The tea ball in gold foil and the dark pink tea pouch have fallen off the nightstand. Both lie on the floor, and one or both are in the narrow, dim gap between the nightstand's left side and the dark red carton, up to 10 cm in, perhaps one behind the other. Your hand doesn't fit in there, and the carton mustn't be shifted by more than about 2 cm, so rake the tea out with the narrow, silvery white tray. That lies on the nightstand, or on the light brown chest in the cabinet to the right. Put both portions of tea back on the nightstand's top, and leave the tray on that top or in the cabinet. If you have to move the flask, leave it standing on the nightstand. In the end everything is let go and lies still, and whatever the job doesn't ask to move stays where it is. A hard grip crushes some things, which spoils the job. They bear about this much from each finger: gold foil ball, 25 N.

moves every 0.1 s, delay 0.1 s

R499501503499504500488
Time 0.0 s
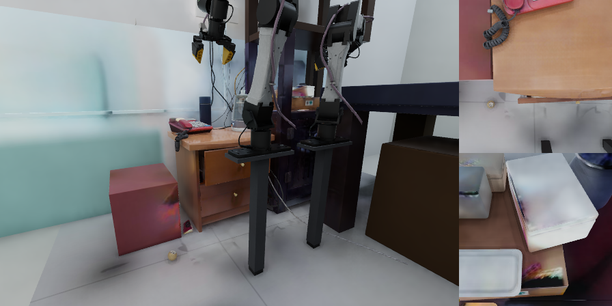C515 R621468542462553576589498546094 L484470468480589542589499546094

R498503506497509500488
R497508511494515502494
R497508512491520503500
R498509512490524504500
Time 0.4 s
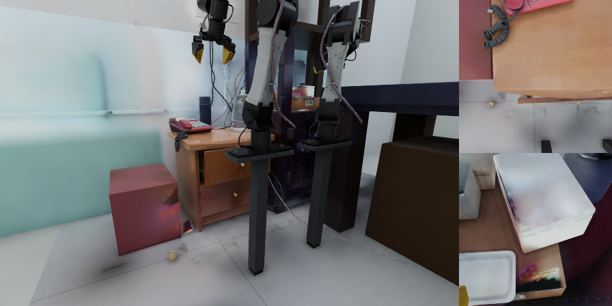C515 R620472546467556576592499540083 L484470468480589542589499546094

R501510512490527505500
R502511509490529505500
R503510507490530504500
R503508503491530503500
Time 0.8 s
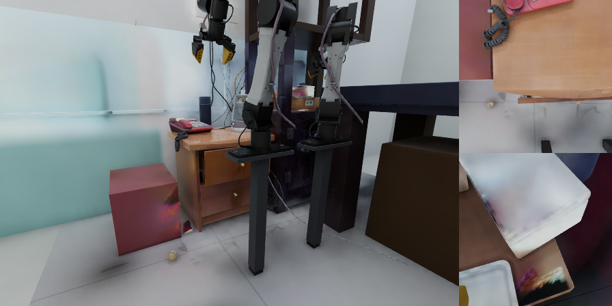C515 R618478551482564574598507518083 L484470468480589542589499546094

R503505500493530503500
R503506497493531502500
R503504495494531502500
R503507494494531502500
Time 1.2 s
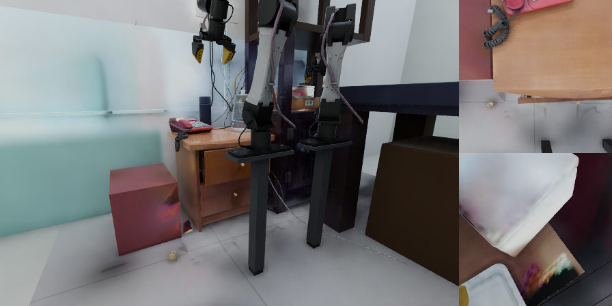C515 R617484552498573568599510492083 L484470468480589542589499546094

R504512493493531502500
R503516492491532501500
R502519492491532501500
R502519494492532500500
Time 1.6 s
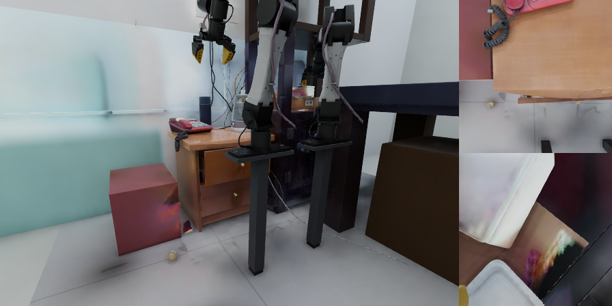C515 R614489550513580558593510466083 L484470468480589542589499546094

R502514495493532500500
R501508497495532499500
R500500501498532498500
R498490507502531496500
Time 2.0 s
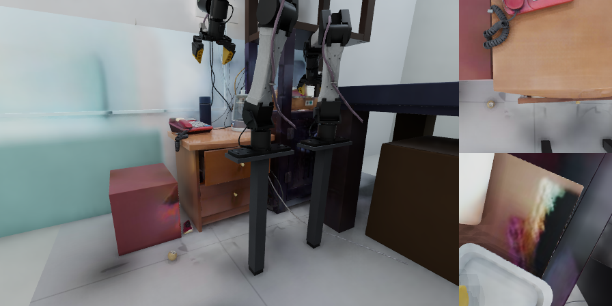C515 R611499546525589539581503441083 L484470468480589542589499546094

R497485510504529495500
R499484511505524495500
R501484511506520496500
R501484511506517496500
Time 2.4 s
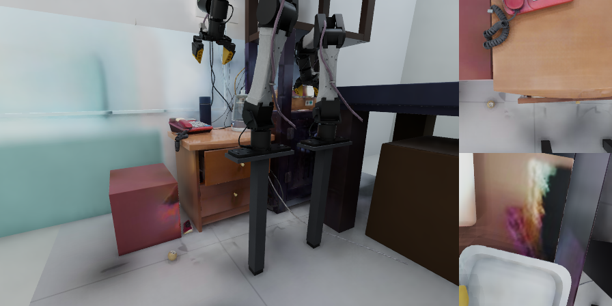C515 R608500546535590527565498424083 L484470468480589542589499546094

R499484512506515496500
R497485512505514496500
R497486511505514496500
R499486511506512496500
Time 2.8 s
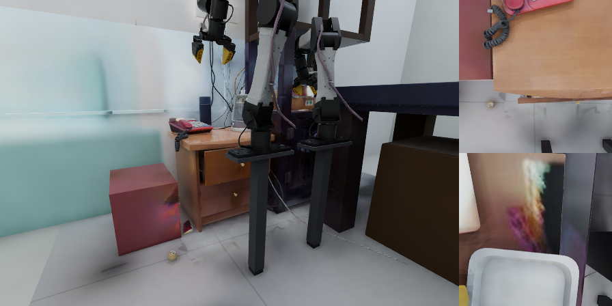C515 R606498547539589521555496416083 L484470468480589542589499546094

R502487510506508496500
R503487508506505496500
R503488507505503496500
R503489506504503497500
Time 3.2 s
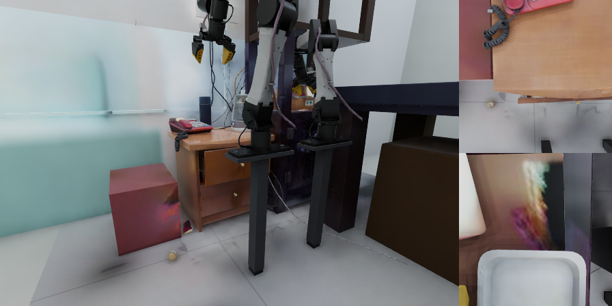C515 R606498548541589520549496413083 L484470468480589542589499546094

R503489506504502497500
R502491505504501497500
R501495503502501498500
R501496503
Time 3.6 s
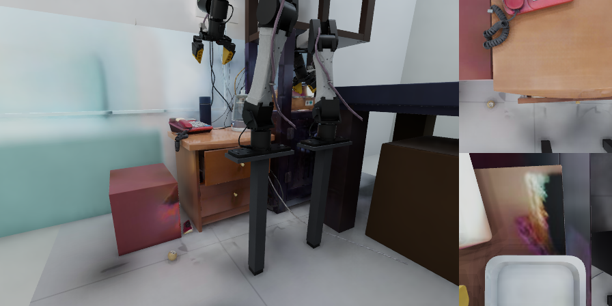C515 R606496549544587521547497412083 L484470468480589542589499546094

R501497502
hold
hold
hold
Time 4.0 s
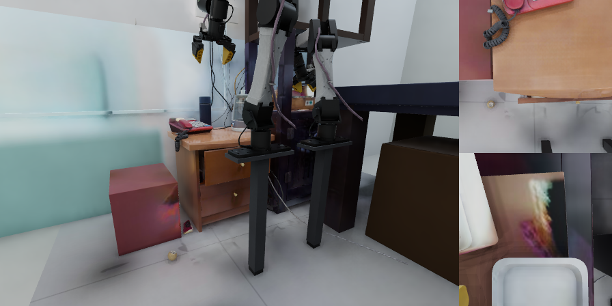C515 R606495550545587522547499412083 L484470468480589542589499546094

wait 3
R500506499
R499510499499500501500
R499513499
R499514497
R499515496497500502500
R499515496497500502500
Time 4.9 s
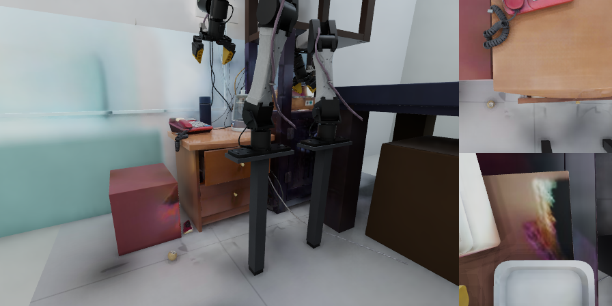C515 R606496551545586523547499412083 L484470468480589542589499546094

R498517496497500503500
R498518496497500503500
R497516496498500503500
R497513496498500503500
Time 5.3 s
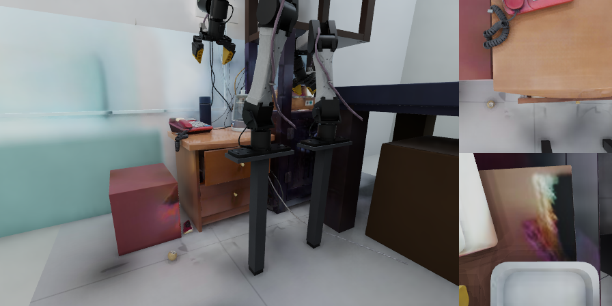C515 R606498551545587522547499412083 L484470468480589542589499546094

R497510496498500503500
R498508496498500503500
R498508496498500503500
R497508496498500503500
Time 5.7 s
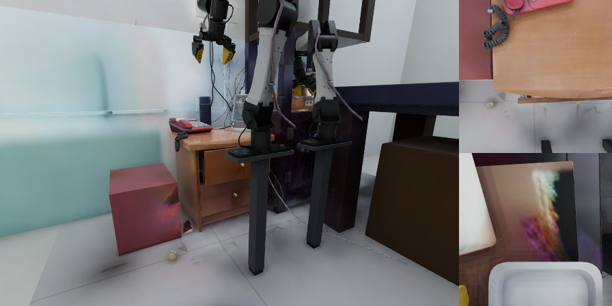C515 R606499550544587522547499412083 L484470468480589542589499546094

R498507496
R499504498
hold
hold
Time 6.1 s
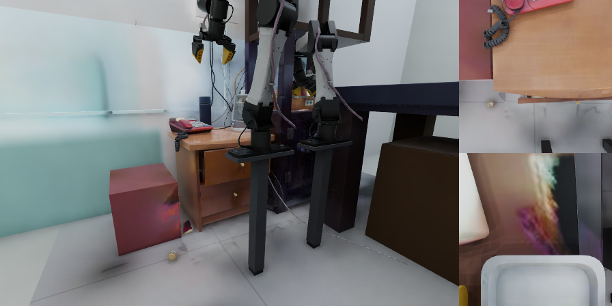C515 R605501550542588520547498412083 L484470468480589542589499546094

hold
hold
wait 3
R501499499500500500460
R501500499500500499460
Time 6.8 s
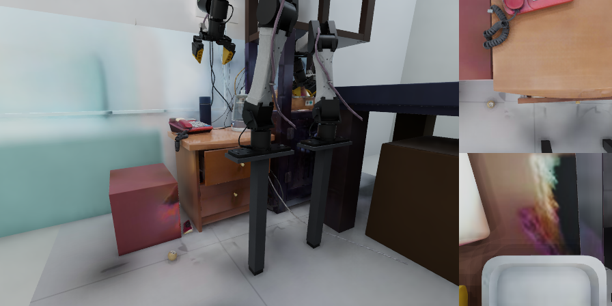C515 R605501550542588521547498412075 L484470468480589542589499546094

R501500499500500499460
R501500499500500499460
R501500499500500499460
hold
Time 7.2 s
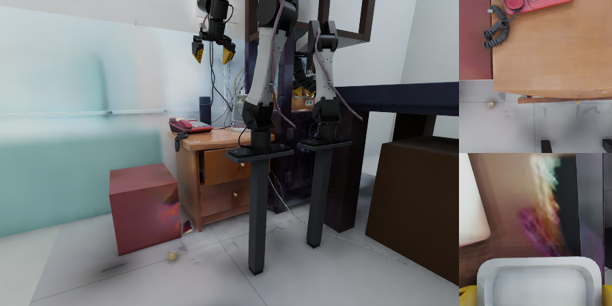C515 R605501550542588521547499412067 L484470468480589542589499546094

hold
hold
hold
R503489495504499501490
R505478492508499502490
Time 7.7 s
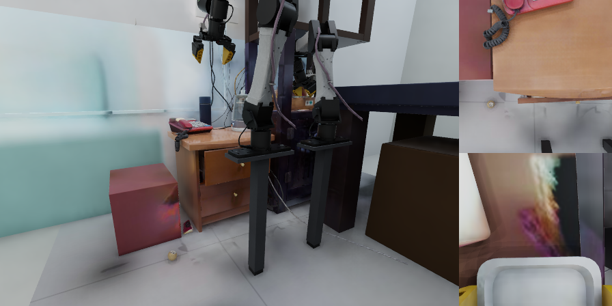C515 R605501550542588521547499412067 L484470468480589542589499546094

R510472487513499504490
R512466486519498507490
R512469485519497509490
R509477487516496509490
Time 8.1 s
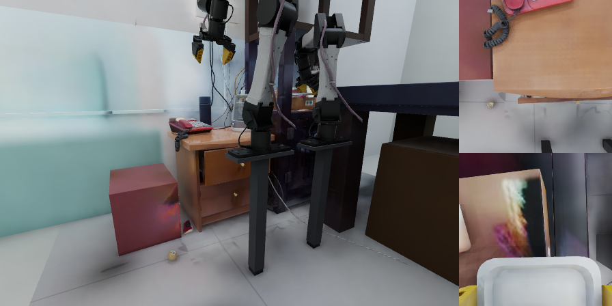C515 R610496545539586532544513411067 L484470468480589542589499546094

R504486491512494509490
R498492496507494507490
R497491498506494506490
R498488500508495506490
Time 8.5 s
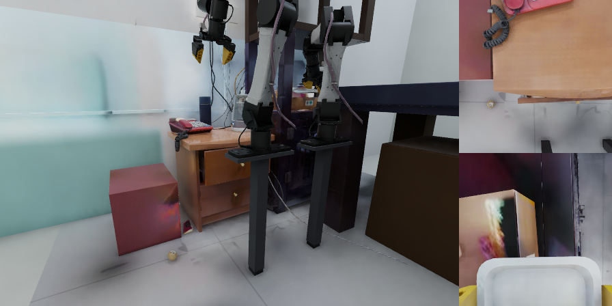C515 R614494541534585541544525414067 L484470468480589542589499546094

R500487499509496506490
R500485498510496506490
R499486498509495505490
R499486499508495505490
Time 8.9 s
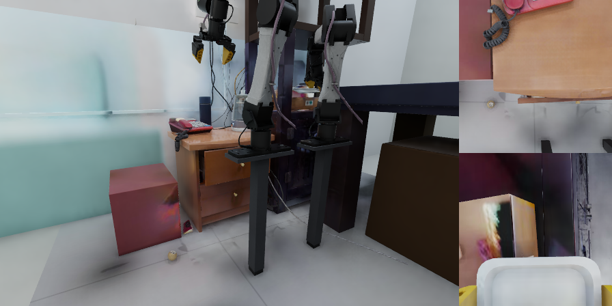C515 R616494540530583547543532415067 L484470468480589542589499546094

R497487502507495504490
R495488503506496503490
R493489504504496502490
R494488504504496501490
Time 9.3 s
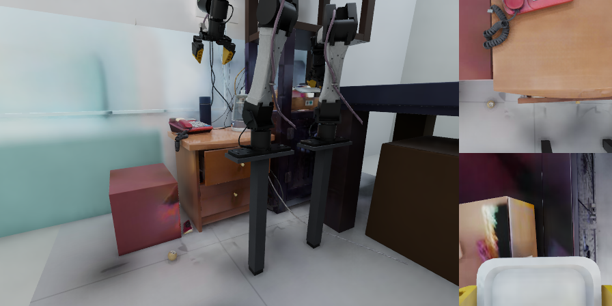C515 R617493539527583549542536417067 L484470468480589542589499546094

R495487504504497501490
R495487504504497501490
R496488504504497501490
R497489504504498501490
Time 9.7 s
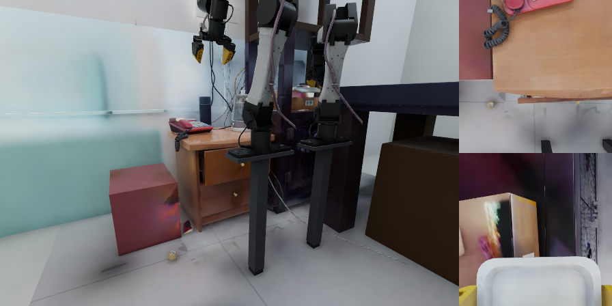C515 R616493539525583550543537418067 L484470468480589542589499546094

R498490504503499500490
R500492504
R501492504
R500495503
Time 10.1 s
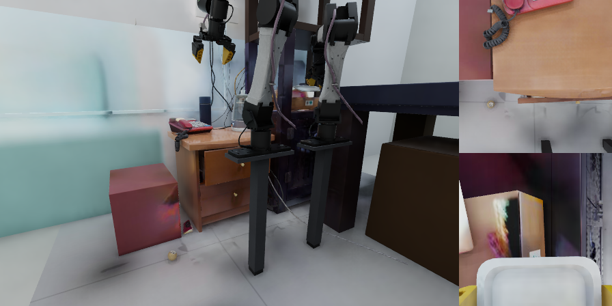C515 R615491539524582552544539419067 L484470468480589542589499546094

R500498501
hold
hold
R506491493501499500490
R511482486501498501490
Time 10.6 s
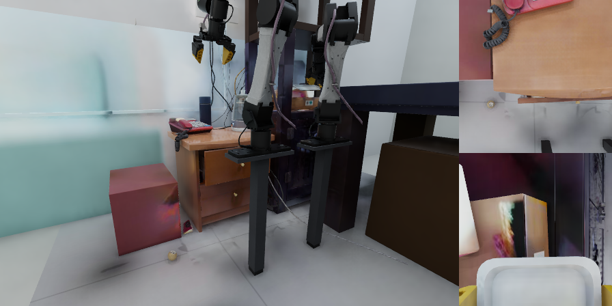C515 R615490539524581553544539419067 L484470468480589542589499546094

R517467473503495501490
R520457466504493501490
R504464464504488499490
R487477467503483497490
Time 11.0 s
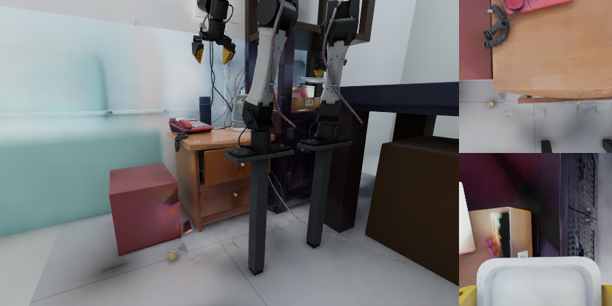C515 R622480530523580555545541421067 L484470468480589542589499546094

R476490468501481497490
R471503469498482496490
R466516471495483496490
R463524473494483496490
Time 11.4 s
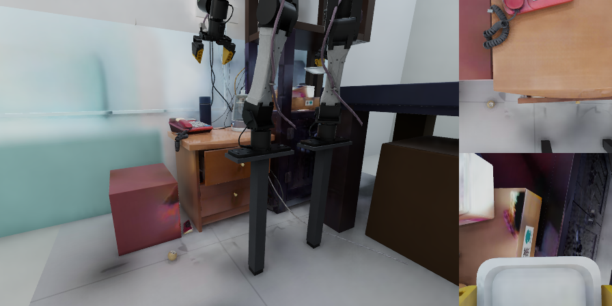C515 R616470519519574564560543433067 L484470468480589542589499546094

R472523482494487497490
R473523481493488497490
R470524480493488496490
R465526475493486494490
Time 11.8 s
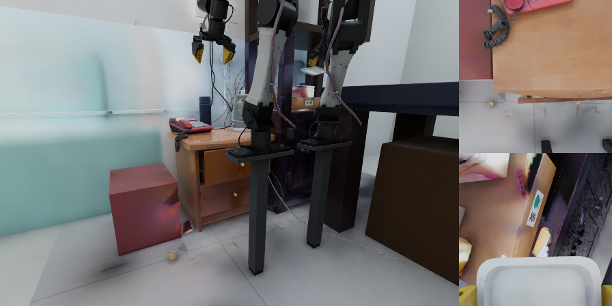C515 R605472513511574567572540443067 L484470468480589542589499546094

R478522480494491495490
R480522480493493494490
R477525480492492493490
R471527476493490492490
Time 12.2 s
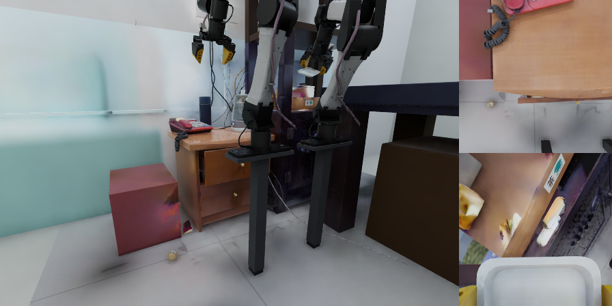C515 R593473505504573568582536456067 L484470468480589542589499546094

R483522482494495493490
R484522483494497493490
R481523483494496491490
R474526481494495491490
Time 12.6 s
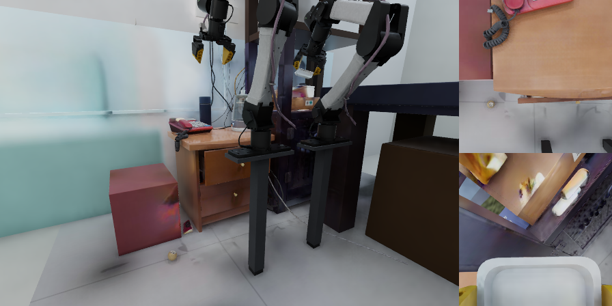C515 R583475498497573568590531470067 L484470468480589542589499546094

R486522488496500492490
R487523492497502492490
R482525493497501490490
R473530492496497488490
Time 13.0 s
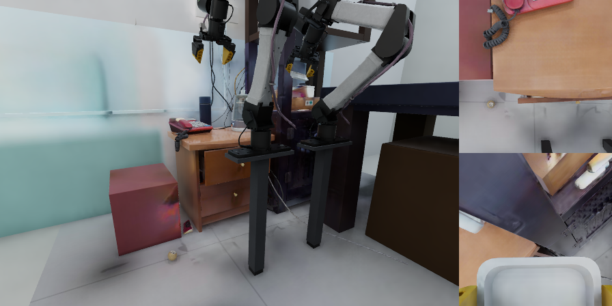C515 R573478492492575566595527482067 L484470468480589542589499546094

R482527497497501489490
R483528500498502490490
R480529502498500490490
R473532502498497489490
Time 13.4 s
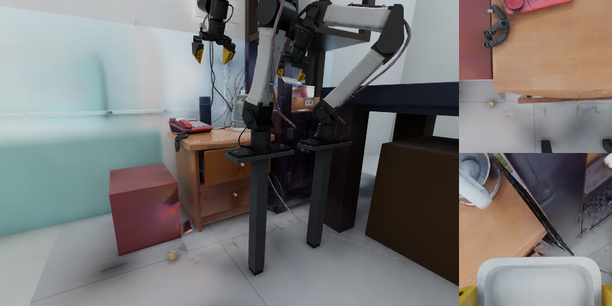C515 R563483490491577563597521488067 L484470468480589542589499546094

R479530502498498489490
R481532505497499489490
R480533508497499490490
R475537510497497489490
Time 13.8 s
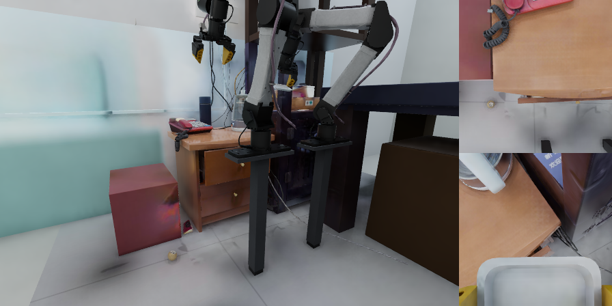C515 R552490491492580560599515493067 L484470468480589542589499546094

R483535505497497489490
R484537506496497489490
R482538508495496489490
R478543510494495488490
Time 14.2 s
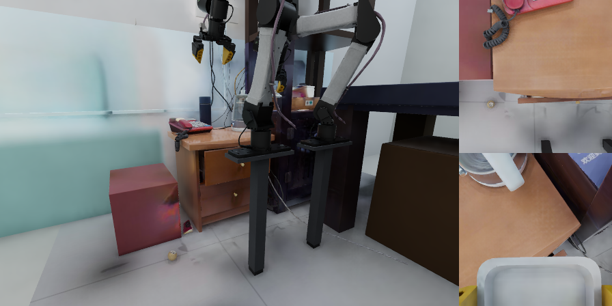C515 R542496495492581559599512496067 L484470468480589542589499546094

R486539506494496489490
R486537506494496490490
R483537509495496491490
R478540511494495490490
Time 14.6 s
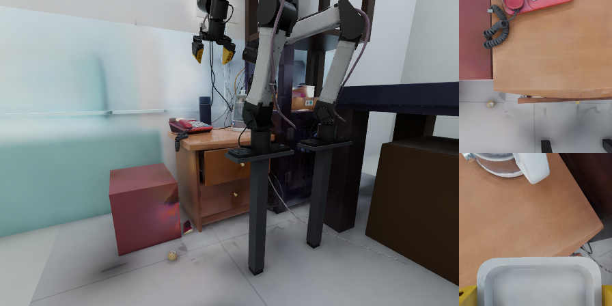C515 R534505498494583555600507501067 L484470468480589542589499546094

R486531508495496492490
R484527510496497494490
R479526514496498495490
R475533516496497494490
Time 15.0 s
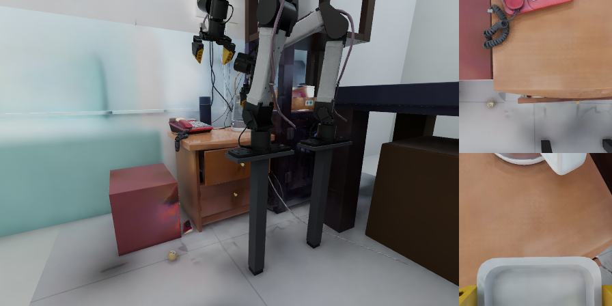C515 R526514500495586551600503505067 L484470468480589542589499546094

R486528510496498494490
R488528510496499494490
R484529515497500495490
R481533517497501495490
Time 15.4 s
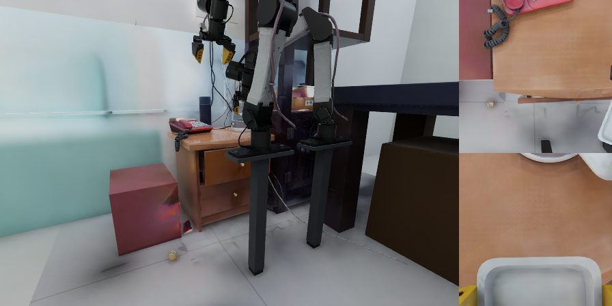C515 R518521504496587549600500508067 L484470468480589542589499546094

R484539516496502494490
R485540517497503495490
R488534516498504496490
R491532515499505497490
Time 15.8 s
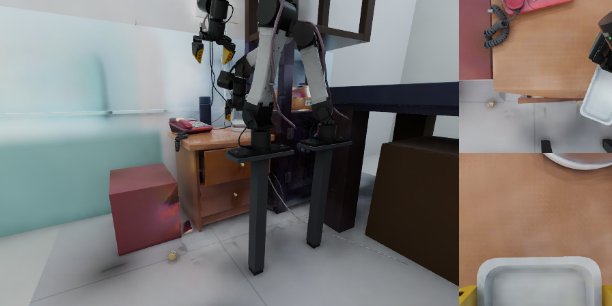C515 R510530510498588547600498507067 L484470468480589542589499546094

R492529516499506498490
R493527516500507499490
R499522511499506498490
R501520509499506497490
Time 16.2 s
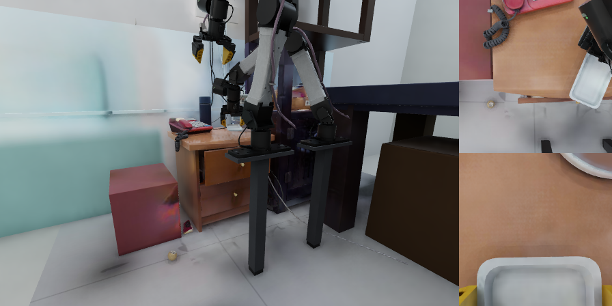C515 R505537514499588547600499504067 L484470468480589542589499546094

R500519510500506498490
R501520510500506498490
R503521509500506497490
R504519508500505497490
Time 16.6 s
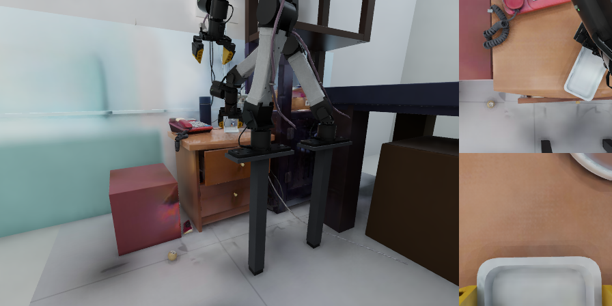C515 R502539516499588547600501501067 L484470468480589542589499546094

R503518508500505497490
R504517509500505497490
R504517509500505497490
R507516507500505496490
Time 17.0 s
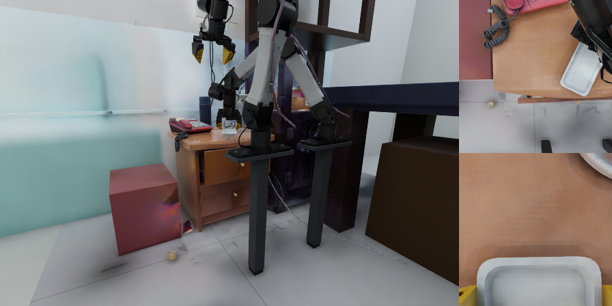C515 R500541518499588547600502499067 L484470468480589542589499546094

R508515505500504496490
R509514504500504496490
R510514503500503496490
R510513503500503496490
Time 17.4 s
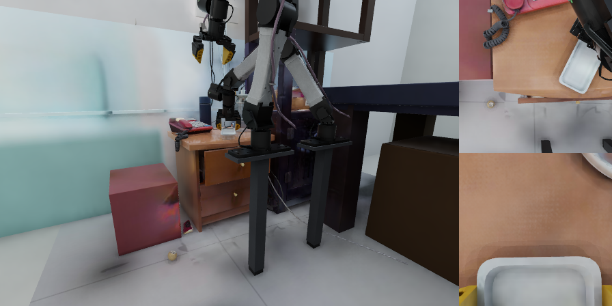C515 R499541518499588547600502498067 L484470468480589542589499546094

R510514503500503495490
R509512503500503496490
R507508502500502497490
R504502501
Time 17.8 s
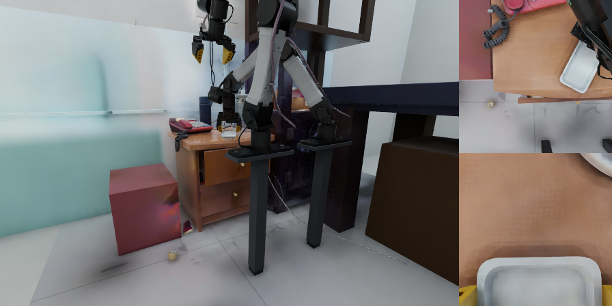C515 R501545519502589547600500496067 L484470468480589542589499546094

R503500500
R502500500
hold
hold
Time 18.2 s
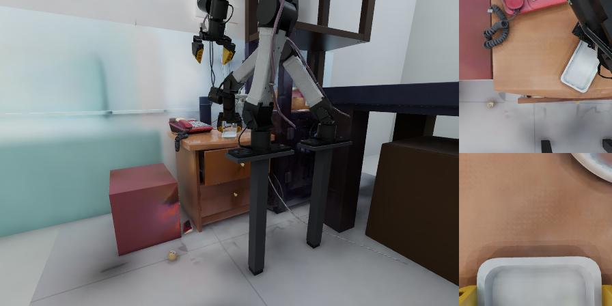C515 R501545519503588547600499495067 L484470468480589542589499546094

hold
hold
R500500499500500500521 L500500500500500500492
R500500499500500500521 L500500500500500500492
R500500499500500500517 L500500500500500500495
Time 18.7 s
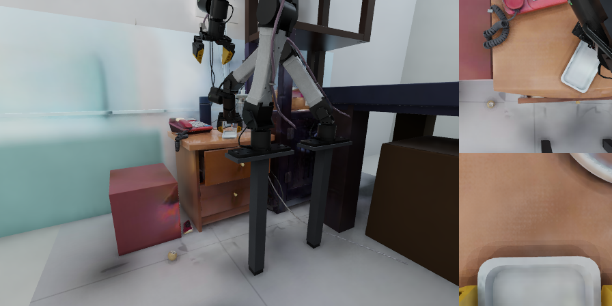C515 R502545519503588547600499495077 L484470468480589542589499546089

hold
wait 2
R500485498501496501500
R500470496502492503500
R500464495502490503500
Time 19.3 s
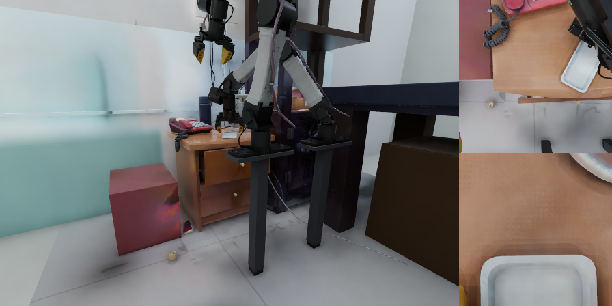C515 R502544519503588547600498496086 L484470468480589542589499546086

R506457489502485503500
R513459483501481502500
R514468481500481501500
R516472479500480501500
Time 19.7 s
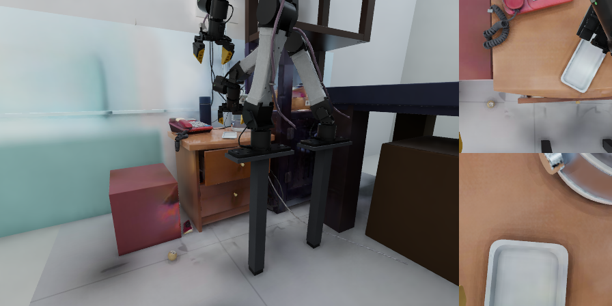C515 R505532517496586550600500508086 L484470468480589542589499546086

R522476477500479501500
R526478475500479500500
R526476476500478501500
R526477475500478501500
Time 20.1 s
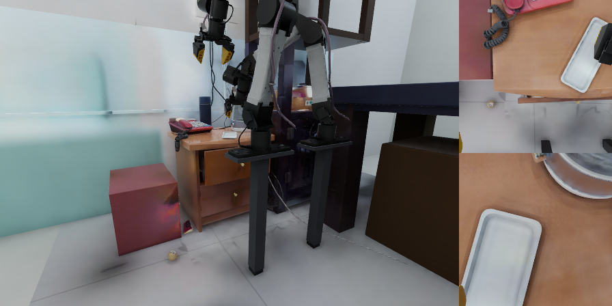C515 R513524511487585550597500525086 L484470468480589542589499546086

R527478474500478501500
R527479474501479501500 L502505502502502501500
R529480474501481501500 L505510504505503502500
R531481474501482501500 L508514504507505502500
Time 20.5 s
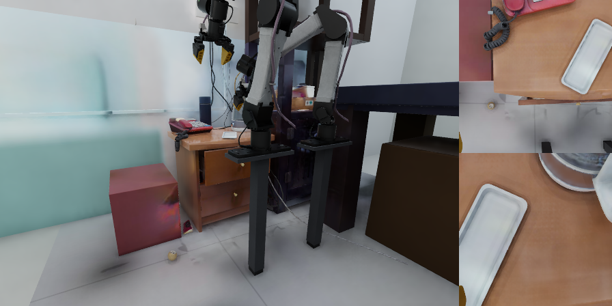C515 R522515505477584550591501541086 L484471469479588543589499546086

R521488480500486500500 L510509502506505501500
R521488481500488501500 L512515506507507502500
R525489481500489501500 L512524511509509503500
R532485479501490501500 L515533512509511502500
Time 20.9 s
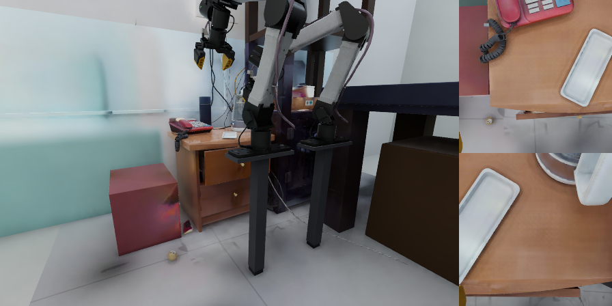C515 R532508500472582549587500550086 L485476471477584550590499543086

R521487484501491502500 L514524508507509500500
R520488485501493502500 L515524509507510500500
R525490484500495502500 L514526512510511502500
R531486483501496503500 L517532513510512502500
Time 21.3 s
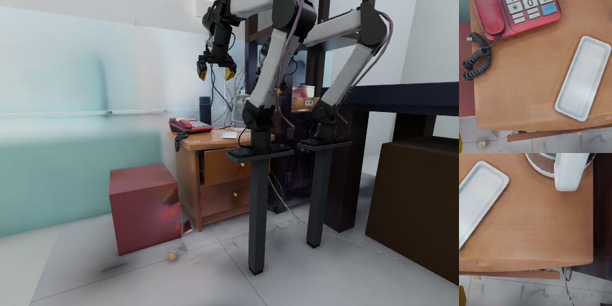C515 R541502497469580551585499553086 L487486475478578559593498536086

R521489487501496503500 L516525508507510500500
R521491487501496502500 L516525509507510501500
R525491487500496501500 L514528513510511502500
R529485486501497502500 L517534513510512502500
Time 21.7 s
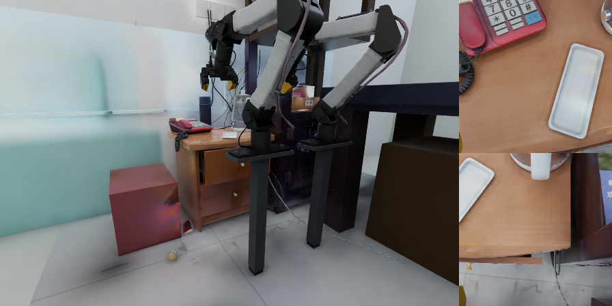C515 R552496494469578554586498551086 L489495479481571568596499528086

R527480487502496504500 L518540511508512500500
R523477488503495504500 L518540510507512499500
R521472489504494505500 L517541510506512499500
R512477491504493505500 L516533508504511498500
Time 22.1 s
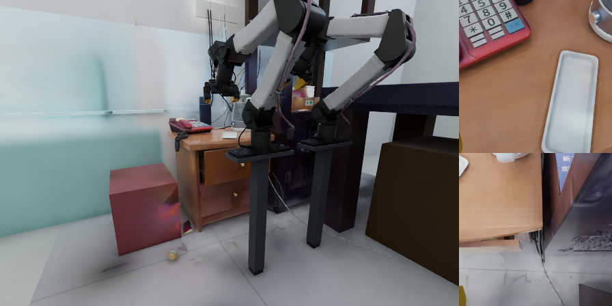C515 R566492491473578556589498546086 L491507483485562577598499519086

R500483493504491505500 L517537506505511498500
R491491494502490504500 L517536507508511500500
R490493494501492504500 L517534504506510499500
R491493495501494504500 L518534501505510498500
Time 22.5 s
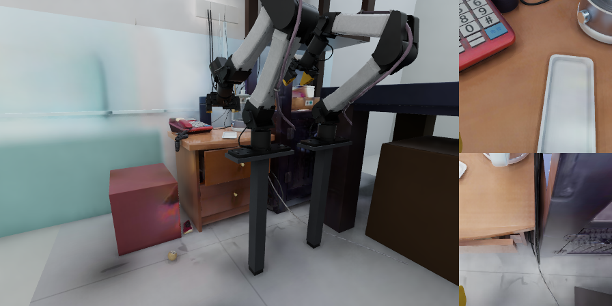C515 R569489490471576558588498547086 L494518486490554584599500511086

R492493496501495504500 L515527501506510499500
R493493496501495504500 L515527499505509498500
R494493497501496503500 L513521498502507497500
R496495498501497502500 L511517498502506497500
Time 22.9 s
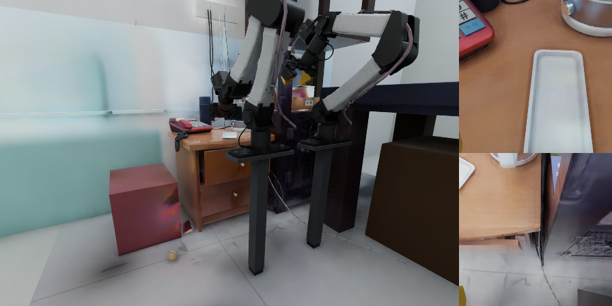C515 R568488489468575557587499550086 L497526488497547588600500504086

R498498499 L509513499504505499500
L508514498503505499500
L508516496501504497500
L507513496502504498500
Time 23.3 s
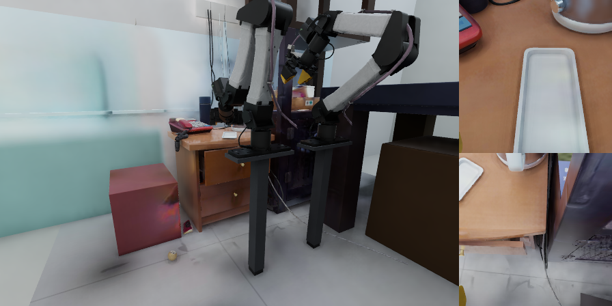C515 R567487489465574557585500552086 L498529488500543590600500500086

L506512496502504498500
L507513496501503498500
L506510497501503498500
L505507496500502498500
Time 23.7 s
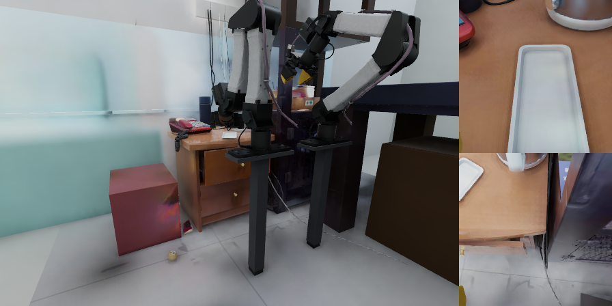C515 R567487489465574557585500552086 L499532489502540592600501498086

L505504496
L504503497
L503502497
L503502497
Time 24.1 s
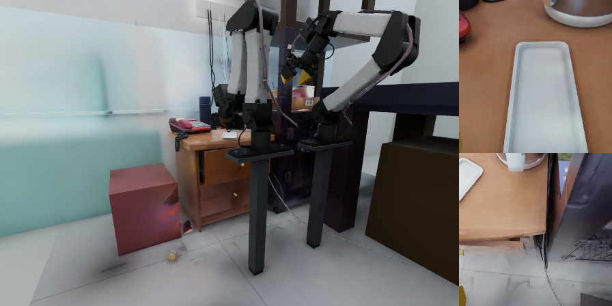C515 R567487489465574557585500552086 L500533488503540592600500497086

L502502498
L501501499
hold
hold
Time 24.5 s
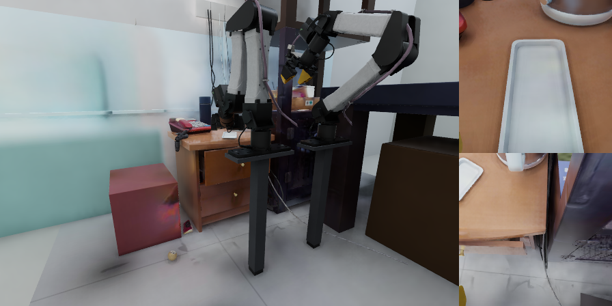C515 R567487489465574557585500552086 L500534488504540591600499496086

hold
L500509500
L500516500
L502523499
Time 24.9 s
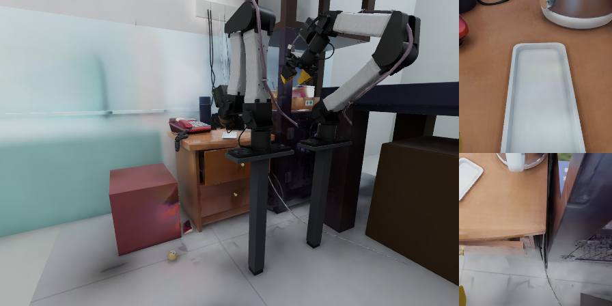C515 R567487489465574557585500552086 L500534488504539592600500496086

L502516499498499498500
L501512500
L501510501
L501512500
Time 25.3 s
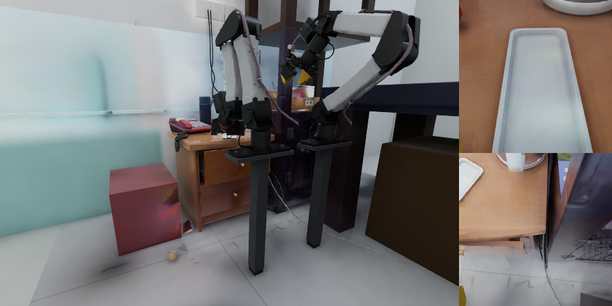C515 R567487489465574557585500552086 L500539488504539592600500496086

L501512500
L500511501
L500511501
L499510501
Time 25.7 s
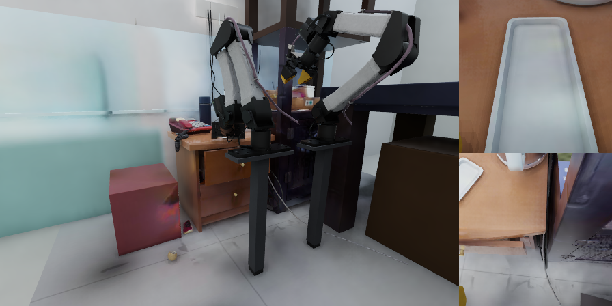C515 R567487489465574557585500552086 L500543488504539592600499496086

L499506502
L499503502
L498500503
L498500503
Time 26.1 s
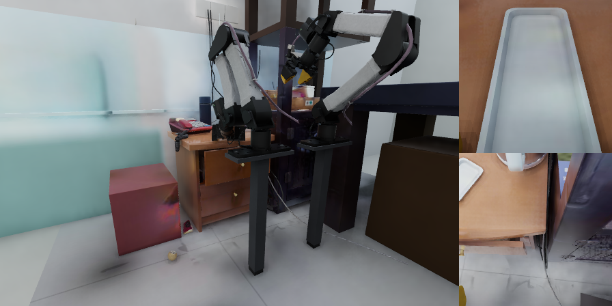C515 R567487489465574557585500552086 L501545487504540592600498496086

L498500503
L498500503
L498500503
L499500503
L499500502
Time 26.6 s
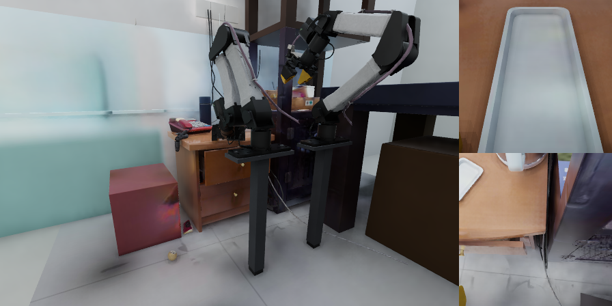C515 R567487489465574557585500552086 L500545487503540591600498497086

L499499502
L499499502
L499499502
hold
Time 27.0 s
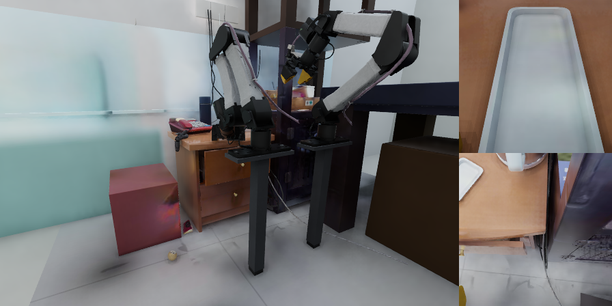C515 R567487489465574557585500552086 L500545488503540591600499497086

hold
hold
hold
L500500500500499500460
L500500500500499500460
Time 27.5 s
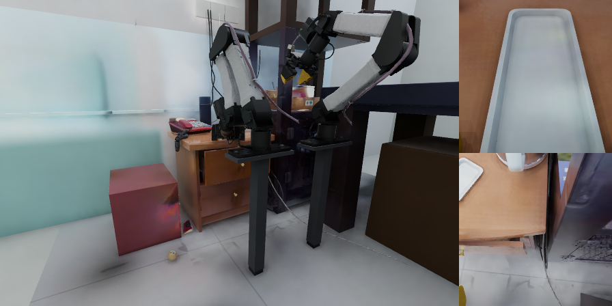C515 R567487489465574557585500552086 L500545488503540592600499497076

L499500500500499500460
L500500499500500500460
L500500499500500500460
hold
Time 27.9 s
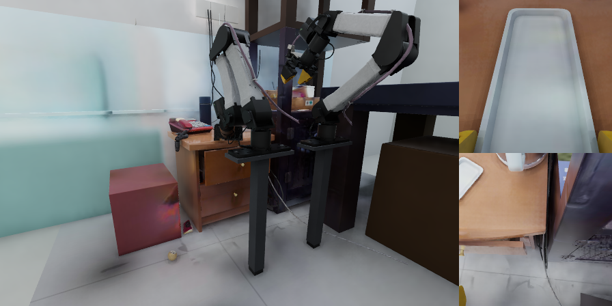C515 R567487489465574557585500552086 L500545488503540592600499498067

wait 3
L498485500501500502490
L497469502503500503490
L493452499503499503490
L489441496505499505490
L478446490505497506490
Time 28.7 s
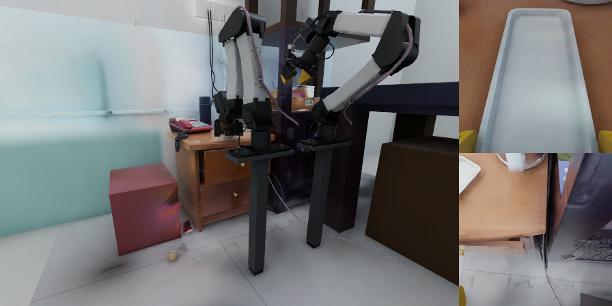C515 R567487489465574557585500552086 L500539486503544590600495499067

L470456486505496507490
L468466483503497507490
L469472481502498507490
L468472481502498508490
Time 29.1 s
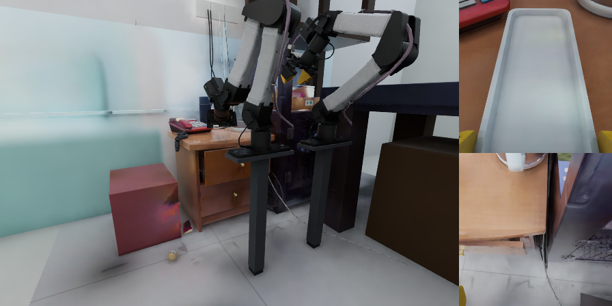C515 R567487489465574557585500552086 L491530479494548588599494510067

L467474480501498508490
L476476488503501508490
L478480486503501508490
L478485481501500505490
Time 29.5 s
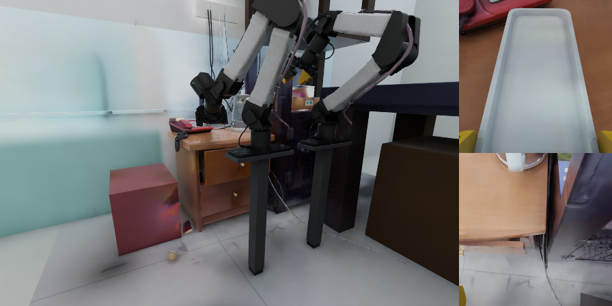C515 R567487489465574557585500552086 L481528471487551585598495518067

L474489474499498504490
L479486484501501506490
L480486482502501506490
L481487477502500505490
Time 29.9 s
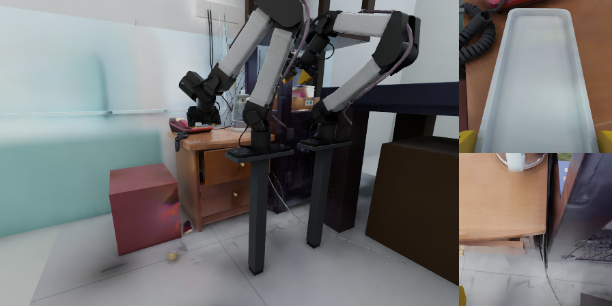C515 R567487489465574557585500552086 L474528462481555581596494526067

L477488470502499506490
L482486481503501507490
L484487480503502508490
L484488475503500507490
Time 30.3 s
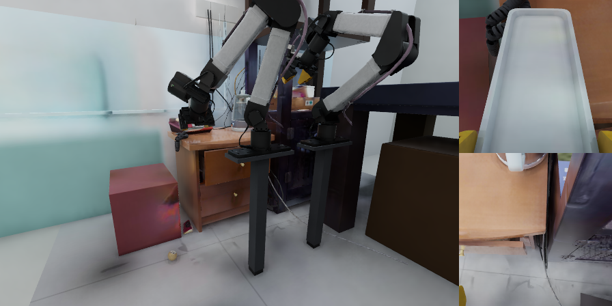C515 R567487489465574557585500552086 L468529452477557579594494533067

L481491467503498507490
L485489478503501508490
L485491478503501508490
L484493474503500508490
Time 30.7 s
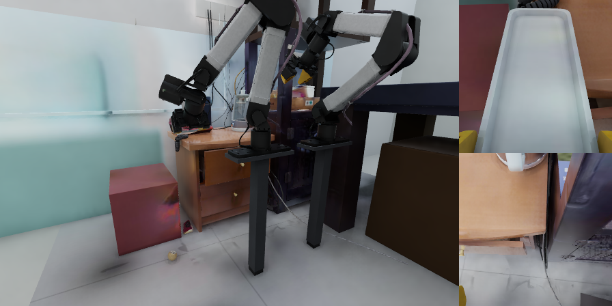C515 R567487489465574557585500552086 L464530441472558576592494539067

L482496467502498507490
L486493478502500508490
L486499480501500509490
L486507479501499508490
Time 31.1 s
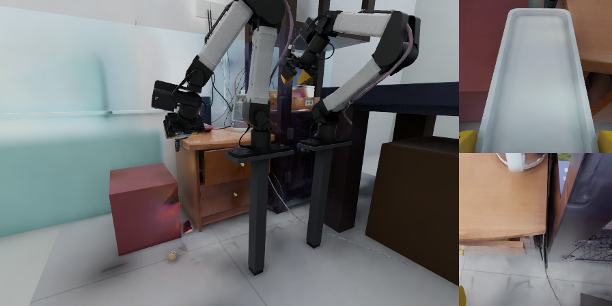C515 R567487489465574557585500552086 L460532431467559573590495544067

L485515473501497507490
L488507481501499507490
L489511487500500508490
L489519489498500509490
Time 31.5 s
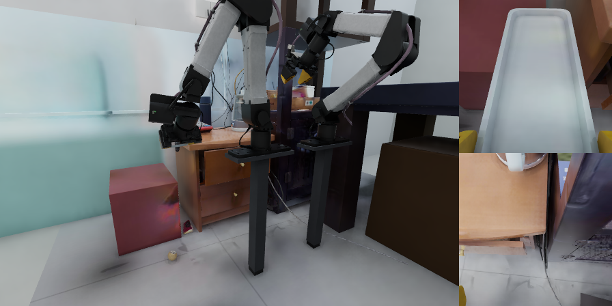C515 R567487489465574557585500552086 L457539424462560571588498548067

L493530488498498507490
L503524494
L509528499501499500490
L507531501500500502490
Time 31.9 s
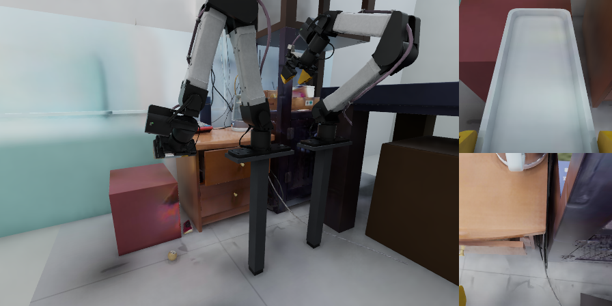C515 R567487489465574557585500552086 L453548419456560567586508550067

L508539501499499501490
L511529503
L511529502501499498490
L507532501500499501490
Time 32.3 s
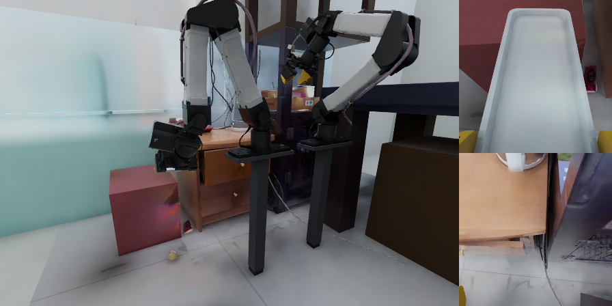C515 R567487489465574557585500552086 L453560418453561563585514550067

L509540502499498500490
L512530504501498497490
L512530504501498497490
L507532502500498500490
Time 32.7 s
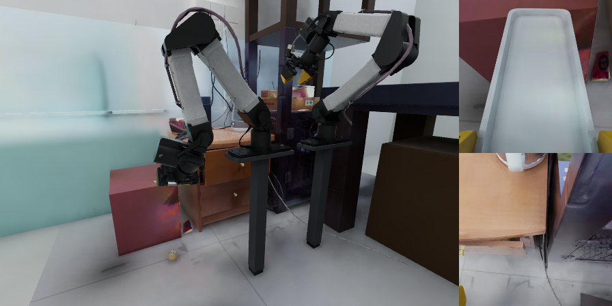C515 R567487489465574557585500552086 L453572417449562559584520551067

L509538502500498499490
L507529503501499498490
L502522501501499499490
L498518500501499501490
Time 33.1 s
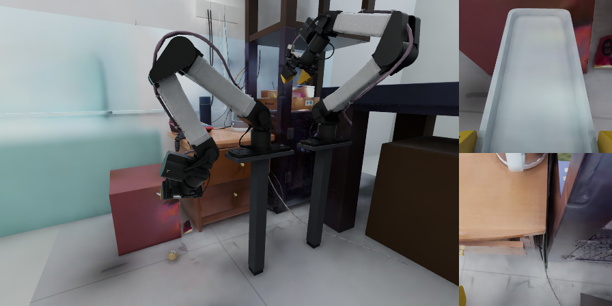C515 R567487489465574557585500552086 L455583417448564556583521552067

L499518501501499501490
L502516502
L502512502501500500490
L500509502
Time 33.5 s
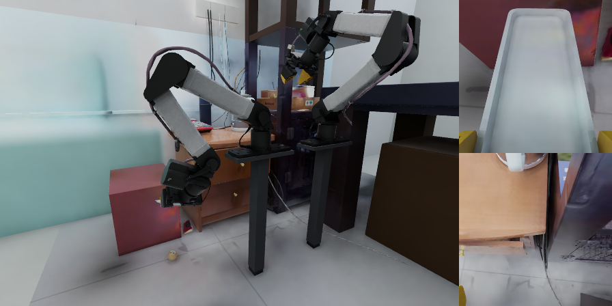C515 R567487489465574557585500552086 L455590416446565554582523553067

L500507502
L500507503502500501490
L501507503
L502507503502500500490
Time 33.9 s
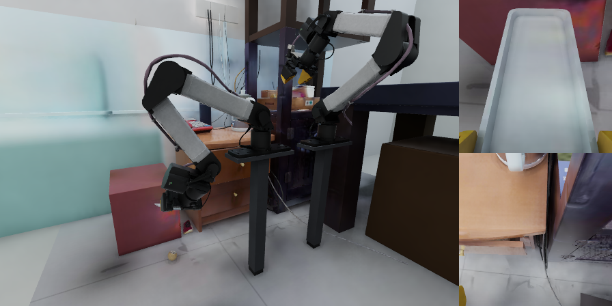C515 R567487489465574557585500552086 L454593416445565553581525553067

L502504503
L500501503
L500499504
L500498504
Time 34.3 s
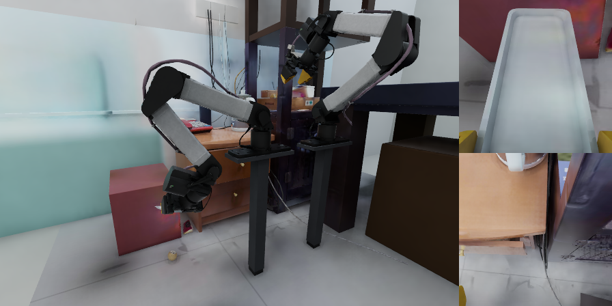C515 R567487489465574557585500552086 L454595415445565552581525553067

L501498504
L501498504
L501498504
L501498504
L501499504
L501499503
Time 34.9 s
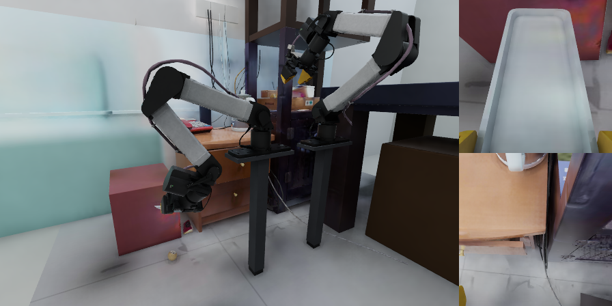C515 R567487489465574557585500552086 L454595416445564553581525554067

L501499502
hold
hold
hold
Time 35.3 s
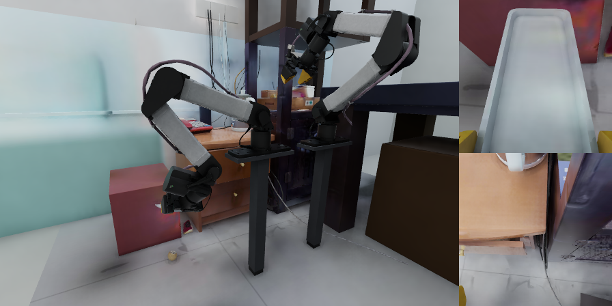C515 R567487489465574557585500552086 L454595416445564554581524554067

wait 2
L501506502499501496490
L503512505498501493490
L502521507496502488490
L503529506494502484490
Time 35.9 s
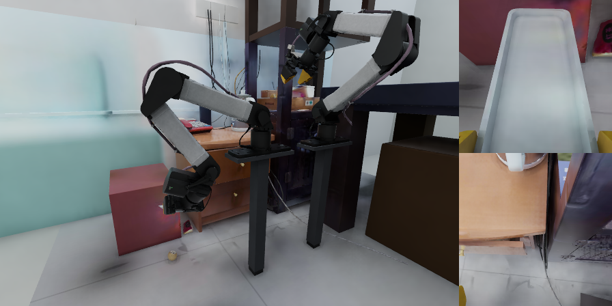C515 R567487489465574557585500552086 L456597419451566556584518552067

L508534508492502482490
L512537510491501482490
L511529506493499487490
L516525507493498491490
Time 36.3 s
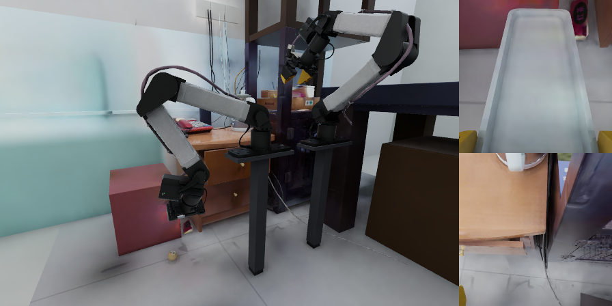C515 R567487489465574557585500552086 L459606424468576556589504546067

L518521508494497494490
L520521511495497494490
L516515506496496494490
L513512503496496496490
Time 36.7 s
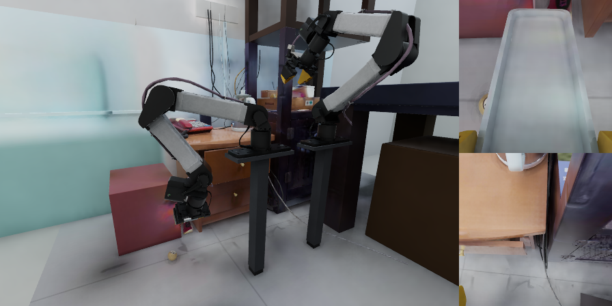C515 R567487489465574557585500552086 L464613429472580553589501546067

L510509502496496499490
L514509504497497498490
L517509503497497496490
L516507502497497496490
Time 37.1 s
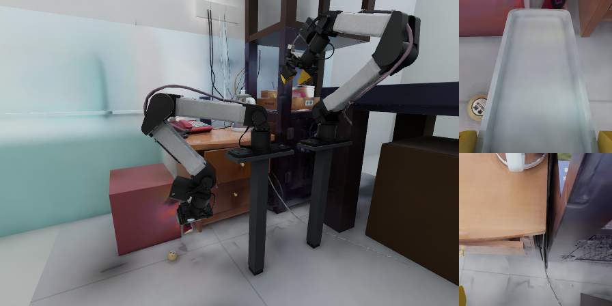C515 R567487489465574557585500552086 L466615431471581552588501547067

L513506501497497497490
L513506500497497498490
L513506500497497498490
L514505500497497497490
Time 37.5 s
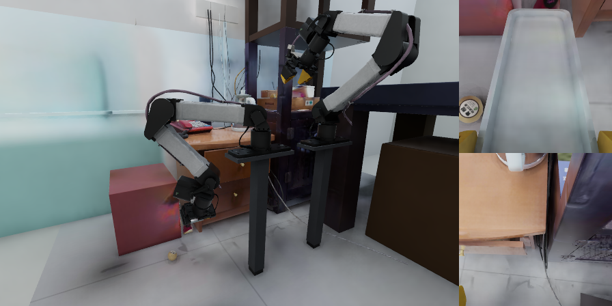C515 R567487489465574557585500552086 L468617433471581552588501547067

L512504498497497497490
L508502496497497498490
L506502495497498498490
L506501495497498499490
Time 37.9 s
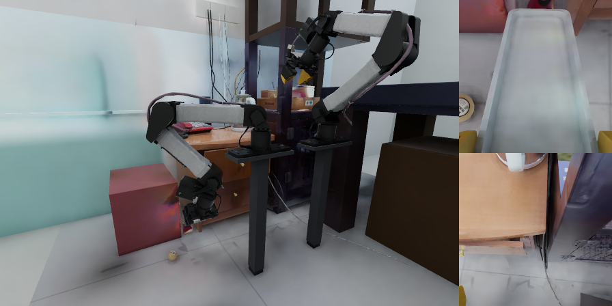C515 R567487489465574557585500552086 L470618434472581551588500548067

L506501495497499499490
L506501495497499499490
L505501496497499499490
L503501497
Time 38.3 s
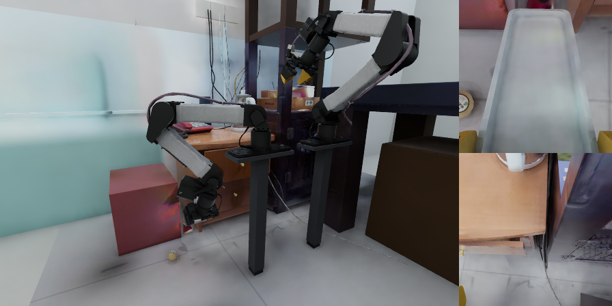C515 R567487489465574557585500552086 L471618434472582550587500549067

L501501498
hold
hold
hold
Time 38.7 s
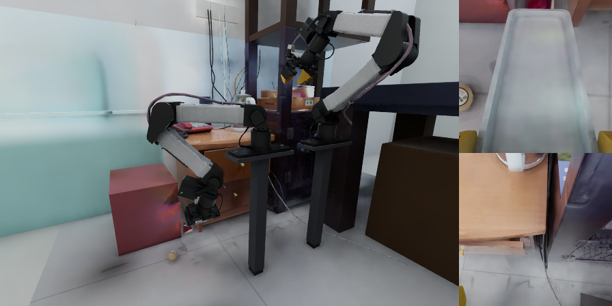C515 R567487489465574557585500552086 L471618433472583548587501549067

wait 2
L499500505
L497500509
L491503520
L485506527
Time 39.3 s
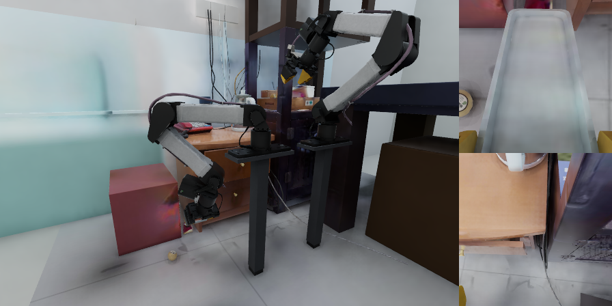C515 R567487489465574557585500552086 L471618435472583549588501548067

L477508533502497500490
L473508536503497501490
L474508536503496500490
L475509535502496499490
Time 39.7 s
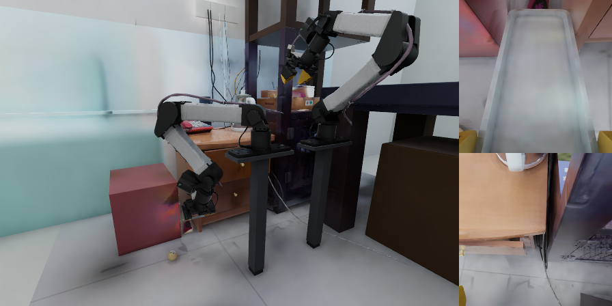C515 R567487489465574557585500552086 L466620446472582550589502546067

L477511534502496499490
L477512534502496500490
L482519525502497500490
L488526514501497499490
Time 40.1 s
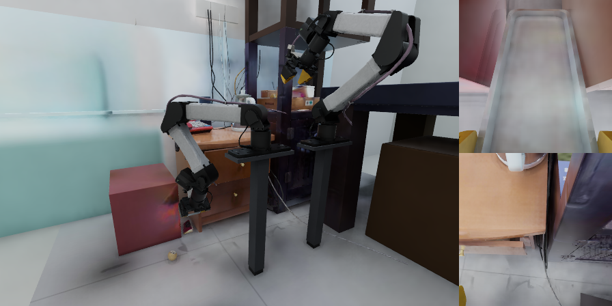C515 R567487489465574557585500552086 L460624458472581551588501547067

L493531506500497499490
L494532504
L493520504
L496512500
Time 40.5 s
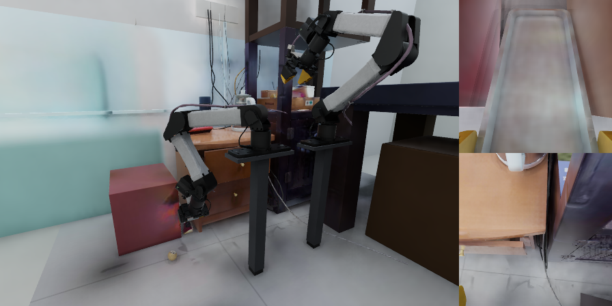C515 R567487489465574557585500552086 L458633461471580552588500548067

L493498496496498499490
L487488496493498500490
L490482489489498498490
L493479482485498498490
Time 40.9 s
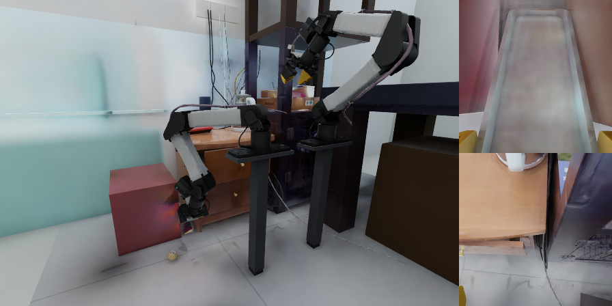C515 R567487489465574557585500552086 L458632461474582550587498549067

L497482473487499500490
L498484468489500502490
L500487465492501502490
L501488463492502502490
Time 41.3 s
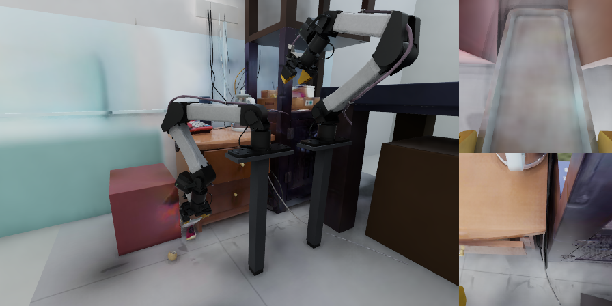C515 R567487489465574557585500552086 L464629452479590539586499550067

L500488463493502503490
L498487464493503504490
L498487464493503504490
L497487463493504504490
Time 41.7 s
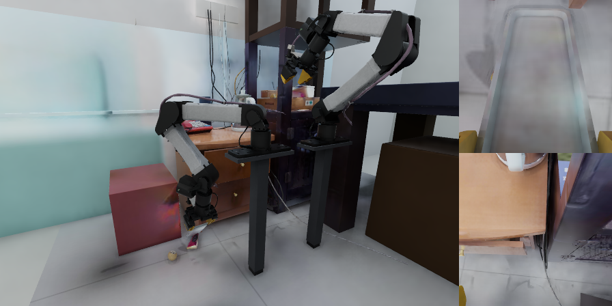C515 R567487489465574557585500552086 L471628438483593532586498552067

L493478472494504505490
L489469481496504506490
L478460489500504507490
L467456490504504509490
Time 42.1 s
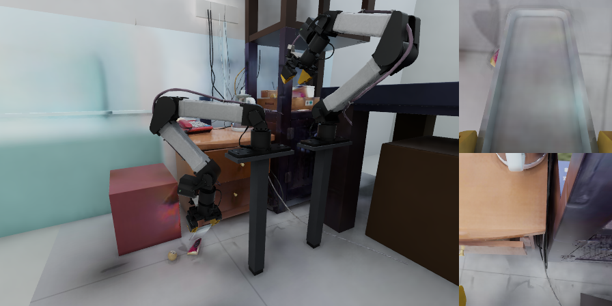C515 R567487489465574557585500552086 L475622430485595527586499551067

L457462487509504511490
L453469485513505513490
L456476486514506512490
L459468483513505517490
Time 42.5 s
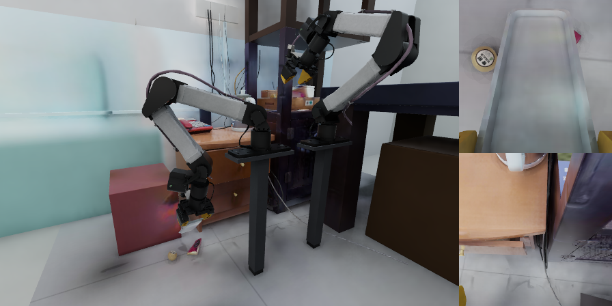C515 R567487489465574557585500552086 L468612424480592534585499553067

L456458479511504524490
L462448475508501527490
L475444476505500526490
L487459487503502518490
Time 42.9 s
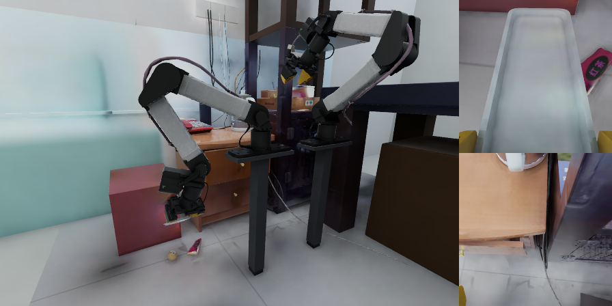C515 R567487489465574557585500552086 L458602415462583541583511555067

L489476496502504511490
L488486499501504508490
L487488499501503507490
L488489498501502506490
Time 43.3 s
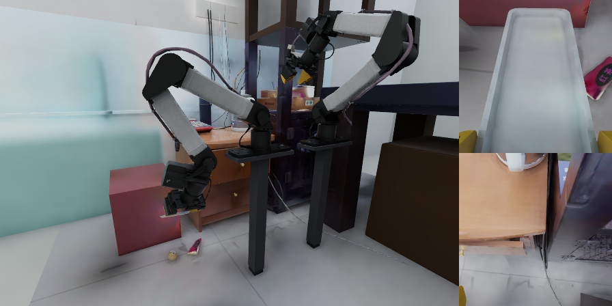C515 R567487489465574557585500552086 L458597414456579543582516555067

L488489497500502506490
L489491497500501505490
L493494497500501503490
L497498499
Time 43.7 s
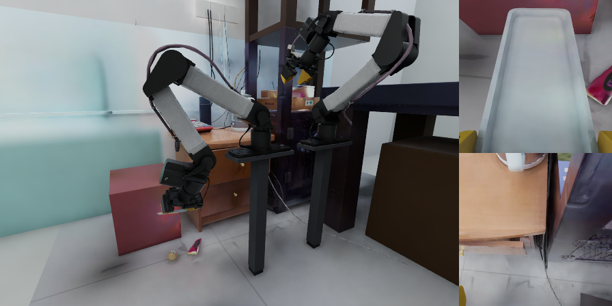C515 R567487489465574557585500552086 L456594414454577544582519554067

L498499499
hold
hold
hold
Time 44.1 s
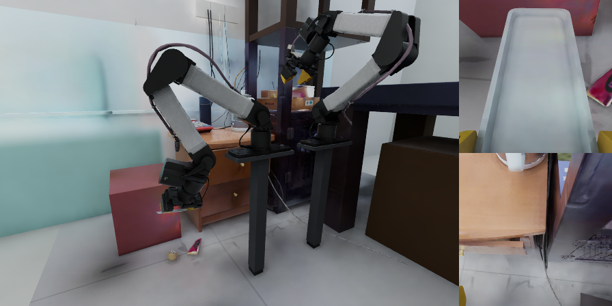C515 R567487489465574557585500552086 L456594414453577544582520553067

hold
L500486502503501500490
L500472504505502500490
L496450506509504502490
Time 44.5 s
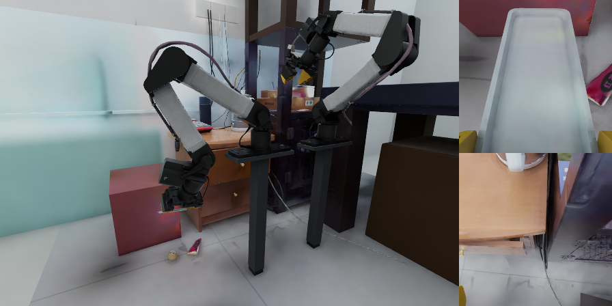C515 R567487489465574557585500552086 L456592414455577545583517553067

L497437509511506503490
L496430510513507504490
L496429511514508505490
L494429511514508506490
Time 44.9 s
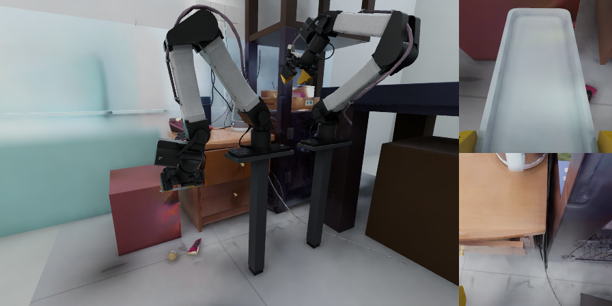C515 R567487489465574557585500552086 L458572416460572557585507552067

L491428510513509507490
L487427510513509509490
L487427511513510510490
L496434523512513509490
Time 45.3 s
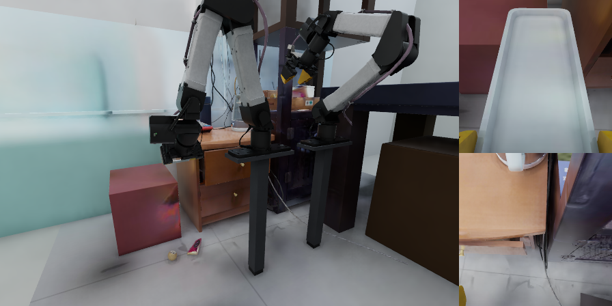C515 R567487489465574557585500552086 L459548421467563571589496545067

L504441533512516509490
L510459538509517509490
L512474539507517508490
L515484538506515506490
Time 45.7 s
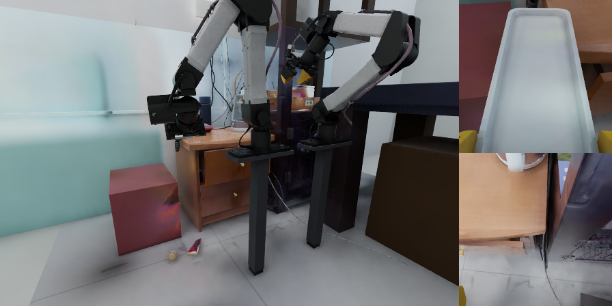C515 R567487489465574557585500552086 L463532430476553581595496531067

L514491529505511502490
L518496530504510500490
L521500533504511498490
L527501539504513497490
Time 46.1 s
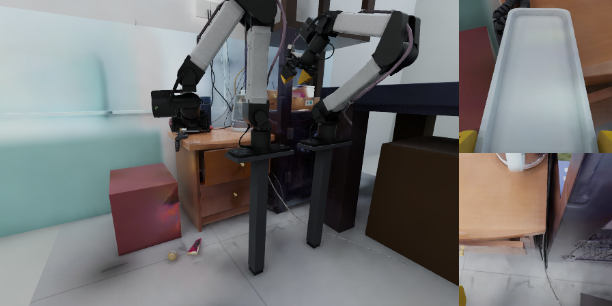C515 R567487489465574557585500552086 L468528440485550586599501517067

L520501529504509496490
L521501529504508495490
L522501532503509495490
L528501538503511494490
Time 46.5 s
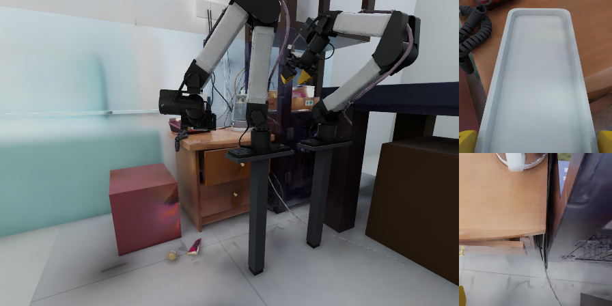C515 R567487489465574557585500552086 L474529450495548588600503504067

L522500528503508492490
L523501527502507491490
L523502531502509493490
L528502537502511493490
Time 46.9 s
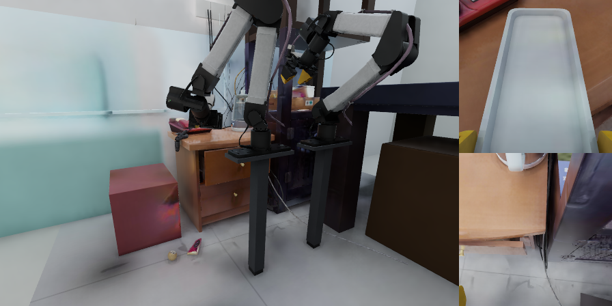C515 R567487489465574557585500552086 L481528460506546589600504491067

L523503526501507491490
L524507525499507489490
L525509528498508489490
L530513533497511489490
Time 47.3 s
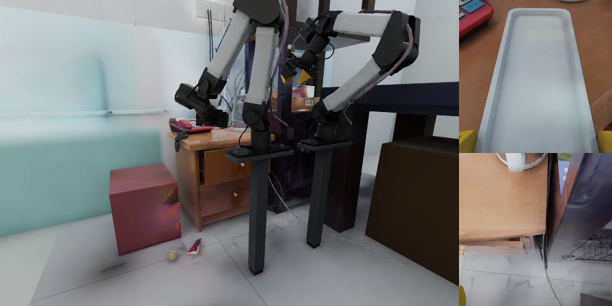C515 R567487489465574557585500552086 L487528471517543589598505479067

L525516523495507488490
L523519523495506489490
L522520527496506492490
L524522528495507492490
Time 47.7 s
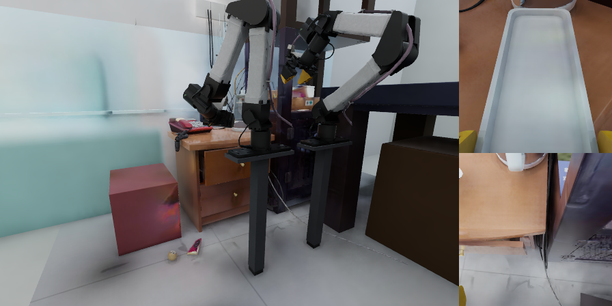C515 R567487489465574557585500552086 L494529481529540587594504467067

L521527523494504492490
L514528520494501494490
L510529516494500494490
L508525509493499494490
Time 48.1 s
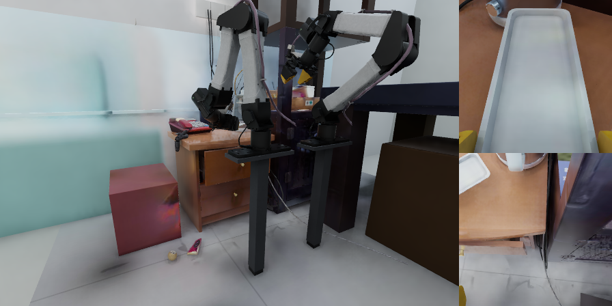C515 R567487489465574557585500552086 L500534490537539585591503459067

L506523507494498495490
L503519508496498498490
L504521506495498497490
L505521505495498497490
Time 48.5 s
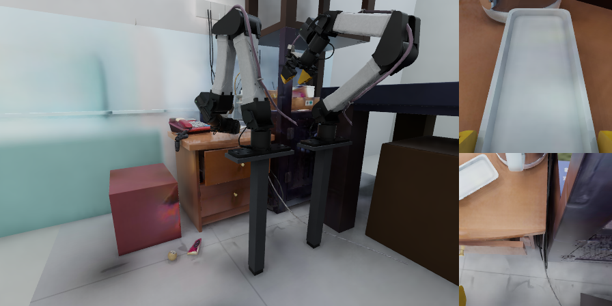C515 R567487489465574557585500552086 L501538492537539584591502459067

L504520505496498497490
L504520504495498497490
L505520503495498497490
L504517503496498497490
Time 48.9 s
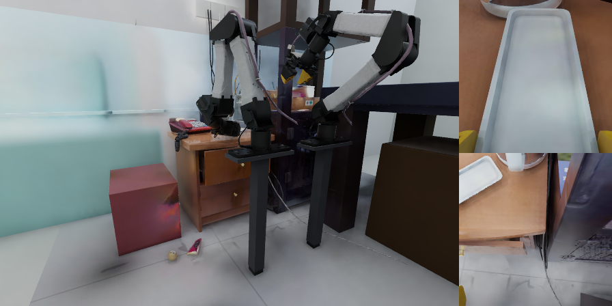C515 R567487489465574557585500552086 L502540494537539584591502459067

L504515502495498497490
L504514500495499497490
L503513500496499497490
L503512500496499497490
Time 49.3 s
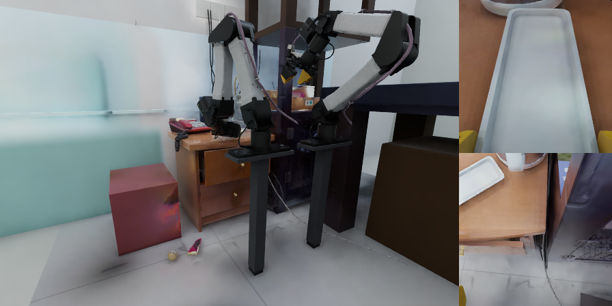C515 R567487489465574557585500552086 L502542495537539585591502460067

L503512500496499498490
L502508500497499499490
L500504501
L499502501
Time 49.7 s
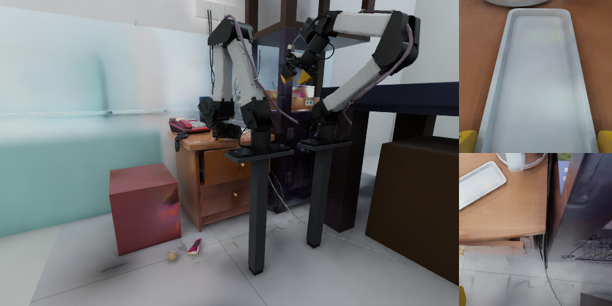C515 R567487489465574557585500552086 L503544495537541583592499460067

hold
hold
L499501500500500500518
L499501500500500500518
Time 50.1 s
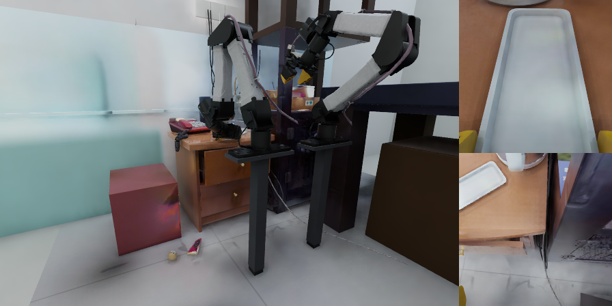C515 R567487489465574557585500552086 L503544495537541583592498460067

L499501500500500500515
hold
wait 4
L496486497502500502500
L492472494503500503500
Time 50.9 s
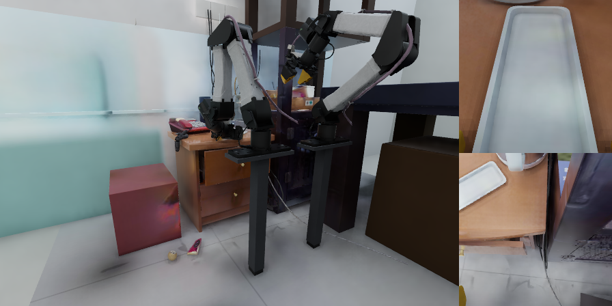C515 R567487489465574557585500552086 L503545495537541583592497460083

L487468482501498503500
L480468474500496505500
L482476476500497505500
L480481476500497508500
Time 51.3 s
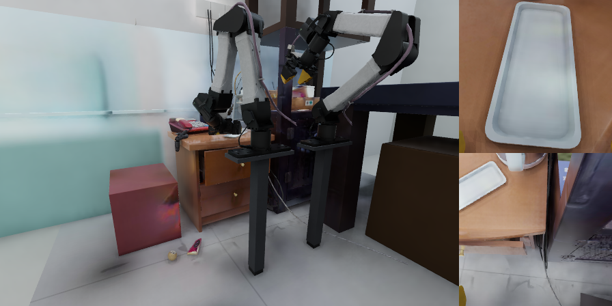C515 R567487489465574557585500552086 L500539487534546582594491466083

L476484474498495508500
L470483471497494510500
L474484481499496511500
L473487480498496513500
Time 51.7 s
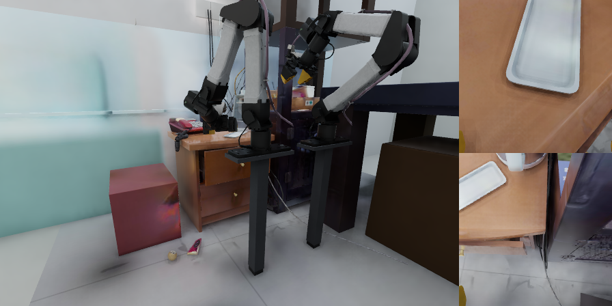C515 R567487489465574557585500552086 L494537477528553580596487474083

L473490474495494510500
L469491468492492510500
L474490478495495511500
L474490477495496512500
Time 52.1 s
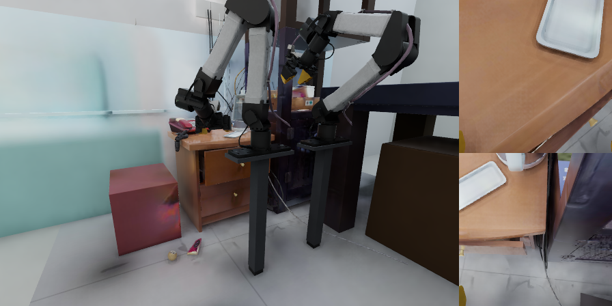C515 R567487489465574557585500552086 L487535468520561577598488484083

L473490472493494510500
L469490466491492510500
L474490475493495510500
L476494474492495508500
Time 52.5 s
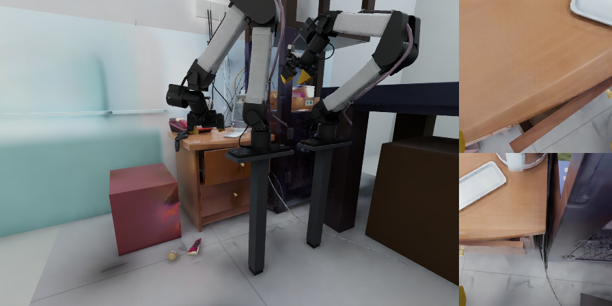C515 R567487489465574557585500552086 L479534459511568573599491493083

L476498470490494506500
L472500463488491505500
L479501473491494504500
L482509473491494503500
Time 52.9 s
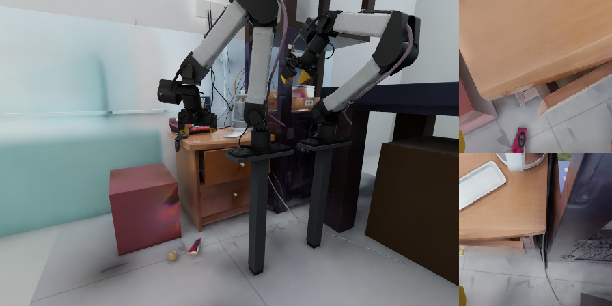C515 R567487489465574557585500552086 L472533450502575566600495503083

L482515471490493502500
L479519466488491502500
L483513476491494502500
L488520481493496502500
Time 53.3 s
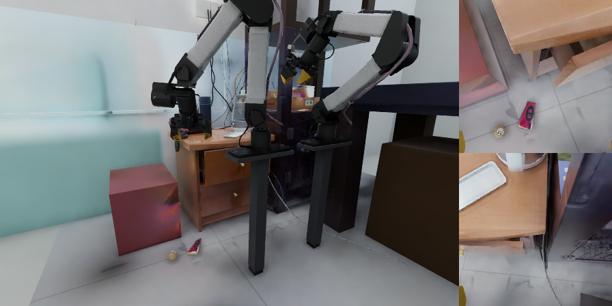C515 R567487489465574557585500552086 L467539441497581559599495512083

L490528484494496502500
L494538483493495500500
L505532487495496497500
L511535489496496495500
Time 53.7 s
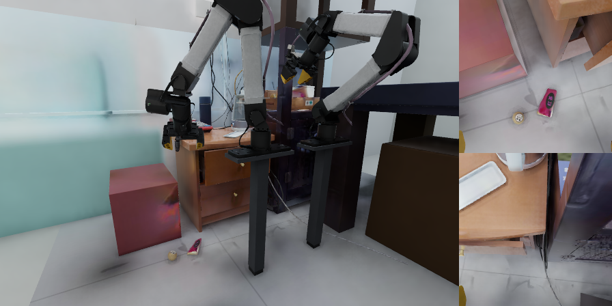C515 R567487489465574557585500552086 L461547437490584553599502516083

L510538491497495496500
L512545492496495495500
L515535493497495493500
L514534493497495493500
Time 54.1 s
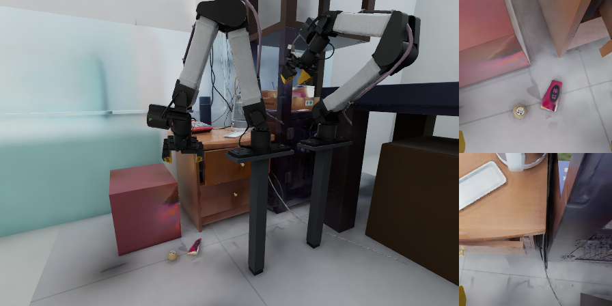C515 R567487489465574557585500552086 L460559435488586550598503519083

L510537493497495495500
L512544492497494494500
L516534493498495493500
L515533493498495494500
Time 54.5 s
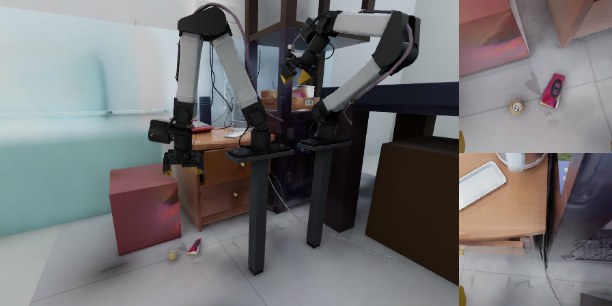C515 R567487489465574557585500552086 L460571433487587547598502522083

L510535492498495496500
L511543491497494495500
L511532492498495494500
L505530491498495496500
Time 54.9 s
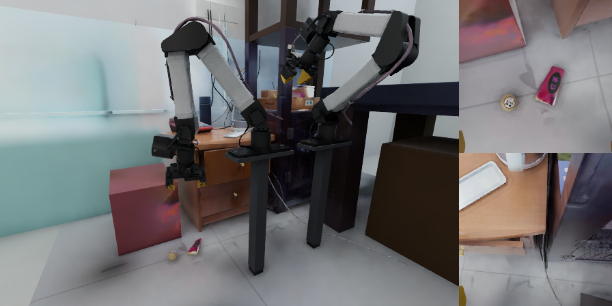C515 R567487489465574557585500552086 L462583432488588545597501525083

L495532490498496499500
L494539489498496499500
L500529491498496497500
L498528490499497498500
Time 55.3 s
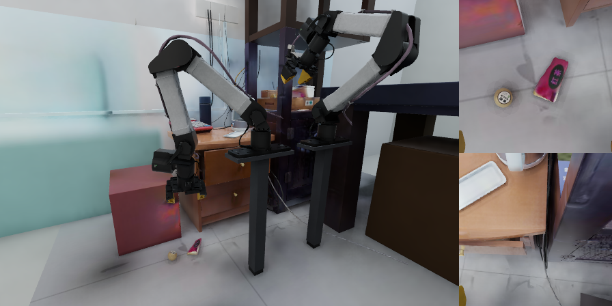C515 R567487489465574557585500552086 L461595430488589544596500528083

L493531489
L492539487
L498528490
L496527490
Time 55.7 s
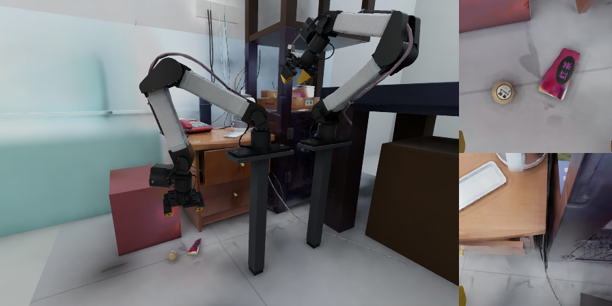C515 R567487489465574557585500552086 L459606427488590543595498531083

L491530489500500501500
L490537486
L497527490
L497526490
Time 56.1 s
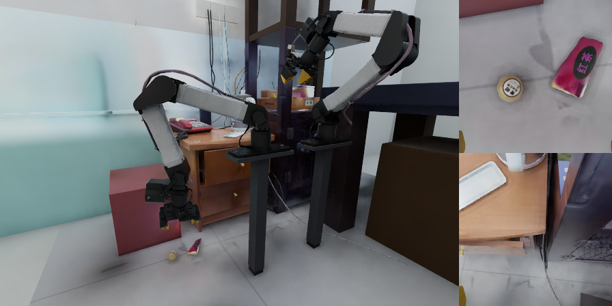C515 R567487489465574557585500552086 L455617423486590542595500532083

L494530489
L493535487502501499500
L498526491
L499521494
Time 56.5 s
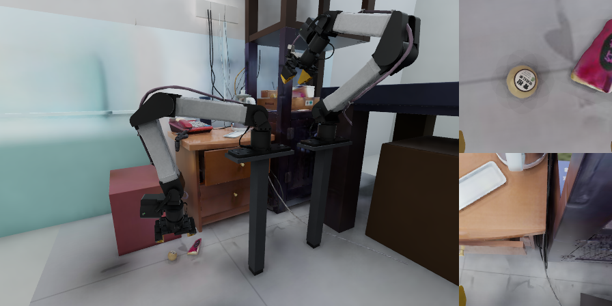C515 R567487489465574557585500552086 L451628419486590542595500532083

L497518496
L498518495
L501515496
L503512497
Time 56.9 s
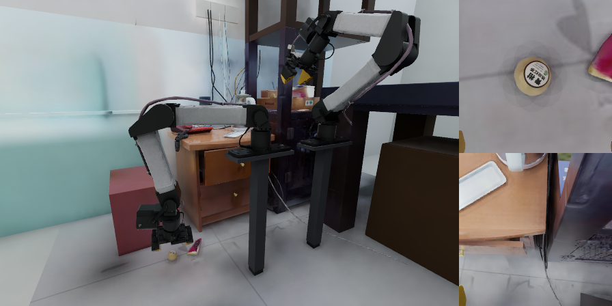C515 R567487489465574557585500552086 L448634417486590542595500532083

L503510498
L503508498
L503508499503501499500
L503508499503500499500
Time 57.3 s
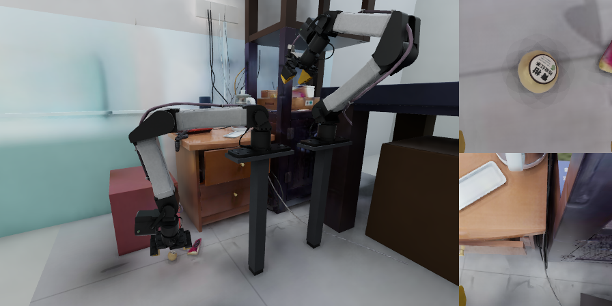C515 R567487489465574557585500552086 L447638416486590542595501531083

L503508499
L505505500
L506502501
L506501501
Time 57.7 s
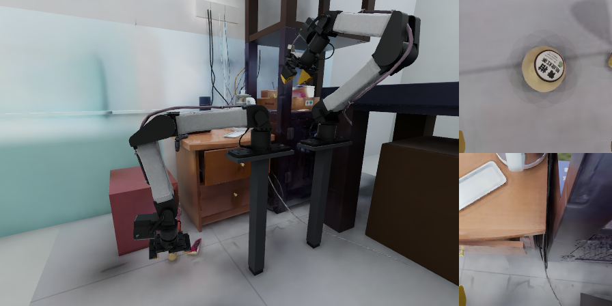C515 R567487489465574557585500552086 L447640415485589542595501532083

L506500501
L506500501
L506500501
L505500501
L504500502
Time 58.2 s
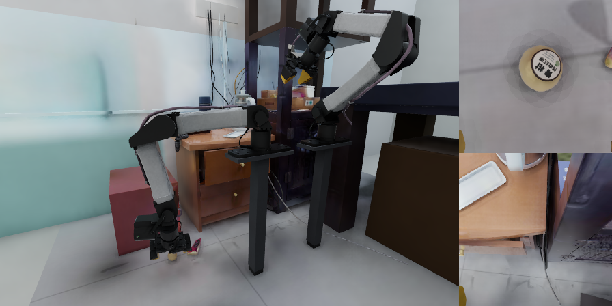C515 R567487489465574557585500552086 L447640415486589543595500532083

L502500501
hold
hold
hold
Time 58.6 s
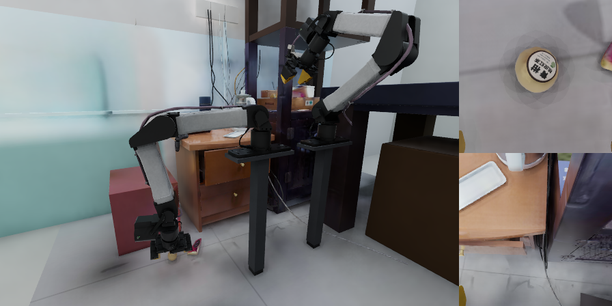C515 R567487489465574557585500552086 L448640415486589544595499531083

hold
L499507505500500500469
L497513509500500500469
L495519515500500500484
L493520519
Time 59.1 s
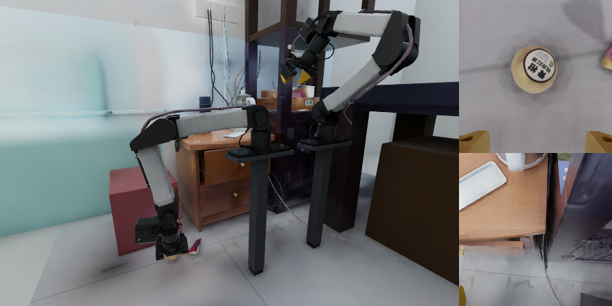C515 R567487489465574557585500552086 L448643416487589544595499531053

L491518519
L491511512
L490509509
L489508509
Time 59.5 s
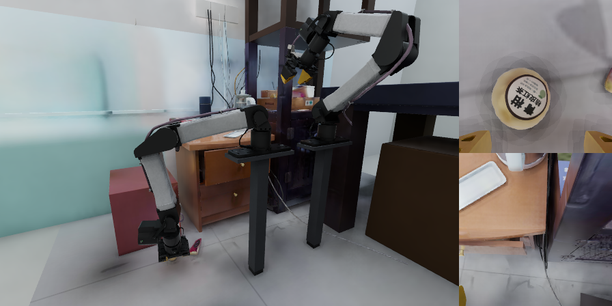C515 R567487489465574557585500552086 L448649421488589545595497530052

L490509510
L493508510
L493507508
L492506507
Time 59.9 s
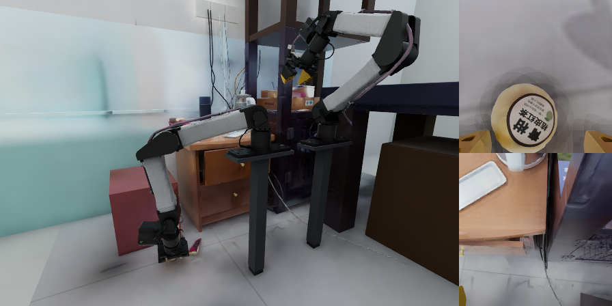C515 R567487489465574557585500552086 L447652423488588545595497530052

L491506507
L492506507
L493504506
L494502504
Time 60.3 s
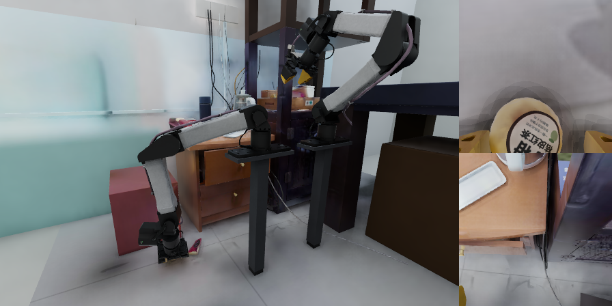C515 R567487489465574557585500552086 L446654425488588545595497530052

L494500503
L493500502
L494500502
L494500501
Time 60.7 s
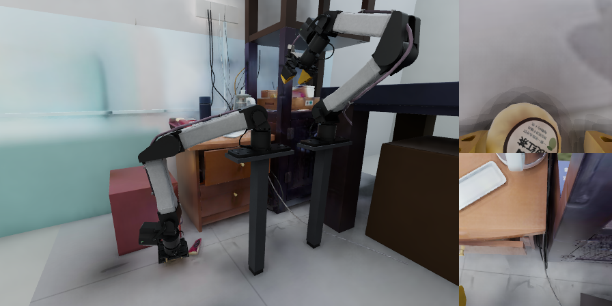C515 R567487489465574557585500552086 L446654425488588545595497531052

L497500500
L498500499
hold
hold
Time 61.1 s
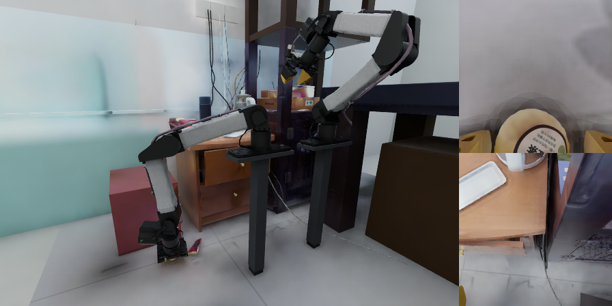C515 R567487489465574557585500552086 L445654425487589545595498532052

hold
L499499500500500500495
L499500500500500500495
L499500500500500500495
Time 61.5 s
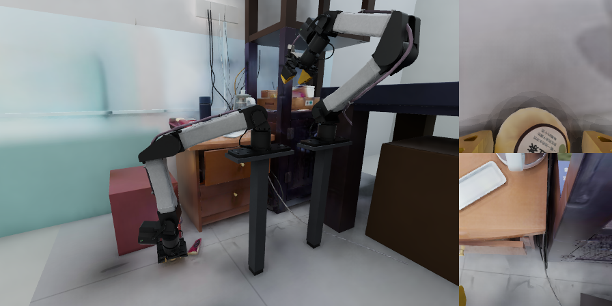C515 R567487489465574557585500552086 L445654425487589544595498532049

L499499500500500500495
L499499501500500500495
L500500500500500500495
L500500500500500500495
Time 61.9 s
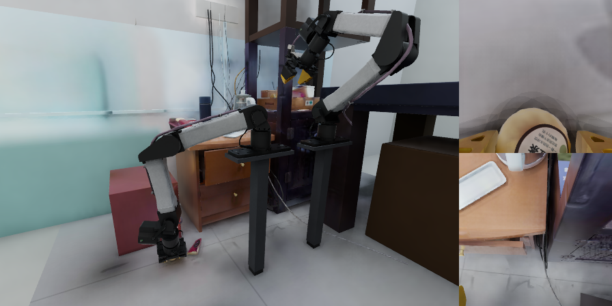C515 R567487489465574557585500552086 L445654425487589544595498532042

L500500500500500500495
L499499500500500500495
L500500500500500500495
hold
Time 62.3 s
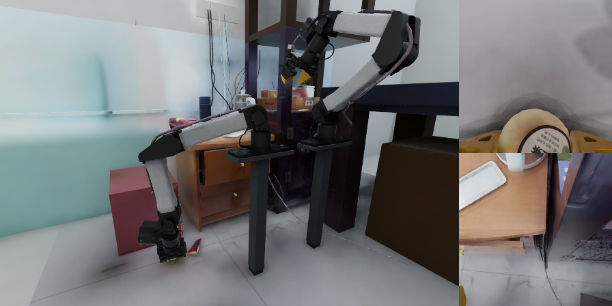C515 R567487489465574557585500552086 L445654425487589544595498532035

hold
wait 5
L490484499500500502500
L480469498500500505500
L482453499500500504500
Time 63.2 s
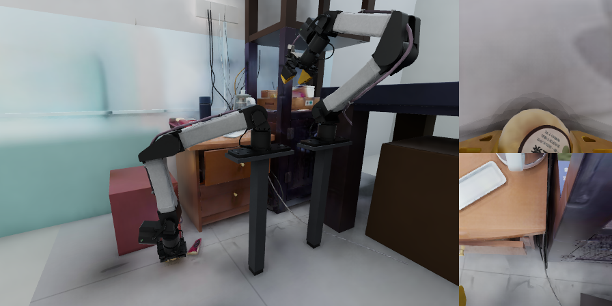C515 R567487489465574557585500552086 L446653425487589544595498532035

L480442499499500505500
L490435501499500505500
L503435503498500503500
L516435505
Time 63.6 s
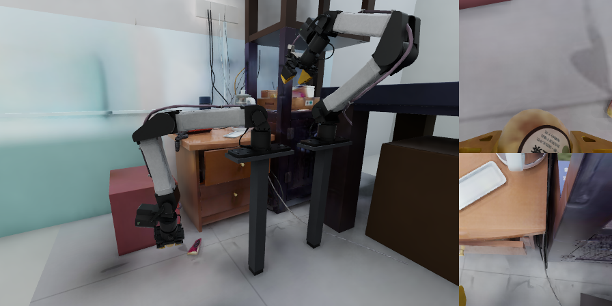C515 R567487489465575557585500552086 L444636425484589543595501532035

L520435506497500500500
L519434505
L517433505497500501500
L515433504
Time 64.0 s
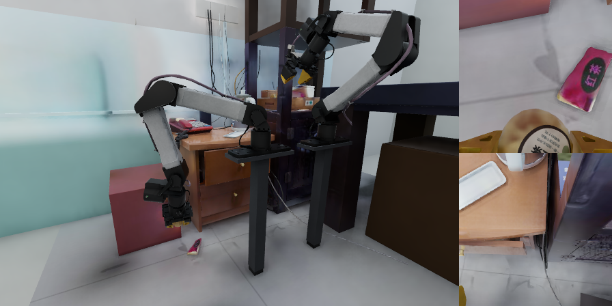C515 R567487489465575557585500552086 L453616428486590542595500531035

L514433504498500502500
L514432504498501501500
L514432504
L509431503499503502500
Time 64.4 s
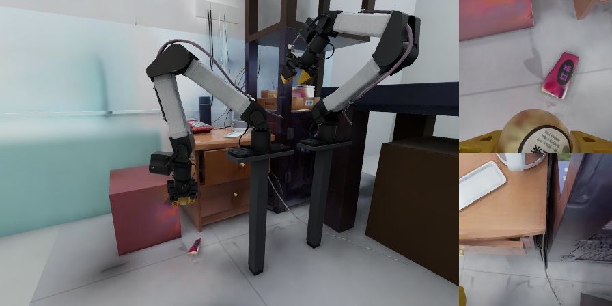C515 R567487489465575557585500552086 L458594429487591540596501530035

L505431503500504503500
L503431503500505503500
L502431503500506504500
L501432503501507505500
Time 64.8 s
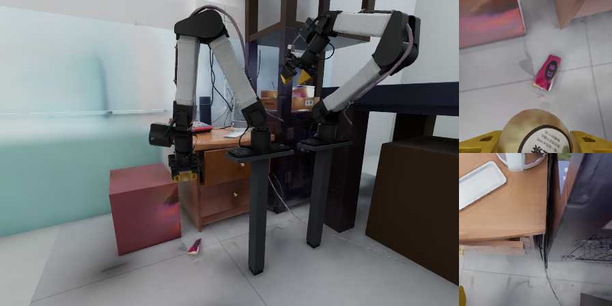C515 R567487489465575557585500552086 L461570430490591540596499528035

L498432503501508506500
L494431506502509507500
L490428509503509509500
L495433522503508509500
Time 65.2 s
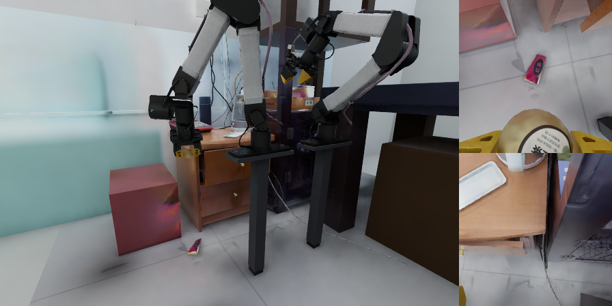C515 R567487489465575557585500552086 L465549430494592540597496523035

L501439534504508508500
L507456541504505505500
L508471542505501503500
L511481541504498501500
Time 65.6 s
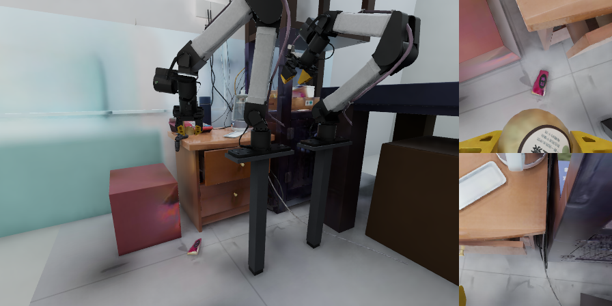C515 R567487489465575557585500552086 L466532441493590542599503512035

L508487527503496500500
L507490527503495501500
L509493530502495501500
L514495537502496500500
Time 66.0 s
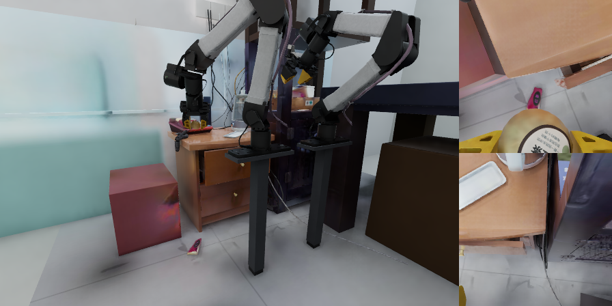C515 R567487489465575557585500552086 L470529453493589545599503511035

L511498523501495499500
L512503521500495497500
L514506525499495496500
L518510533498496495500
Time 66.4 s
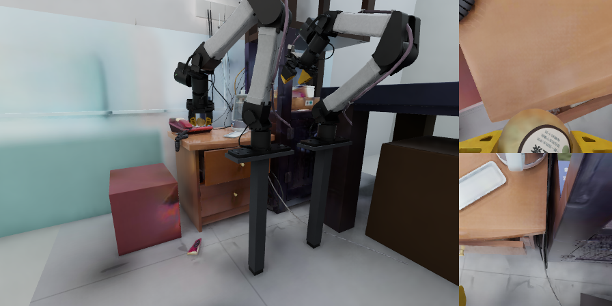C515 R567487489465575557585500552086 L473528464492588547599503511035

L512510521497495495500
L509507522498495497500
L507503530500495500500
L509502537500496501500
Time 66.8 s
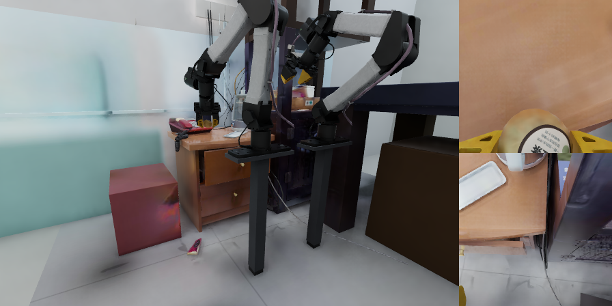C515 R567487489465575557585500552086 L479531473496589545599499511035

L505508532500496501500
L501512525500495501500
L499515518500495500500
L499511512500496500500
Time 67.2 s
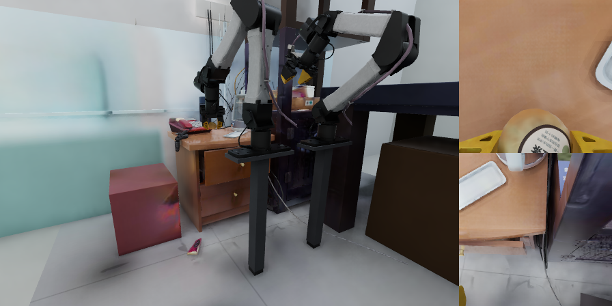C515 R567487489465575557585500552086 L483535484496589546599499512035

L498511507500497501500
L498512504
L499515501
L502517497497499499500
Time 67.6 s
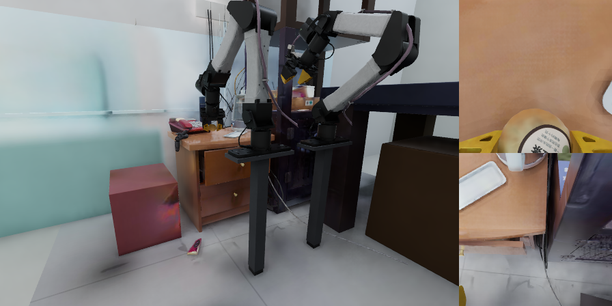C515 R567487489465575557585500552086 L482538488493588548599500514035

L503517495497499499500
L504517495497499499500
L504516495497499499500
L504516495497499499500
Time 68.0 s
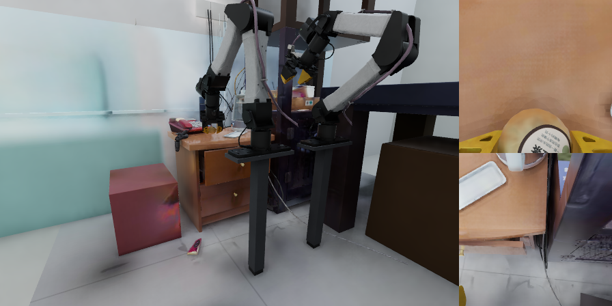C515 R567487489465575557585500552086 L482541489493588547599500514035

L503513494497499499500
L503511493
L503509493
L503508493
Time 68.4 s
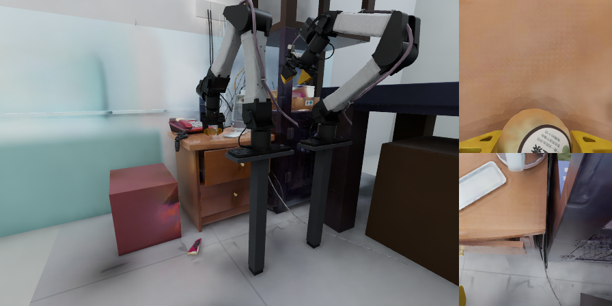C515 R567487489465575557585500552086 L482542489494588547599499514035

L503508493
L503508493
L502506495
L501504497
L500502499
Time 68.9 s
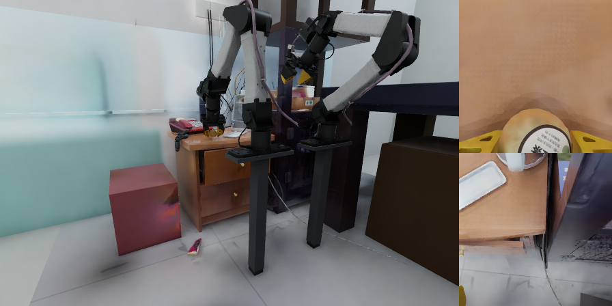C515 R567487489465575557585500552086 L483544488494589545599499515035

hold
hold
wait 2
L500500500500501500521
L500500500500501500521
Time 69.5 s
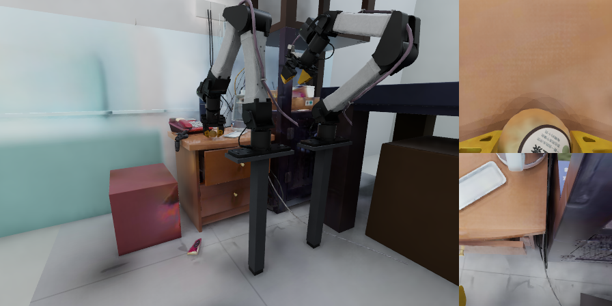C515 R567487489465575557585500552086 L483544487494589545599499515039

L500500500500501500511
hold
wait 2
L499484499502500502500
L499469498504500503500
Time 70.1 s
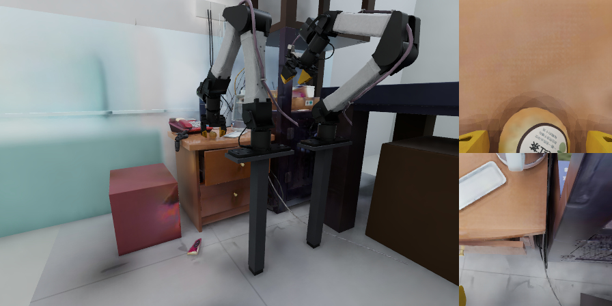C515 R567487489465575557585500552086 L483545487494589545599499515054

L495456489505500503500
L489448482506500505500
L483460475507501505500
L479472472508502505500
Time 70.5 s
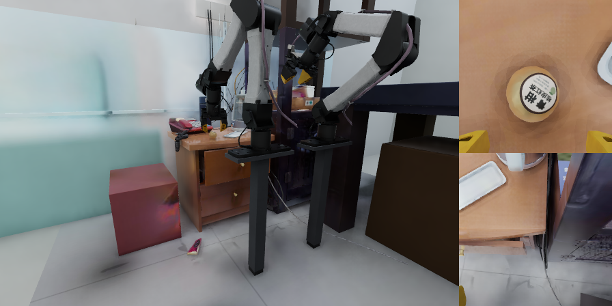C515 R567487489465575557585500552086 L483536481494590544599499516054

L481484467506503504500
L492493475504504502500
L493493476504505502500
L491492472505505502500
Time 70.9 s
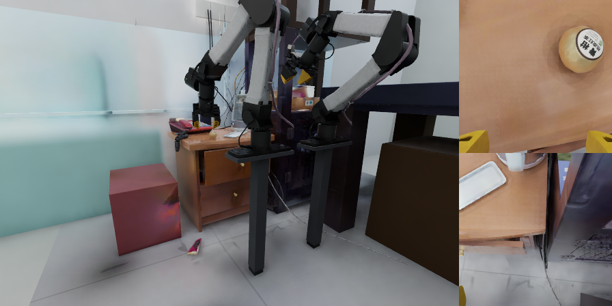C515 R567487489465575557585500552086 L476532471490588547598501518054

L487492464505504502500
L492492476505505503500
L493495477504506502500
L493498473504506500500
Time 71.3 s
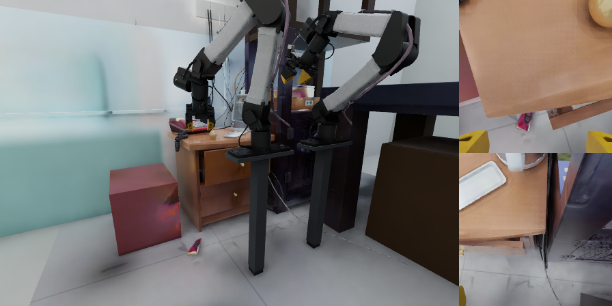C515 R567487489465575557585500552086 L472532460491587548598500518055

L489501466504504500500
L491500477504505501500
L491503479504506501500
L489506476505506502500
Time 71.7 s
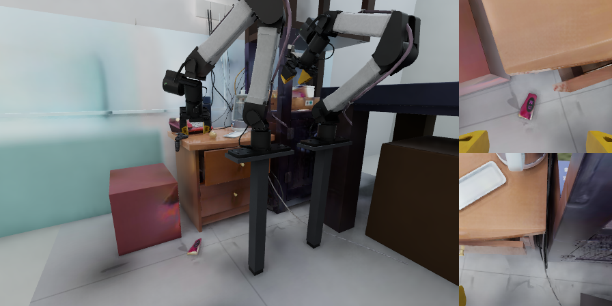C515 R567487489465575557585500552086 L469534449493587549598498518055

L484509469505504503500
L486516474504505504500
L488523480503505504500
L490528484502505504500
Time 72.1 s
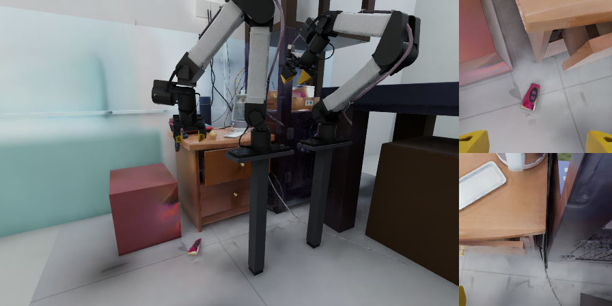C515 R567487489465575557585500552086 L465541439494586550598497518055

L497534488501504501500
L501538492500503500500
L503540495
L504526496
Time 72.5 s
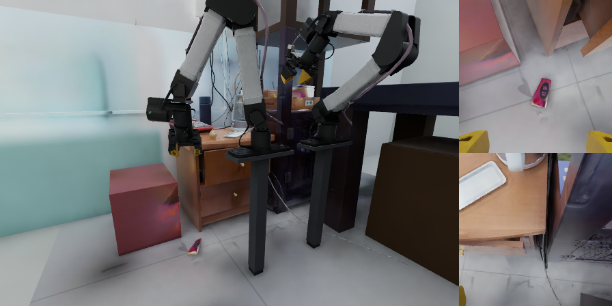C515 R567487489465575557585500552086 L462553435493586550599500515055

L504526495499501498500
L500530495498500500500
L501540493497500499500
L505529494498500498500
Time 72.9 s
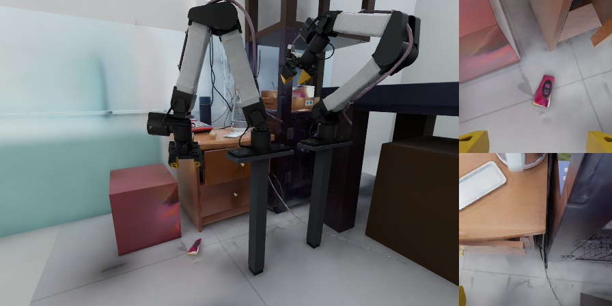C515 R567487489465575557585500552086 L462564434493587549599500514055

L505528494498500498500
L500531494498500500500
L502540493497500499500
L502528494497500498500
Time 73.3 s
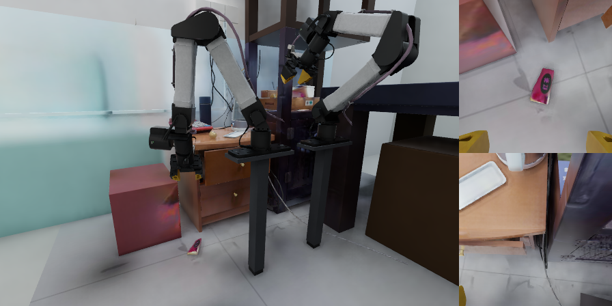C515 R567487489465575557585500552086 L463576433494588547599499513055

L499527495497501499500
L491531495496502502500
L491539495496503502500
L493527496497502501500
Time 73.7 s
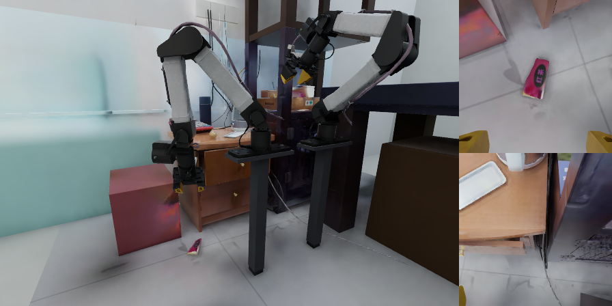C515 R567487489465575557585500552086 L465587432497590544599497513055

L492527498496504502500
L488532499495505503500
L490540499494506503500
L495528499495505502500
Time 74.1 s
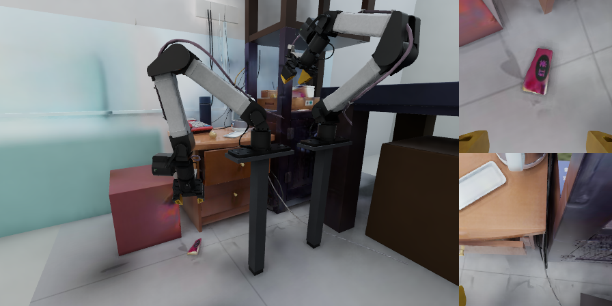C515 R567487489465575557585500552086 L464598431498592540600498510055

L494528500495506502500
L490533501494508503500
L490541502493510503500
L495529501494508501500
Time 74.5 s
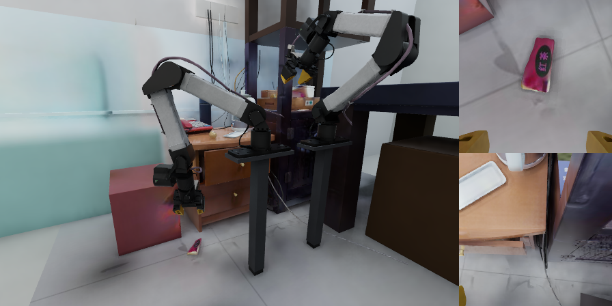C515 R567487489465575557585500552086 L464610431500594535600499503055

L494529501494508502500
L490533502493509503500
L492539502492511502500
L495529501493509502500
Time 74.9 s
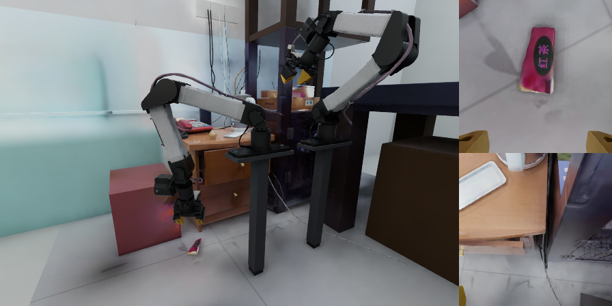C515 R567487489465575557585500552086 L464621431503596529600499495055

L494524500494508502500
L493521500495507502500
L493521501495506502500
L496518501496506501500
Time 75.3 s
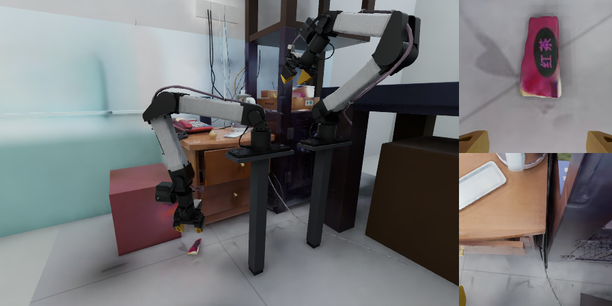C515 R567487489465575557585500552086 L463630432503597523599500487055

L497515501496505500500
L497512501497504500500
L496511501497504501500
L497510501498503501500
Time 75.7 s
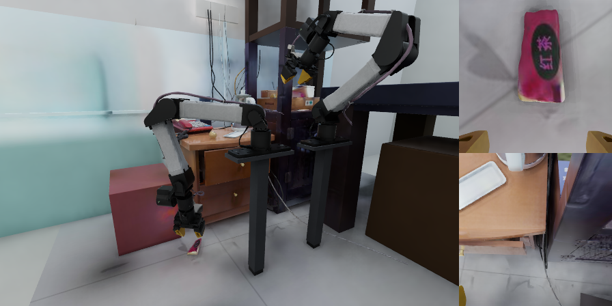C515 R567487489465575557585500552086 L463634432504598519599500483055

L497510501498503500500
L497510501498503500500
L496507501498503501500
L497504501
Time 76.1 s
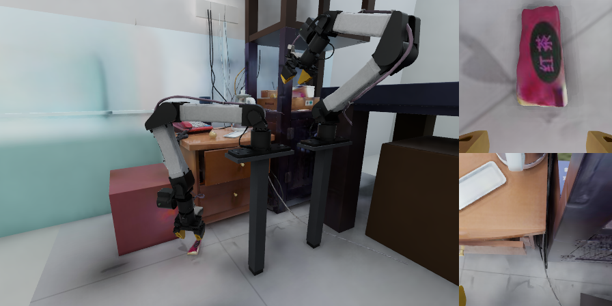C515 R567487489465575557585500552086 L463637432504598517598499481055

L497502501
L497502501
L497502501
L498501501
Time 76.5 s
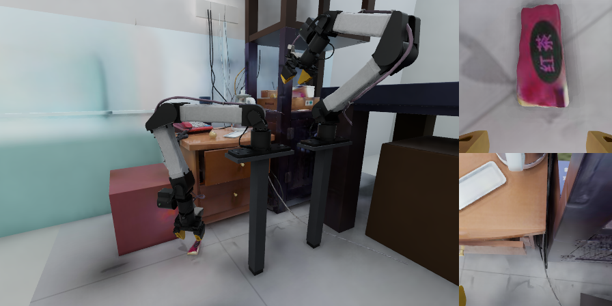C515 R567487489465575557585500552086 L462638432504599517598500480055

hold
hold
hold
hold
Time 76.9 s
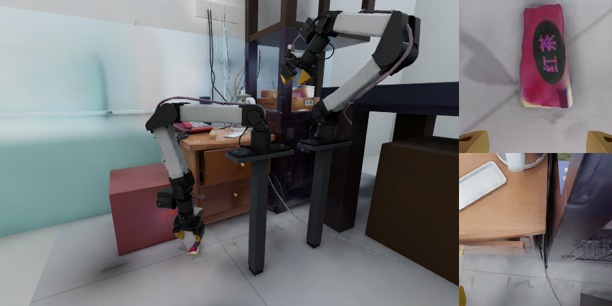C515 R567487489465575557585500552086 L462638432504599516598500479055

L503509499500498500507
L506517499500496500507
L508526500500496499500
L506527502500496499500
L501524503500495501500
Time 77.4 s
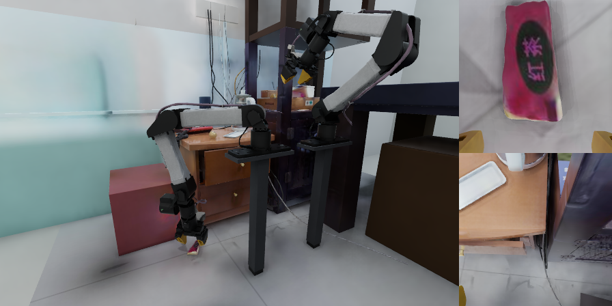C515 R567487489465575557585500552086 L465644432505599516598498479061

L498514503500496501500
L497511503500496501500
L495510503501497501500
L496511503501497501500
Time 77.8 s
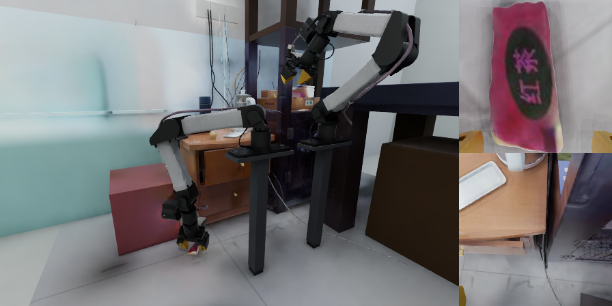C515 R567487489465575557585500552086 L465650433505599516598498481061

L499510502500497500500
L500509502500497500500
L499508502500497500500
L500508502500497500500
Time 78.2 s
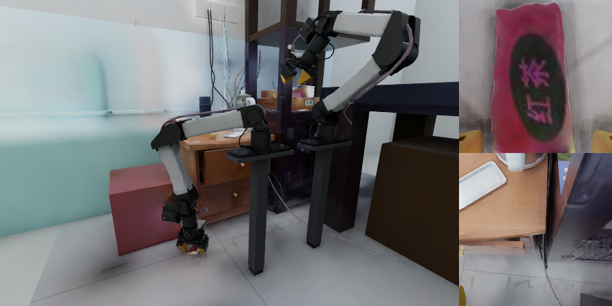C515 R567487489465575557585500552086 L465654433504599516598500481061

L500507502
L501504501
L500504501
L500504501
L500504501
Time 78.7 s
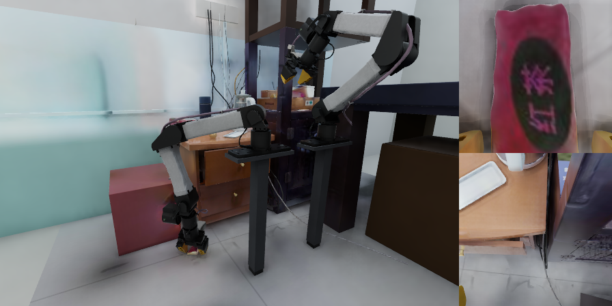C515 R567487489465575557585500552086 L465655434503599516598500481061

L500504501
L500504501
L500504501
L500504501
L500504501500497500495
L500504501500497500495
L501504501500498500494
L502504500500498500494
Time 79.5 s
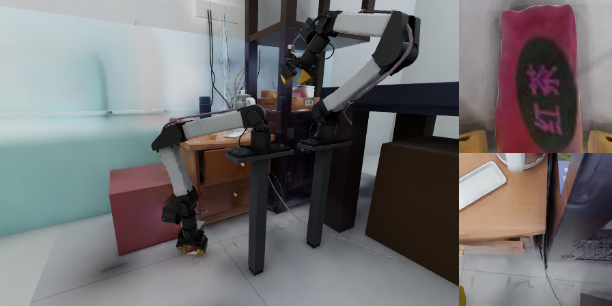C515 R567487489465575557585500552086 L464655434503599516598500481056

L503504500500498499494
L504504500500498499494
L504504500500498499494
L505504500500498499494
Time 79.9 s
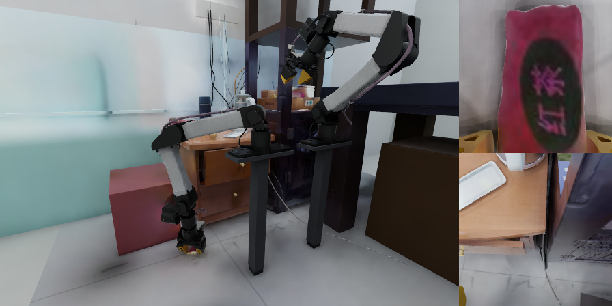C515 R567487489465575557585500552086 L463655434503599516598500481048

L505504499500498499494
L505504499500498499494
L506504499500498499494
L506504499500498499494
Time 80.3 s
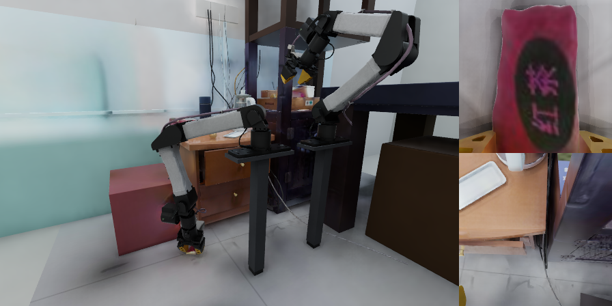C515 R567487489465575557585500552086 L463655434503599517598500482041

L507504498500498499494
L507503498500498499494
L508503498500498499494
L507500498500498499494
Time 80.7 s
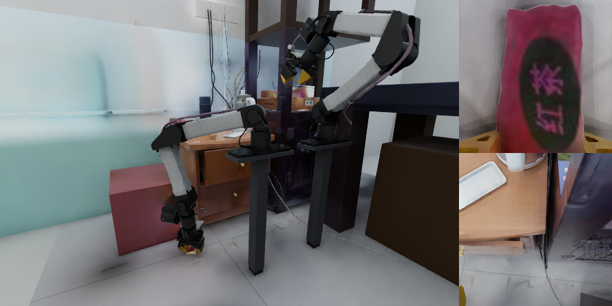C515 R567487489465575557585500552086 L463655434503599517598500482037

L508500497499498499495
L508500497499498499507
L508500497
L508500497
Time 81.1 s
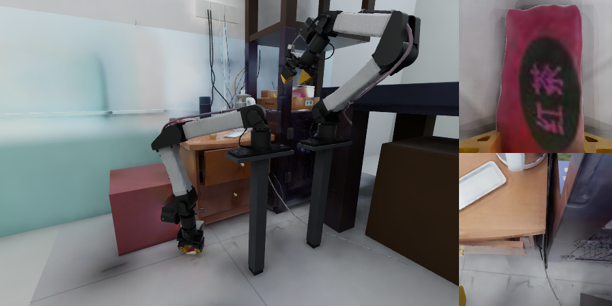C515 R567487489465575557585500552086 L463655434503599517598500482037

L508500498
L505500498
L505500498
L505500499
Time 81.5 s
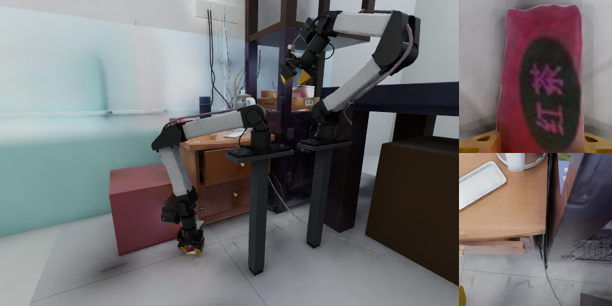C515 R567487489465575557585500552086 L463655434502599517599501483037

L505500499
L505500498
L495485501500500501500
L485471503501500503500
L483453503502499503500
L469439507503499506500
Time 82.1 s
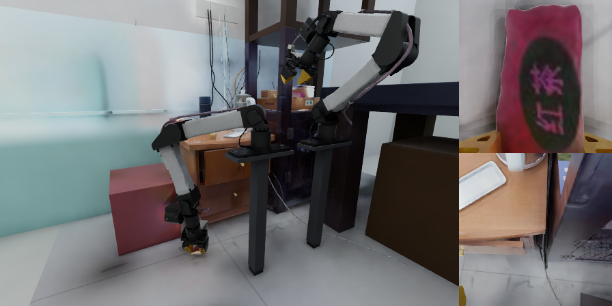C515 R567487489465575557585500552086 L469652433507599515599496484037

L463429506507495508500
L466425503510491508500
L476422499512488505500
L483422497514486503500
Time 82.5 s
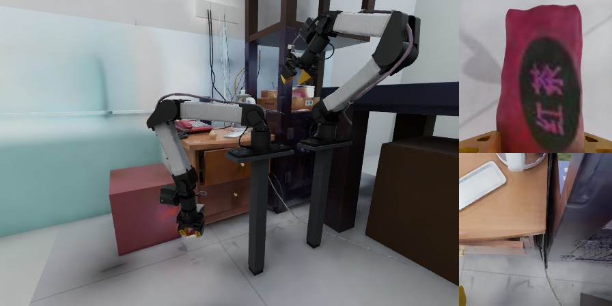C515 R567487489465575557585500552086 L464632433502598519599500488037

L482421499515486504500
L481420500515486504500
L482419501514488504500
L484419502513489504500
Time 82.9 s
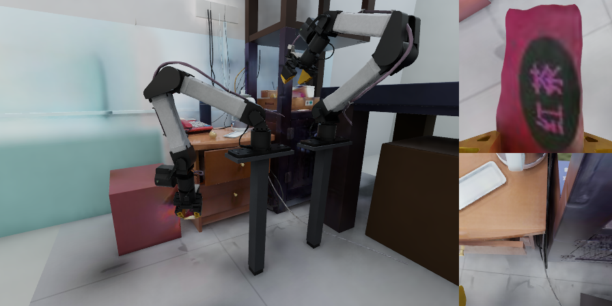C515 R567487489465575557585500552086 L463609430499596529600501502037

L485419503512491505500
L486420503511492505500
L487419504509494505500
L488420505508496506500
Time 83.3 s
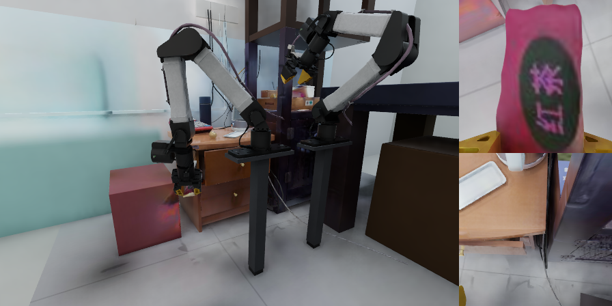C515 R567487489465575557585500552086 L464584430498593536599499510037

L489420505506497506500
L490421504506497506500
L490421504505498507500
L484420505505498509500
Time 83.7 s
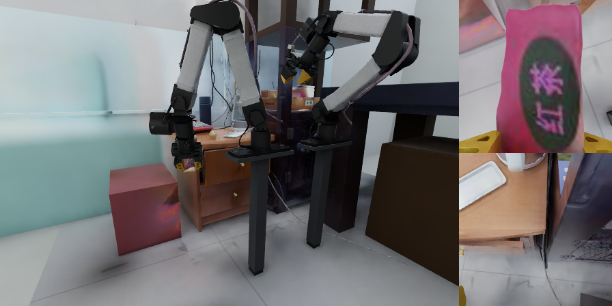C515 R567487489465575557585500552086 L466561430500593538599495512037

L480420514504500510500
L482421523503502510500
L487438534500505509500
L489454539498506508500
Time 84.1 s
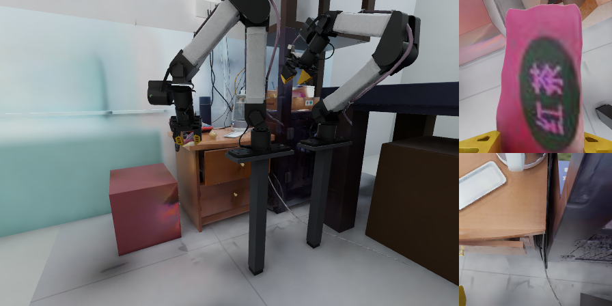C515 R567487489465575557585500552086 L465539435499592539600498509037

L493466539496506506500
L493474526497502505500
L493483527496502504500
L495491532494504502500
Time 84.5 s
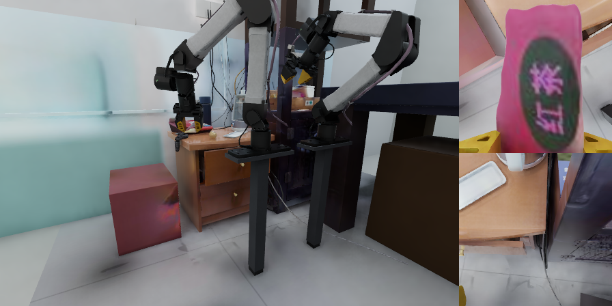C515 R567487489465575557585500552086 L465531447500594534600501499037

L498495540492506500500
L497496529494503501500
L495494529495503503500
L494492534495504504500
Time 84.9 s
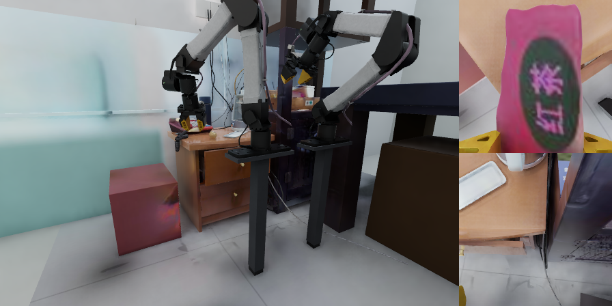C515 R567487489465575557585500552086 L467533458505597526599498490037

L495492542494507503500
L494491530496504503500
L493499524498502504500
L493504521498501504500
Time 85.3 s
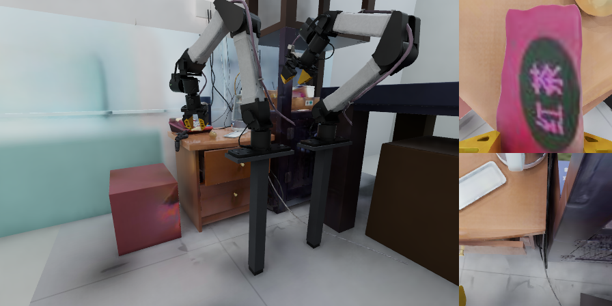C515 R567487489465575557585500552086 L468534469507598518598497481037

L495508522498502503500
L493503519500501503500
L491501514502499504500
L490501512503498504500
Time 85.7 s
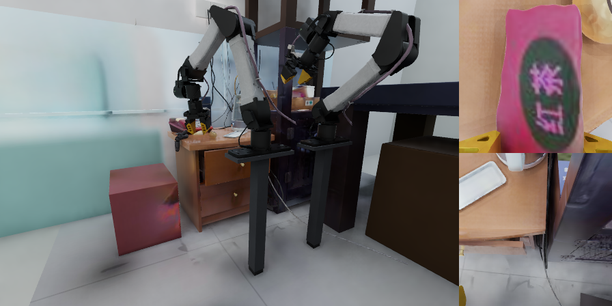C515 R567487489465575557585500552086 L469540473508599513598495478037

L492502510503499503500
L495503507502499502500
L496502506502499502500
L498503505
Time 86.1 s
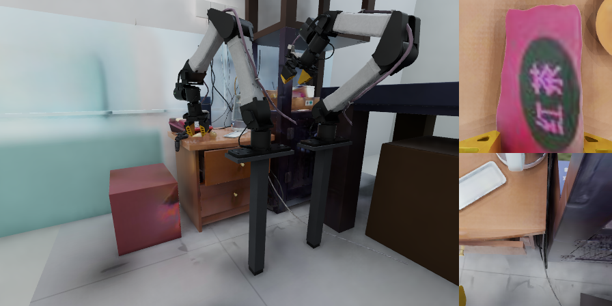C515 R567487489465575557585500552086 L468542475505599514598498479037

L499504504
L500506502
L501504500
L501501499
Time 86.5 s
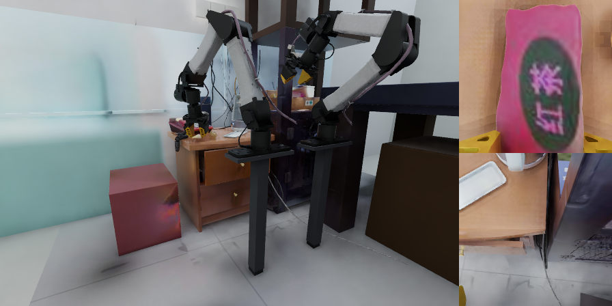C515 R567487489465575557585500552086 L467544477504599515598499479037

hold
hold
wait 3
L500498500
L500497500
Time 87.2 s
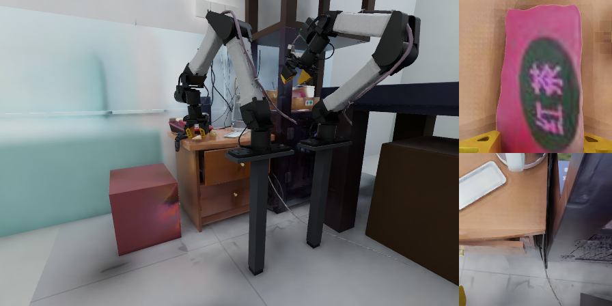C515 R567487489465575557585500552086 L467545476505599514598498480037

L500497501
L499497501
L499497501
L499497501
L499497501
L499497501
L499497501
L499497501
L499497501
L500498501
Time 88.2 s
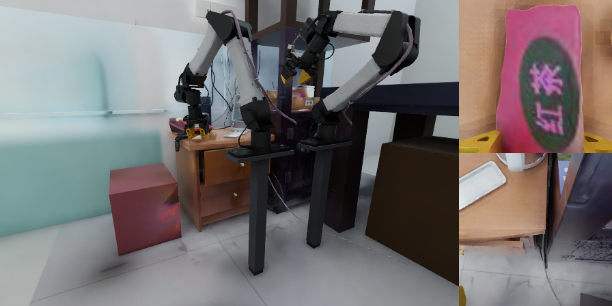C515 R567487489465575557585500552086 L467545476505599515598499480037

hold
hold
hold
L500500500501500500519
L500500500501500500519
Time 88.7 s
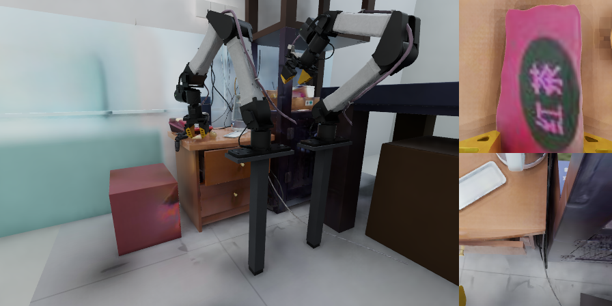C515 R567487489465575557585500552086 L467544476504599515598499480041

L501500500500500500511
hold
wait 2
L499488500501500501500
L498474501503500502500
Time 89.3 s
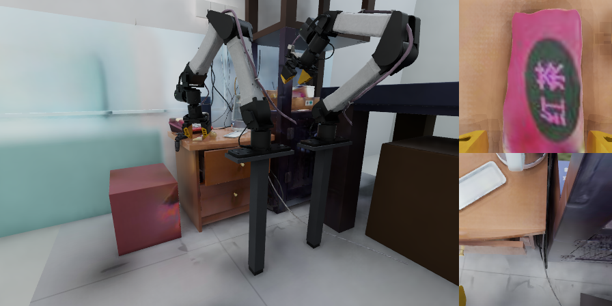C515 R567487489465575557585500552086 L467544477504599516598500480055

L497461499503500503500
L496453499503500503500
L497452494503501502500
L498452489502501502500
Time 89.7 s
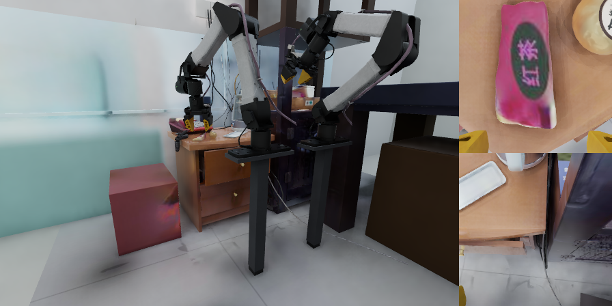C515 R567487489465575557585500552086 L470534474504599515598499480055

L501453482
L501452480502501502500
L497466488502502502500
L491480498503502503500
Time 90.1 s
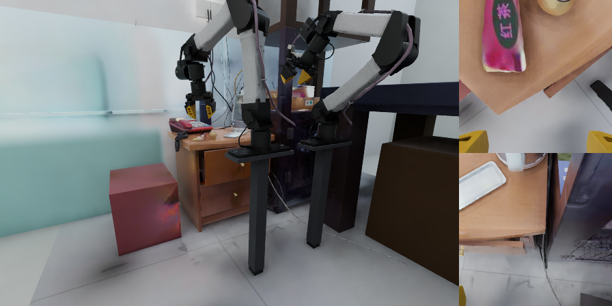C515 R567487489465575557585500552086 L473520467506599514598497481055

L491492503502502502500
L493494502
L493494502
L493494502
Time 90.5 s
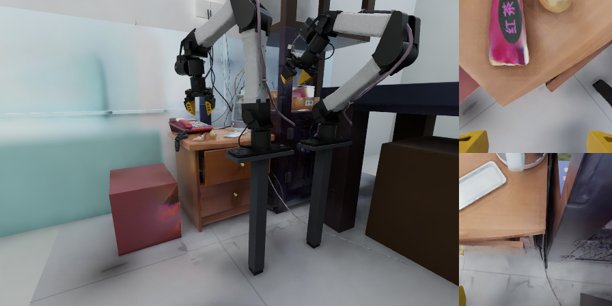C515 R567487489465575557585500552086 L473518466505599515598498480055

L494496503
L497499502
L498501501
L499503500
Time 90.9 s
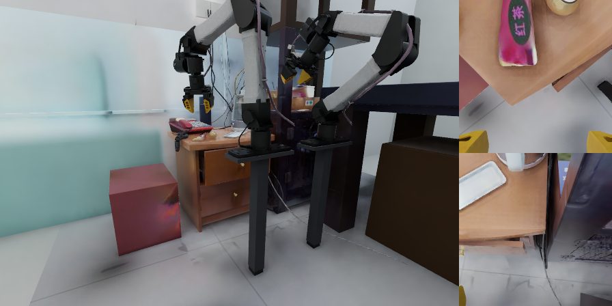C515 R567487489465575557585500552086 L471516467503599517598500479055

L499503500
L500503500
hold
hold
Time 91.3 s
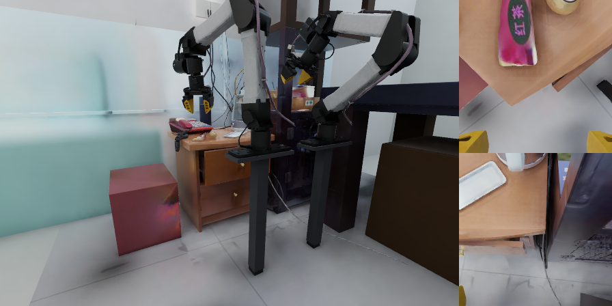C515 R567487489465575557585500552086 L471516467504599516598500479055

hold
hold
hold
hold
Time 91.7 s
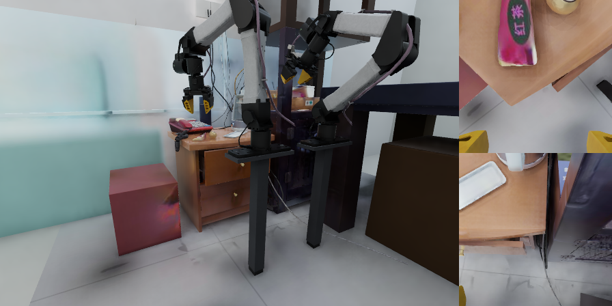C515 R567487489465575557585500552086 L471517467504599516598500479055

hold
hold
hold
hold
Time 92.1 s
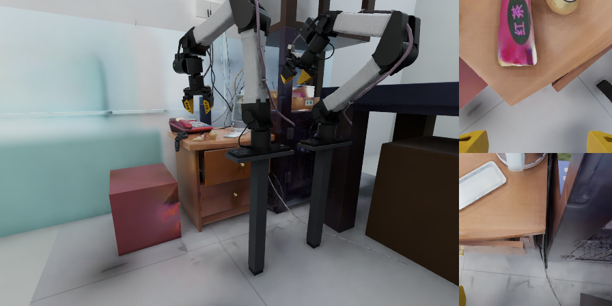C515 R567487489465575557585500552086 L471517467504599516598500479055

hold
hold
hold
hold
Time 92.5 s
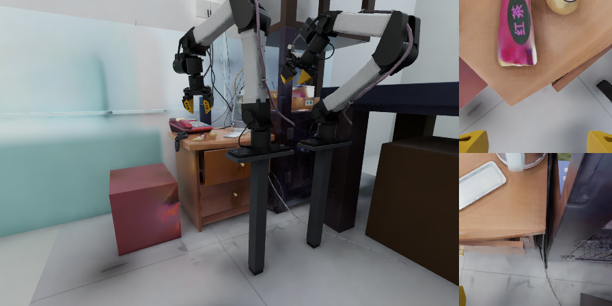C515 R567487489465575557585500552086 L471517467504599516598500479055

done
